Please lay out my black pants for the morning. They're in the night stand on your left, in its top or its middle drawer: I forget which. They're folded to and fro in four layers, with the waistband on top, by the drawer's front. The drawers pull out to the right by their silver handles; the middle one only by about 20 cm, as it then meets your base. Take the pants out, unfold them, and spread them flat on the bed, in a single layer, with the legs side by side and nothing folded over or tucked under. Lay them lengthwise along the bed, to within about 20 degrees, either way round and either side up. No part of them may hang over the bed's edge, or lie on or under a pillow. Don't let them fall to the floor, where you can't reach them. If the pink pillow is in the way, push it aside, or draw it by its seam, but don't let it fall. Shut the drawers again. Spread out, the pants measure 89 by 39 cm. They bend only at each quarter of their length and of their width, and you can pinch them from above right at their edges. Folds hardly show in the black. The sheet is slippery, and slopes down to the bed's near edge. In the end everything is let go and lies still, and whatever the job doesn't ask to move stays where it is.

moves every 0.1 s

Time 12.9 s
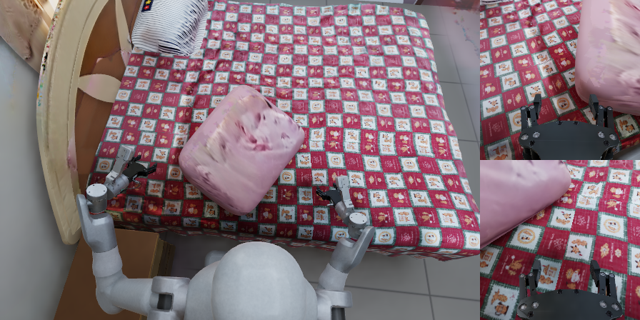C567 R602788338486561578598499519070e581780222 L410750353535557575590503456070e395752237

R496506513501498500460
R493513526502496501460
R490515532502495502460
R493509521501497501461
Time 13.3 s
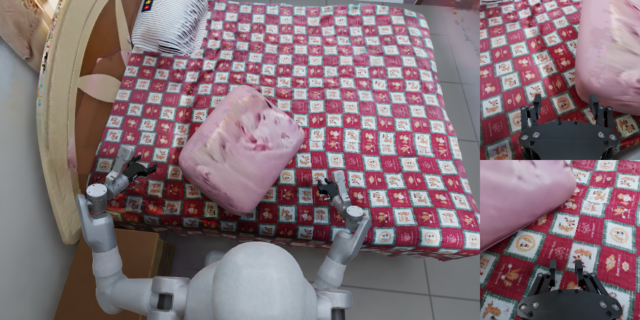C567 R600793347482560578597499524019e581779228 L410750353535557575590503456070e395752237

R493508521501497501473
R492512528502496501489
R490514533502495501500
R492508521501497501500
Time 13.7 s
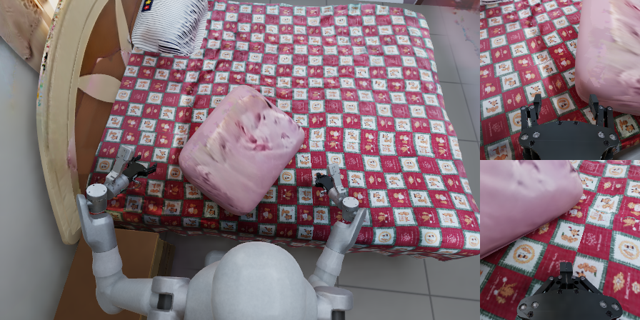C567 R597798357477558578596499529000e581778236 L410750353535557575590503456070e395752237

R493508521501497501500
R491512528502496501500e507494520
R490514533502495501500e507492524
R495509520501497500500
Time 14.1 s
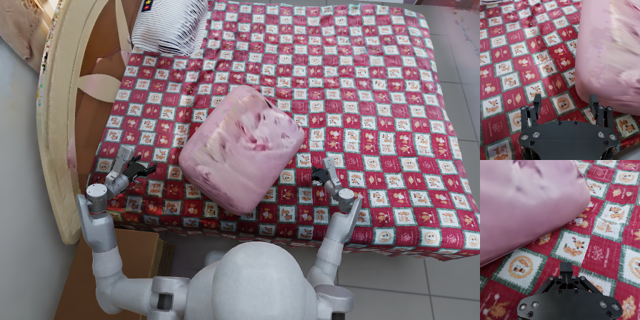C567 R594803368472556578594500534000e582776244 L410750353535557575590503456070e395752237

R492507520502498501500
R486511526503496501500
R482512528502496502500
R480510528502496502500
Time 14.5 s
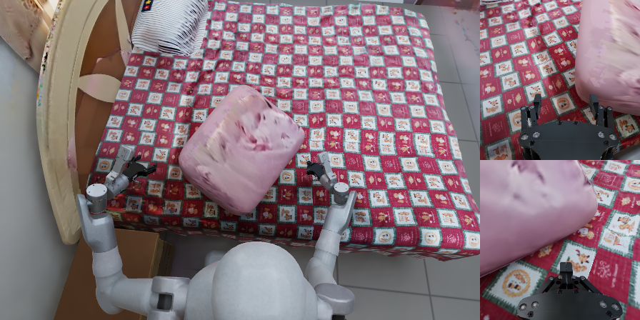C567 R589808377467553578592500539000e582773251 L410750353535557575590503456070e395752237

R476509527503496502500
R479507522503497502500
R476506519502497502500
R471506519502497501500
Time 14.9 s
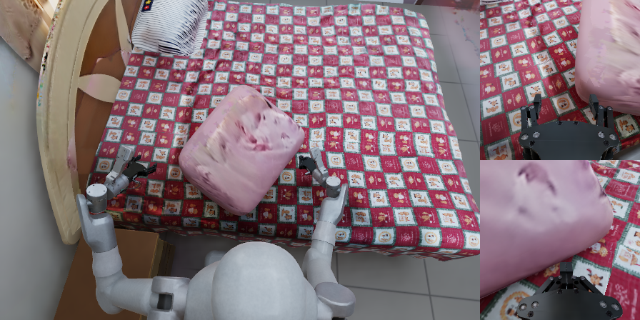C567 R580812386463549579590500543000e580770259 L410750353535557575590503456070e395752237

R476503514502497501500
R477501510501497501500e500495507
R475501509501498501500e499496506
R468502507501496500500
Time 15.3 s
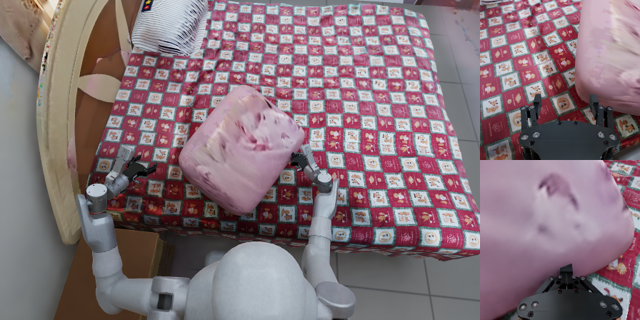C567 R570813391459548578589500546000e578768263 L410750353535557575590503456070e395752237

R463500506501496500500
R474499504
R472499502501497501500
R465501502501496501500
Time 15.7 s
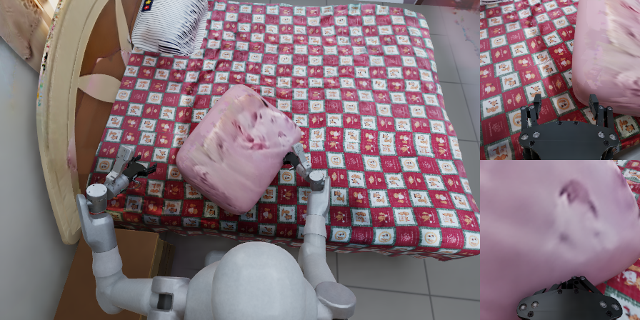C567 R560812393457546578587499549000e575767264 L410750353535557575590503456070e395752237

R467501502500496501500
R467501502500496500500e497497505
R465501503500496500500e497496506
R469502500500496500500
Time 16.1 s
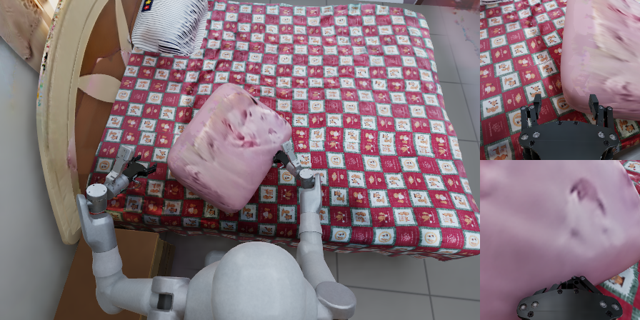C567 R547812394453545576585499553000e572766267 L410750353535557575590503456070e395752237

R469501501500496501500
R463501502500496501500
R467501501499496500500
R466501500499496500500
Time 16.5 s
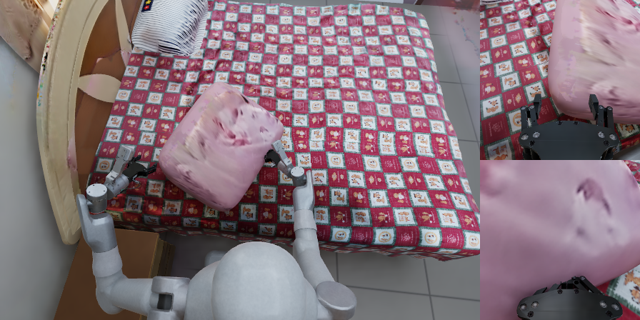C567 R537812396450545574583500556000e569764269 L410750353535557575590503456070e395752237

R465502501500496500500e495492510
R467501500500496501500e497493508
R471503500500496499500
R471501502500497500500
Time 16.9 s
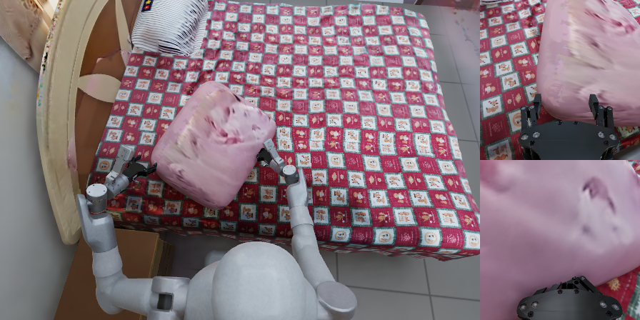C567 R525812397447544572581500559000e566761273 L410750353535557575590503456070e395752237

R467500500500496501500
R479501499
R484501500
R484501500500498500500
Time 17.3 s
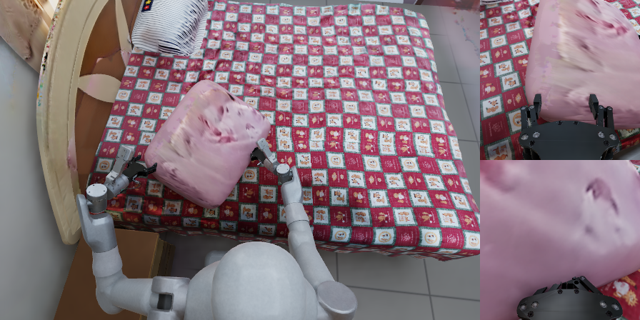C567 R518812398445544571579500561000e563758276 L410750353535557575590503456070e395752237

R482501499500497500500e499491508
R485501499e500492507
R490503499500498498500
R492502499
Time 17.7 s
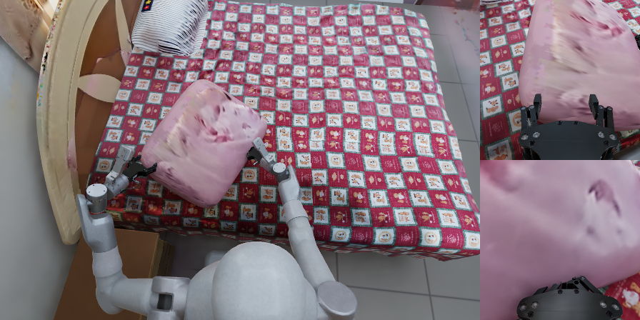C567 R514812399444543570578499563000e562755279 L410750353535557575590503456070e395752237

R490502498
R490502498499498500500
R489502498
R490502497
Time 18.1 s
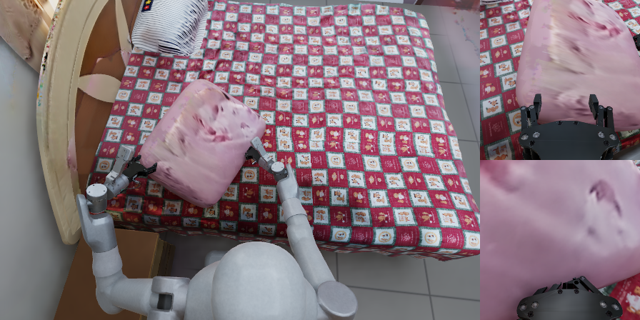C567 R511812399443544570577499563000e561753280 L410750353535557575590503456070e395752237

R492502497
R495503497
R496503497
R496502497
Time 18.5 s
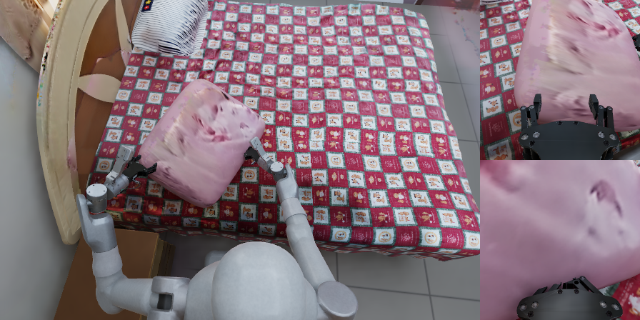C567 R511812399443544570577500563000e561752280 L410750353535557575590503456070e395752237

R496502497
R496503497
R497503497
R497503497
R498503498
R498503498
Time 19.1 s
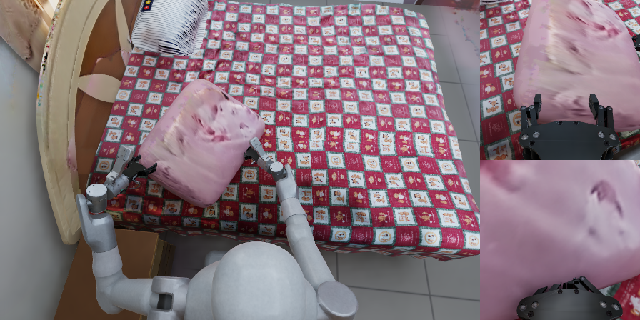C567 R510812399443544570577500564000e560752280 L410750353535557575590503456070e395752237

R498502498
R498502498
R498502498
R499502498
R508496489 L515501501
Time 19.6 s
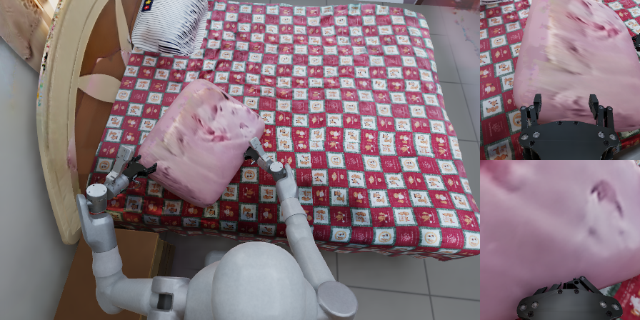C567 R510811398443544569577500564000e561754279 L411750353535557575590503456070e395752237

R517489479 L530503502500501499500
R525489475 L538503503501503499500
R517494485 L523501502
R519492487501501500540e522513483 L524501502
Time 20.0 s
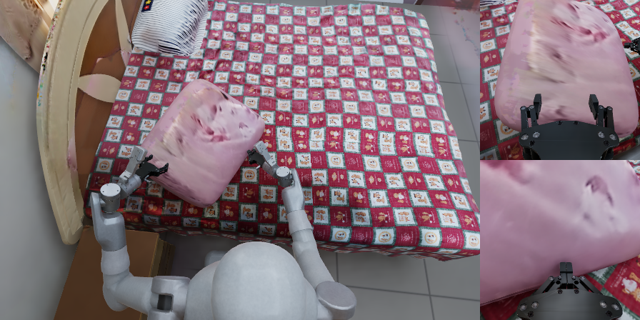C567 R516807390442544569577501564004e568766267 L423751354537556574589503454070e398756239

R524487484501502500540e528514478 L531503503500501499500
R531488481501503499540 L538503502e508508508
R519493487500502499527 L523501502e502502504
R521492490500503500514 L523502501500502500500
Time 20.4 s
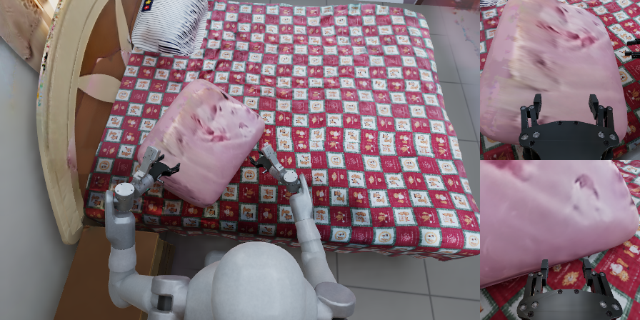C567 R524803384444544570578500562052e577770259 L434752354538556574588502453070e401759241

R527487487501504500505 L531502502
R533487485501504500500 L538502503500502499500
R522492490 L524501501
R522492491501503500500 L522502501500502500500
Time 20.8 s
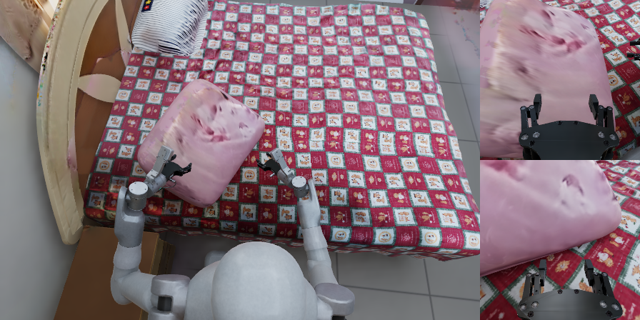C567 R533799379447543573581500559054e582773252 L446753355540556573587501451070e402759244

R527488487501505500500 L530502502
R534487485500506500500 L536503502501502500500
R522492491500503500500 L522502501
R523492491501503500500 L525502501e502499509
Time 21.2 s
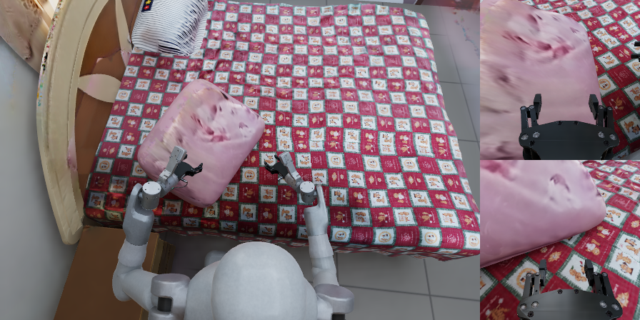C567 R542795374451543576584500555054e586775245 L457755356542555572586501450070e404760247

R528488487501504500500 L531503503500501499500e503499513
R534487485501505499500 L536503503
R521492491501503500500 L523500502
R521492491500504500500 L524503503500502499500e504500510
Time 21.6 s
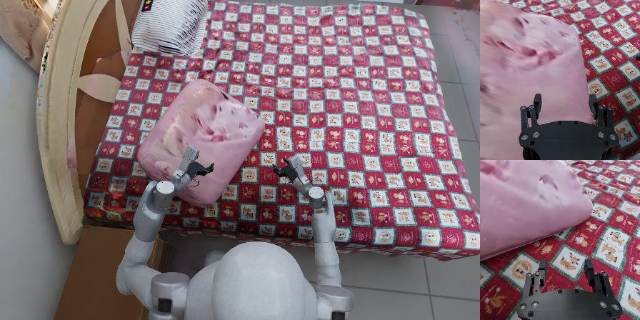C567 R552791368454543578586500550054e590776239 L469756356543555572586500449070e407761252

R527488487500505500500 L529509506e507502512
R534485485501505500500 L534511506
R522492490501503499500 L524505503
R522492490501503499500 L521509505e503500507
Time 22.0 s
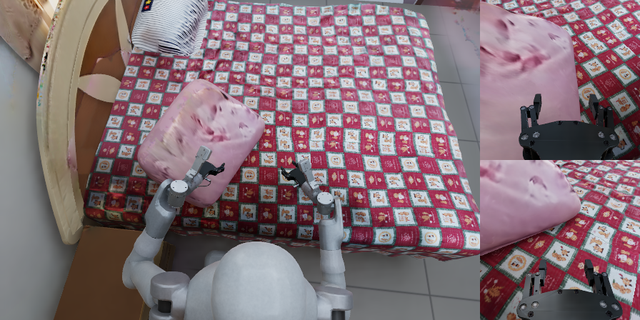C567 R561787363458542580589500546054e593776233 L480760358544554572585500448070e411763256

R527488487501504500500 L524516510501499500500e503499509
R534486485500505500500 L529520510
R521492490500503500500 L520511505
R521491491501503499500 L519511506501500499500
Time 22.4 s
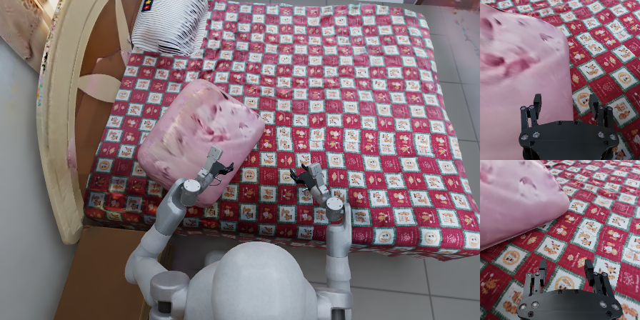C567 R570783358462542582591501542054e595775227 L488766361543554572586500449070e414764260

R526488487501504500500 L523516510e507500509
R533486485501505500500 L530522509500499499500e511501512
R521492490500503499500 L518512506
R521491490500504499500 L519512506
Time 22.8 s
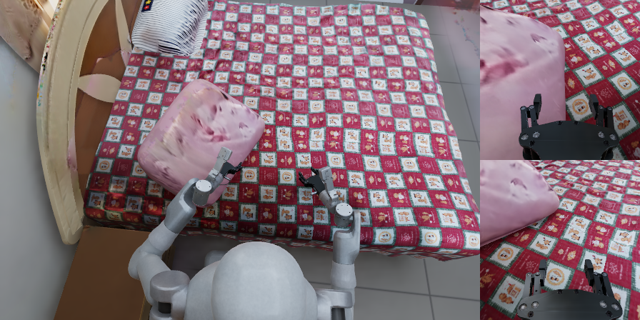C567 R580779353466542584593501537054e597774221 L497773364542553573587500450070e418765263

R527487486501504500500 L523516510
R532486484501505500500 L530520510500499500500
R521491490500503499500 L519512506
R520491490501503499500 L519512506501499499500e511501507
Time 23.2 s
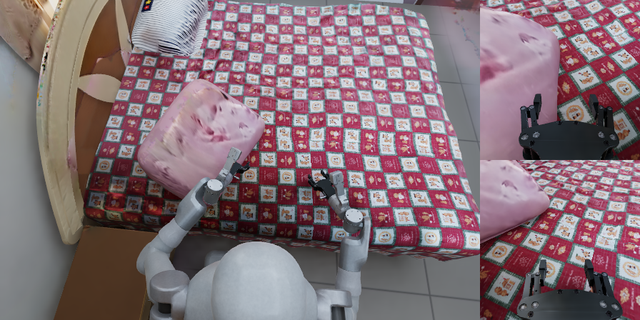C567 R589775348471541586595501532054e599773216 L506779368541553574587500451070e425767266

R527487487501504500500 L522517510e515502508
R532486484500505500500 L528522510
R521490490500503499500 L519513506
R508496497 L516515506500499499500
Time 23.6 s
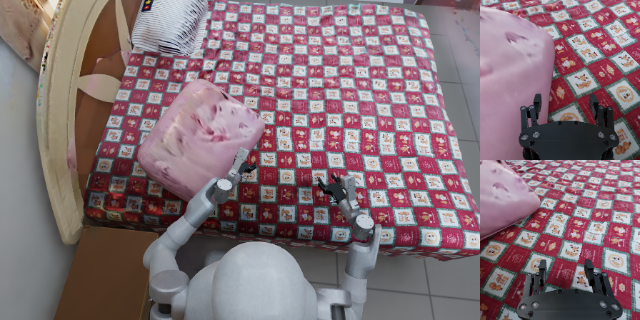C567 R598772343474541587596501528054e600772213 L514787371540552575588500453070e431768268

R502498500e497502500 L518523510501497499500
R502498500 L522529509501498499500
R502496501 L514517505
R502496501 L508519507500498500500
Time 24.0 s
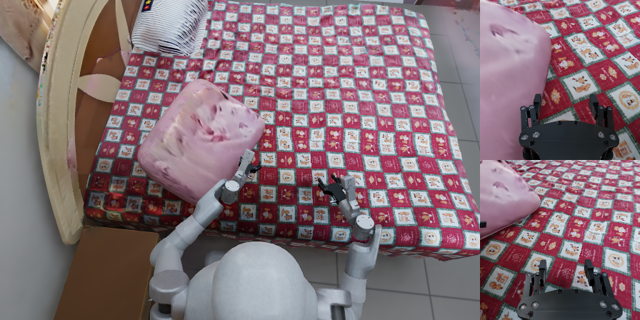C567 R598772343474541587596501528054e600773213 L520796375539550577590500455070e438769269

R501497501 L507526513502496500500
R501498500 L509533512501496499500
L507520506
L496513513500497500500
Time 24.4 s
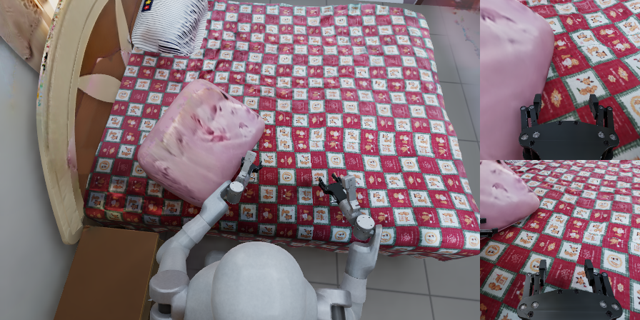C567 R598771343475541588596500528054e600772213 L522806379535549580592500460070e443770270

L487513523502495500500
L488512520501495500500
L484505519500495500500
L479500524501494499500
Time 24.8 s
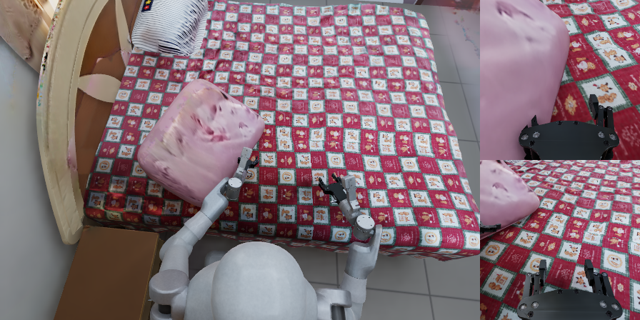C567 R598771343475541588596500528054e600772213 L516809387530548583594500467069e446769272

L480499520501495500500
L476502520500495501500
L472503523500494500500
L474503520500494500500
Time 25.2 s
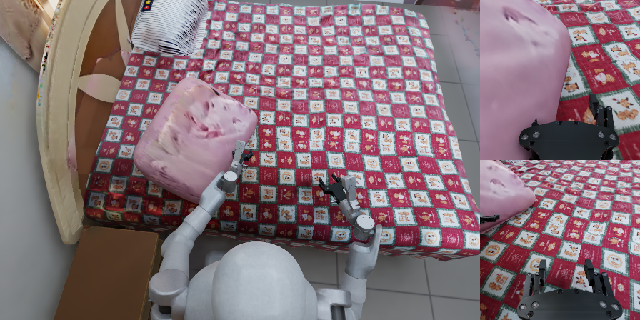C567 R598771343475541588596500528054e600773213 L508809396524546585596499473069e447766276

L475505519500494501500
L472505522500493501500
L474505518500494501500
L472505517499494501500
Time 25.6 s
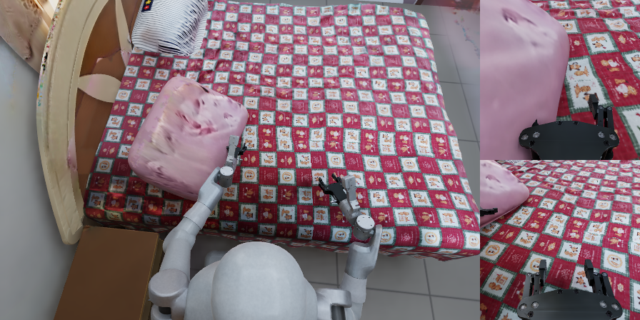C567 R598771343475541588596500528054e600773213 L501809404518545587598500480069e448764279

L469506519499494500500
L471505516499494501500
L469506513499494501500
L465506513499493501500
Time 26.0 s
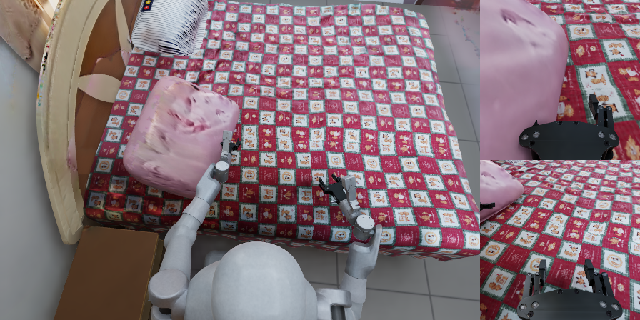C567 R598771343475541588596500528054e600773213 L491809411513545589599499486069e449761282

L468506510499494501500
L466506507499495501500
L460505506499494500500
L461506505499494501500
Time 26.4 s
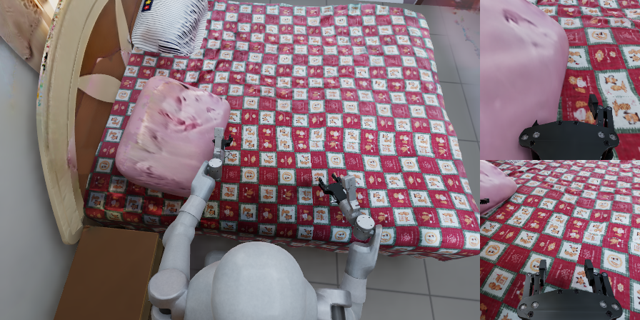C567 R598771343475541588596500528054e600773213 L481809414508544589600499492069e448759284

L462506503499494501500
L460505503499494501500
L463506502498495501500
L462506502498495501500
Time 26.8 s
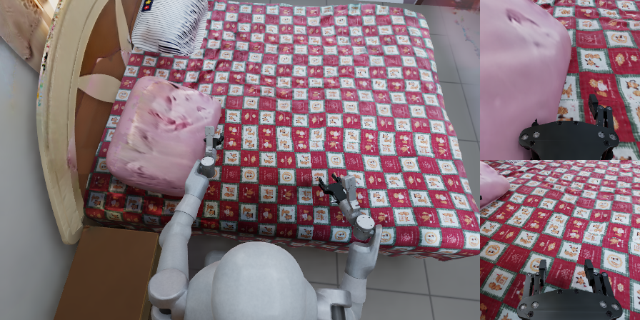C567 R598771343475541588596500528054e600773213 L470808416503544590600499497068e444758284

L460505503499495501500
L462505502499495501500
L463505501499494501500
L466505502499495501500
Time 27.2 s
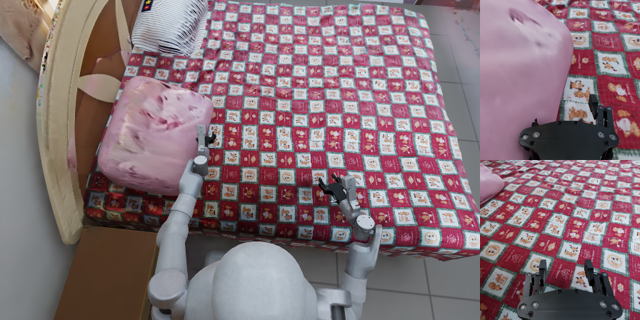C567 R598771343475541588596500528054e600773213 L459809418498544590600499502068e442757285

L464505502498495501500
L474505500498496501500
L479505499499497501500
L480504499499497500500
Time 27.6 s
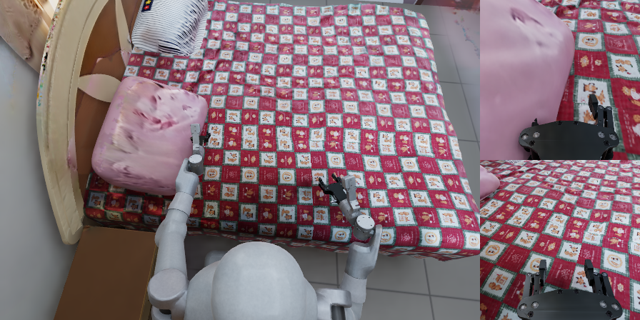C567 R598771343475541588596500528054e600773213 L452809419495544590600499505068e441756285

L477504500499497500500
L479505500499497501500
L482505499499497501500
L485504498499497501500
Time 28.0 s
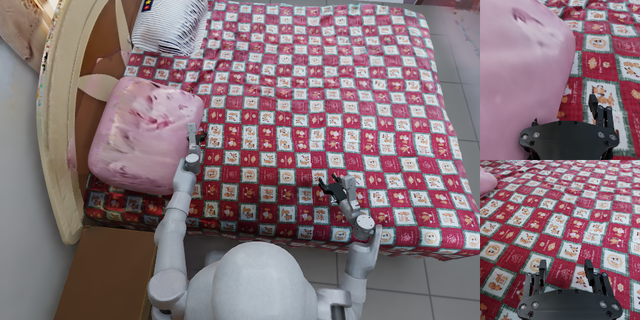C567 R598771343475541588596500528054e600773213 L447809420494544589600499508068e440755286

L485504498
L484504498
L484504499
L486504499
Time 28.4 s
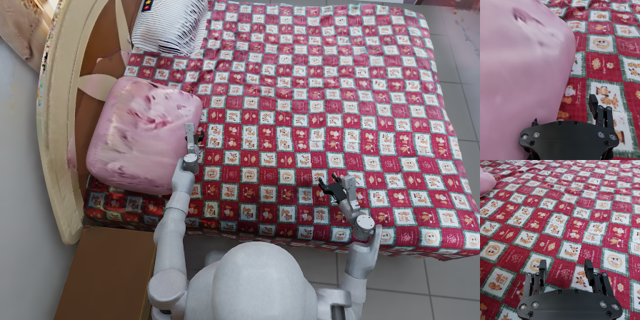C567 R598771343475541588596500528054e600773213 L445809420493544589600499508068e440754286

L488504498
L490504498
L491504498
L492504498
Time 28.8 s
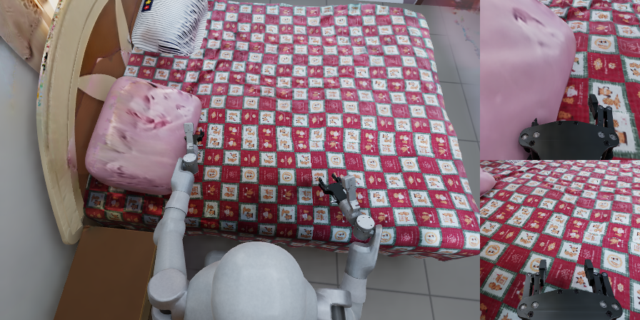C567 R598771343475541588596500528054e600773213 L444809420493544589600500508068e440754287

L492504498
L492504498
L493504497
L493504497
L484506497498496500500
L476507497498495500500
L469506497498495501500
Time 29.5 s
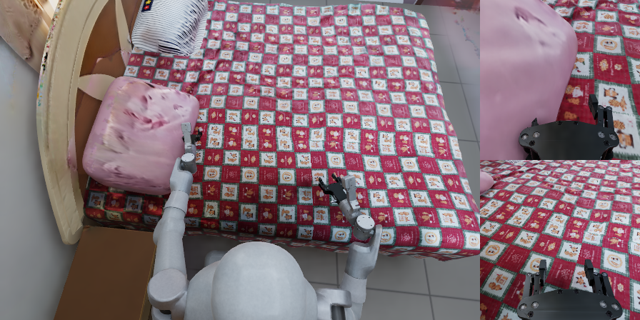C567 R598771343475541588596500528054e600773213 L440809421490545589599499511068e438754286

L467506497499496501500
L484502484497498501460
L503498472495501500460
L517496468496505499468
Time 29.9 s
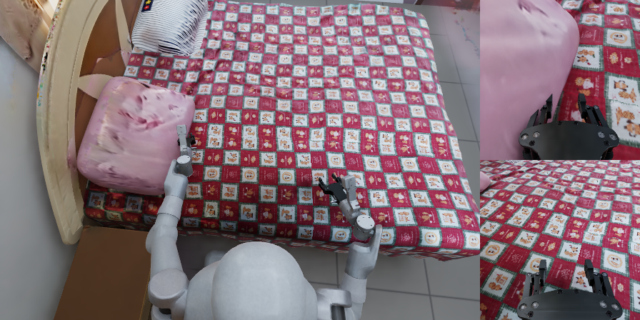C567 R598771343475541588596500528054e600773213 L436808414489549587599500512033e431758280

L512496481499503500487
L509496479498502500500
L512494471496503499500
L513493466496504499500
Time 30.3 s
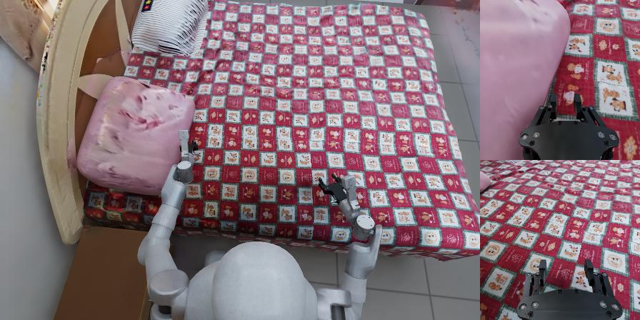C567 R598771343475541588596500528054e600773213 L440806403493553585600500509025e424762272

L508496479497503499500
L506496479497503499500
L507493471496503499500e491508478
L507494465495503499500e491509474
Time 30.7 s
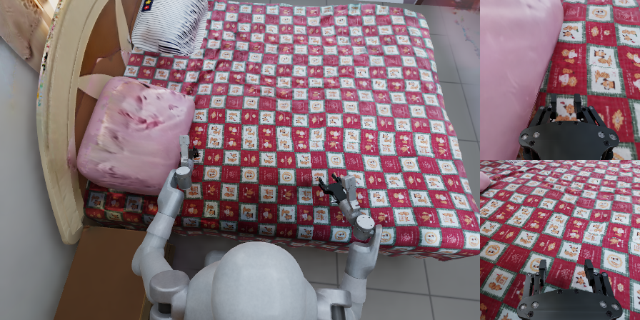C567 R598771343475541588596500528054e600773213 L443804392497558581600500504025e419764264

L505497478497501498500
L502496478497502498500
L502495469495503498500
L500494464494502499500
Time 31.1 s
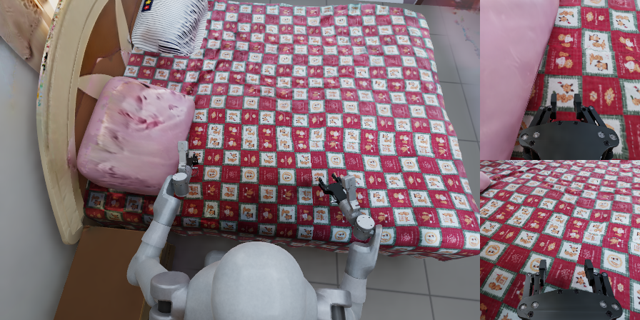C567 R598771343475541588596500528054e600773213 L444802381500563577600497502025e415766257

L501497478496501499500
L501496478497502499500
L500495469495502498500
L498495464494502498500
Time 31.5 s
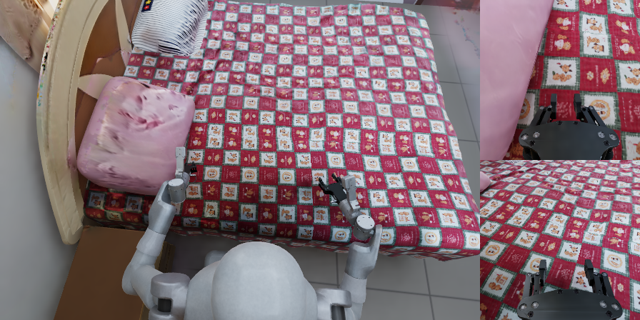C567 R598771343475541588596500528054e600773213 L443801370504569572600495500025e411766250

L499497478496501499500
L499497477496501499500
L500495469495502498500
L498494464494503498500
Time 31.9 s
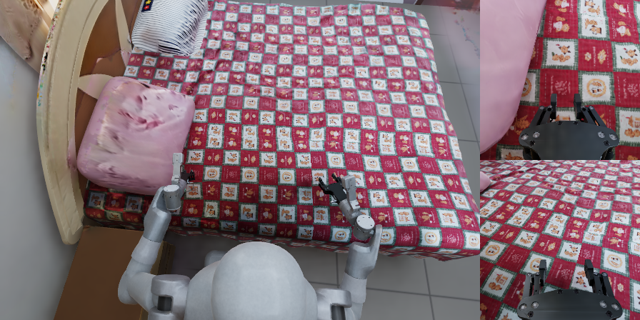C567 R598771343475541588596500528054e600773213 L443799358507574567600492498025e408765243

L499497478496502499500e484489488
L498497478497501499500e481485488
L497497469495502500500
L497497464494502499500
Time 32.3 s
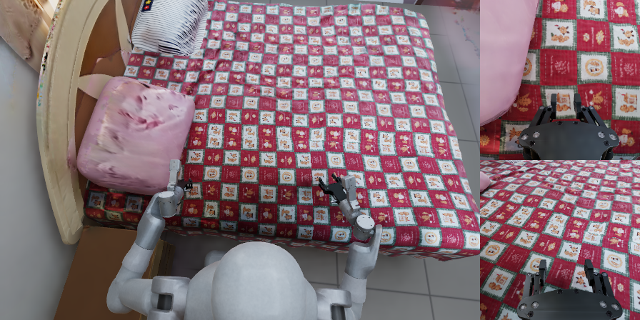C567 R598771343475541588596500528054e600773213 L442798347510578561599490496025e402760237

L499498478496501499500e482482489
L497501477496501500500e478475489
L494502469494502501500
L494503463493502500500
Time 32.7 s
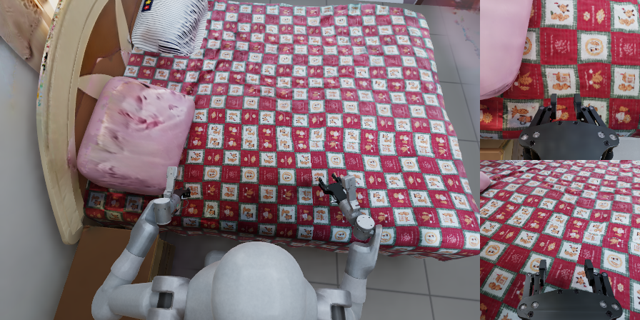C567 R598771343475541588596500528054e600773213 L440798336512583555599489496025e395752231

L496502477496501500500e485477487
L495505477496501500500e484473488
L494507469494502500500
L492510463493502501500
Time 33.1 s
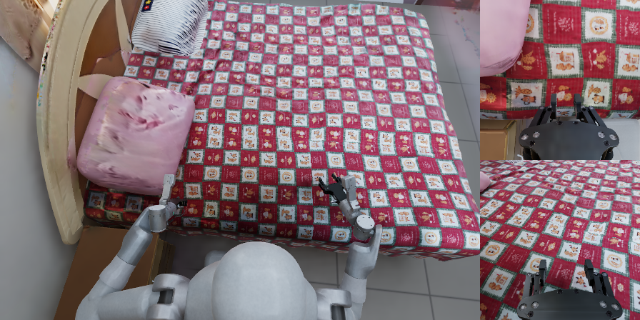C567 R598771343475541588596500528054e600773213 L437800325512586549599488495025e389743225

L496507476495502501500
L496509476495501500500e494483488
L493510471494501500500e494481483
L490515464492501501500
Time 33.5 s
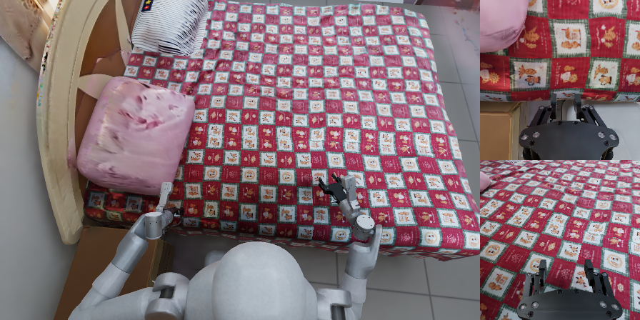C567 R598771343475541588596500528054e600773213 L433803314512590542599489495025e388738218

L495510477495501501500
L496510478496501500500
L493512472495501500500e500487483
L492515466493500500500e499483481
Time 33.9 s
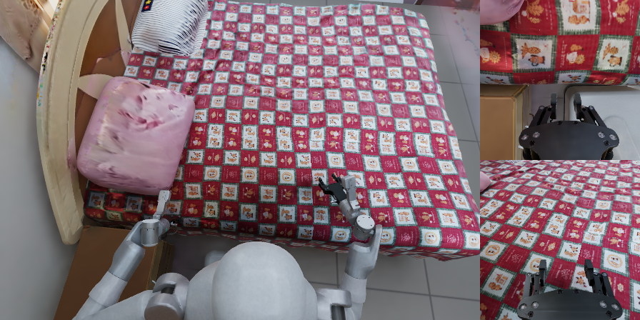C567 R598771343475541588596500528054e600773213 L430808305511593536599490494025e388735211

L495510477495501501500
L496511477496501501500
L494514472496501502500
L494517466495500502500e502484482
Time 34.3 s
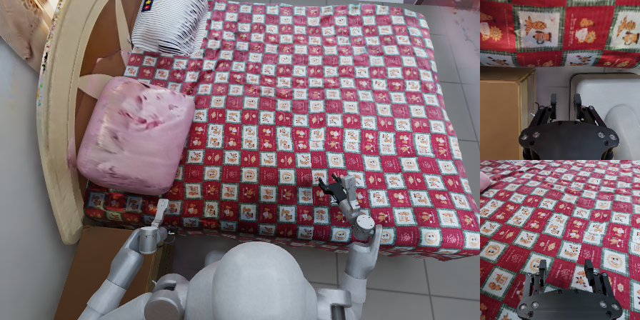C567 R598771343475541588596500528054e600773213 L427812296509595531600493493025e389733206

L498510478497500500500e497482493
L498512477497501501500
L495516473497501503500
L496519466496500503500
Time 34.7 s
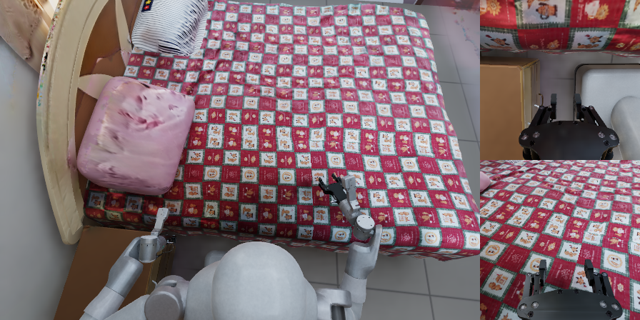C567 R598771343475541588596500528054e600773213 L424818285505596527600497493025e390727201

L500512478
L501513478498500501500
L498517474499501503500
L499521466497500503500
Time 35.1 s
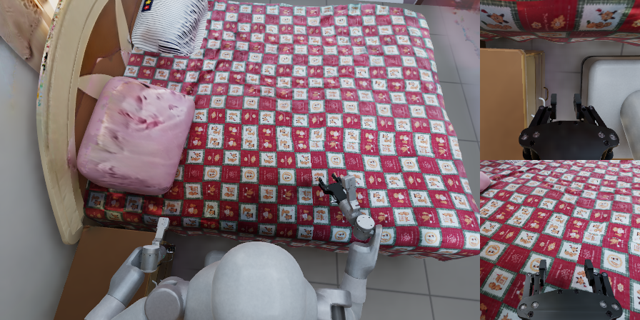C567 R598771343475541588596500528054e600773213 L422825275500597525600502492025e391725196

L501512478e511504484
L500513479499500502500e513506482
L499517477500500503500
L500521467498500503500
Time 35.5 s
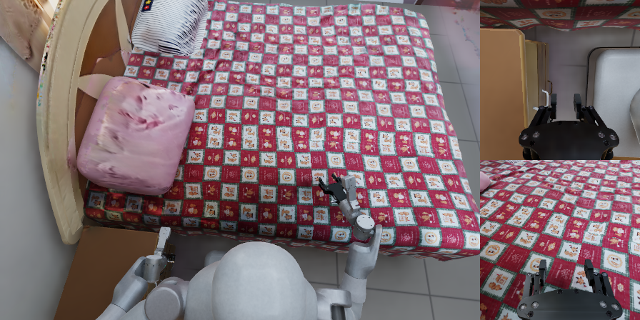C567 R598771343475541588596500528054e600773213 L420830268496597524599506492025e395725191

L500513479
L500513478498500502500e512503485
L497516474499500504500e515504482
L500520468499499504500
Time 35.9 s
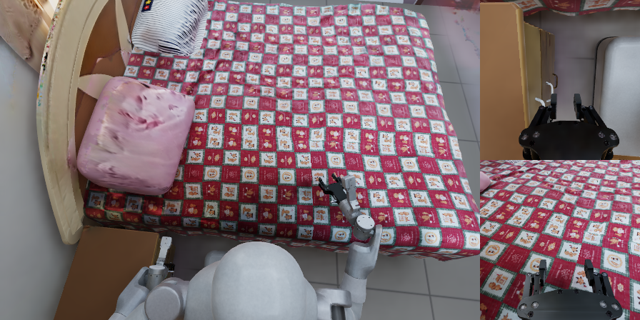C567 R598771343475541588596500528054e600773213 L418837257490597523599513491025e398724186

L501512480
L500512478498500502500
L496515474499500505500
L497519466498499506500e515503485
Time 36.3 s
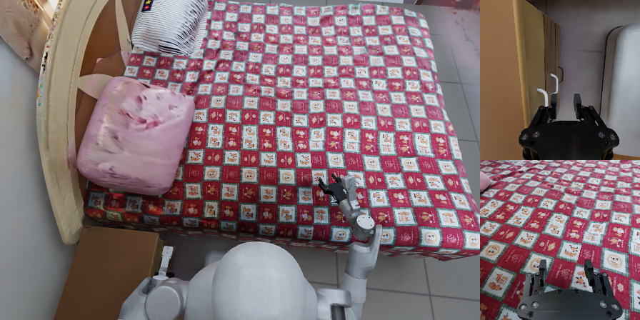C567 R598771343475541588596500528054e600773213 L416843247483596521598519490025e400724183

L500511478e514503487
L500510480500499502500
L497514475500500505500
L498516467498499506500
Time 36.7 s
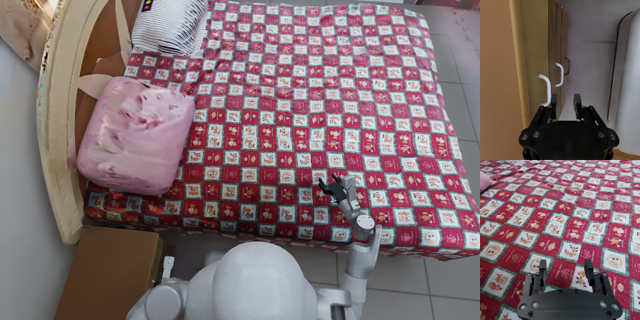C567 R598771343475541588596500528054e600773213 L414849236476595520596526490025e405725179

L500510480500499503500
L500508485500499502500
L499508485500500503500
L500507485500500503500
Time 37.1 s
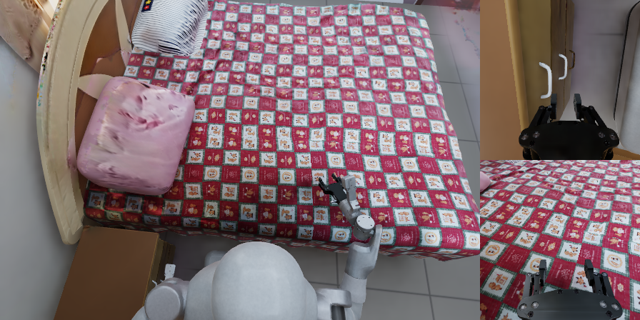C567 R598771343475541588596500528054e600773213 L413852229471594520595531490025e407726177

L500506488500499503500
L500505491
L501504494500499501500
L501503495
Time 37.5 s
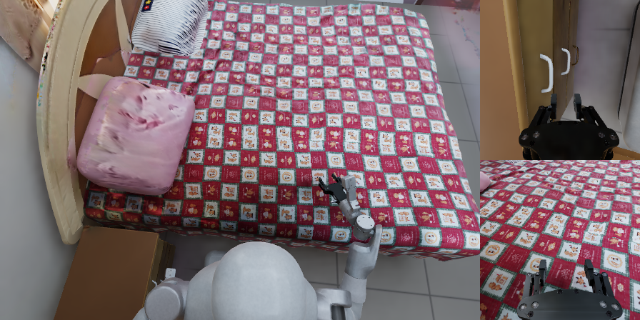C567 R598771343475541588596500528054e600773213 L412854225468593519594534491025e409726176

L502502496501500501500
L501502497
L501503496500500501500
L501502496
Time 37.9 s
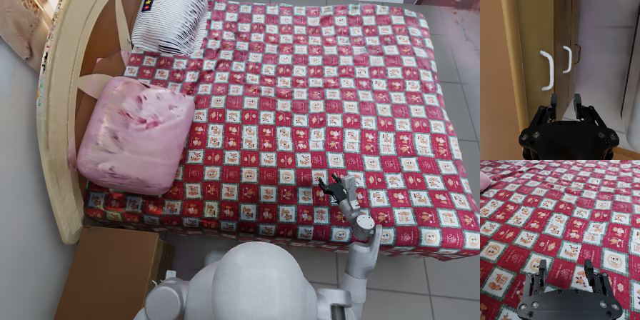C567 R598771343475541588596500528054e600773213 L412855224467592520593536490025e409727176

L502501498
hold
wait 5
L492512504498499501500
L483524507496498503500
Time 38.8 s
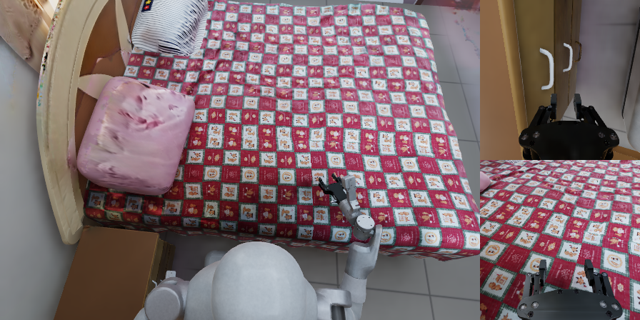C567 R598771343475541588596500528054e600773213 L410858223465592517593537491025e410730176

L487517509498498502500
L488518510498498501500
L483525509496498502500
L488518509
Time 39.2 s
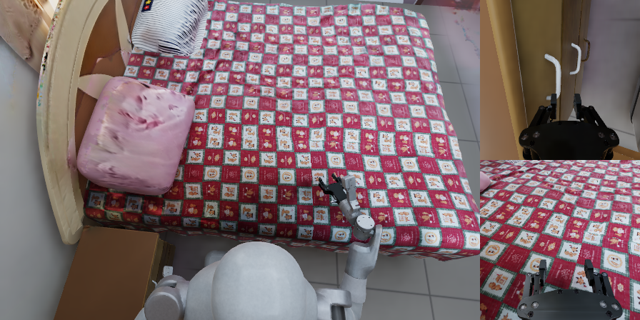C567 R598771343475541588596500528054e600773213 L404866226462592513592539491025e411739180

L489518509499499501500
L485524507497499502500
L486523508
L491519507
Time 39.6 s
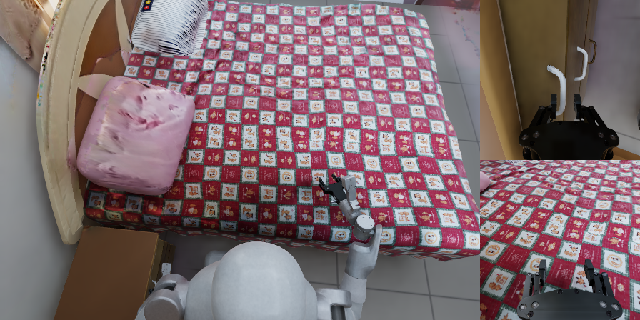C567 R598771343475541588596500528054e600773213 L399875228460591510591541491025e412746184

L492517504
L492517504
L495510503500499500488
L498503503500499500488
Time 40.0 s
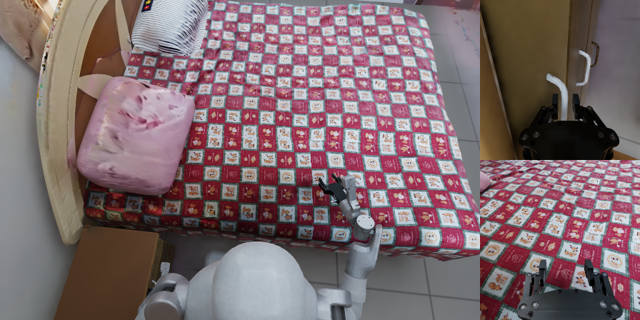C567 R598771343475541588596500528054e600773213 L396880229460591510591541491017e412750187

L504501501500500499492
L509501500
L519501499499500497500
L529501498499500495500
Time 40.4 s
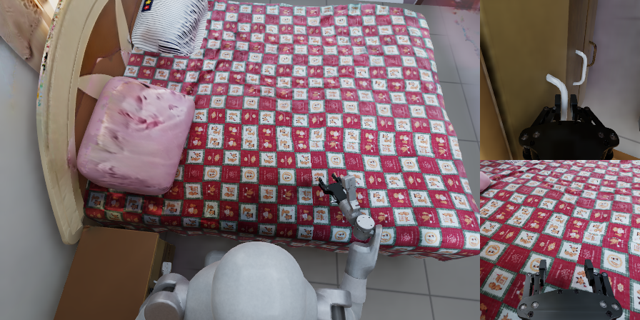C567 R598771343475541588596500528054e600773213 L399880229461591509591540491014e413750186

L537501498500500493500
L541501497500499493500
L531502498500499495500e511503493
L531502498500500497500
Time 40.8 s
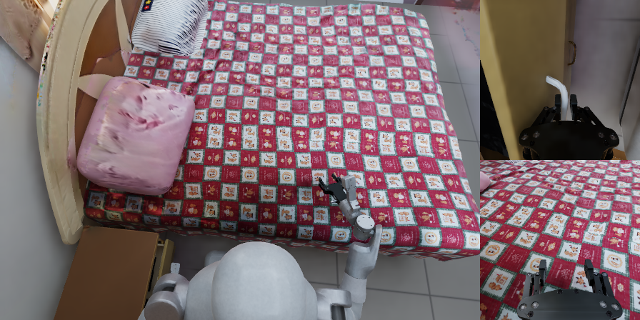C567 R598771343475541588596500528054e600773213 L412880228466594509593535491013e417751184

L532501497
L534501497
L525501498499499497500
L519501498
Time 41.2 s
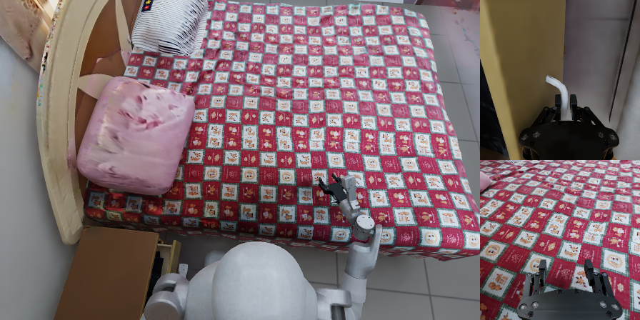C567 R598771343475541588596500528054e600773213 L421880227467594508594534491013e421752182

L516501499
L518501499
L517501499
L514501499
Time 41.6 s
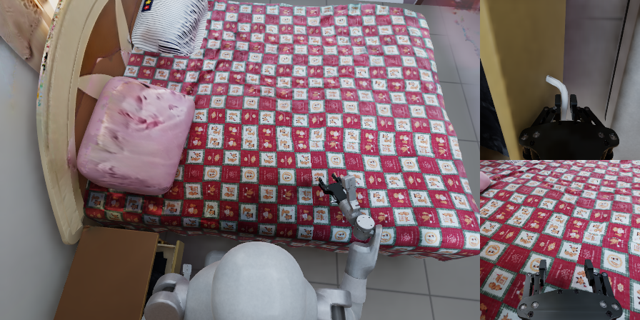C567 R598771343475541588596500528054e600773213 L426880226467594508594534491013e424753181

L511501500
L508501500
L508501500
L509501500
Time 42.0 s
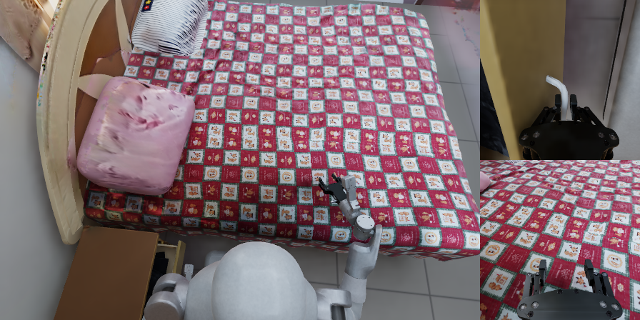C567 R598771343475541588596500528054e600773213 L428880226467594508594534491013e425754181

L511501500
L510501500
L508501500
L505501500
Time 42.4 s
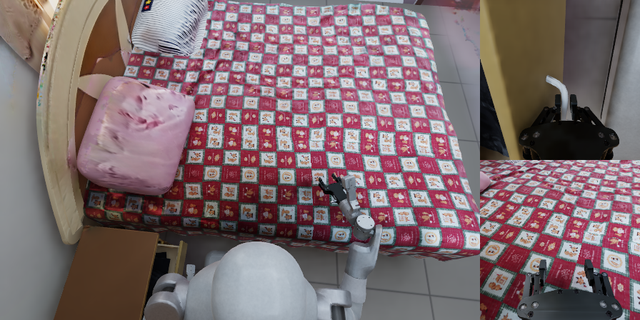C567 R598771343475541588596500528054e600773213 L430880226467594508594534491013e426754181

L504501500
L503501500
L503501500
L503501500
L503501500
L503501500
hold
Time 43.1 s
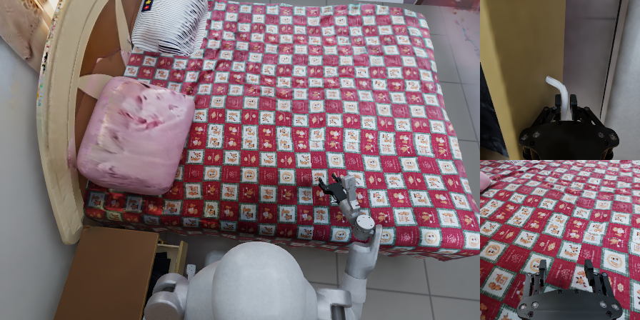C567 R598771343475541588596500528054e600773213 L431880226468594508594533491013e426754181

hold
hold
hold
L500500500500500500510
L500500500500500500510
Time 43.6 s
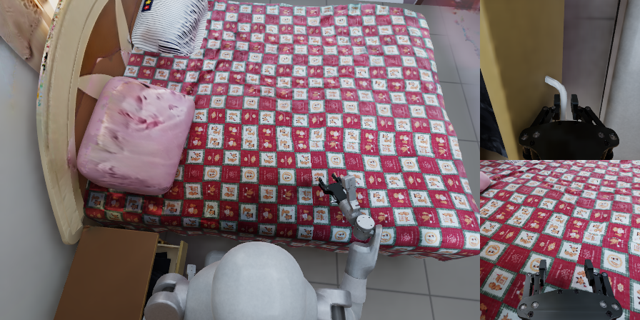C567 R598771343475541588596500528054e600773213 L431880226468594508594533491016e426754181

L501492500500500500506
L502484500
L507473504500500500478
L512464511500500500478
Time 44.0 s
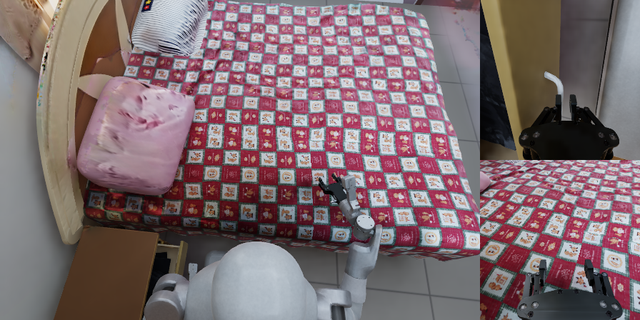C567 R598771343475541588596500528054e600773213 L435872228469595508595531491006e425751178

L507461520500500497489
L501461525500500493500
L488465530500501492500
L481469529500501491500
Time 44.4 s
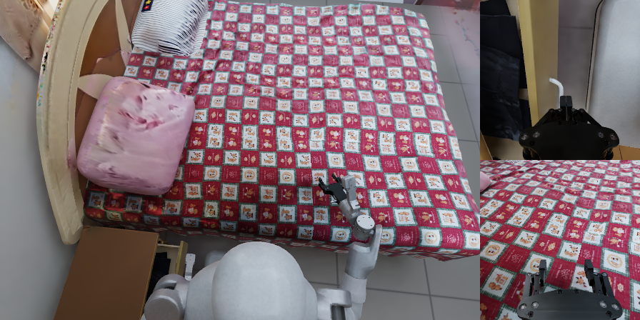C567 R598771343475541588596500528054e600773213 L436858238481598507598519491000e420746178

L470482526500501492500
L464493520500501493500
L465498515500501495500
L466504513500501495500
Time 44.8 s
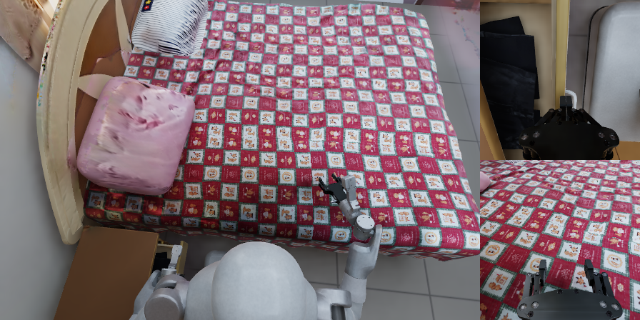C567 R598771343475541588596500528054e600773213 L426855246495600506599506491000e409741183

L466509513499500495500
L472513509
L483516506
L492517502
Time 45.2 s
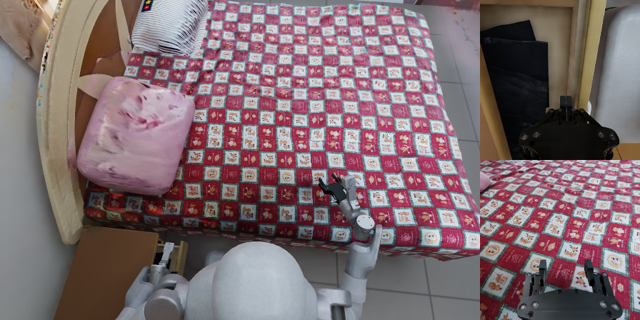C567 R598771343475541588596500528054e600773213 L418861248498600505600502491000e404742189

L494516502
L501509502
L507502501501501500500
L514500500
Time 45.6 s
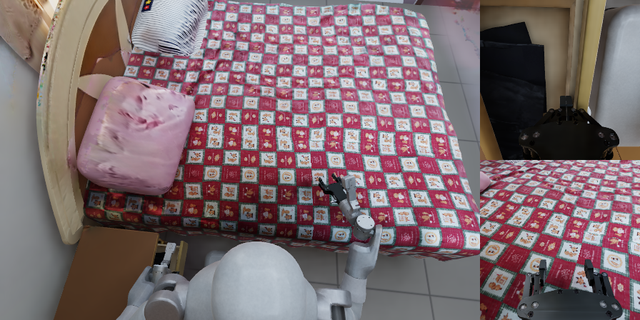C567 R598771343475541588596500528054e600773213 L420864248498600506600502491000e405744190

L518500499500500499500
L526500498499500498500
L534499497500500496500
L539499497500500496500
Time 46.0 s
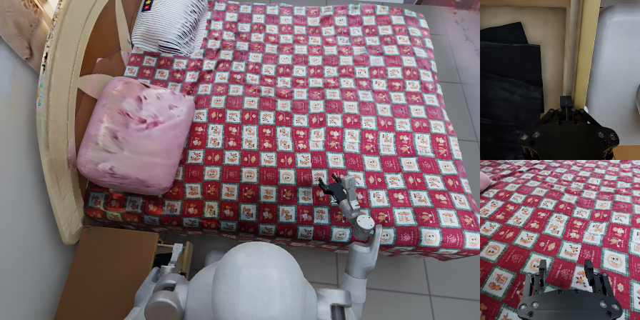C567 R598771343475541588596500528054e600773213 L430864247501600505600500491000e408747188

L538500497500500497500
L527500498
L524499499500500497500
L520499499
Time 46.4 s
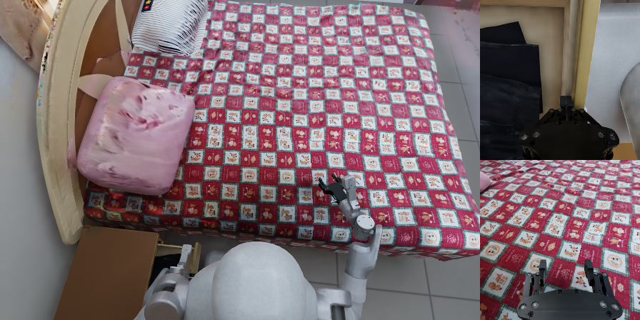C567 R598771343475541588596500528054e600773213 L441864246503600505600497491000e413750186

L521500499500500498500
L517500499
L512499500
L510499500500500499500
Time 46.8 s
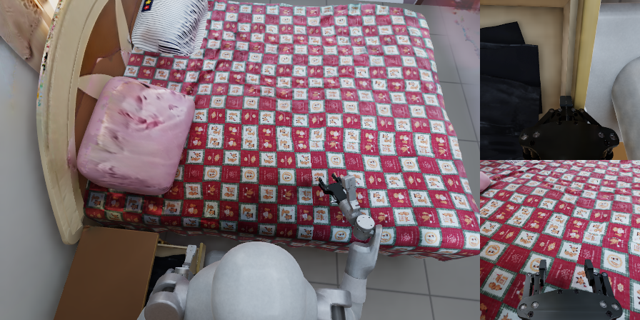C567 R598771343475541588596500528054e600773213 L447864245505600505599495491000e415752186

L511499500e499502502
L510499500
L508499500
L504500501
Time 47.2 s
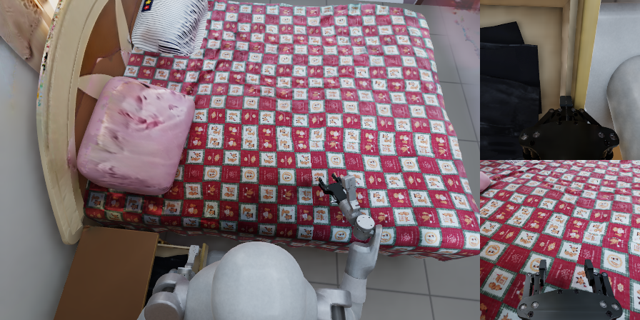C567 R598771343475541588596500528054e600773213 L450864245506600505599494491000e416752186

L505500500
L506500500
L507499500500500499500
L505499500e496500503
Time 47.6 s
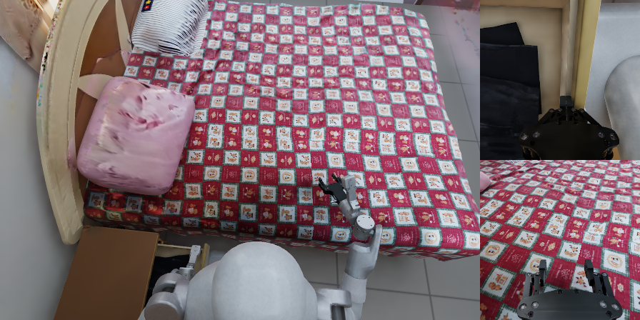C567 R598771343475541588596500528054e600773213 L452864245507600505599493491000e416753186

L502499500
hold
hold
hold
L485498496499500497500
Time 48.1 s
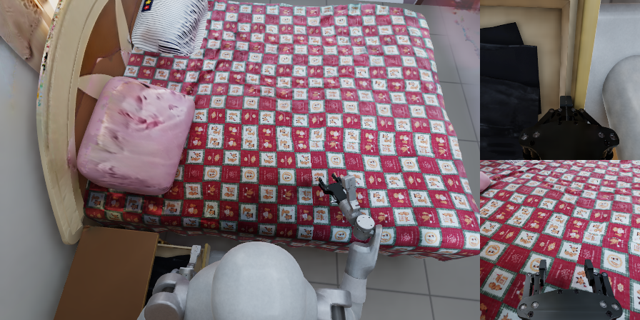C567 R598771343475541588596500528054e600773213 L453864245510599504599491491000e414752187

L471496491498500494500
L465497489498501496500
L471501479498501497500
L476503471498501497500
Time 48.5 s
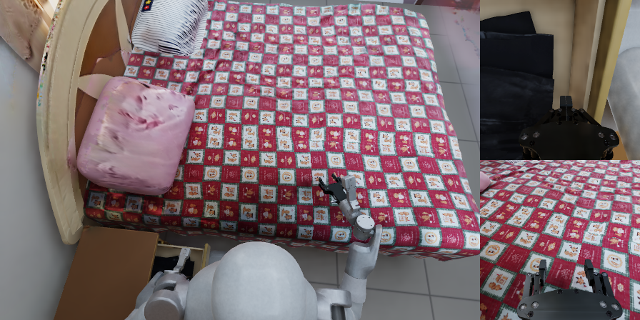C567 R598771343475541588596500528054e600773213 L443863240518598503598482491000e405743188

L479503471497501498500
L484505470
L488507466498500500500
L491506465497500499500
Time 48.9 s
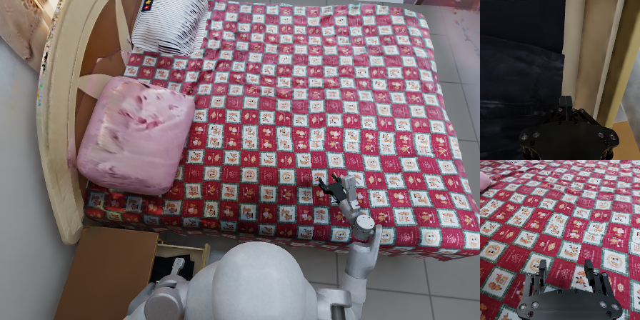C567 R598771343475541588596500528054e600773213 L438865229520598501598480491000e402737187

L493509470498501501500
L495511475498501503500
L498510478
L497508484500500502500
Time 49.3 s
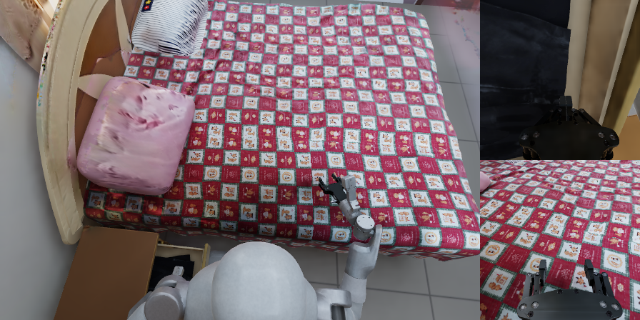C567 R598771343475541588596500528054e600773213 L436869220518598499598482490000e403736186

L498507486
L499504490
L499505494499499502528
L499506496500500503528
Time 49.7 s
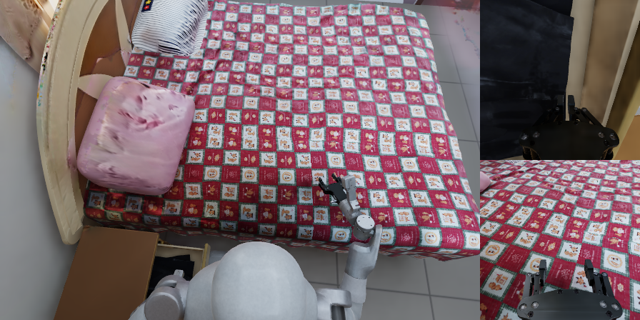C567 R598771343475541588596500528054e600773213 L436871216516599499598484491015e404736185

L500506497500500502522
L500506498500500502505
L499506498e508506495
L500506497500500502500e509505495
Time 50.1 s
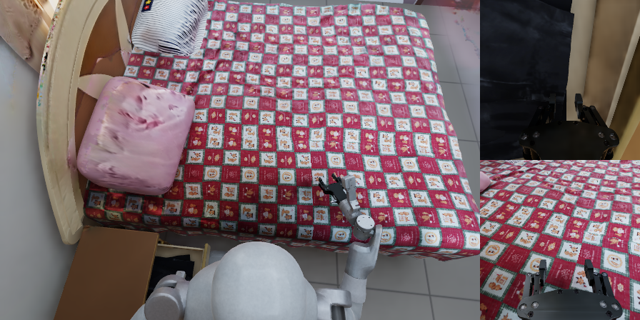C567 R598771343475541588596500528054e600773213 L436873215514599499598486490028e406738183

L500506497500499502500
L499503499
hold
L498501501
L498501501
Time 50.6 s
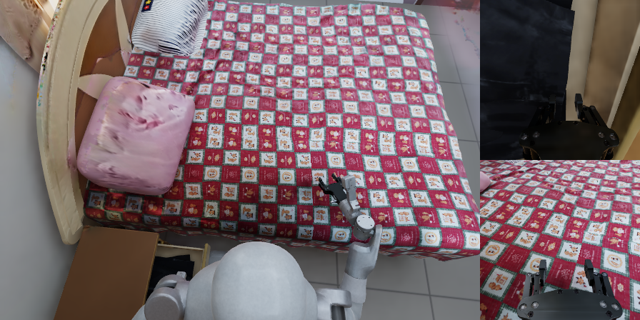C567 R598771343475541588596500528054e600773213 L437874215513599499599487491028e408739183

L498501500
hold
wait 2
L500501498
L500501495
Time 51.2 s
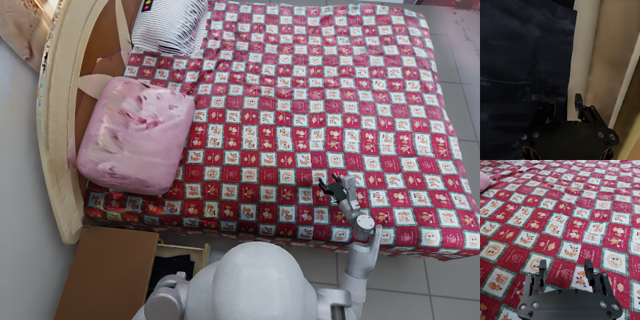C567 R598771343475541588596500528054e600773213 L436874215513599499599487491028e408739183

L500501494
L501501492
L501502492
L501502491
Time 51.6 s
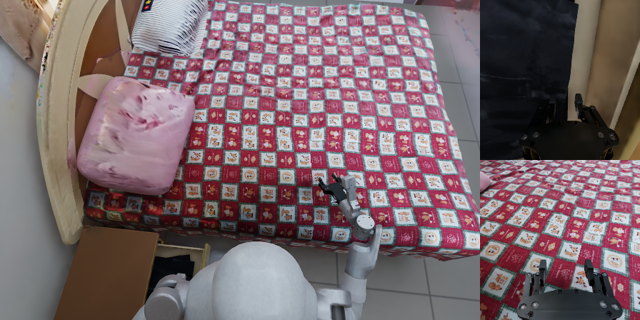C567 R598771343475541588596500528054e600773213 L436875213512599500599488491028e408739182

L501502492
L502503493
L502503495
L501503498
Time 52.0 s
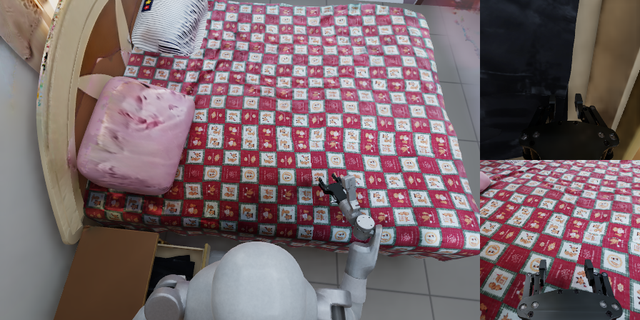C567 R598771343475541588596500528054e600773213 L436876211512599499599488491028e409739182

L501505499
L500500500
L500500500
L500499499
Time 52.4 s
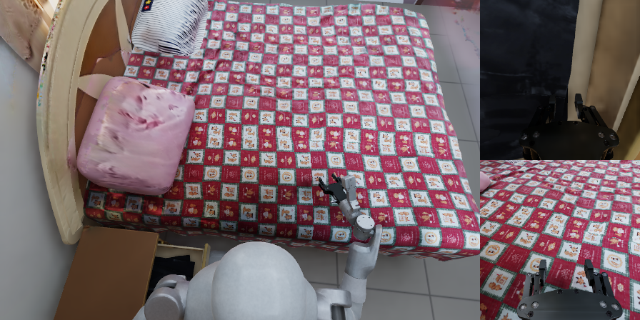C567 R598771343475541588596500528054e600773213 L436877211512599499599488491028e409740182

hold
hold
L500500500500500500472
L500500500500500500472
L500500499500500500484
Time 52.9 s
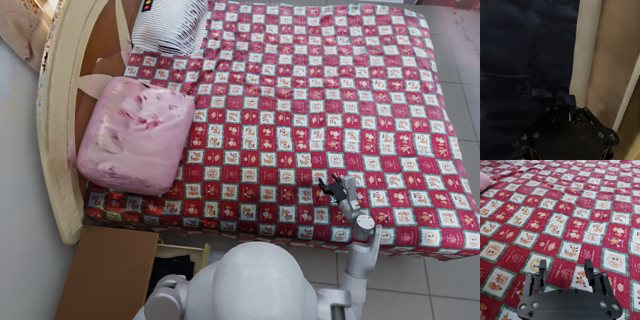C567 R598771343475541588596500528054e600773213 L436877211512599499599488491010e409740182

L500500499500500500491
L500500499500500500491
L500500499500500500491
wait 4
L501487500500500499491
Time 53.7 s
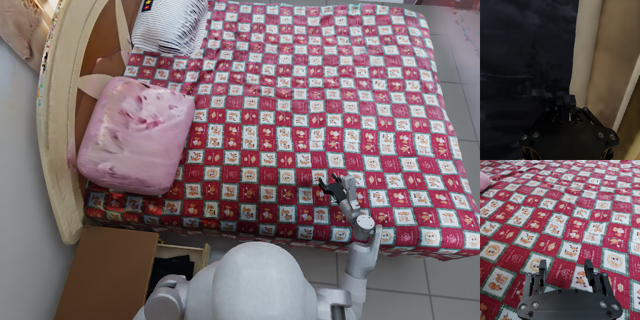C567 R598771343475541588596500528054e600773213 L436876211513599500599487491010e408739182

L503475499499500497492
L503469499499501496492
L503469499499501495492
L503469499499501493492
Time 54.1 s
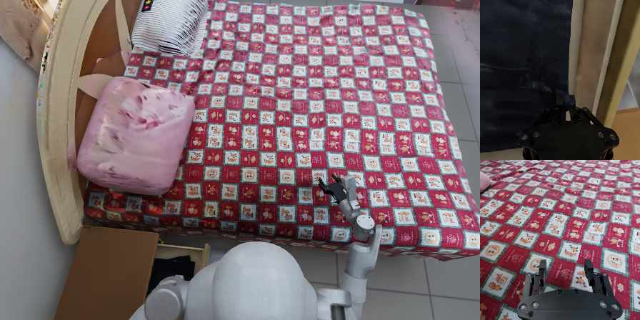C567 R598771343475541588596500528054e600773213 L438864211519598498598481491009e403729182

L502470499499501492492
L501470500498501490492
L501470501498501488492
L495471502499502490492
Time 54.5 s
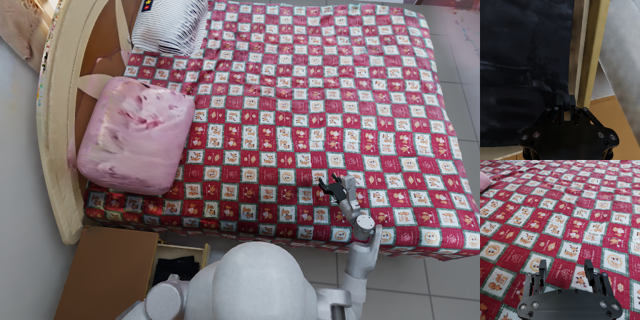C567 R598771343475541588596500528054e600773213 L439852211534594496593466491009e399719184

L491470501499502492492
L484467502499501496492e554492447
L478466504499497499492
L475466508501495500492
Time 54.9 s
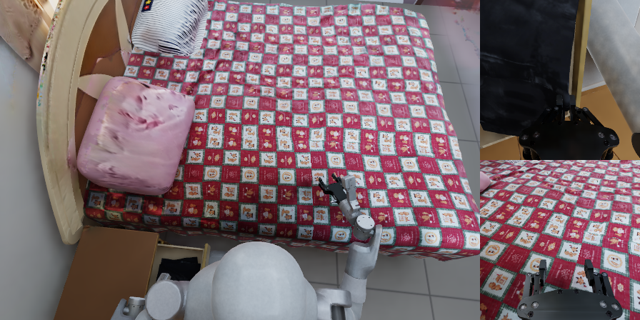C567 R598771343475541588596500528054e600773213 L432838211540591492590459489009e412714171

L474466508e543502476
L473467508501498503492
L472468509502499504492
L471468508502499505492e523501491
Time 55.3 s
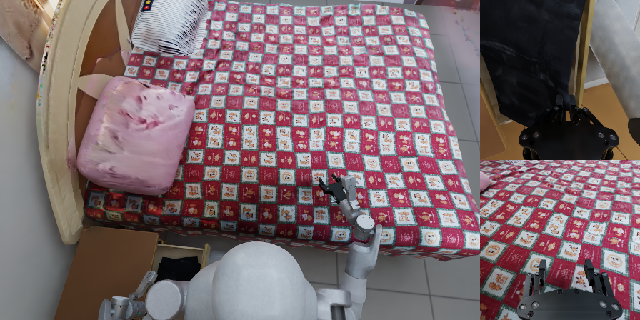C567 R598771343475541588596500528054e600773213 L421825213537592493592462489009e425714164

L470470508501498507492
L470470509501499508492
L470469508501500508492
L470471507502499508492
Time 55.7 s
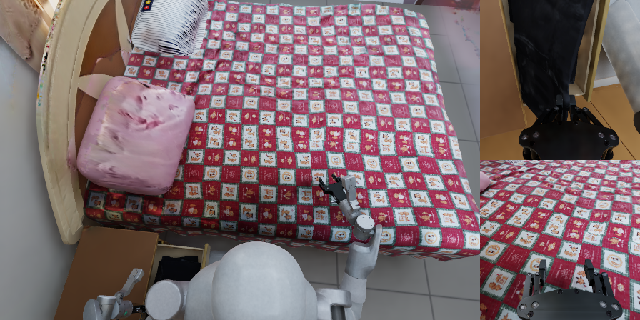C567 R598771343475541588596500528054e600773213 L409812216528596495595472490009e430713162

L469473507502499509492
L472477506501500509492
L475480506501500509492
L475481506501500509492
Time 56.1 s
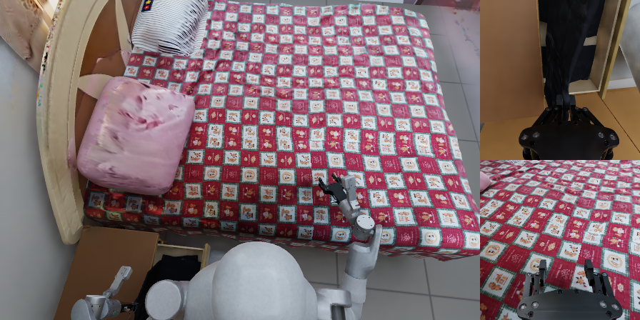C567 R598771343475541588596500528054e600773213 L397803218515599496598485490009e432713161

L475481506501500509492
L475481506501500510492
L475481505501499510492
L476481505501499510492
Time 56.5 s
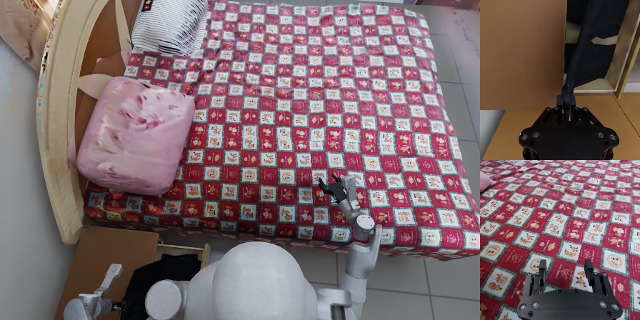C567 R598771343475541588596500528054e600773213 L387796221502600498600498490009e432712161

L475481505501500510492
L475480504501500510492
L476480503501500510492
L477479503501500509492
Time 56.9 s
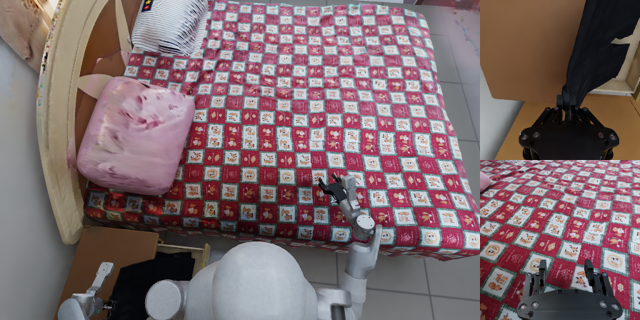C567 R598771343475541588596500528054e600773213 L377788222488599499599511490009e433712161

L478479502501500509492
L478479502501500509492
L479478502500500509492
L478478502500500510492
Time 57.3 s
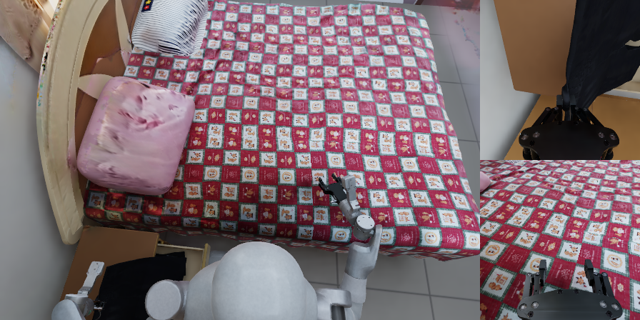C567 R598771343475541588596500528054e600773213 L369780223476597500597524490009e433712161

L479479503501500509492
L487487502501500506492
L495495501
L498498501
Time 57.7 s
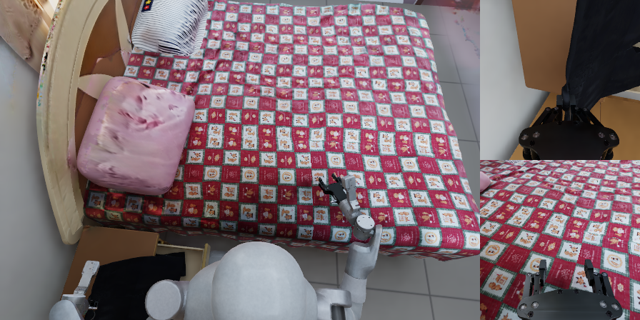C567 R598771343475541588596500528054e600773213 L365776223471596501595529491009e433712161

L498498500
L498498500
hold
hold
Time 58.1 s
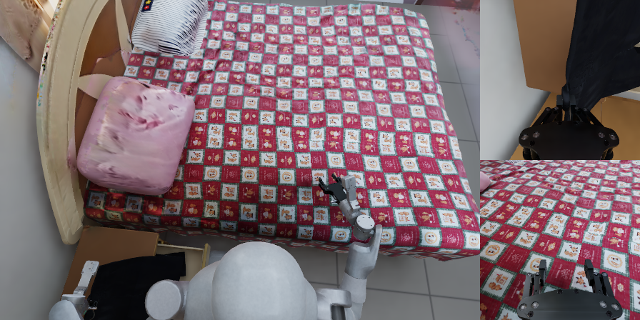C567 R598771343475541588596500528054e600773213 L365775223470595501595530491009e433712161

hold
hold
L499487506503500501492
L498474511506501502492
L497469513507501502492
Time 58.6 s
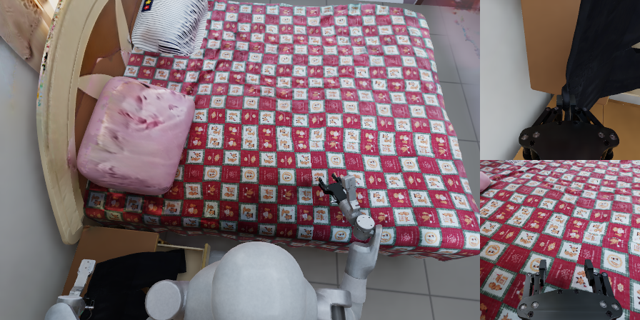C567 R598771343475541588596500528054e600773213 L364770226468595505594532491009e433712161

L496469513507501502492
L495470511506500504492
L495472510505500505492
L496474509504500505492
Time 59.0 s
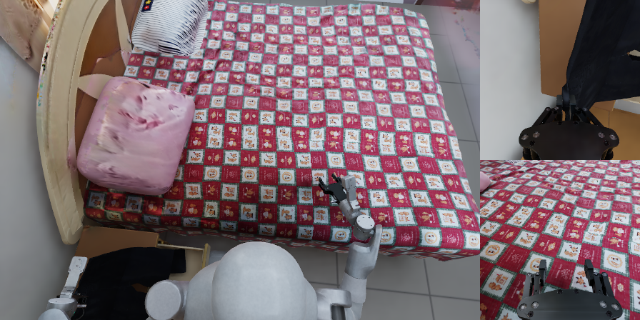C567 R598771343475541588596500528054e600773213 L361756230462592514592539494009e434712161

L495475508503499506492
L495475508503499506492
L495475508503499506492
L498485505502500503492
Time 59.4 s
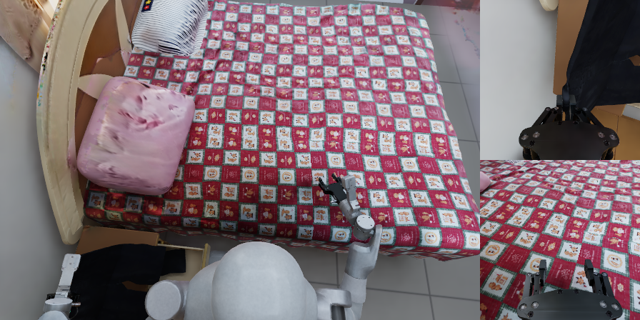C567 R598771343475541588596500528054e600773213 L359746233454587517588547497009e433711161

L501496503
hold
hold
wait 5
L499498500500500501492
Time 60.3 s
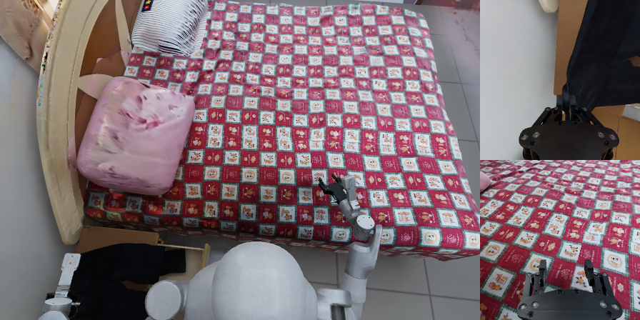C567 R598771343475541588596500528054e600773213 L359746233454587517588547497009e433711161

L498495500500499502492
L498496500
L498496500500500502492
L497494500
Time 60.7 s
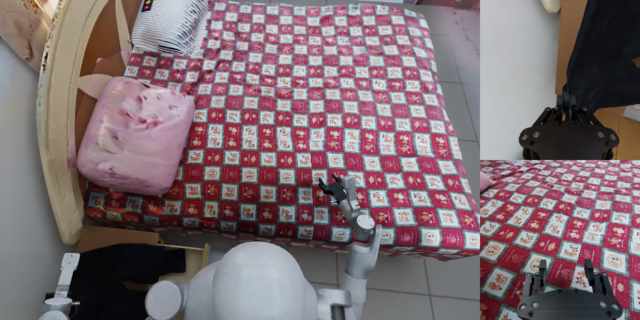C567 R598771343475541588596500528054e600773213 L359744234453586517587548498009e433711161

L497495500500500502492
L498496500500500502492
L498495500500500503492
L497495499
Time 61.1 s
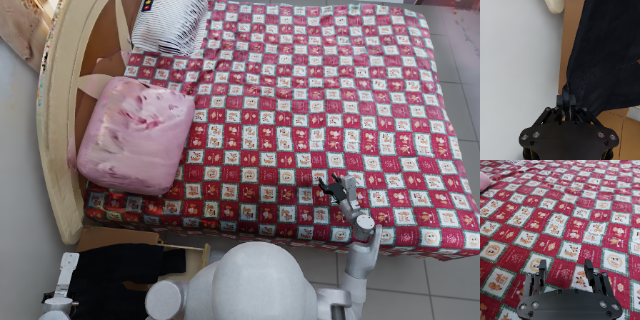C567 R598771343475541588596500528054e600773213 L358743234451585517586550497009e433711161

L497495499
L497494499501499502492
L498495500
L497495500500500502492
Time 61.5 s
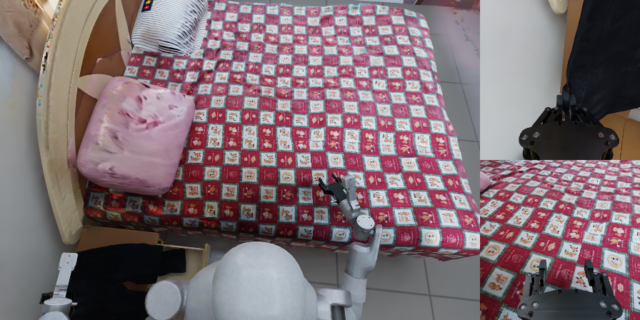C567 R598771343475541588596500528054e600773213 L357741234449584518586552498009e433711161

L497494499500500503492
L497495499
L496495499
L496493499500499503492
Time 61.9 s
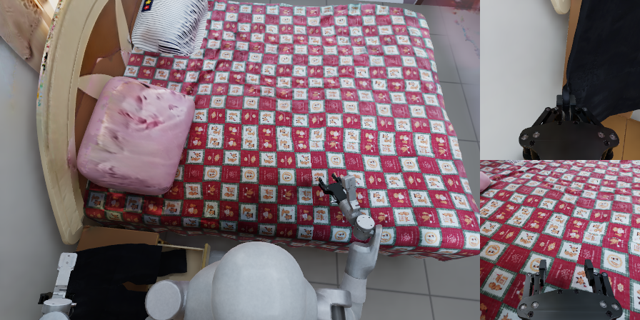C567 R598771343475541588596500528054e600773213 L357739234448583518585553498009e433711161

L496494500500499503492
L496495500
L496494500500500503492
L497494499
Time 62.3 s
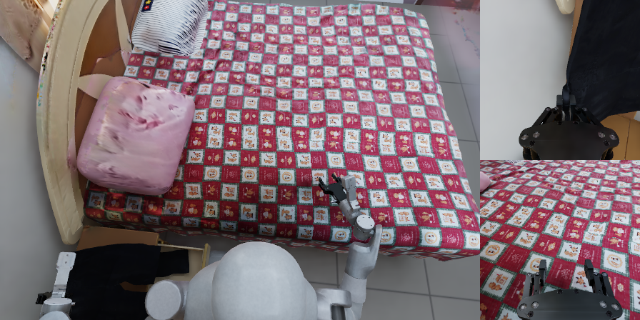C567 R598771343475541588596500528054e600773213 L356738234446582517583555498009e433710161

L497494499
L497494499500499503492
L497495499
L498497500
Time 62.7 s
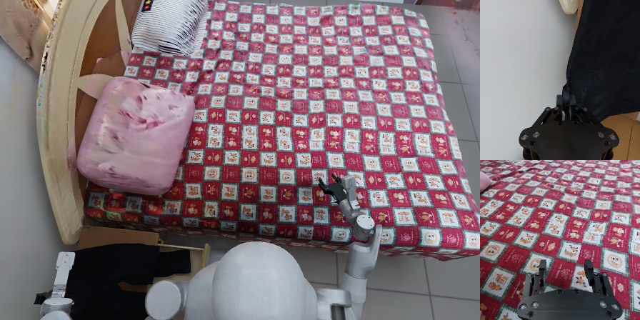C567 R598771343475541588596500528054e600773213 L356736234444581517582557499009e433710161

L498498499
L498499499
L498499499
L498499499
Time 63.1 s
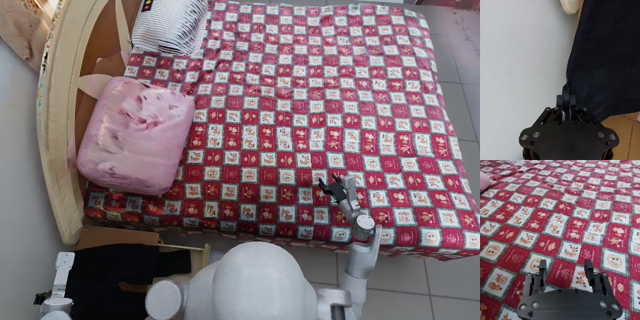C567 R598771343475541588596500528054e600773213 L355736234444581517582557499009e433710161

hold
hold
hold
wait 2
L497492498500500503492
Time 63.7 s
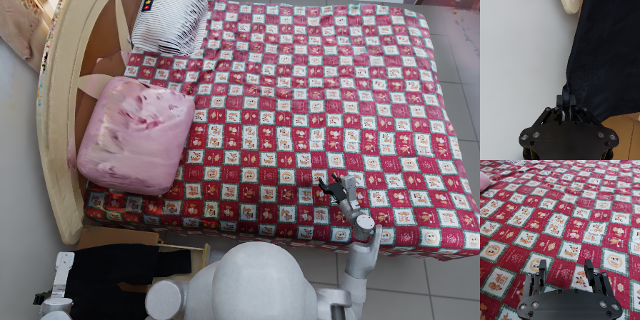C567 R598771343475541588596500528054e600773213 L355735234443580517581558499009e433710161

L494484496499499507492
L492480495498499509492
L493481496498499508492
L494480496498499508492
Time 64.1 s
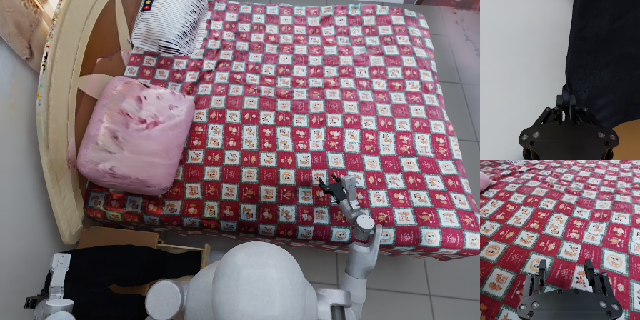C567 R598771343475541588596500528054e600773213 L351728232433573514574567499009e434710161

L494480497498500508492
L494479497499500509492
L493477496499500509492
L492473495498500510492
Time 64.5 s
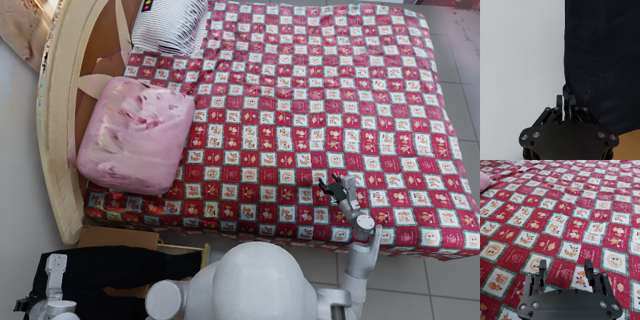C567 R598771343475541588596500528054e600773213 L349719230425565513565576498009e434710161

L491469494498500511492
L492468495499500511492
L492468495499500511492
L492468496499500510492
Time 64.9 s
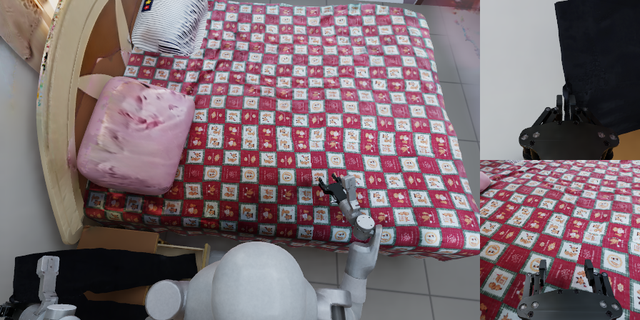C567 R598771343475541588596500528054e600773213 L345706228416552512552585497009e435710161

L493468496499500510492
L493465498499501512492
L493462497499501513492
L494458497500501514492
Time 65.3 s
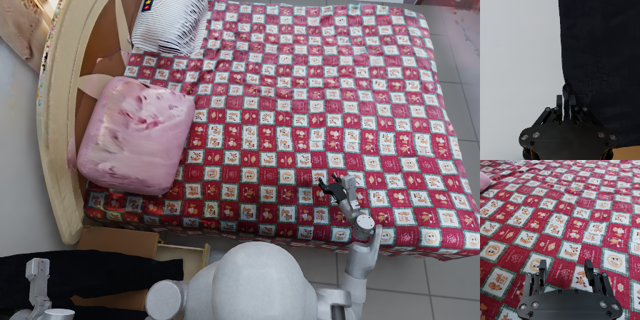C567 R598771343475541588596500528054e600773213 L342691226408537512537593496009e434710161

L495455498500502515492
L496454499501502515492
L496453499501502515492
L496454500501503515492
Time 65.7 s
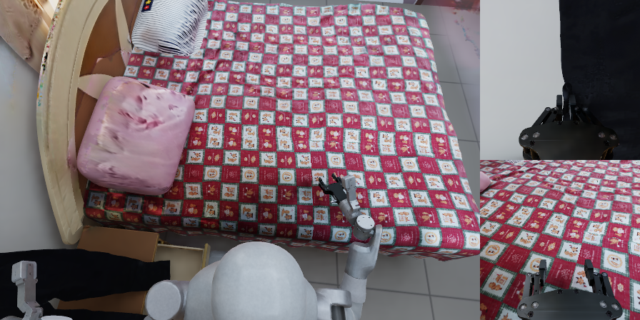C567 R598771343475541588596500528054e600773213 L340672225402516515515599496009e432711161

L496455500501503515492
L496457501501503514492
L496458501501504513492
L496459502502504513492e477513509
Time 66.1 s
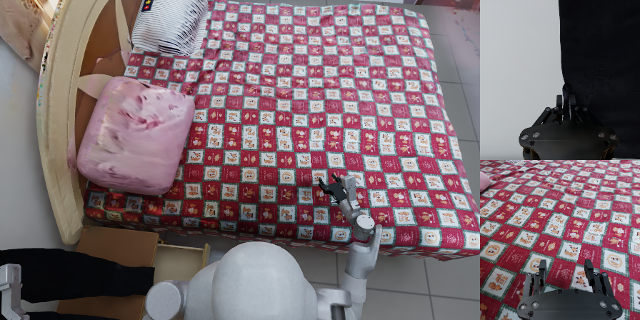C567 R598771343475541588596500528054e600773213 L338654225402495519495600497009e428713163

L496458501502504513492e472514512
L498477504502504507492
L500493501501502502492
hold
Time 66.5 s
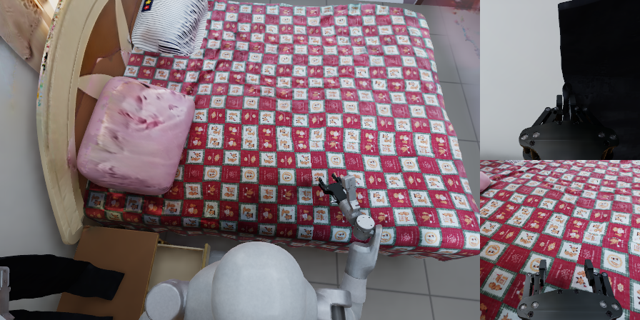C567 R598771343475541588596500528054e600773213 L337646225404487523486599499009e422717165

hold
hold
hold
hold
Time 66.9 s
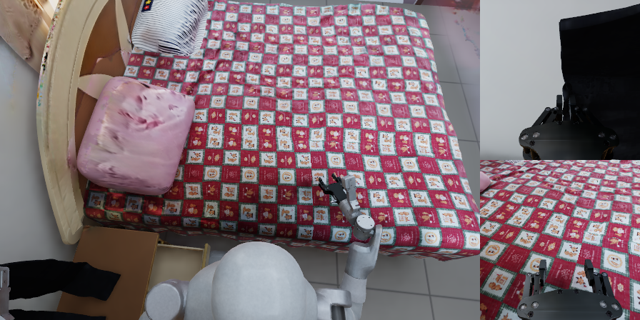C567 R598771343475541588596500528054e600773213 L337646225404486523486599500009e422716166

hold
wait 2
L497484503498504504492
L494467506495508508492
L494466510496511509492
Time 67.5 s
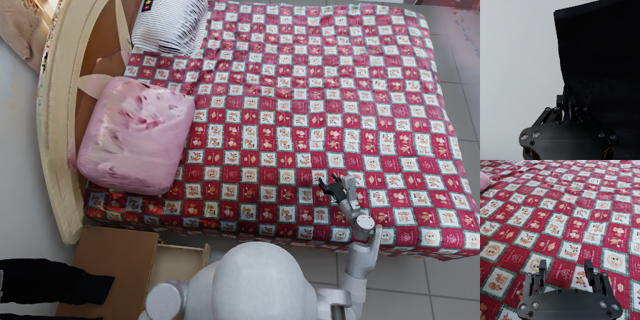C567 R598771343475541588596500528054e600773213 L336638228407481532479598496009e419716167

L496473516497513507492e481500510
L499484520499514504492e484502509
L501491522501515502492
L505495526501516501492
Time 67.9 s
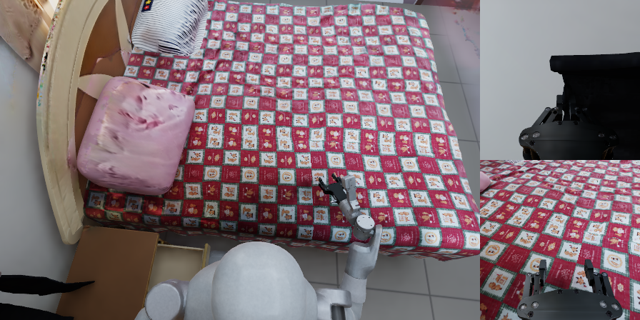C567 R598771343475541588596500528054e600773213 L336632237417477551473596500009e414716170

L508496528500516501492
L512497530500515501492
L514498531501514500492
L510499522501509500492
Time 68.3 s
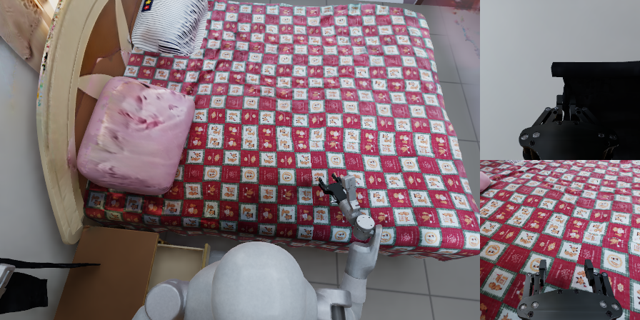C567 R598771343475541588596500528054e600773213 L342631249430476567473596506009e409717174

L510499522500510500492
L513500529500513500492
L509500522501509500492e483507515
L510499522501510500492e482508517
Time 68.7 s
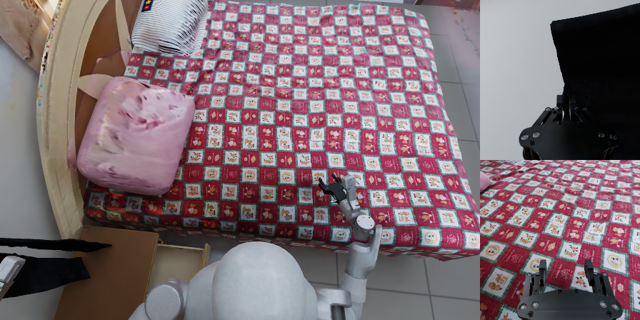C567 R598771343475541588596500528054e600773213 L346632259441476577474596510009e404718178

L515498529501514500492
L511499521500509500492
L510499522500509500492
L515499529500513500492e479505525
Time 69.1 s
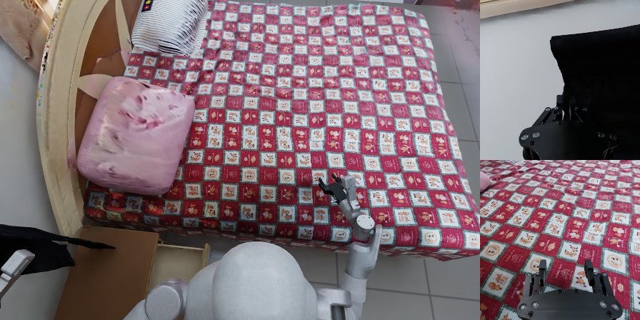C567 R598771343475541588596500528054e600773213 L352631269454477586476596513009e399719183

L511499523500510500492e479507526
L512496522501510500492
L515497527501513500492
L512499523501510500492e485504525
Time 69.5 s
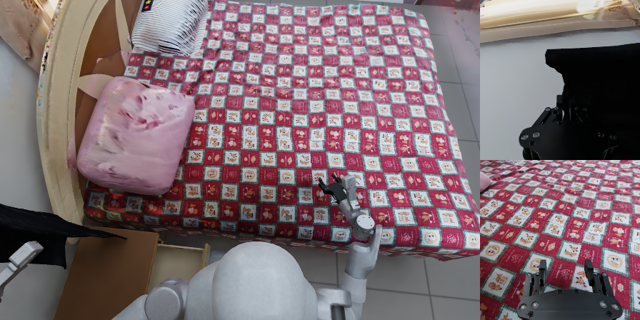C567 R598771343475541588596500528054e600773213 L358631279468477592478596517009e393720192

L514497520501509500492e483505529
L522493523501513500492
L518495518500510500492
L518495515499508499492
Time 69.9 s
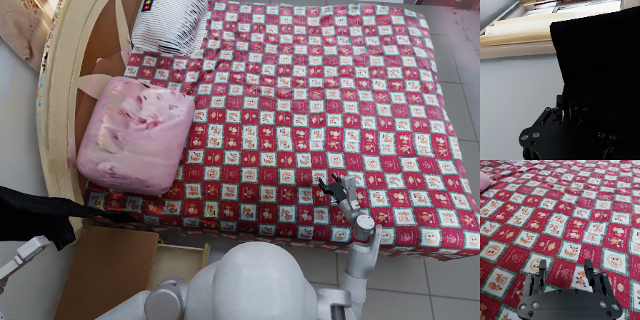C567 R598771343475541588596500528054e600773213 L365629286481476595481596520009e388720201

L525493518499510499492e487497529
L520494515500507500492e488500529
L522491513501508500492
L527492515500510500492
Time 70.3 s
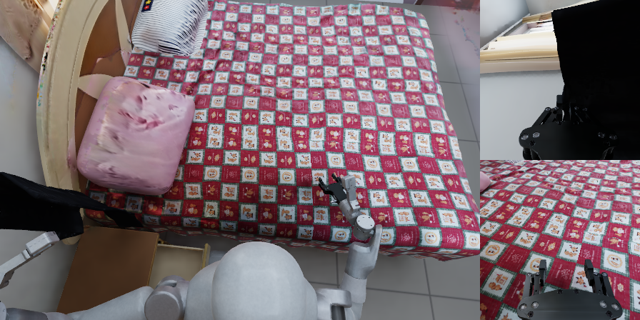C567 R598771343475541588596500528054e600773213 L375626293493477597483596521009e384719211

L521493513500508500492
L520494514499507500492e493496526
L526493517499509499492e492494533
L523491512501508500492
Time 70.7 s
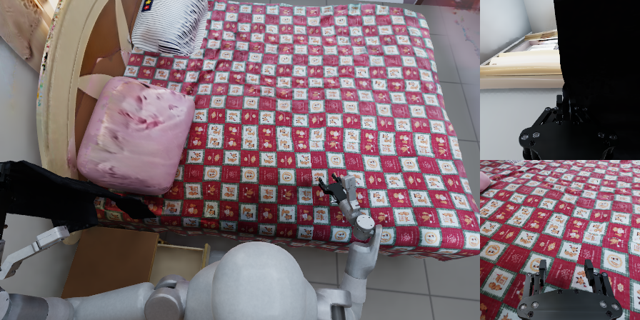C567 R598771343475541588596500528054e600773213 L384624299504478598486597522009e382716220

L520492510501508500492
L521493512500508499492
L521494513499507500492e497493522
L511496508499504500492e498496518
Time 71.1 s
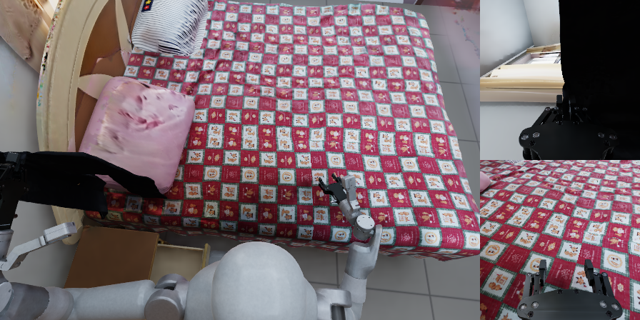C567 R598771343475541588596500528054e600773213 L392622303514479597488597522009e381714226

L510494504501504500492
L510495505501504499492
L510497507500504499492
L508498506500503500492
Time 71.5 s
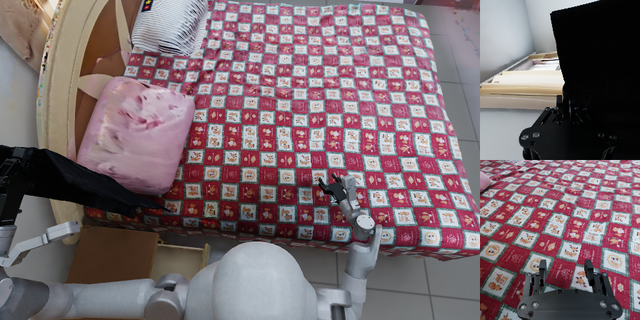C567 R598771343475541588596500528054e600773213 L396620305519479596490597524009e381713229

L506498505500502500492
L506498505499502500492e500497508
L505498505499502499492
L505497502500502499492
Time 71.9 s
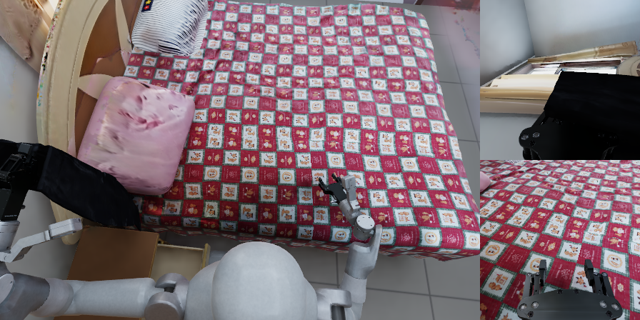C567 R598771343475541588596500528054e600773213 L398620306521480596490597523009e381711231

L505498502501502500492
L504498503
L502500502
hold
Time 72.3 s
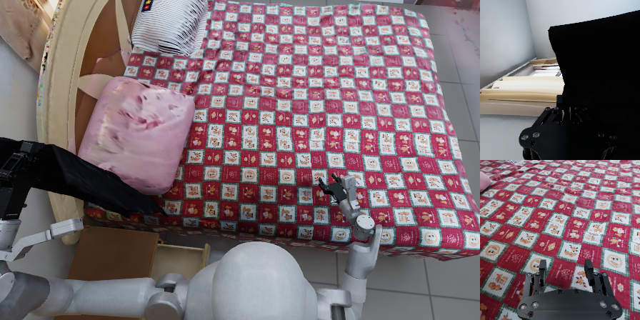C567 R598771343475541588596500528054e600773213 L400619307523479595490597524009e381711231

hold
hold
hold
hold
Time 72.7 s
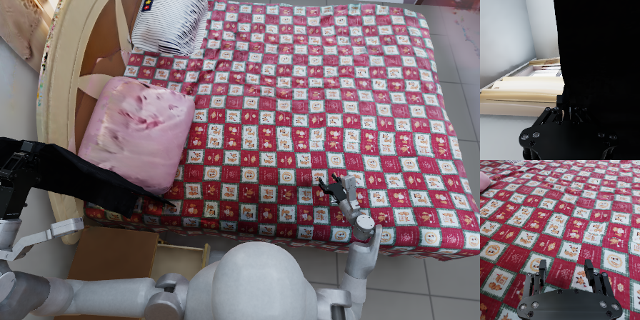C567 R598771343475541588596500528054e600773213 L400619307523479595490597524009e381711231

hold
hold
hold
hold
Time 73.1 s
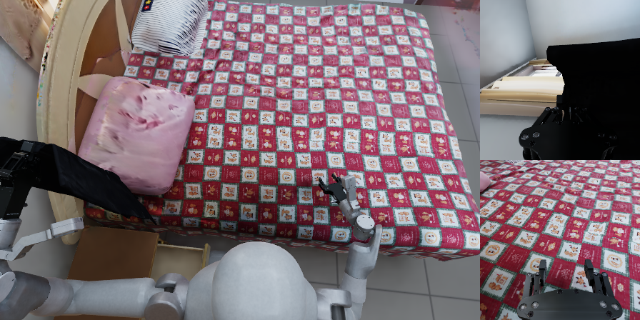C567 R598771343475541588596500528054e600773213 L400619307523479595490597524009e381711231

hold
hold
hold
hold
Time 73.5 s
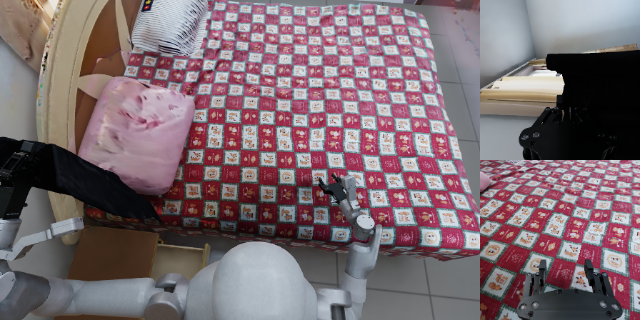C567 R598771343475541588596500528054e600773213 L400619307523479595490597524009e381711231

hold
hold
hold
hold
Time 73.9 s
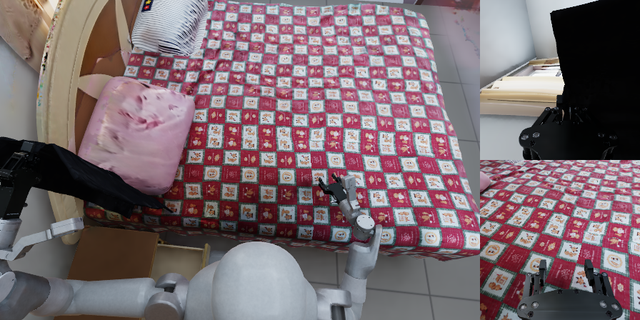C567 R598771343475541588596500528054e600773213 L400619307523479595490597524009e381711231

hold
hold
hold
hold
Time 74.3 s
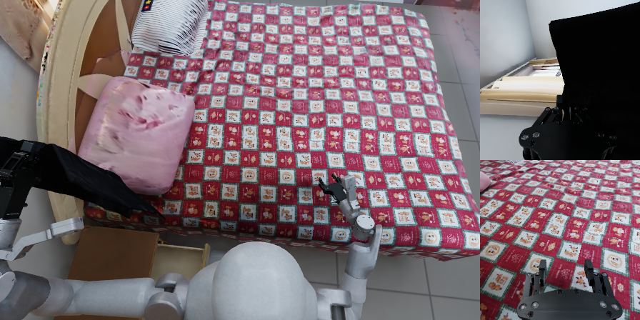C567 R598771343475541588596500528054e600773213 L400619307523479595490597524009e381711231

hold
hold
hold
hold
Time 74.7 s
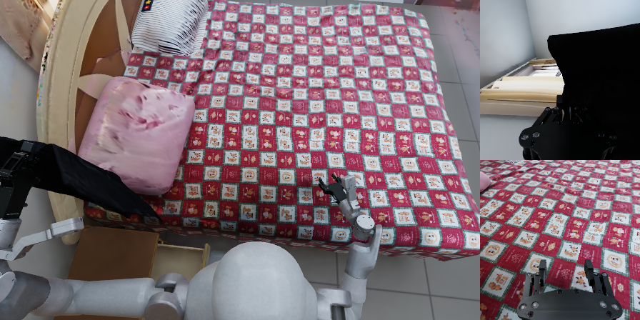C567 R598771343475541588596500528054e600773213 L400619307523479595490597524009e381711231

hold
hold
hold
hold
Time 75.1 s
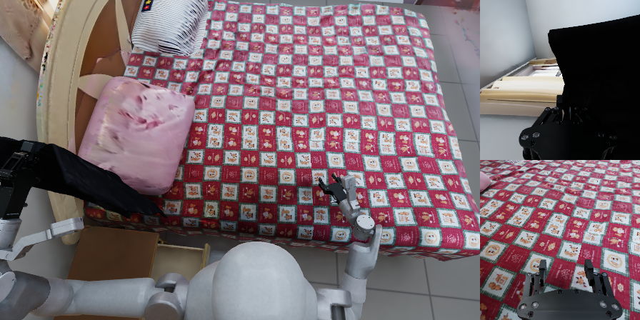C567 R598771343475541588596500528054e600773213 L400619307523479595490597524009e381711231

hold
hold
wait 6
Le500499501
L500500500499501499492e500499501
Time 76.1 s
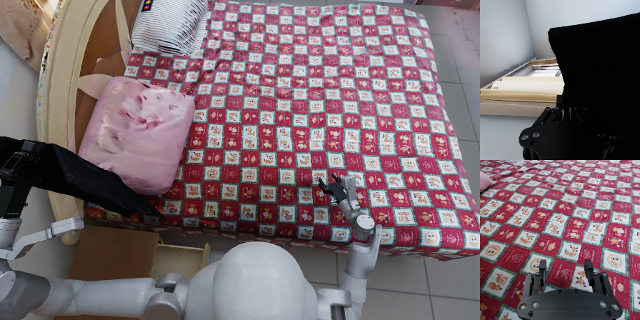C567 R598771343475541588596500528054e600773213 L400619307523479595491597523009e381711231

Le500500501
L502501500e500501501
L503502500500501500492e500502501
L502501499500502499492e500503502
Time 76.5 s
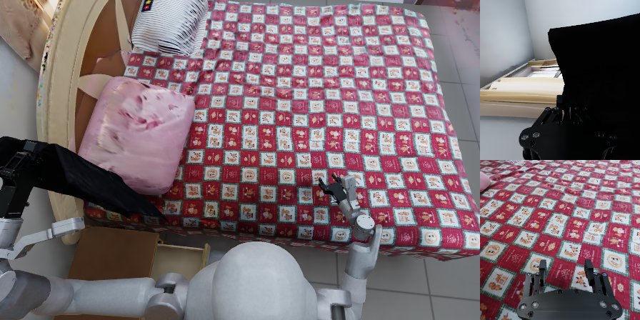C567 R598771343475541588596500528054e600773213 L400620308524480595492597523009e381712232

L502500497e500503502
L502499497501502498492e500503502
L504500497501502498492e500503502
L504500497501502498492e500503503
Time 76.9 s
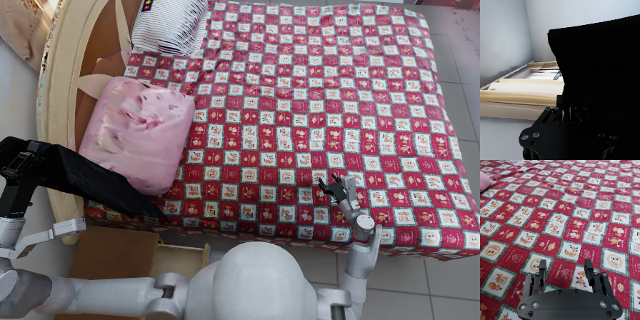C567 R598771343475541588596500528054e600773213 L402621308526479594494597523009e381713232

L505499496501503498492e500503504
L505499496501504498492e500503504
L506500497500504498492e500503504
L508500497500503498492e500502505
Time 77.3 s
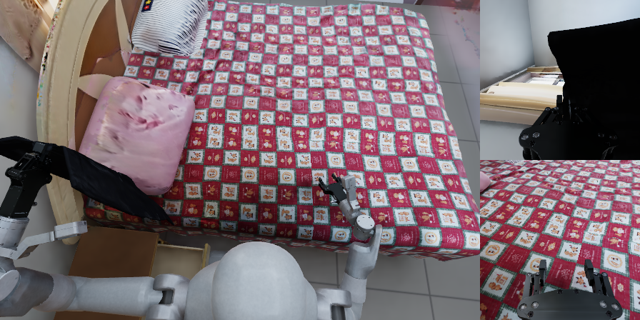C567 R598771343475541588596500528054e600773213 L405621308530479593498597523009e381714234

L509500497500503498492e500502506
L511499497501504499492e500502506
L511498497501505499492e500502507
L512498496501505499492e500501507
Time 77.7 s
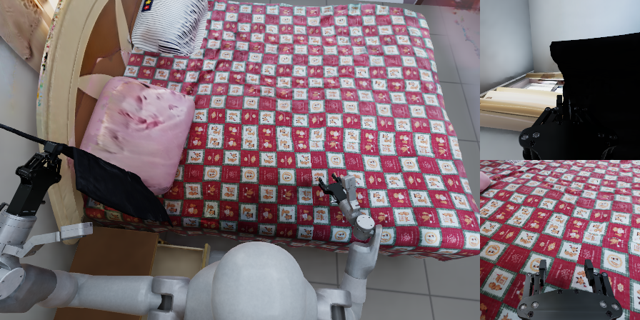C567 R598771343475541588596500528054e600773213 L410622308535479591500597523009e381714236

L513497495501505499492e501501508
L515497496501505499492e501499508
L516496496501505500492e501498508
L517496495501505500492e501497507
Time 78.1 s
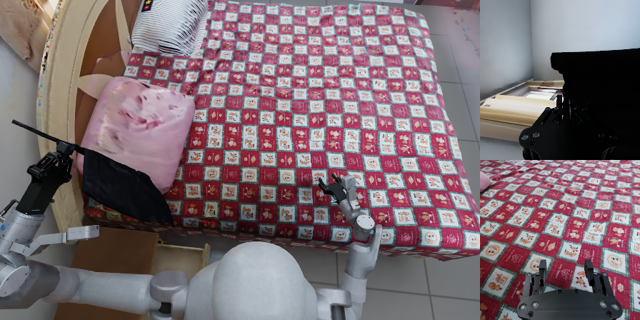C567 R598771343475541588596500528054e600773213 L416622308542479588502597523009e381714239

L517495494501505500492e501497507
L518496495500505501492e501496507
L518495494500504501492e501495507
L519494492501504501492e501495506
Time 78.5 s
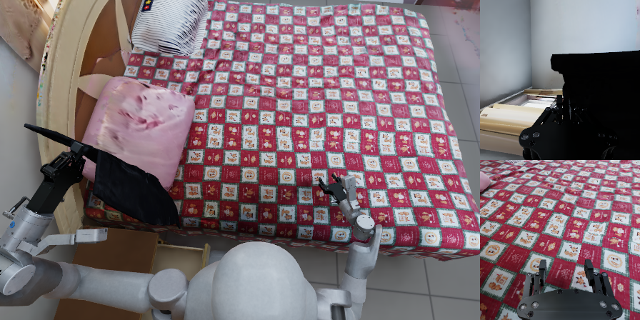C567 R598771343475541588596500528054e600773213 L424621307547480586503598521009e382713242

L519495492501504502492e501495506
L518496493501504502492e501495505
L518495492501504502492e500494504
L517496493500503502492e500493504
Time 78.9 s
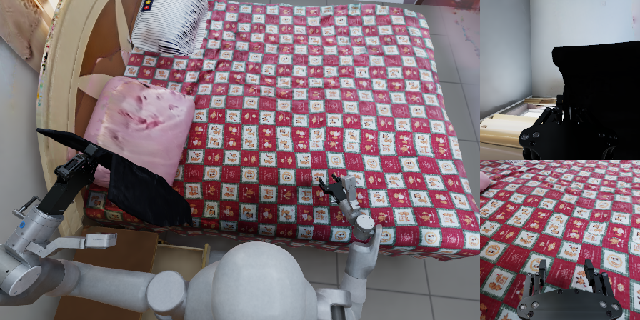C567 R598771343475541588596500528054e600773213 L432621305552482583501598521009e382710244

L516495492501503502492e500493503
L515496491501503502492e500494502
L514497493500502502492e500494502
L513497494500502502492e500493502
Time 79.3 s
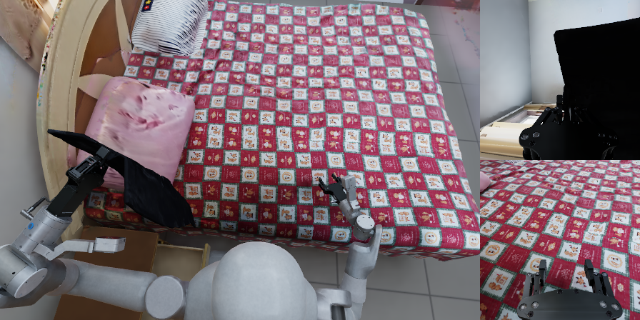C567 R598771343475541588596500528054e600773213 L438620304556484581498598521009e382708245

L512497493e500494501
L510498494500501502492e500495500
L510498495e500495500
L507497494501501501492e500496500
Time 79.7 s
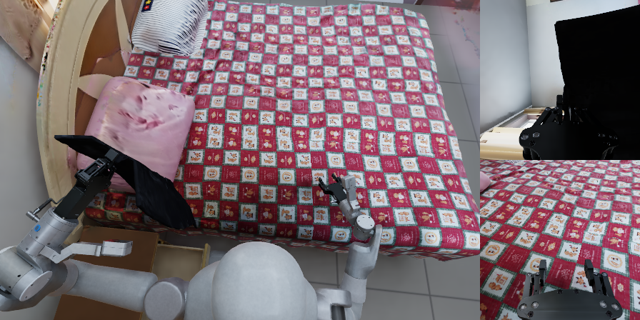C567 R598771343475541588596500528054e600773213 L442620302557485581496598521009e382705245

L506498495e500497500
L505499497500501501492e500497500
L503499497e500497500
L501498497e500498500
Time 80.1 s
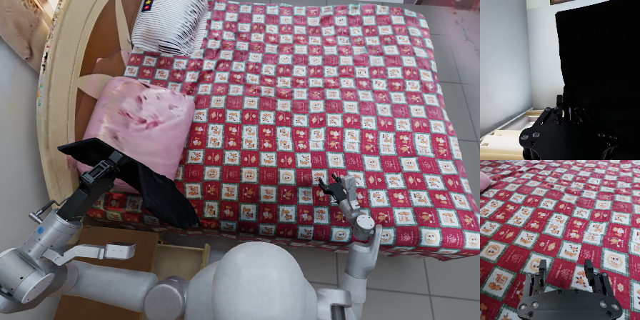C567 R598771343475541588596500528054e600773213 L444619301558486580495598521009e382705245

Le500499500
hold
hold
hold
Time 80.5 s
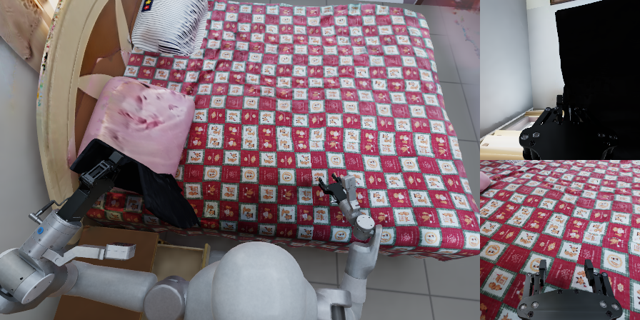C567 R598771343475541588596500528054e600773213 L444619301558485580495598521009e382705245

hold
hold
hold
hold
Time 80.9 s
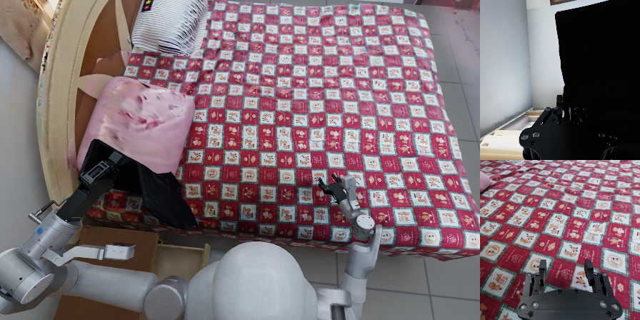C567 R598771343475541588596500528054e600773213 L444619301558486580495598521009e382704245

hold
hold
hold
hold
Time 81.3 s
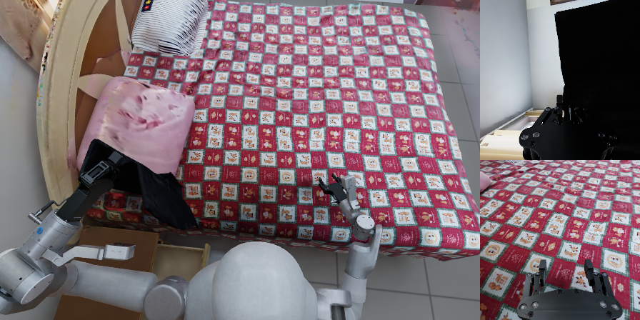C567 R598771343475541588596500528054e600773213 L444619301558485580495598521009e382704245

hold
L514497505499503500492
L527494511499507500492
L527495511499507501492
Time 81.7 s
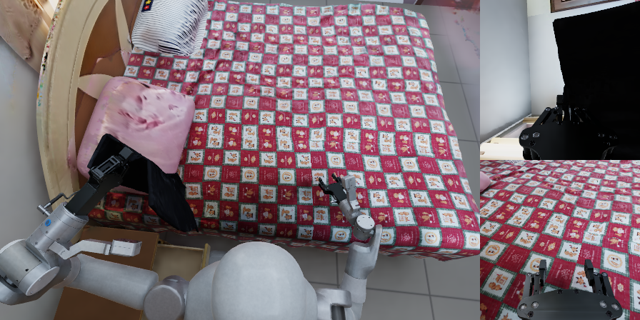C567 R598771343475541588596500528054e600773213 L450618303563486577496598520009e384702251

L525494511499506500492
L530493513499507500492e507487517
L525494512499505500492e505488511
L522493514500505501492
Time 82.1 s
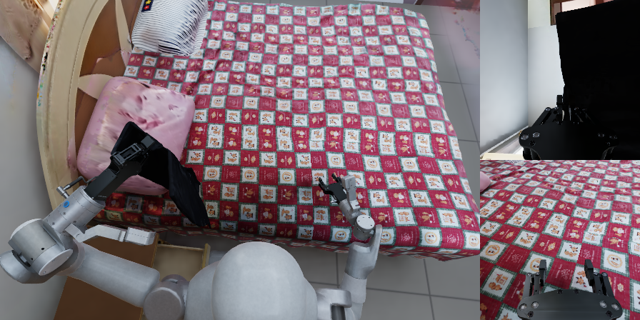C567 R598771343475541588596500528054e600773213 L461615308569488572498598519009e387697258

L524491520500507500492
L520495519499506500492
L515495523499506501492
L515493529500507501492
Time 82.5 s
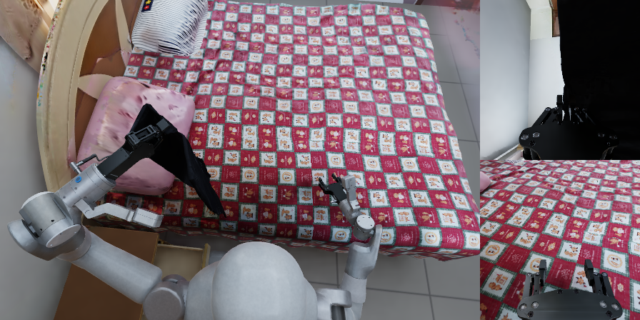C567 R598771343475541588596500528054e600773213 L468612316575488565499598519009e391694265

L513496526499506500492e508492510
L511496527499506500492e508491509
L509493530500506500492
L509495526499505500492
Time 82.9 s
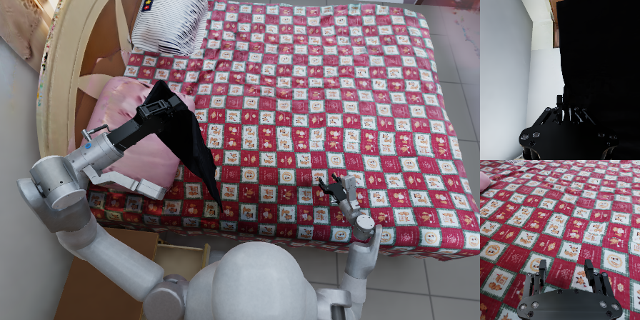C567 R598771343475541588596500528054e600773213 L473610327581489558500598518009e396690271

L507497527499505501492
L505498533499506501492
L505500528499505500492
L502502529499505500492
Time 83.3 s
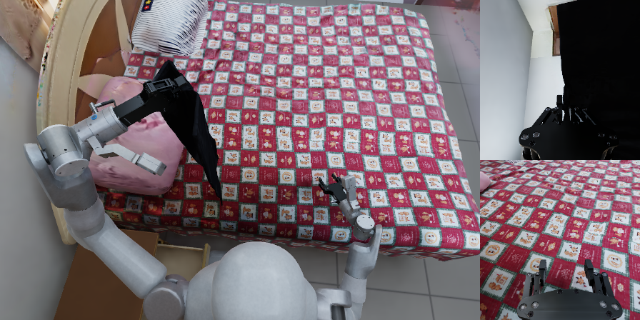C567 R598771343475541588596500528054e600773213 L475608338585490551501598518009e402688277

L500502533500506500492
L500503529499504500492e512490508
L500504529498504501492e514488508
L498501532500505501492
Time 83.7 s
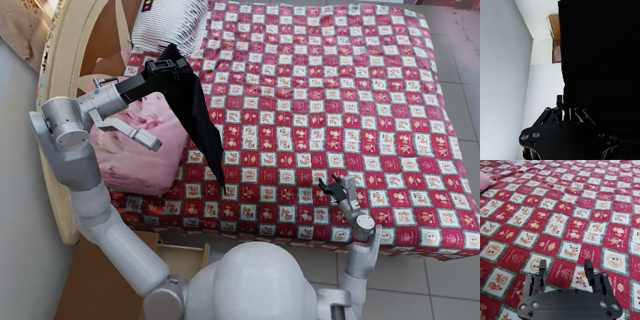C567 R598771343475541588596500528054e600772213 L474610350589491545501598517009e408684281

L501502527499505500492
R498485502501500500505 L507506522499504500492
R495471503501499500505 L512510522500505501492
R496465504 L513512522499504501492
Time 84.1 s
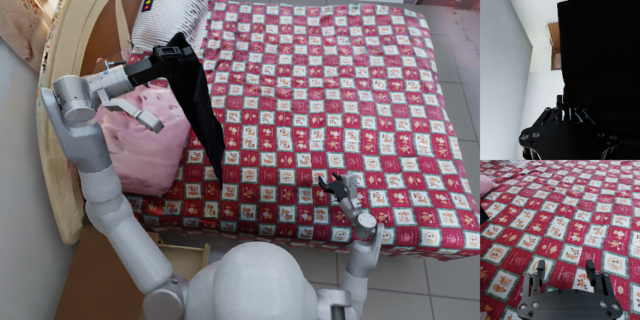C567 R597765343474541587596501528058e601772216 L477613360592492540501599516009e416680286

R497465504502499500500 L518514516499503500492
R495463504 L522518510500503501492
R496465504502499500500 L522520509499503502492e500505502
R496464504502498499500 L523522509499502502492e499505502
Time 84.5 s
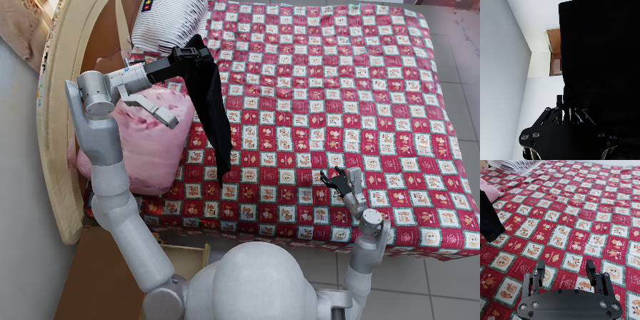C567 R595752345473540587596501529059e605770223 L486618364593493536502599516009e419682289

R495463503502498499500 L523522508500502502492
R495465504 L520521507
R494466504502498500500 L522522508499502502492
R494463503 L525524508498502502492
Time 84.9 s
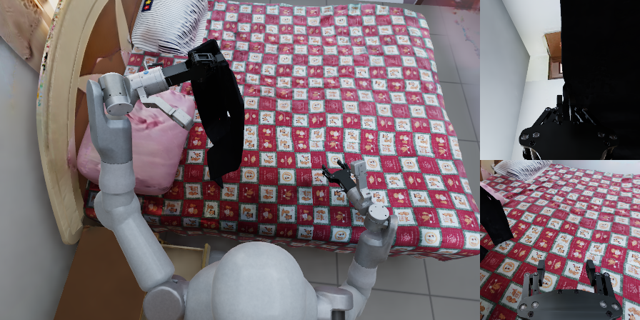C567 R593738346470538587595501532059e610766231 L494625366594494533500599516009e420685290

R495466503 L523523507498502502492
R498469503501499498500 L523523507499502501492
R497467503 L524523508499502501492
R497468503502500499500 L523523507498503502492
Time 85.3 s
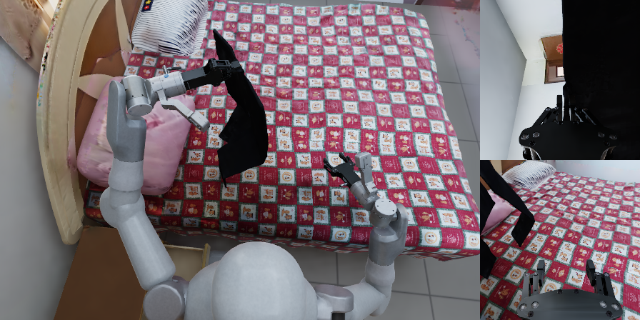C567 R590724347469537588594501533059e622754234 L504634369595497531499599515009e422688293

R497468503 L522521505499503501492
R494466502502500500500e519470509 L523522505
R497468502 L522523505499502501492
R496468503502501500500 L522523505499502502492
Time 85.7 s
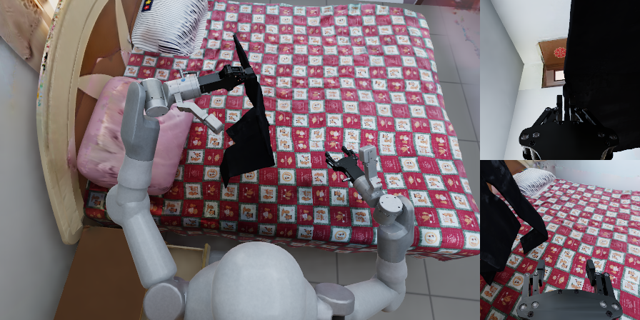C567 R588712348469535588594501533059e629744238 L512641371596498529498599514009e425691295

R494464503503501501500 L523523505499502501492
R496466502503501500500e510475509 L521522504499502501492
R495467501503501500500e509474509 L521523505499502501492
R495464502503501499500 L523524505499503501492
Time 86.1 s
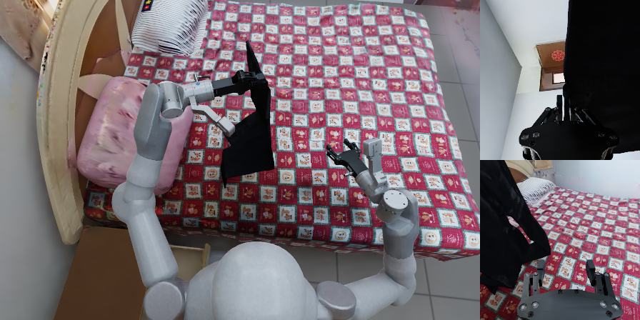C567 R585699349470532590595501532059e632735242 L521649373597499526497599514009e428694297

R494466502503501500500 L522523504499503501492
R494464501505501501500e505477508 L522522505499502501492
R492464501506501501500e507474504 L523523505499502501492
R497467500505503500500 L521522504
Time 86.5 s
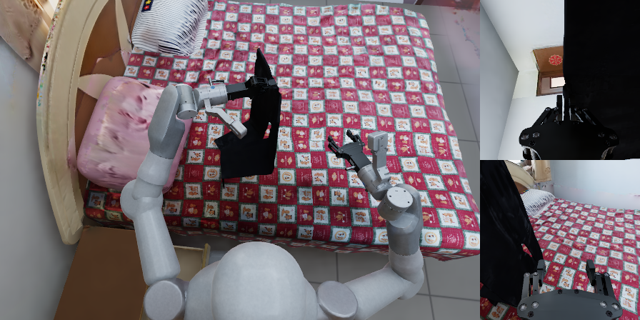C567 R583686349471526592595500530059e633727247 L530658375597501524496599513009e433696299

R495466500506503501500 L521522504499502501492
R493465500508503502500e503483503 L521522504499502501492
R492469499508502502500e505482498 L520521503499502501492
R498482498505502500500 L512513502
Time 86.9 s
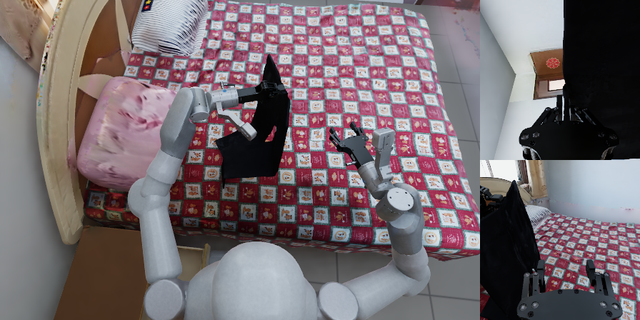C567 R581674349474517595596500526059e634721249 L537665376598502522495599512009e438699301

R497485498504502501500 L510511502499502501492
R497485499505503502500 L511511502
R495485499506502502500e504491495 L511511501
R496489499504501501500e505489492 L509509501
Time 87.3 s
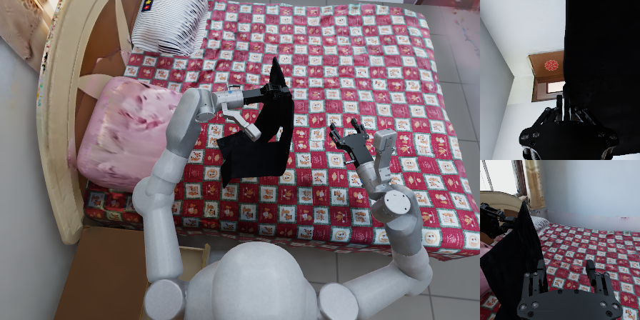C567 R579668349476510597597501524059e634719249 L541668377598503520495599512009e440699302

R500491499503502500500 L507508501
R498492499503501500500 L506506501
R497494499503501500500 L504506501
R498494499 L505506500500501501492
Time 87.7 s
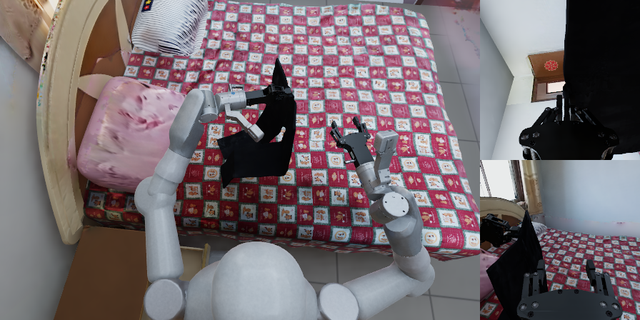C567 R579665349479506598598500521059e635718248 L543671378598503520495599512009e442700302

R498494500502501501500 L505506501
R498494500502501501500e501496498 L505505500
R498497499e502495496 L503503499
R500498499 L501502499
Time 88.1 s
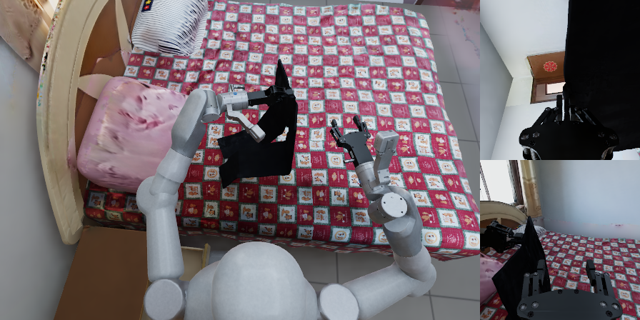C567 R578663349480503598598500520059e635717248 L544672378598504520494599512009e443700302

L501502500
hold
hold
hold
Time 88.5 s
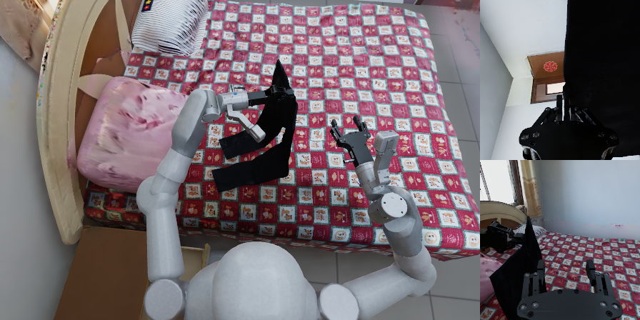C567 R578663349480503598598500520059e635716248 L544672378598504520494599512009e443700302

hold
hold
hold
hold
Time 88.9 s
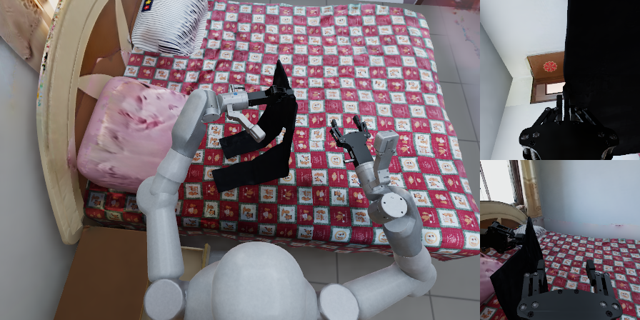C567 R578663349480503598598500520059e634717249 L544672378598504520494599512009e443700302

R485500502502502501487
R471501503503504502487
R466502501502501501491
R466500501503501501500
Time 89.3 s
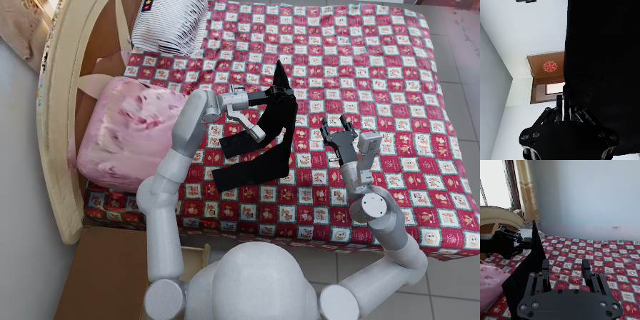C567 R569663350485500599599502515047e630717258 L545672378598504520494599512009e443700302

R465500503504503501500
R466501502502502501500
R467503502502502501500
R465504502504503501500
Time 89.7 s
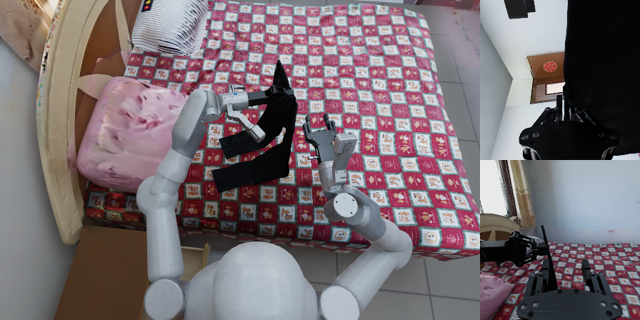C567 R557664352490495599599503510047e622718269 L545672378598504520494599512009e443700302

R470505502
R476513502502501501500
R482518504503503501500
R484520503
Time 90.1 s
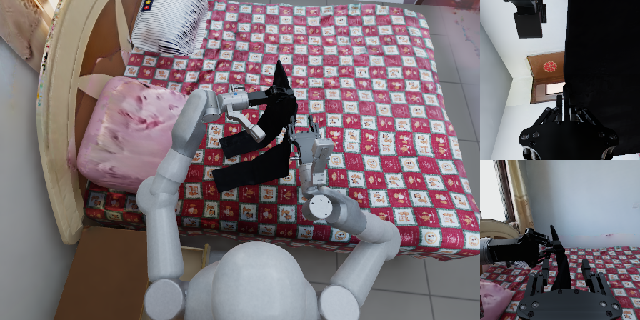C567 R548669353493491599600503507047e616720275 L545672378598504520494599512009e443700302

R492518502e502505497
R498517501e505505494
R499518501
R499511501
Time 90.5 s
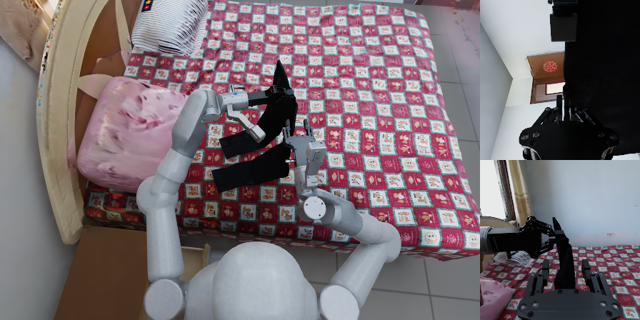C567 R547674354493491599600503507047e617723274 L545672378598504520494599512009e443700302

R500509501
R501509501
R500510501
R500510500
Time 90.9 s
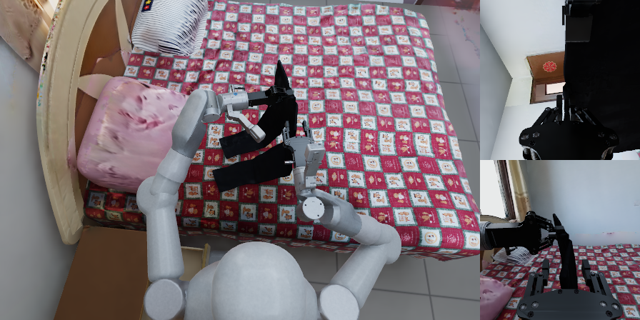C567 R547677354493491599600504507047e617724273 L545673378598504520494599512009e443700302

R500508500
R500508500
R500507500
R500506500
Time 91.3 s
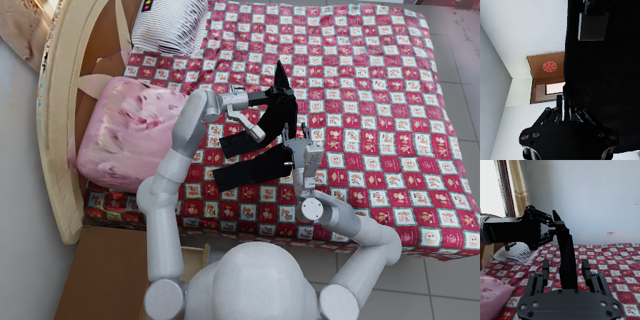C567 R547680354493491599600503507047e618725272 L545673378598504520494599512009e443700302

R501504500500500500460
R501502500500500500460
R500502500500500500466
R500501500500500500486
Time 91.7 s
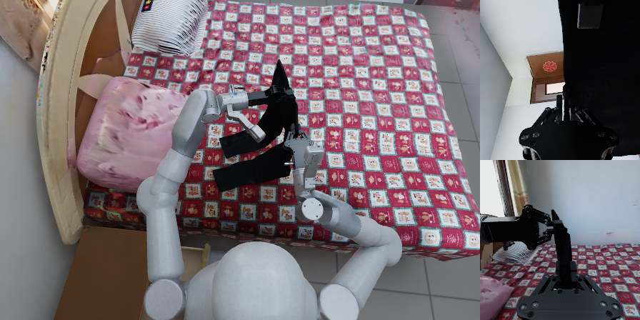C567 R547680354494491599600503507011e618725272 L544673378598504520494599512009e443700302

R498502500500500500490
R498502500500500500490
R499502500500500500490
hold
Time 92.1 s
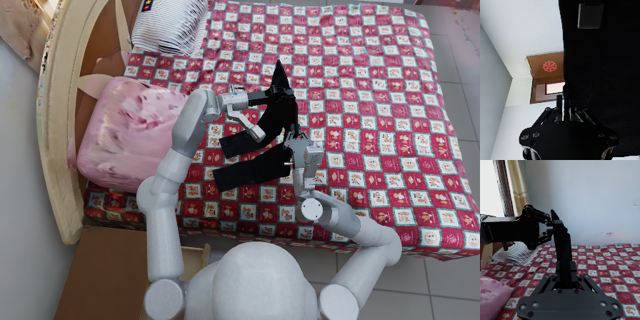C567 R547680354494490599600504506011e618726272 L544673378598504520494599512009e443700302

hold
hold
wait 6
L500499500500501500522
L500499500500501500522
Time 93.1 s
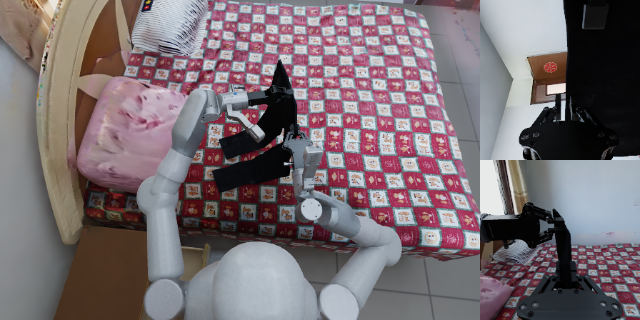C567 R546681354493491599600503507010e618726272 L545672377598503519494599512020e444700302

L500501501500500500517
R502495499 L499505502
R502495499 L498505502
R501495499 L498503502
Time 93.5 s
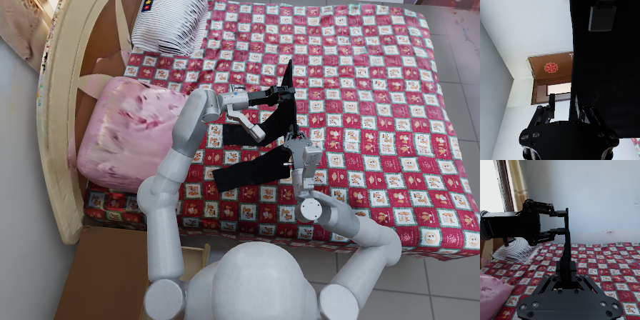C567 R546681354493491599600503507010e618726272 L545672377598503519495599512030e444700302

R501496500 L499502502
R501498500 L500502501
hold
R513505499494500501490 L490501496
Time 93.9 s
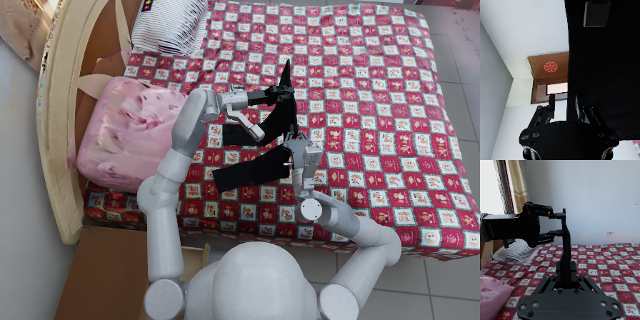C567 R547681354493493599600504507010e619725271 L544672377598504519494599512030e442700302

R526510497487501502490 L479500494
R529510497489502501491 L467499497499498499500
R524507498494502501491 L463501497498497499500
R521510498495501501491 L461502496497497498500
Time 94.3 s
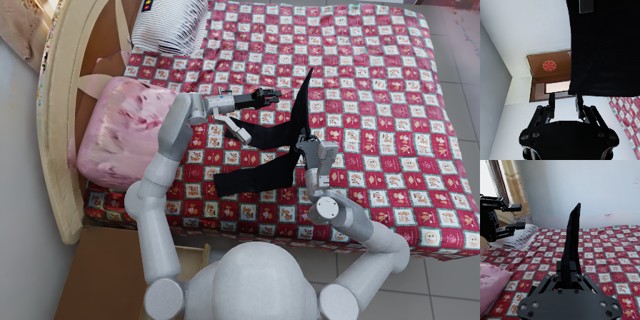C567 R557685353495506600600507505010e624724266 L532673375598503520494599510030e432703300

R512509499496501501491 L476501498
R515511499497501501491 L479510503495494497470
R520515498496501501491e518493476 L475518504490491495471
R519513499496502501491e516491479 L477516504492493496483
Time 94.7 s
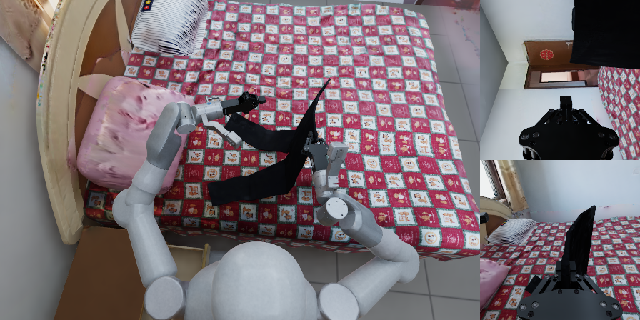C567 R564689352496510599600509503010e629723258 L523677376596502528498600500000e421709296

R521513498497502500491 L483517505492492496500
R524516497498502501491 L483520507489488494500
R530522497497503501491 L481527508487487494500
R529523497497503501491 L483527507487488494500
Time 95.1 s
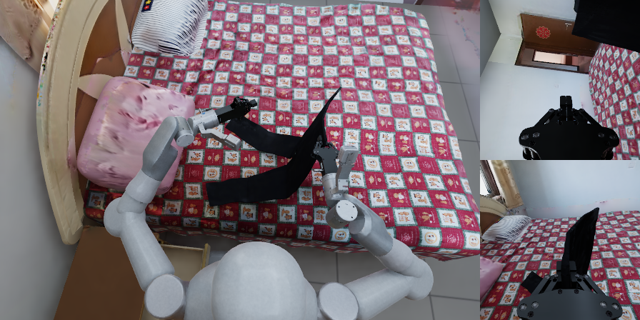C567 R573695351498513599599511501009e635721247 L517686379590501544507599484000e413715291

R529524497498503502491 L483526507487488493500
R528525497499503502491 L483526508488488493500
R528526497499504501491 L483526508488488494500
R527526497498504501491 L483526508487488494500
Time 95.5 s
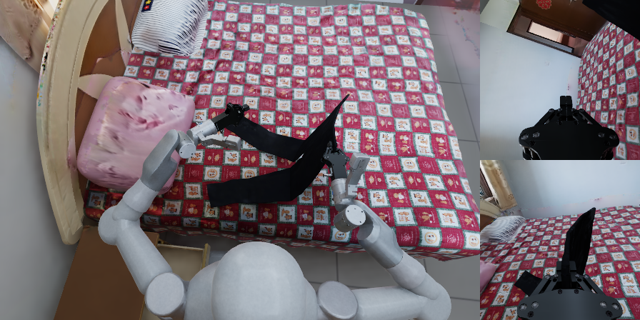C567 R583703349501513599599514497009e639716232 L510697383581503559520593469000e408720287

R527526497498503502491 L483525508487487494500
R528527497499503502491 L483526508487487494500
R528528497498503501491 L484526507488488493500
R527529496498503501491 L484526508488488493500
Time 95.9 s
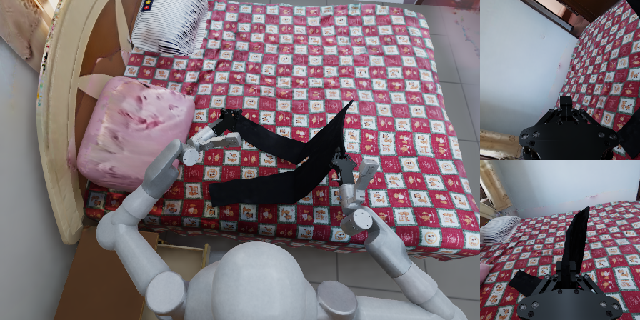C567 R593711348503513599598518494009e640708220 L504708386569508572535583457000e406724284

R528527497499504502491 L484527508487487494500
R529528497498504502491 L483525508487487494500
R528528496498503502491 L484525507488488494500
R528527496499503502491 L485525507488488494500
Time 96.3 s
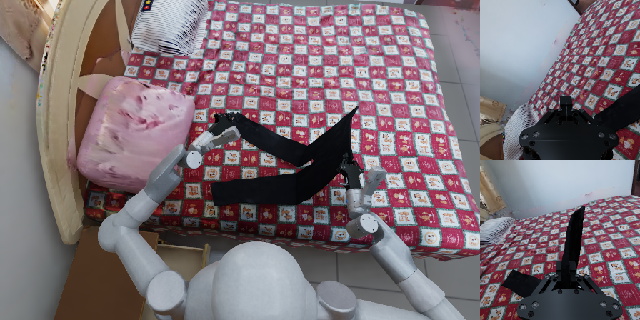C567 R603721347506513599597522491009e639701213 L497719390556518581550571450000e406728282

R528527496499503502491 L486527505487488493500
R527528496499503502491 L485527504488488493500
R527527496499503503491 L484530499488488493500
R526526496499503503491 L484531495489489493500
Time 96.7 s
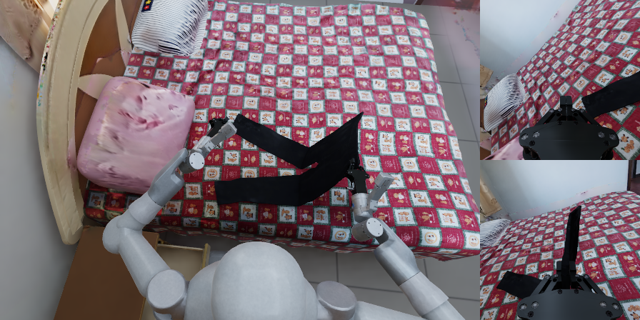C567 R613730345509512599596526488009e638697211 L490730390543528586565556449000e407733281

R518518497 L490521496493493495500e503517495
R516517498499502501491 L490522493493493495500e503518493
R517521497500502502491 L487527489492491494500
R518523496499502502491 L488528489493493495500
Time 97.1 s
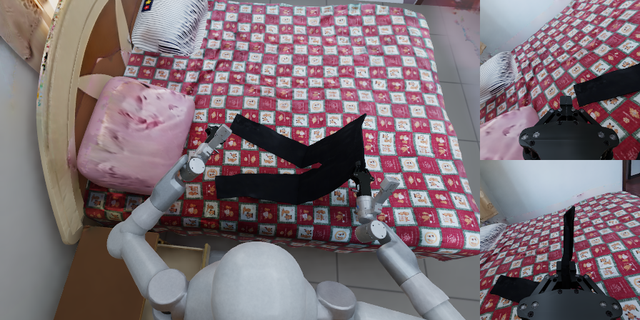C567 R619734345511510599595528487009e638696210 L485740387536535587575545451000e407740278

R515523496498501502491 L489527488493493494500
R516523496498502502491 L485529486492492494500
R517524496498502503491 L485532484492492494500
R509518497498501502491 L490520491496495497500
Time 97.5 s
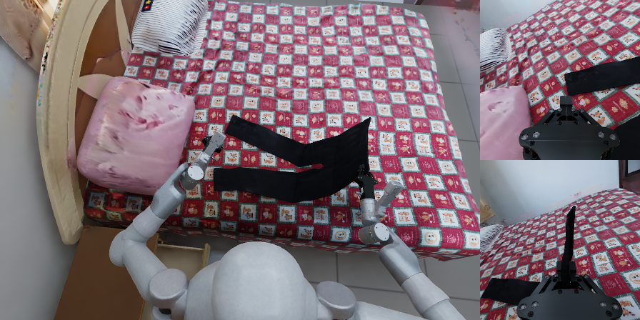C567 R625740344512511599594530485009e638696211 L481751382530540586583534455000e407747272

R509517497498501502491 L490520490495495497500
R512519497 L486524487494492495500
R516522496499502502491 L485531484493491494500
R510516497 L492521489495495496500e496505489
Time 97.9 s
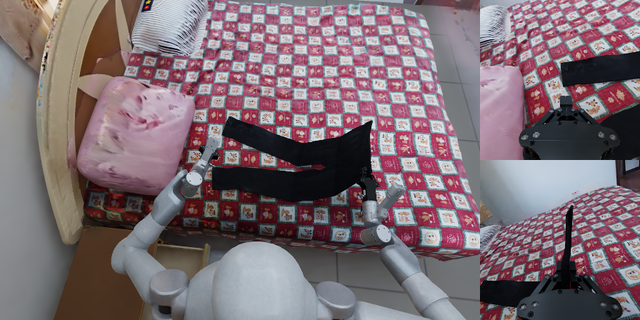C567 R630746343514511598593532483009e638697212 L476760377525546586589525461000e407752266

R509515497499501502491 L491521489495495496500e494503489
R513517497500501503491 L485524487494493495500
R517521496500502503491 L484531484493492494500
R510515497 L489520490496495497500
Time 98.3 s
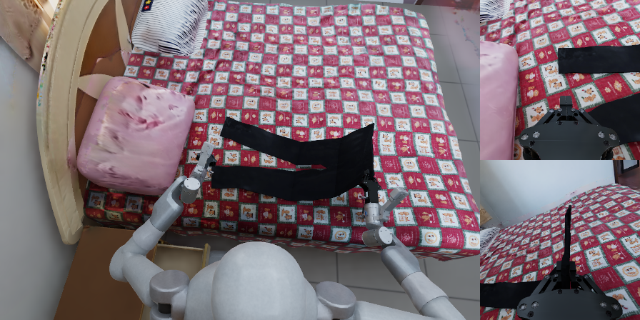C567 R634751342515510598592535483009e639699213 L471769372521551584593516467000e405755261

R510514497 L490520488495495497500
R513516497500501502491 L486523484494493495500
R517520496500502503491 L485530481492492495500
R511514497 L490520488495495497500
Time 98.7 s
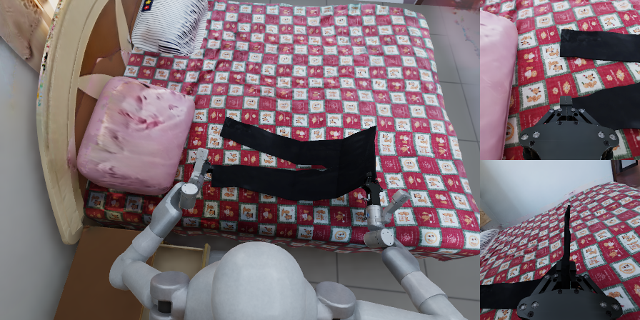C567 R639756341515510598591538482009e639701214 L467779366517557581596508475000e405758255

R511514497 L492517485495496497500
R514516496500501502491 L489521479494494496500
R517520495500502503491 L486526475493493497500
R511514497 L491518483495496498500e494499488
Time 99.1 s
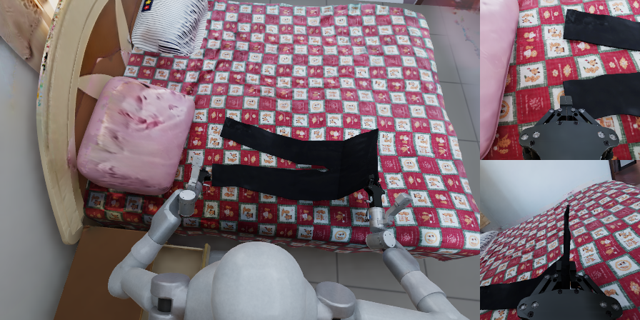C567 R643761340516509598590540482009e639703215 L463787358514562577598501481000e404760248

R511513497500502501491 L492515482495497499500e493496488
R514515497500502502491 L489517475494496499500
R516519496500502503491 L489520472493495499500
R512514496 L491515481495496499500
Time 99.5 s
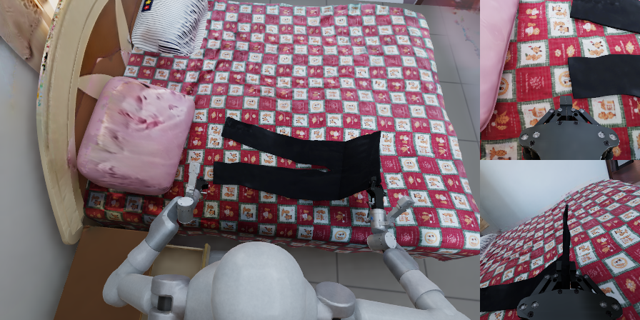C567 R648765340517509598588543481009e640705217 L460793349511568572599498486000e401759242

R510512497 L494510484496498499500
R510510497 L494508483497498500500
R509510497500501501491 L495507484497499501500
R508509497 L496507487497499500500
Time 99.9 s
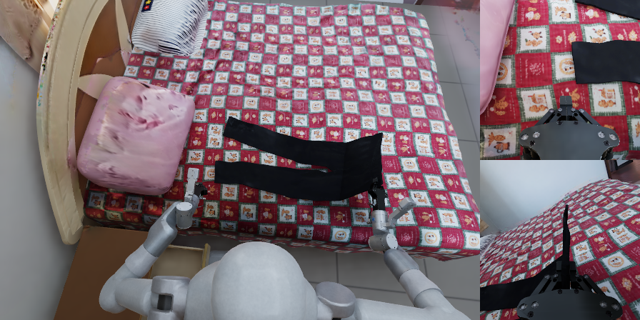C567 R651768339517508598588544481009e640707218 L459796343511571569599496488000e400758238

R506509497499501501491 L495505490
R506507497 L496504492498499500500
R505506498 L496504493
R505506498500501501491 L496503495499499501500
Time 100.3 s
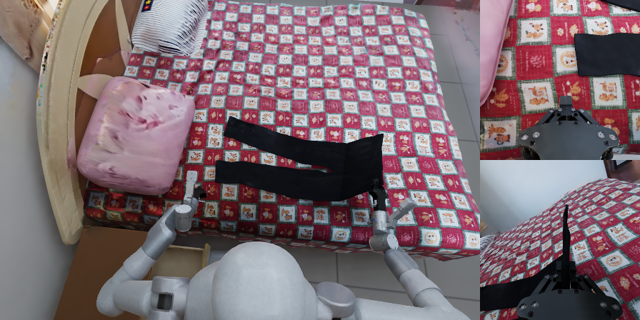C567 R652770339517508598587545481009e640708218 L458798340510573568599496489000e399757236

R504507497 L497503495
R504506497 L497502495499499500500
R504506498 L497502495
R504505498 L497501497
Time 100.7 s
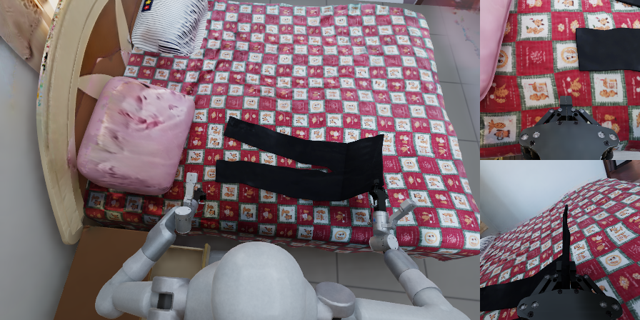C567 R653770339518508598587545481009e640709218 L458799338510573567599496490000e398757235

R503504498 L497501499
R502503498 L497500500
R502503498 L498500501
R502503498 L498500501
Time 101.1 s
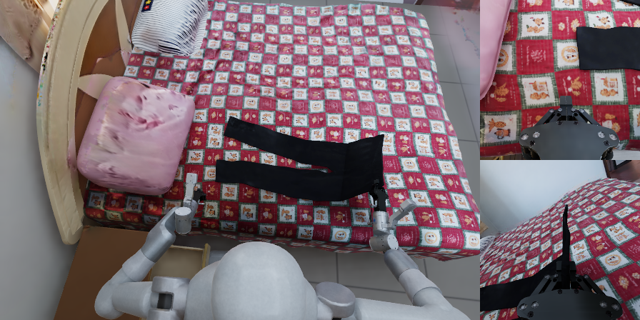C567 R653771339518508598587545480009e640709218 L457799337510574567599496490000e398757235

R502503498 L498500501
R501502499
hold
hold
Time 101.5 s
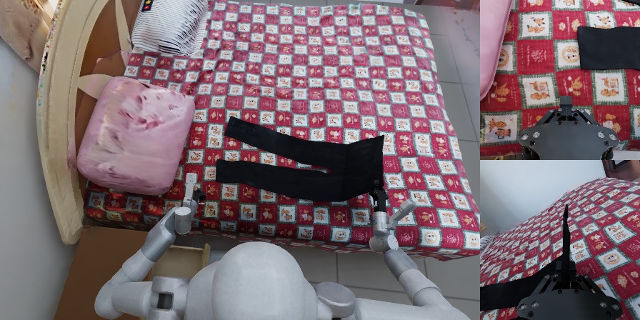C567 R653772338518509598587545480009e640709219 L457799337510574567599496490000e398756234

hold
R507510499501501504491 L498506487496500499500
R514520498502502507491 L496513473493500498500
R510518498501501505491 L496513476494500499500
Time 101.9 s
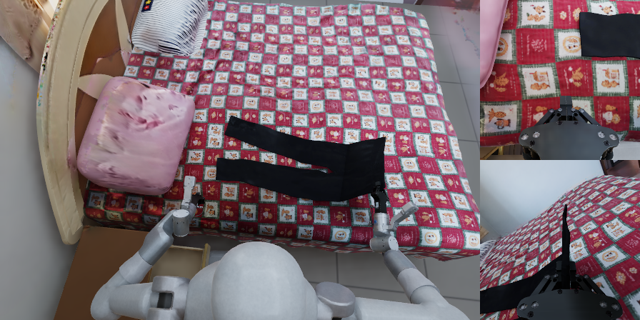C567 R657776338519508598584551480009e640712220 L456802332510577563599494491000e396754231

R510518498501501505491 L497514475494500499500
R514521498501501507491 L496515470493500498500
R510518498500501505491 L497513475494500499500
R510518498501501505491 L497514474494500499500
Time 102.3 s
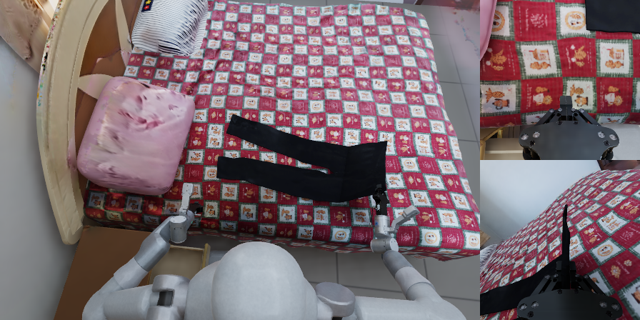C567 R661783337520508598579558479009e639717223 L454807322512581557599492492000e393750227

R513522498502501508491 L497516469493500498500
R510519498501501506491 L497513475494501499500
R510518499502501507491 L498514474494501499500e491482492
R513521499503501510491 L498516469493500498500
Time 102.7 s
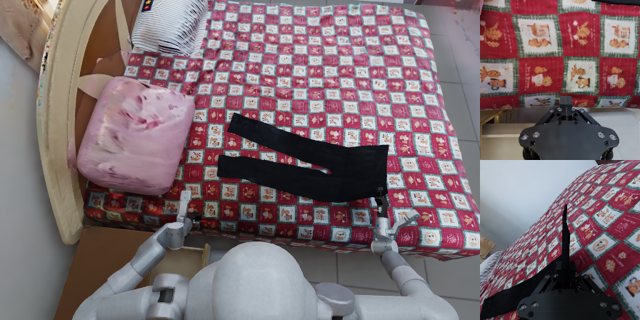C567 R666791336520507598572567480009e638724225 L452812312513585550599489493000e390743223

R509517499501501507491e495521498 L498513474494500498500
R510519497501501508491 L500513474495501498500
R514524496502502512491 L501516468494501498500
R510520498501502509491 L500514473494501499500
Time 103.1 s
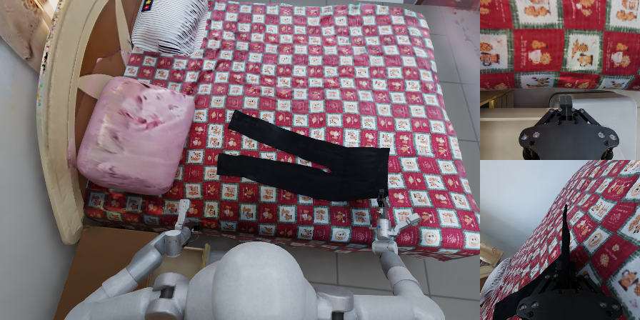C567 R671798336521507597562576481009e635733225 L452817302516588544599486493000e387737219

R509521497501502509491 L502513473494501499500
R511525497502501512491 L504515469494501498500
R508521497501502510491 L504513474495501499500
R507522497501502510491 L504513474495501499500
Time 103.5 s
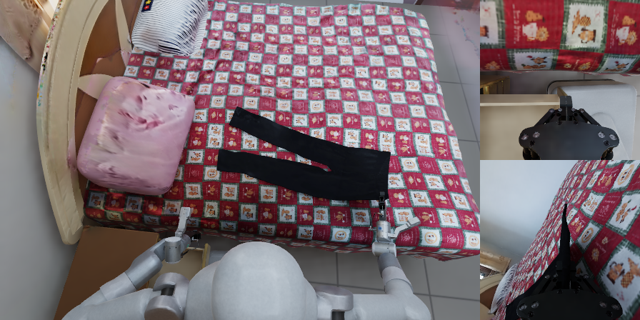C567 R675806335522507597550585483009e631742226 L453822292517591538598484493000e386734217

R509526497501502514491e483530504 L506515469494501499500
R507520498501502511491e484525502 L506512474495501499500
R508521495501503511491 L506512474495502498500e498494499
R510525495501503513491 L508515469494502498500e498494498
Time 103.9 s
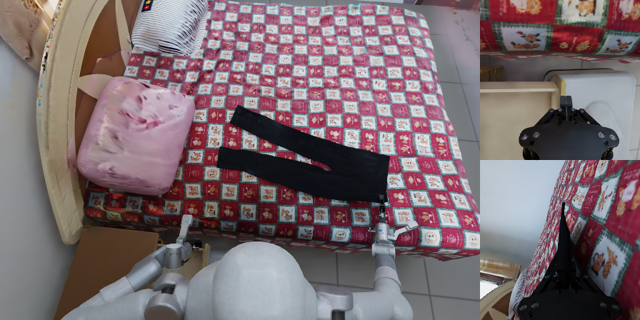C567 R677814334522509597536592483010e626751228 L454826283520592533598482492000e386732216

R508519498500502510491 L504513474495501499500
R500500500500500500491 L500500500500500500500
R500500500500500500491 L500500500500500500500
R501504498 L501501497
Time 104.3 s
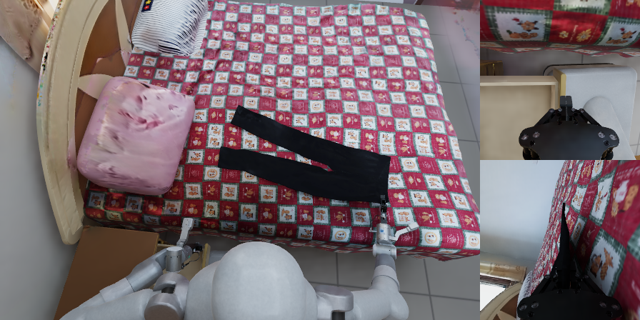C567 R679815333523508597530594485009e625752230 L455829279520593530598482492000e386732215

R498499501 L502502495
R498498501e502498498 L501501498
L501500498
L501500499
hold
R498498501500498500491 L504507485497501499500
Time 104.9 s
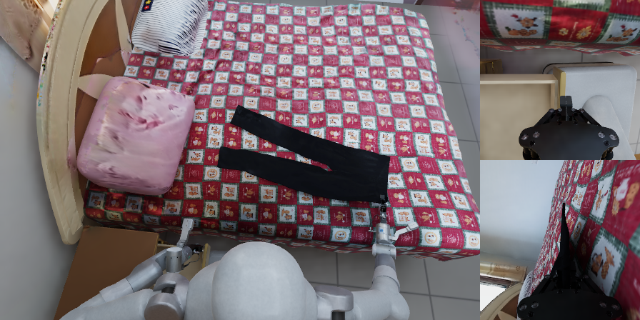C567 R678814334522508597530594485009e625752229 L455829277520594529598481492000e386731215

R497497501500497500491 L507514472495502498500
R497497501500497499491 L505513474495501499500
R497498502500496499491 L504513474495501499500
R496498502500496500491e495507500 L505515470494501499500
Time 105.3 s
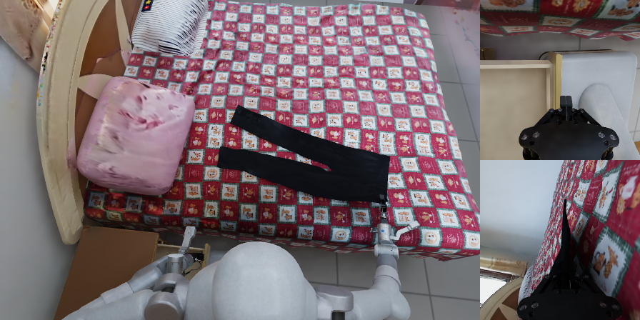C567 R677813334517509598532594486009e625752230 L457835267522595522597479491000e386732213

R497499502500497500491e494508497 L505513474495501499500
R499499499501498501491 L506513475495501498500
R498498499500497500491 L507516471494501498500
R497498501 L505513476495501499500
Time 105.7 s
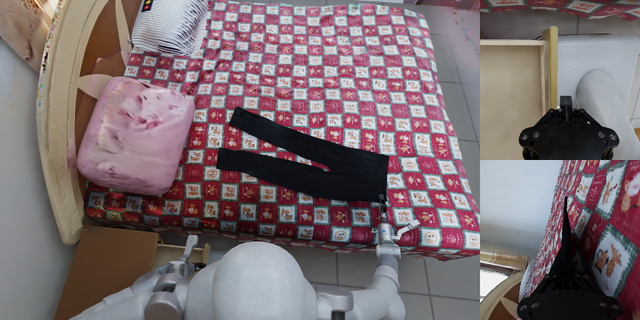C567 R676813334514509599532594487009e624753230 L459840256525596515597477491000e388733211

R496498502500497499491 L508516478495501500500
R496498501500496499491 L509519479495501500500
R497498502500497500491 L510517482495501500500
R497499502500497500491e496504503 L509515489497501500500
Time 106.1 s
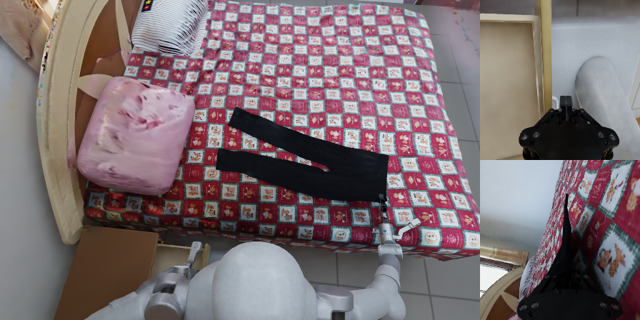C567 R675813334509509599534593488009e624753231 L462847248525597508597476490000e391739208

R496499501e496504503 L508514494498500500500
R499498501 L507511495497500500500
R499499500501499500491 L505509496
R499498501 L504507497499500501500
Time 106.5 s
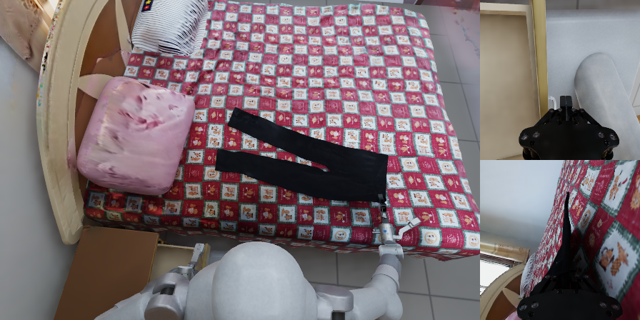C567 R675812334508508599534593489009e623754231 L464852246524597504597476490000e394743206

R499499502 L504506497
R498499501500498500491 L504505498499500500500
R498499501 L503505498
L502505498499500500500
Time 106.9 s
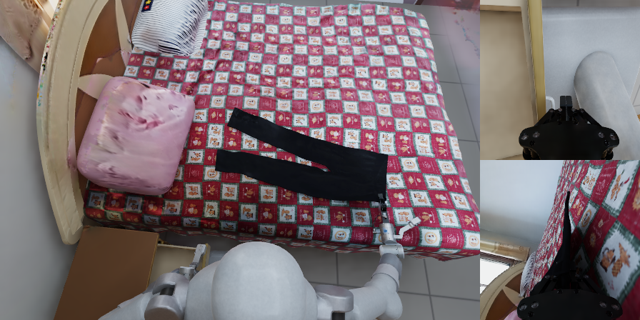C567 R675812335507509599534593490009e623754232 L466854245524597503597477491000e396745205

R497499501500497500491 L501503499
R495498501500496499491
R498498501
hold
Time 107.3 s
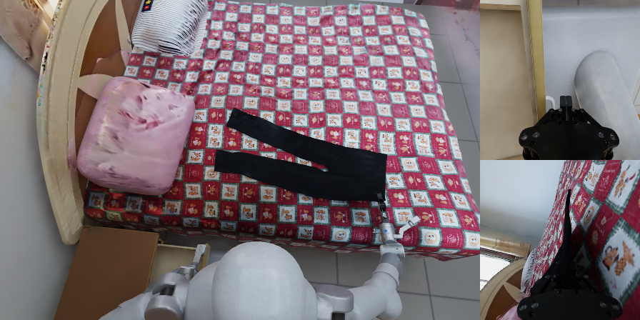C567 R674812335504508600535593491009e623754233 L466854245524597503597477491000e396746205

hold
hold
hold
hold
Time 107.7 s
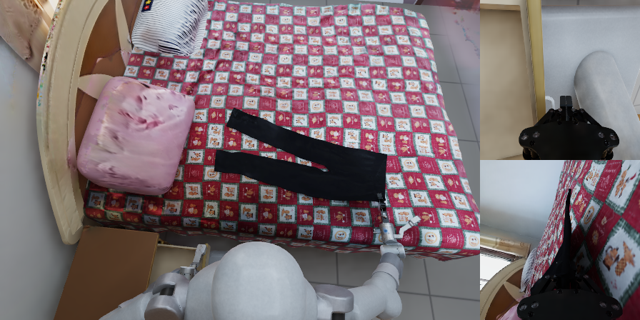C567 R673812335504508600535593491009e623754234 L466854245524597503597477491000e396746205

hold
hold
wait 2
R496500507
R493500514499501500491
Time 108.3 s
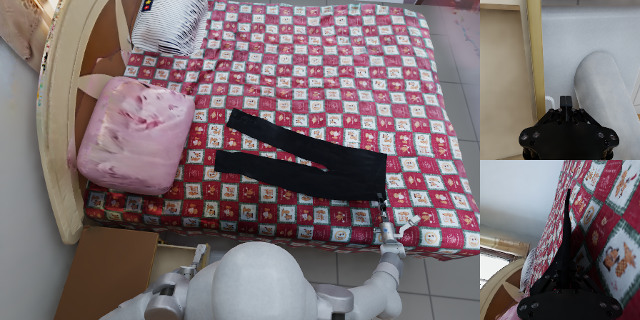C567 R673812337504509599536593490009e623754234 L466854245524597503597477491000e396746205

R489500518499502501491
R490499517
R491500516499502500491
R490500518
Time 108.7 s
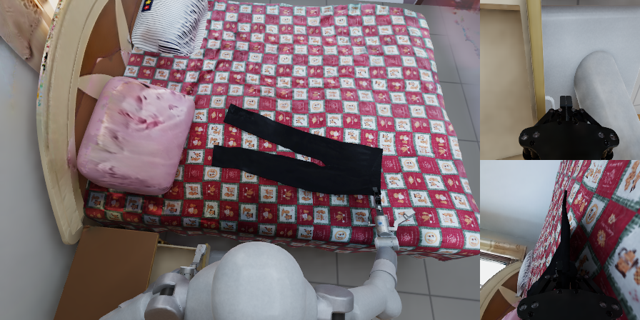C567 R669812343506511599536593487009e623754234 L466854245524597503597477491000e396746205

R489499517499501501491
R491500518499502501491
R494498512500501501515
R497498505501501501515
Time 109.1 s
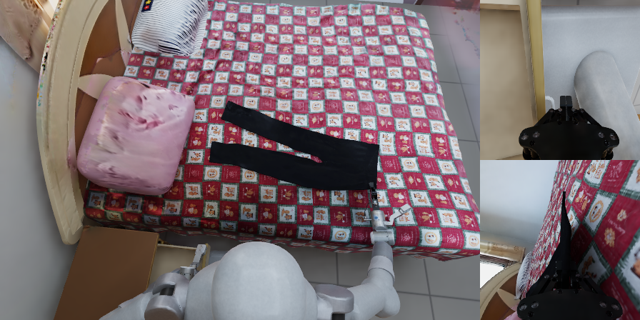C567 R667812349508512599535593486016e622754235 L466854245524597503597477491000e396746205

R499499501501501500513
hold
hold
hold
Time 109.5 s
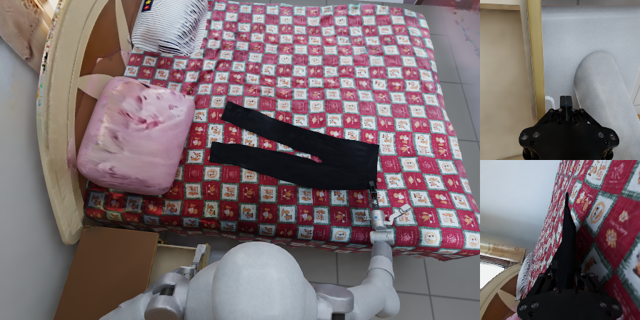C567 R667812349508512599535593486024e622754235 L466854245524597503597477491000e396746205

hold
hold
hold
R499499489
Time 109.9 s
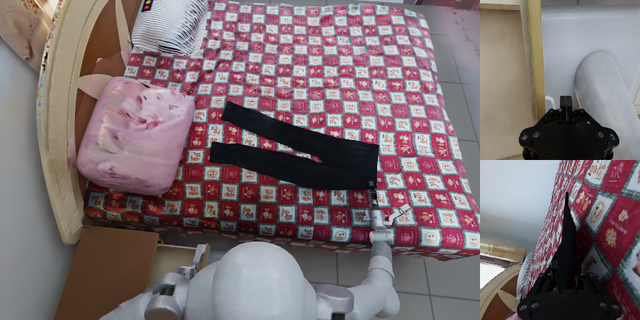C567 R666812348508511599534593486024e623754233 L466854245524597503597477491000e396746205

R499498479
R500499472
R499498471
R498493471496497496500
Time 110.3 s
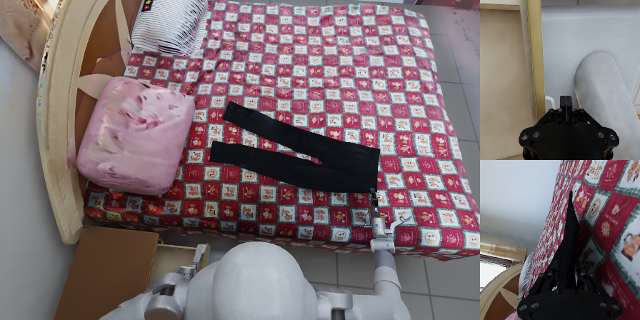C567 R665810339508512599535593486024e627750223 L466854245524597503597477491000e396746205

R498487472494494493500e514477468
R499481476493492490500e516470473
R499479478492491488500
R498477481492490487500
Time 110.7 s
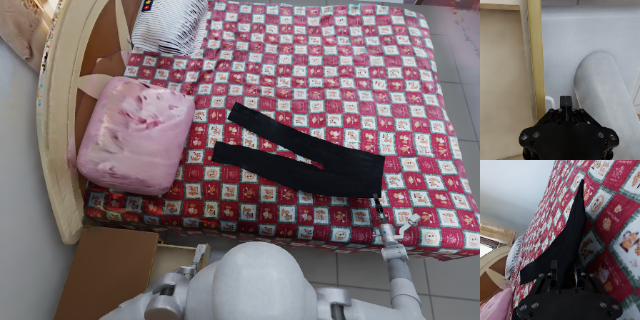C567 R664802330499521598549585482024e634735214 L466854245524597503597477491000e396746205

R497477481491489487500
R496479481491489487500
R495479481491489487500e512414545
R493482480490489487500e503420547
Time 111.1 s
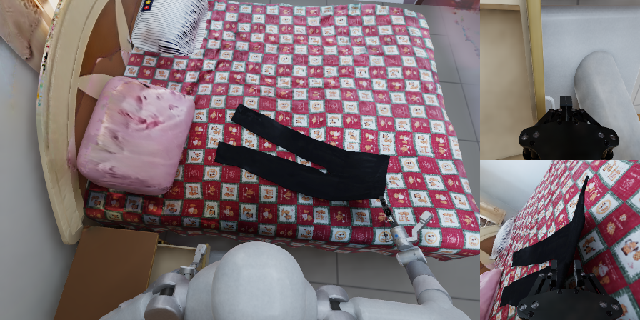C567 R663791323491531595565574482024e639707221 L466854245524597503597477491000e396746205

R490490478486487485500
R498476481491490486500
R499469486493490486500
R499483491496494492500
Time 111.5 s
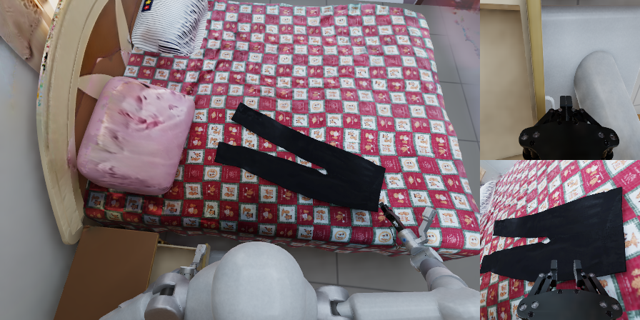C567 R661784316485546587580558483024e637687230 L466854245524597503597477491000e396746205

R501494498499498498500e499494496
Re501502493
R502498500
R501499499
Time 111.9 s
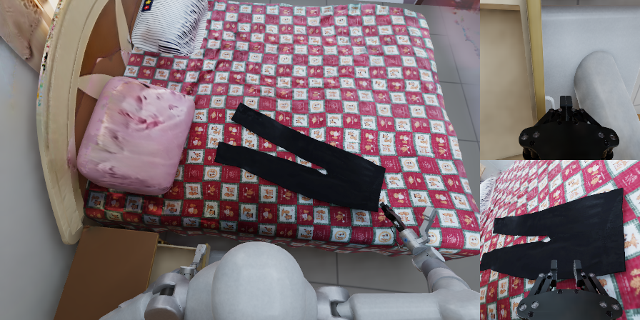C567 R660783315484547587580558484024e636686229 L466854245524597503597477491000e396746205

R501499499
hold
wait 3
L500509500498501501500
L500519500497501502500
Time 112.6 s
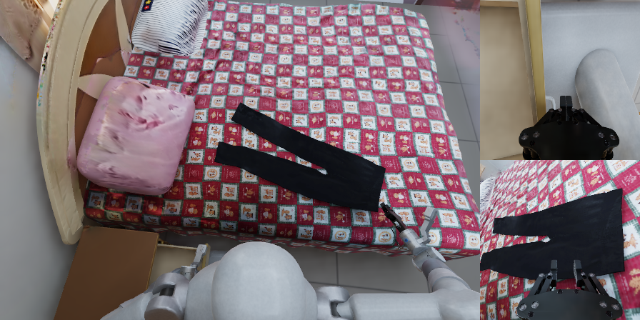C567 R661783315484547587580557484024e636686229 L466857244523597500597477490000e397748206

L500523502497500502500
L500524502497500502500
L495516503499500503500
L490508503501500504500
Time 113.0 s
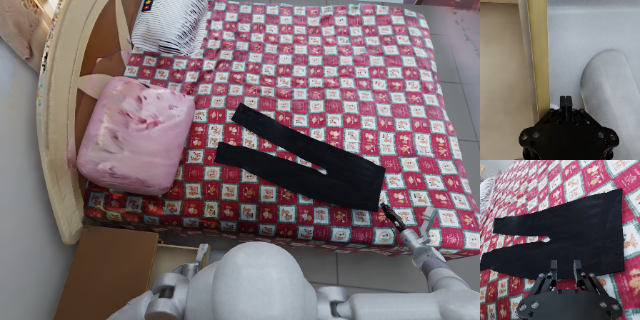C567 R661783315484547587580557484024e636686229 L465864244519598498598480491000e401754206

L482504502501500506500
L478503502501500507500
L472502502501500509500
L463503503501500512500
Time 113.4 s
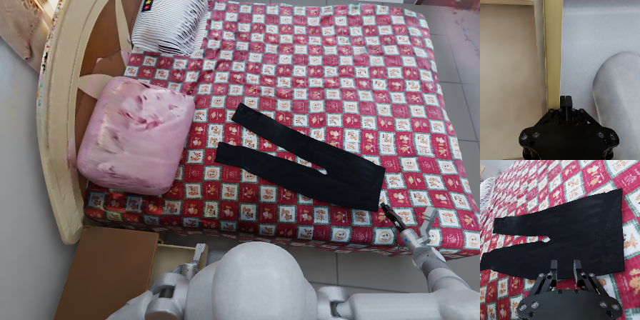C567 R661783315484547587580557484024e636686229 L457865245510599499599490491000e401753206

L458503503501500514500
L457502503501501514500
L469501502500501510500
L468501502500500511500
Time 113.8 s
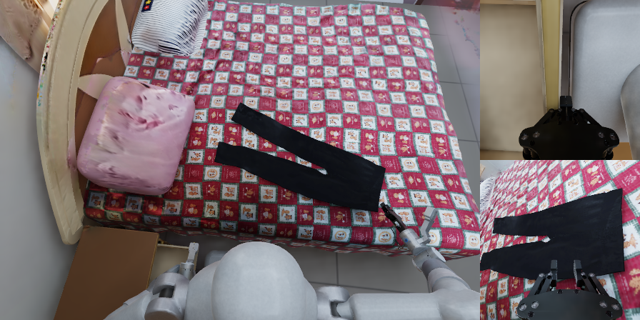C567 R661783315484547587580557484024e636686229 L444866247495600500599505490000e400752206

L464501502501500512500
L466501502501500511500
L464501503501500512500
L461501503501500513500
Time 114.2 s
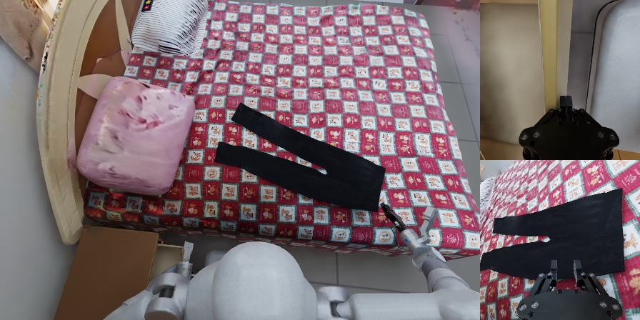C567 R661783315484547587580557484024e636686229 L432866248480598501598520491000e399752207

L466501503501500512500e497499505
L466501503501500512500
L463501504502501513500
L466500504502501512500
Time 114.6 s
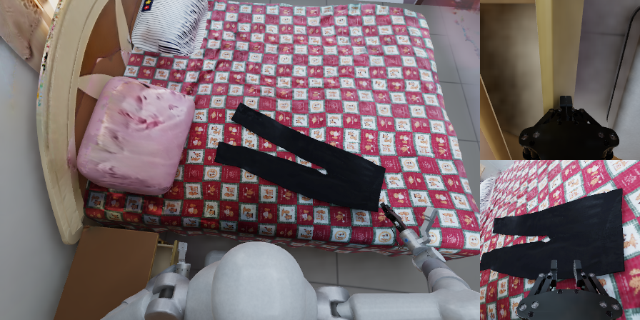C567 R661783315484547587580557484024e636686229 L419867249464593503593536491000e399752208

L466500504501500512500
L466500504501500513500
L468500504501500512500
L471500503501500510500
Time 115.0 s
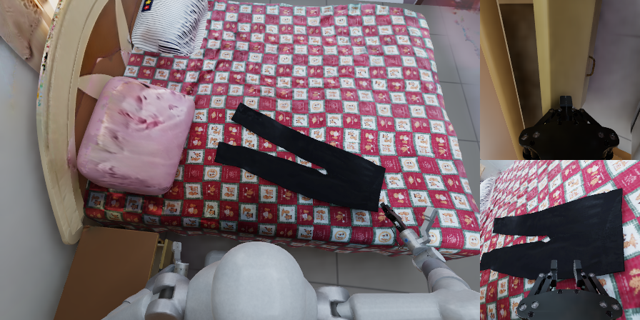C567 R661783315484547587580557484024e636686229 L407867250451587504586550491000e400754208

L476500503501500509500
L477499503501500508500
L483499503501500506500e506504495
L486499502501500505500e507504493
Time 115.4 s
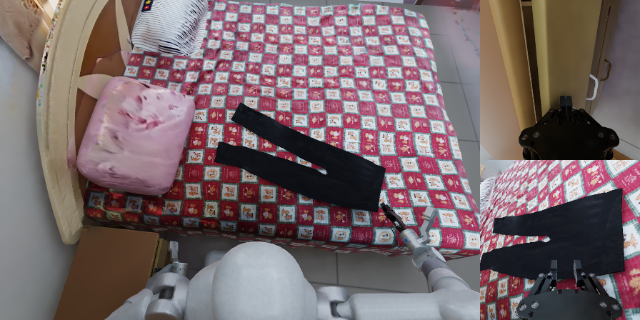C567 R661783315484547587580557484024e636686229 L400868251443582506582557492000e402755208

L487499500500499504500
L488499499500500504500
L489499500500500504500
L490499501501500504500
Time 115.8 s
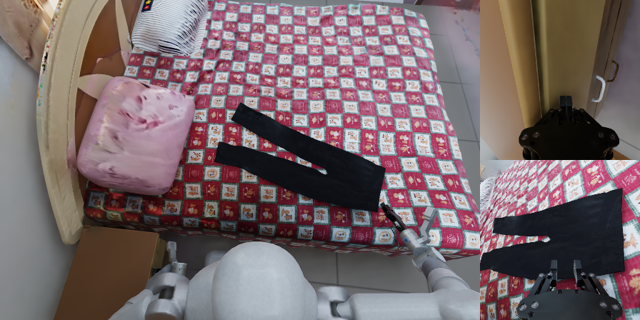C567 R661783315484547587580557484024e636686229 L397868251440580505580560492000e403756207

L492499501501500503500
L492499501500500503500e507503493
L491499501500500503500e508504493
L492499500
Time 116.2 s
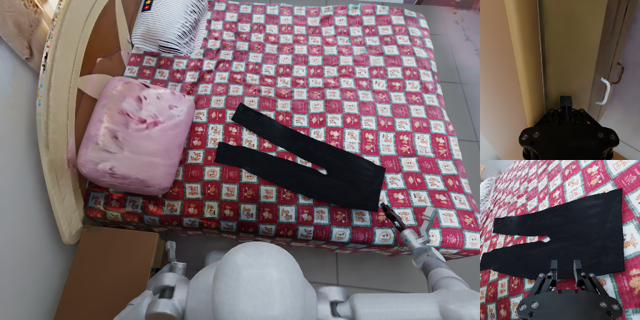C567 R661783315484547587580557484024e636686229 L395868252438578506578562492000e405757205

L494499500
L495499499
L496498499
L496498500
L496498500
L496498500
L496498500
L496498500
L494499501
L493499501
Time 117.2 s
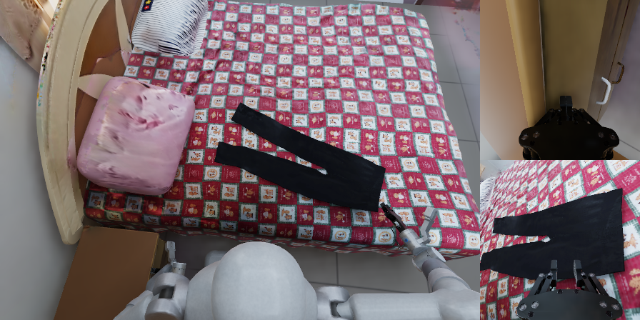C567 R661783315484547587580557484024e636686229 L395868251438578506578562492000e405757205

L491499501
L489498501
L500500500500500500500
hold
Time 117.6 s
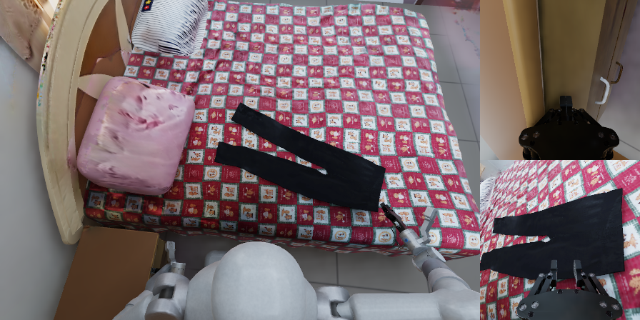C567 R661783315484547587580557484024e636686229 L395868251439579505579561492000e404756205

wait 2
L513494501501501494500
L527489501502501488500
L528490500501501488500
L527484502502502487500
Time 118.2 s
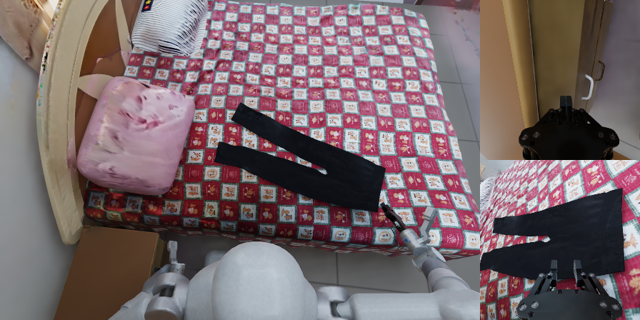C567 R661783315484547587580557484024e636686229 L404864252451587508586550492000e400751204

L530477505504503483500
L530473506505503482500
L528472505505503483500e478462502
L528472505505503483500
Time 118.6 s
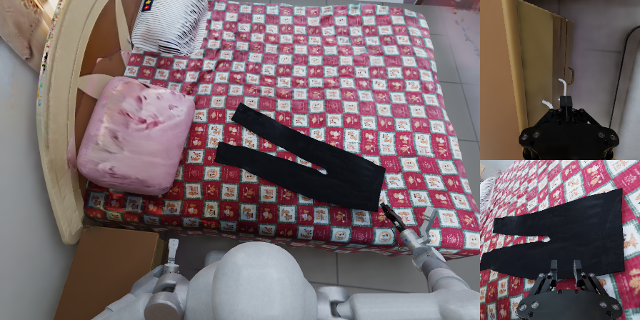C567 R661783315484547587580557484024e636686229 L416853256475595516596527492000e391737205

L528472503504503483500
L516484500501502490500
L505496496
L502500497
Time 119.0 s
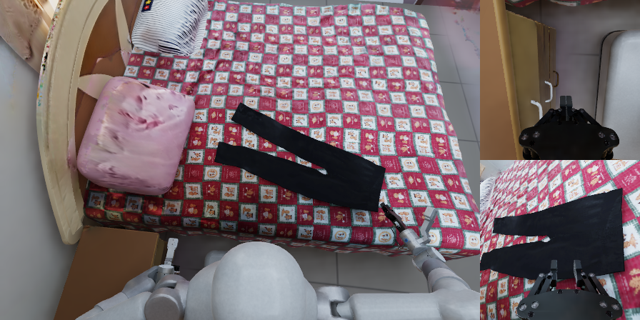C567 R661783315484547587580557484024e636686229 L421848256486597519598516490000e387728207

L503500498
L503500499
L503500499
L503500499
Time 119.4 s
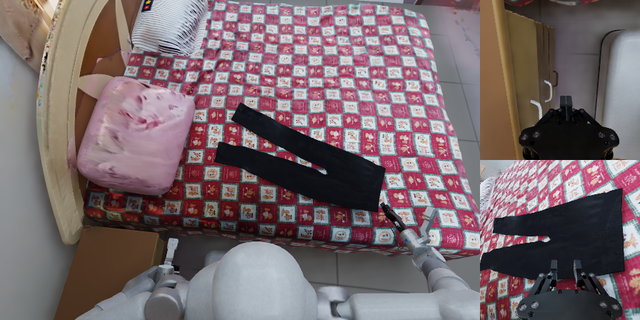C567 R661783315484547587580557484024e636686229 L421848256486597519598516490000e387728207

hold
hold
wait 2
L495511491499500503500
L489522482498499505500
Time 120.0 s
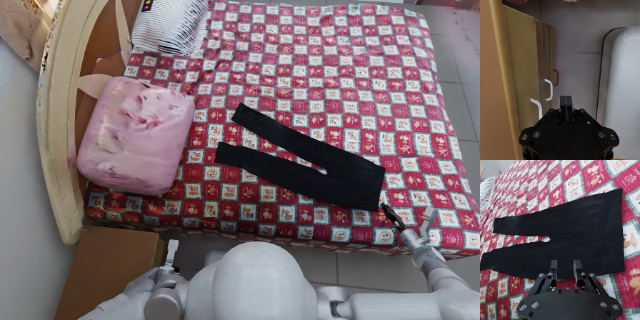C567 R661783315484547587580557484024e636686229 L420851253484597518598518490000e388730206

L487525479498499506500
L487525480498499506500
L488526479498499506500
L488525481498499506500
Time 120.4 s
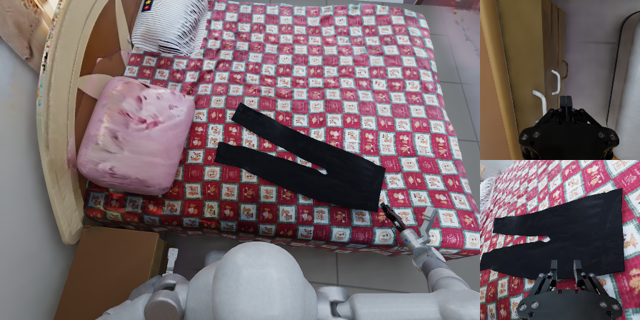C567 R661783315484547587580557484024e636686229 L415861244476596514596526490000e392737202

L488525480497499506500
L486525481498499506500
L487524482498499505500
L493514489499499503500
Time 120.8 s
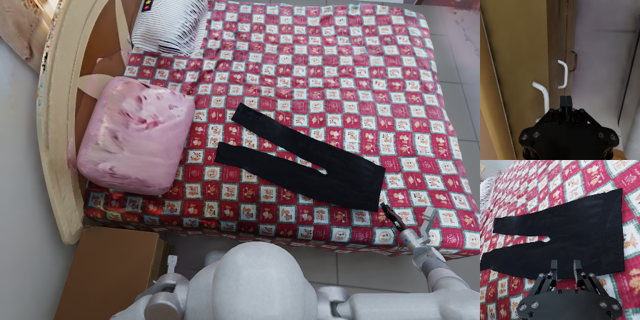C567 R661783315484547587580557484024e636686229 L410871237469594511594532491000e397743199

L493511493499499502500
L491513493499500503500
L491513493
L495509495500500502500
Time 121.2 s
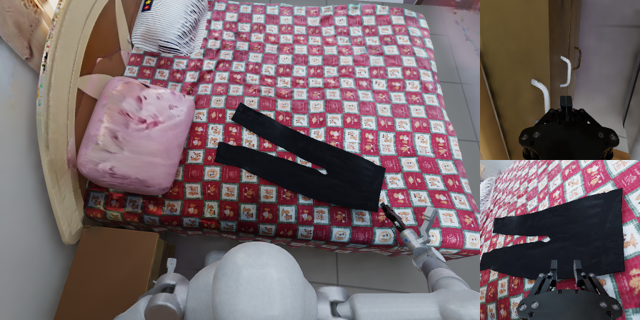C567 R661783315484547587580557484024e636686229 L407875233466594510593535491000e399746199

L494507497
L494506498
L494506498499499501500
L495505498
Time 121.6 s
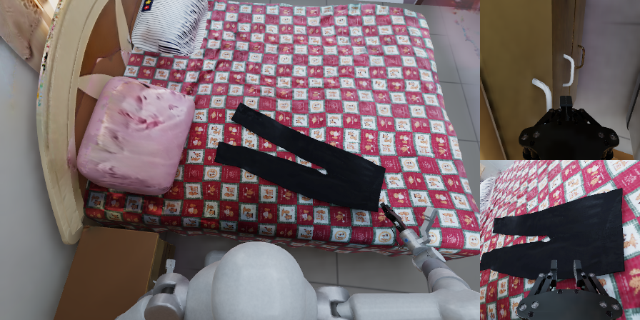C567 R661783315484547587580557484024e636686229 L405878232464593509593536491000e400747199

L496504499
L496504498
L496504499500501501500
L497504499
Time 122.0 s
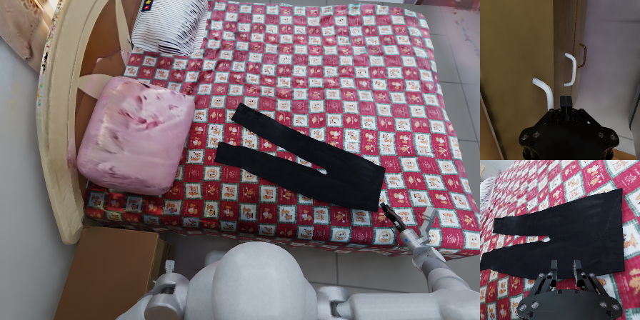C567 R661783315484547587580557484024e636686229 L403879231464593509592537491000e401748199

L498502500
hold
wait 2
L497500501
L494500501
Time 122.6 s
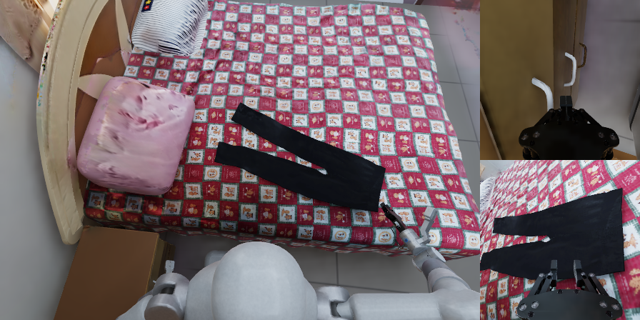C567 R661783315484547587580557484024e636686229 L403880231464593509593537491000e401748199

L495500502
L494499501
L494500501
L493500501
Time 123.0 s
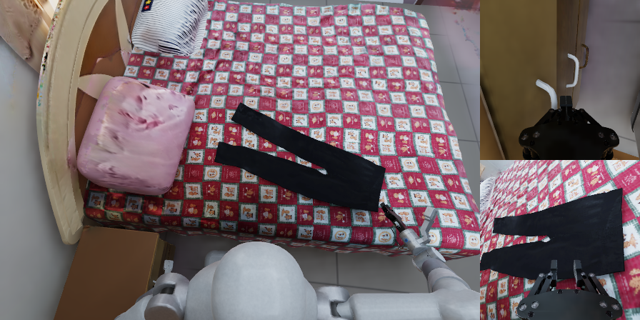C567 R661783315484547587580557484024e636686229 L401880231464593509592537490000e400748199

L494499501
L494499501
L494499501
L493499501
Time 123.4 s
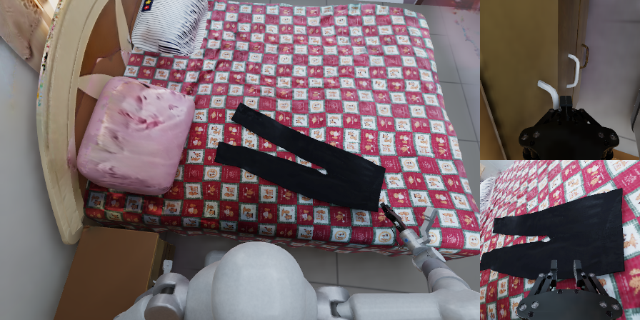C567 R661783315484547587580557484024e636686229 L401880231465593509593536490000e400747200

L491499501
L492499501
L493499500
L494499500
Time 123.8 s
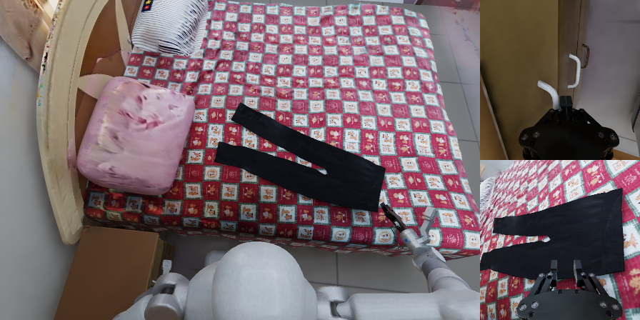C567 R661783315484547587580557484024e636686229 L400880231465593509593536491000e399747200

L494498500
L495498500
L495499500
L496499501
L496499501
L496499500
L509492504500500500500
L521485508501499498500
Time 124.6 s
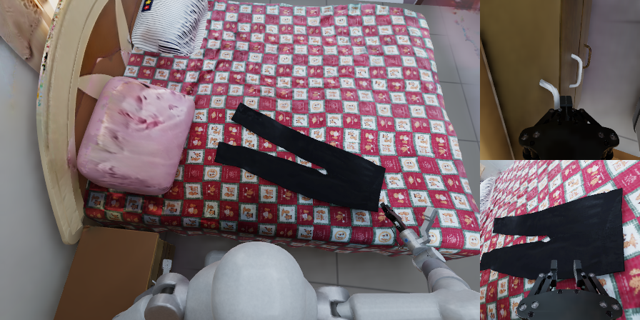C567 R661783315484547587580557484024e636686229 L401878233464593509593537491000e399746200

L531476519502500494500
L533468527502501493500
L529464534503502493500
L528464535504502492500
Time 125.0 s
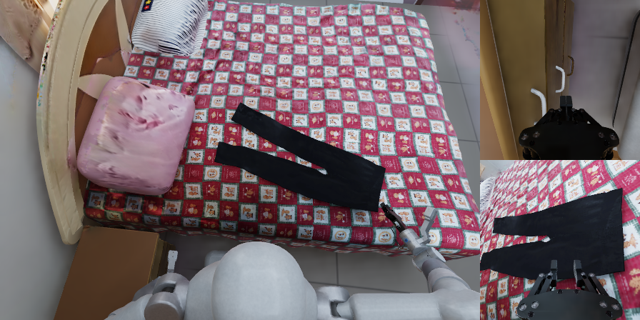C567 R661783315484547587580557484024e636686229 L413865244473595513595528491000e395741201

L526464536503502493500
L526465536503502493500
L527466540503502493500
L526468540502502494500
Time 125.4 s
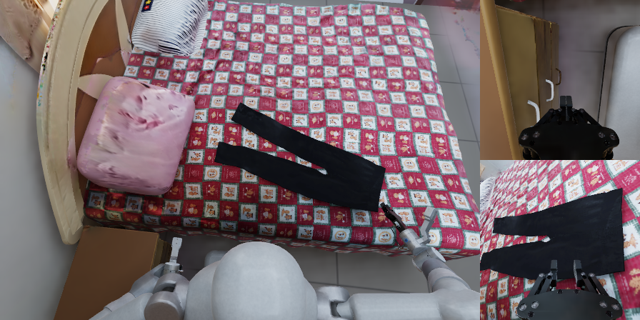C567 R661783315484547587580557484024e636686229 L423851258482597516597520490000e391737205

L526468544503502494500
L526468546504502494500
L526468546504502494500
L527468546504502494500
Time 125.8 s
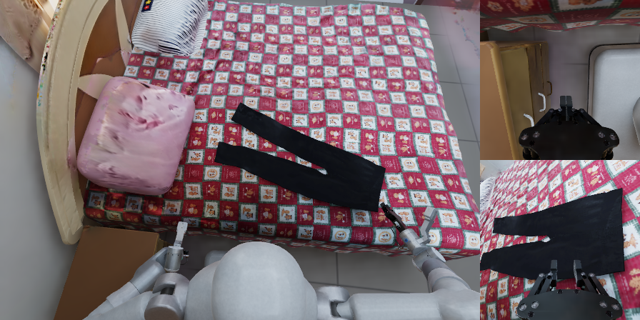C567 R661783315484547587580557484024e636686229 L433838275489598519598513488000e392741210

L524473542504501495500
L521478537505501496500
L520480533504502496500e500511521
L514487520502501497500e496502519
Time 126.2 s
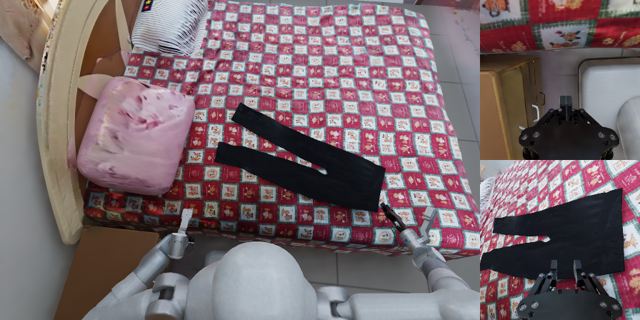C567 R661783315484547587580557484024e636686229 L440830288494597523599509487000e393748216

L510487523504502499500
L515486526505502498500
L518483532506502497500
L513489521504501498500e498502518
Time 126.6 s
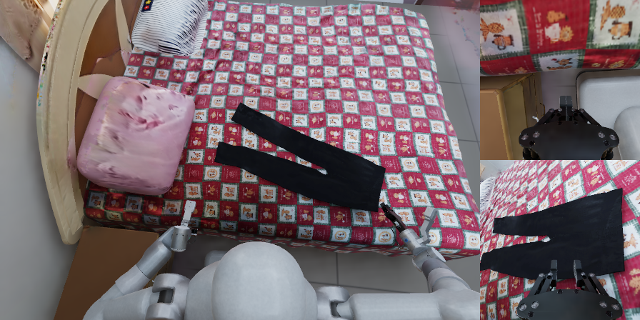C567 R661783315484547587580557484024e636686229 L445825298496596529599508485000e394751222

L512489521504501499500e497500521
L512486527505503499500
L516483533507503498500
L513489521504501498500
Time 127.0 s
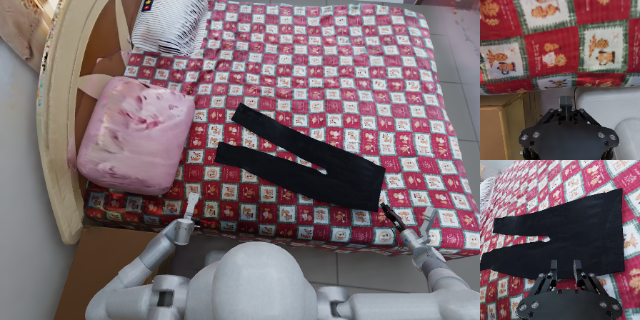C567 R661783315484547587580557484024e636686229 L448820308498594535598509484000e395753229

L513490521504501498500e501502519
L516488527505502498500e501501524
L516485533507503499500
L512490522505502499500
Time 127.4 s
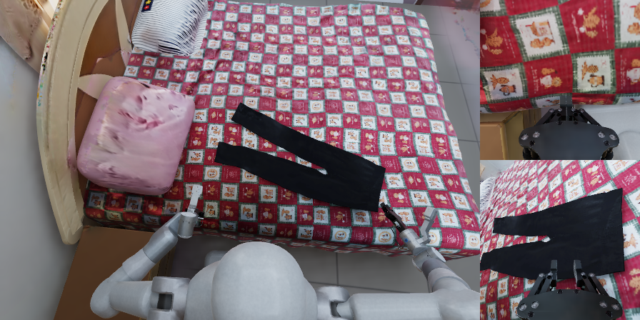C567 R661783315484547587580557484024e636686229 L453816318499591542598509483000e397755237

L515493521503502497500
L518493528504502497500e505503523
L520490534506502497500e506502527
L512492522504502498500
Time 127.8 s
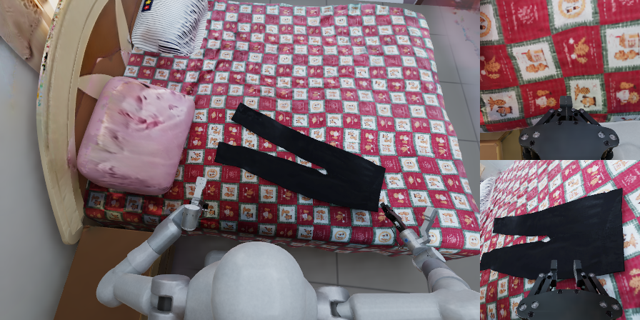C567 R661783315484547587580557484024e636686229 L458813328502588547598507481000e399756244

L515494521503502498500
L518496528503503497500
L522495533504503496500e511503525
L515496521503502498500e504497519
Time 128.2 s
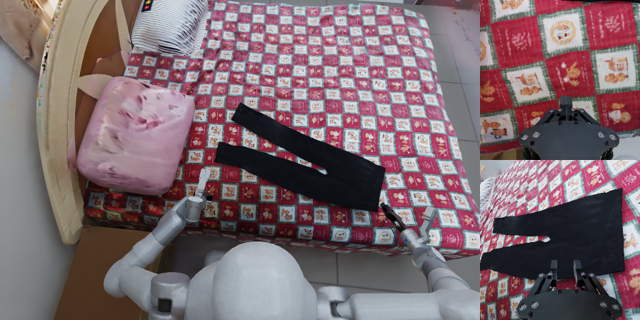C567 R661783315484547587580557484024e636686229 L463812338506586550598506479000e403758250

L515495522503502498500
L518496528504502497500
L521496532504503496500
L516497520502502497500
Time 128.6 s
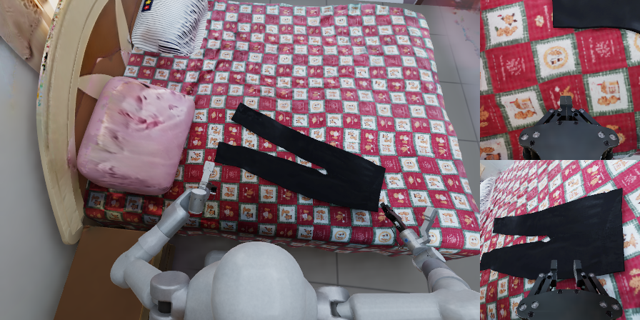C567 R661783315484547587580557484024e636686229 L468811349509583554597504478000e407759258

L515496521503502498500
L519497528504503498500e510496522
L522496532504503497500e512495525
L514495522503502498500
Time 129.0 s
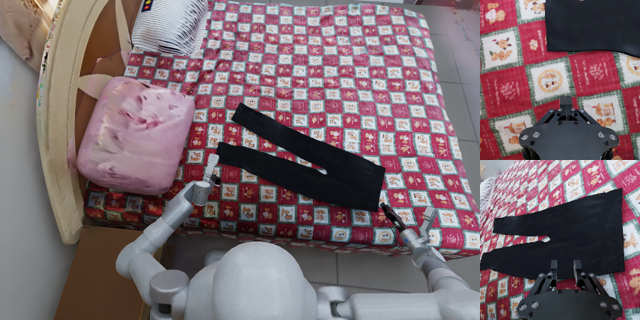C567 R661783315484547587580557484024e636686229 L474810360513580558597503475000e412758265

L515499521502501498500
L519503527503502498500
L523502531504502497500
L516500520502501498500
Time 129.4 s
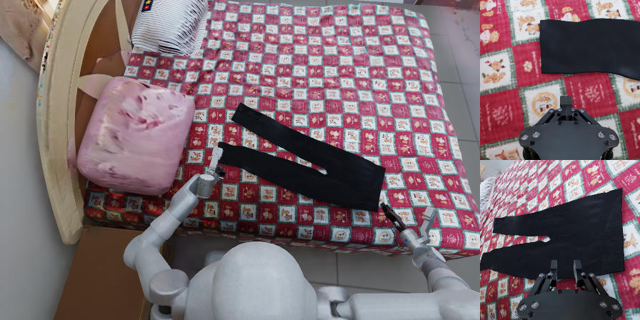C567 R661783315484547587580557484024e636686229 L479812370515578561597502475000e418758271

L515504519501501498500
L518509526502502498500
L520510528502502499500
L516506519
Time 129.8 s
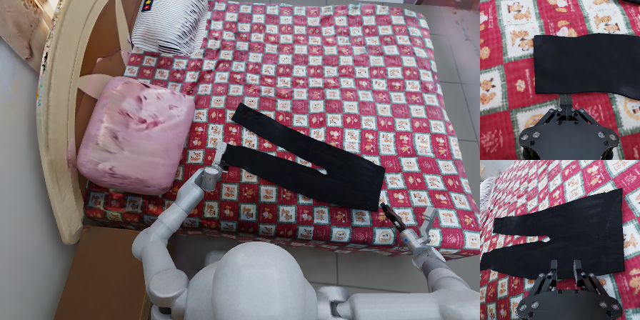C567 R661783315484547587580557484024e636686229 L484815380516576563597501474000e424758277

L514504515501501499500
L513505515
L513505513501501499500
L511504511
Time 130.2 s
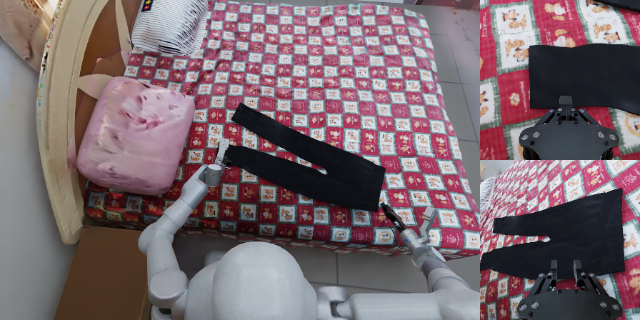C567 R661783315484547587580557484024e636686229 L486818386516576564597501474000e429757280

L510503508
L510502507501501499500
L509501506
L508501504
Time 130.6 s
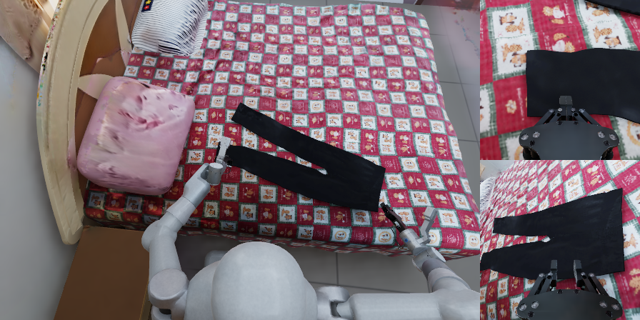C567 R661783315484547587580557484024e636686229 L488820389516575564597501474000e432756282

L509500504
L509501504
L509501505
L507500503
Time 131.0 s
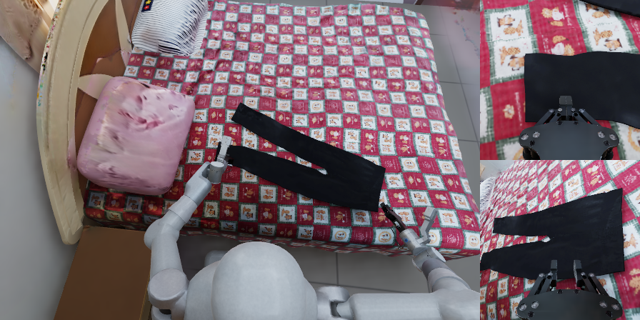C567 R661783315484547587580557484024e636686229 L489821390516575564597501474000e434756284

L507498501
L506498499
L506499499
L506499499
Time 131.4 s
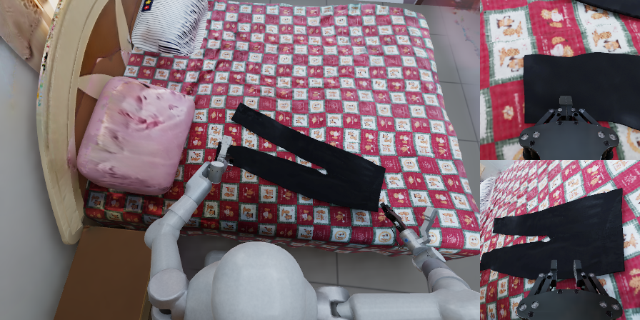C567 R661783315484547587580557484024e636686229 L489820391517575564597501474000e435756284

L505499499
L504499500
L503499500
hold
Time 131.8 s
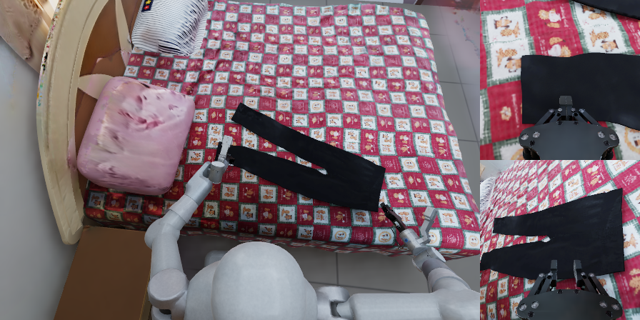C567 R661783315484547587580557484024e636686229 L490820390517575564596501473000e435756284

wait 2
L501502501
L501504502
L500506503
L500506503
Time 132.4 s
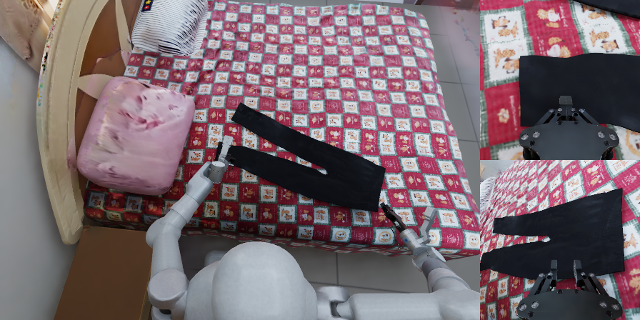C567 R661783315484547587580557484024e636686229 L490822391518575564596500473000e436756284

L500505502500501500500
L500503502
L499504503
L500505503499500500500
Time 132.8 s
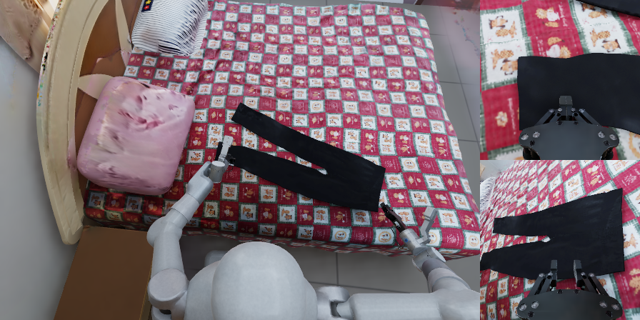C567 R661783315484547587580557484024e636686229 L491824392518575564596500472000e437755285

L500506503
L499503502498500500500
L499504502
L499504503
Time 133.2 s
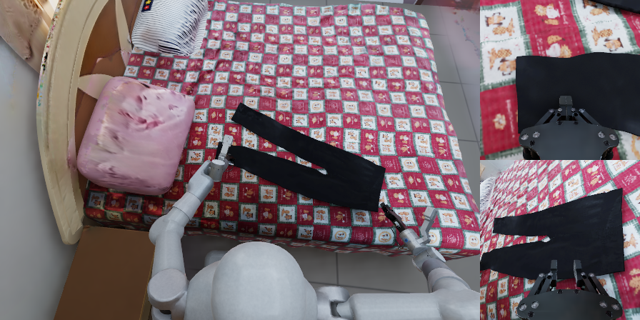C567 R661783315484547587580557484024e636686229 L491825393518576562596499472000e439754286

L500504501
L500504501
L500506500
L499504500
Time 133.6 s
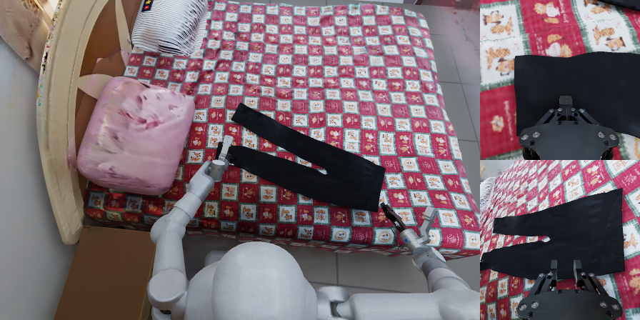C567 R661783315484547587580557484024e636686229 L491827393518576562596500472000e440754287

L499504500
L499506500
L500505499
L500505499
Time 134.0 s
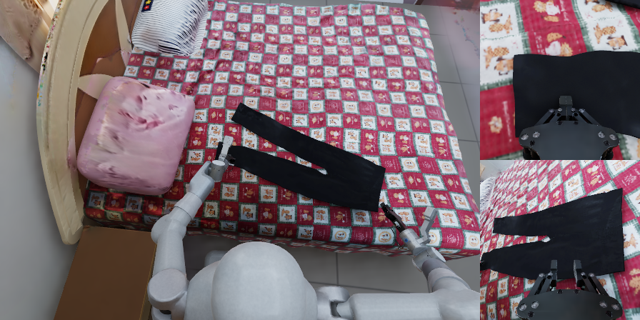C567 R661783315484547587580557484024e636686229 L491828394518576562596500472000e441754287

L499506499
L499505499
L499507498
L500500500
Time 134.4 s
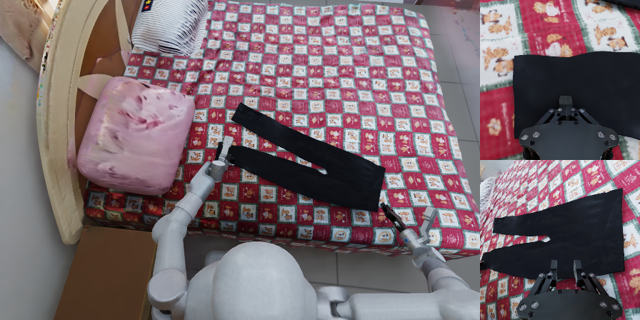C567 R661783315484547587580557484024e636686229 L491829394519576563596499472000e442754287

L500500500500500500500
hold
hold
L499502499
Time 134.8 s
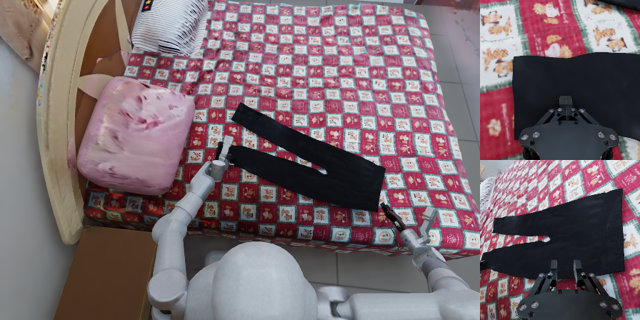C567 R661783315484547587580557484024e636686229 L491828394519575563596499472000e442754287

L499502499
L499504500
L499507501
L499506497
L498505492498499501500
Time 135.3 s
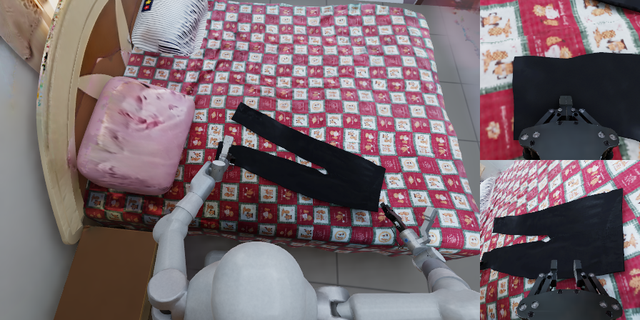C567 R661783315484547587580557484024e636686229 L491829395519575564596499472000e442755287

L497505486
L495506484498499501500
L493507480498498501500
L493507477497498501500
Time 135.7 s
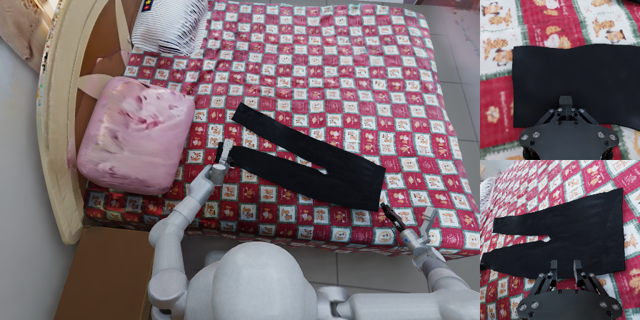C567 R661783315484547587580557484024e636686229 L491829389517576563597500474000e438757283

L493507474496498501500
L493506472497498501500
L493507473497498501500
L493508473497498501500
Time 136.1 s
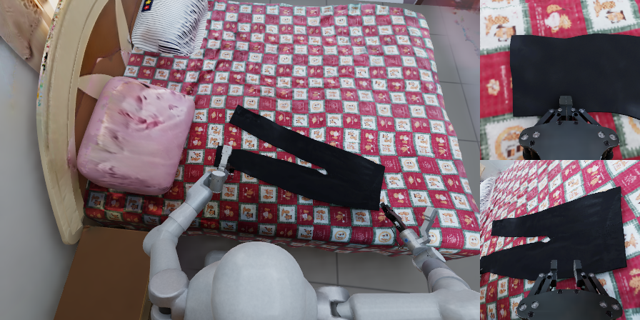C567 R661783315484547587580557484024e636686229 L489829380515577562597500477000e432761278

L494507472497498501500
L494507470496498501500
L494509471496499501500
L494509471496499501500
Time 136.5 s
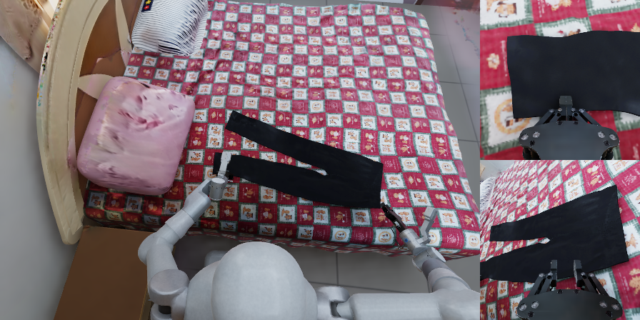C567 R661783315484547587580557484024e636686229 L488829370513579560598500479000e428764272

L495508472496498501500
L496508474497498501500
L496508478497499501500
L496508486
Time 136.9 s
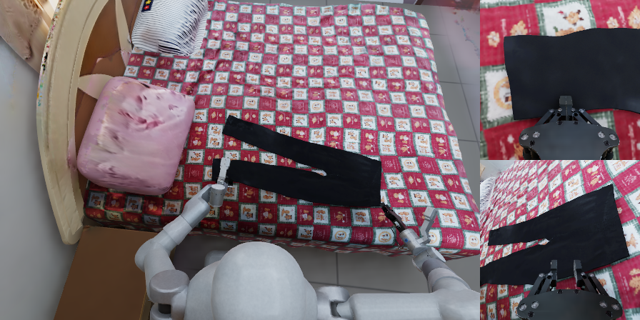C567 R661783315484547587580557484024e636686229 L487830363512580559598500481000e425766267

L496508488
L497507486
L497507486497499501500
L497507488497499501500
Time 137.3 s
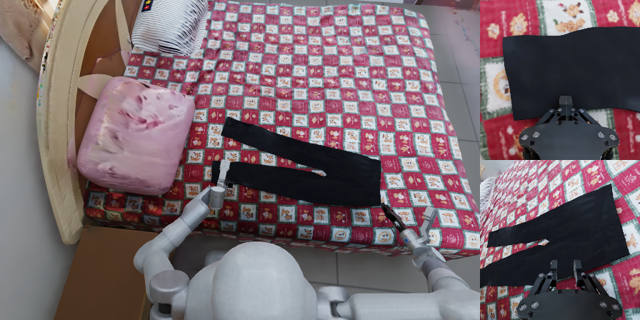C567 R661783315484547587580557484024e636686229 L487830360511580558598500482000e424766266

L497507489
L497507488
L497507488
L497507489
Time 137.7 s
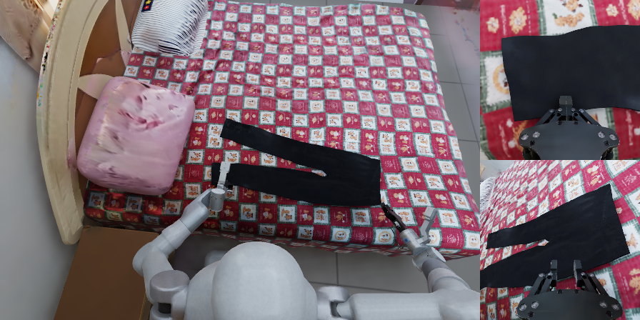C567 R661783315484547587580557484024e636686229 L487830357511581558598500482000e423767264

L497507492
L497507494
L497506495
L497506495
L500500500500500500500
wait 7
L498486498
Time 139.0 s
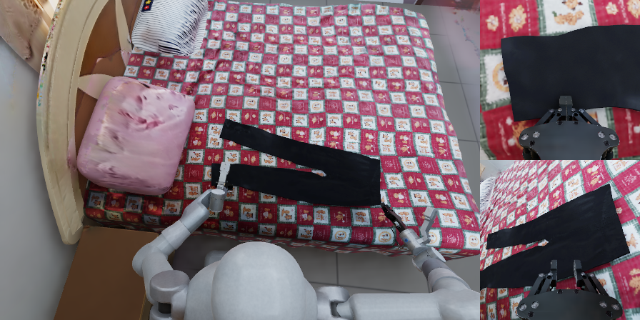C567 R661783315484547587580557484024e636686229 L487829356511581558598500482000e422766264

L497472496
L490462494503501499500
L483460488505501499500
L471463480507502499500
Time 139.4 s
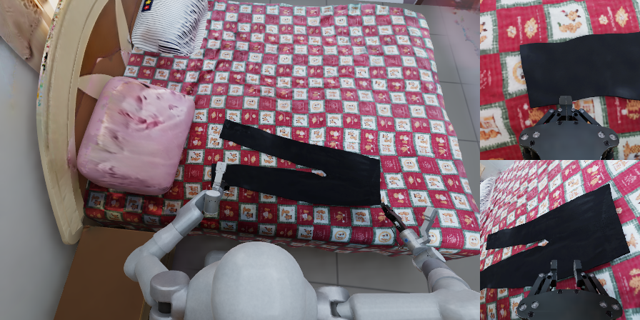C567 R661783315484547587580557484024e636686229 L482815352513578561598499480000e414763259

L466465474509504499500
L461467471510503499500
L462467470509503499500
L462467470509504499500
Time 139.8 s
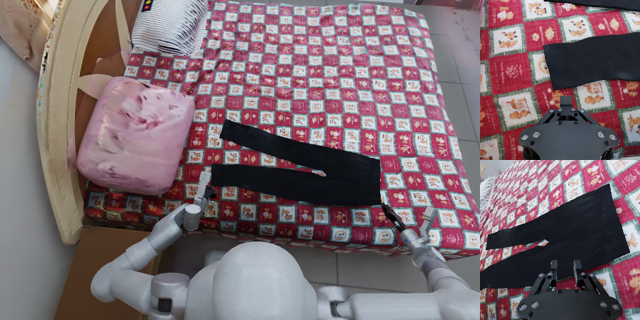C567 R661783315484547587580557484024e636686229 L468800341520569570597498475000e395750246

L462467470509504500500
L475482481505502501500
L491497492
hold
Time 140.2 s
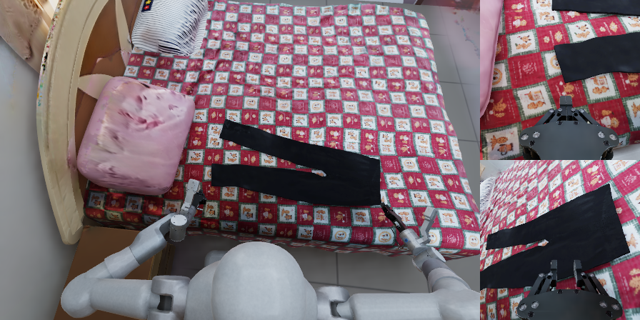C567 R661783315484547587580557484024e636686229 L460795335521565573596500473000e385734239

L501497501
L501497501
L501497502
L500498501
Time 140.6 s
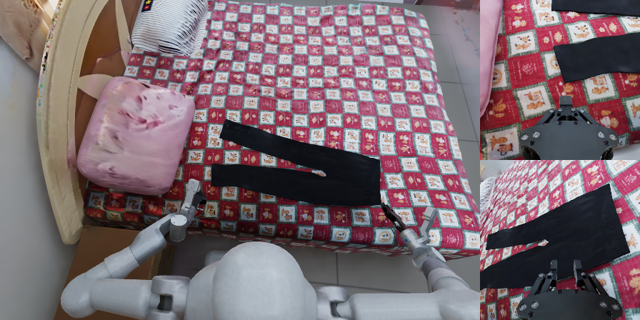C567 R661783315484547587580557484024e636686229 L460794335521564574596500473000e385734239

hold
hold
hold
hold
R500500500500500500536 L500500500500500500540
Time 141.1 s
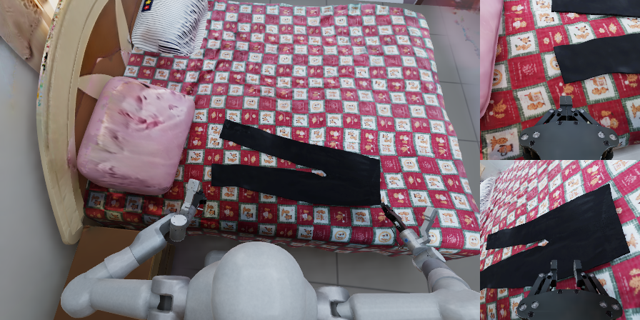C567 R661783315484547587580557484029e636686229 L460794335521564574596500472004e385734239

R500500500500500500536 L500500500500500500540
R500500500500500500525 L500500500500500500540
R500500500500500500507 L500500500500500500532
L500500500500500500519
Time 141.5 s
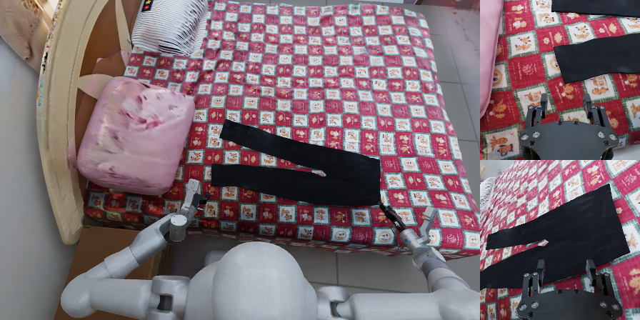C567 R661783315484547587580557484059e636686229 L460794335521564574596500472055e385734239

L500500500500500500508
hold
hold
hold
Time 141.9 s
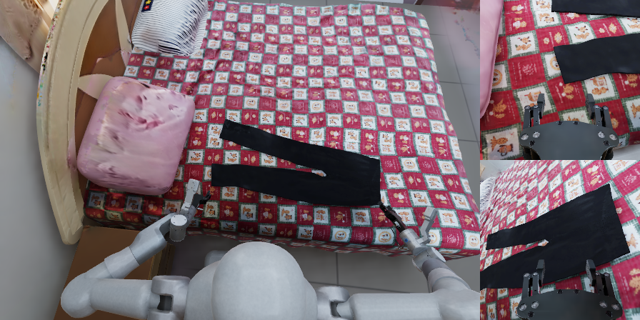C567 R661783315484547587580557484059e636686229 L460794335521564574596500472060e385734239

hold
hold
hold
hold
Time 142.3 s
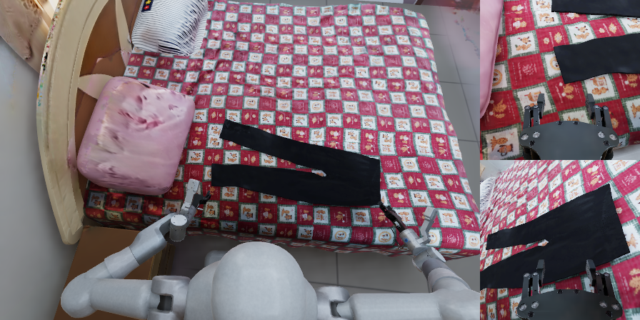C567 R661783315484547587580557484059e636686229 L460794335521564574596500472060e385734239

hold
hold
hold
hold
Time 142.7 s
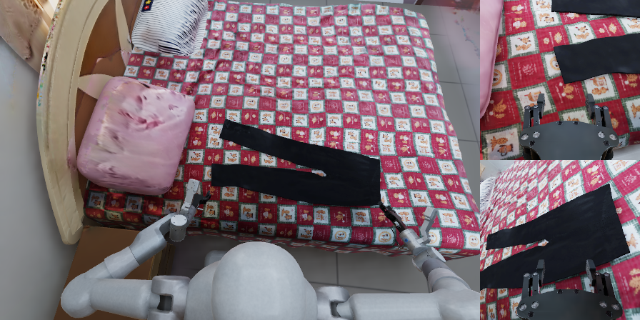C567 R661783315484547587580557484059e636686229 L460794335521564574596500472060e385734239

done
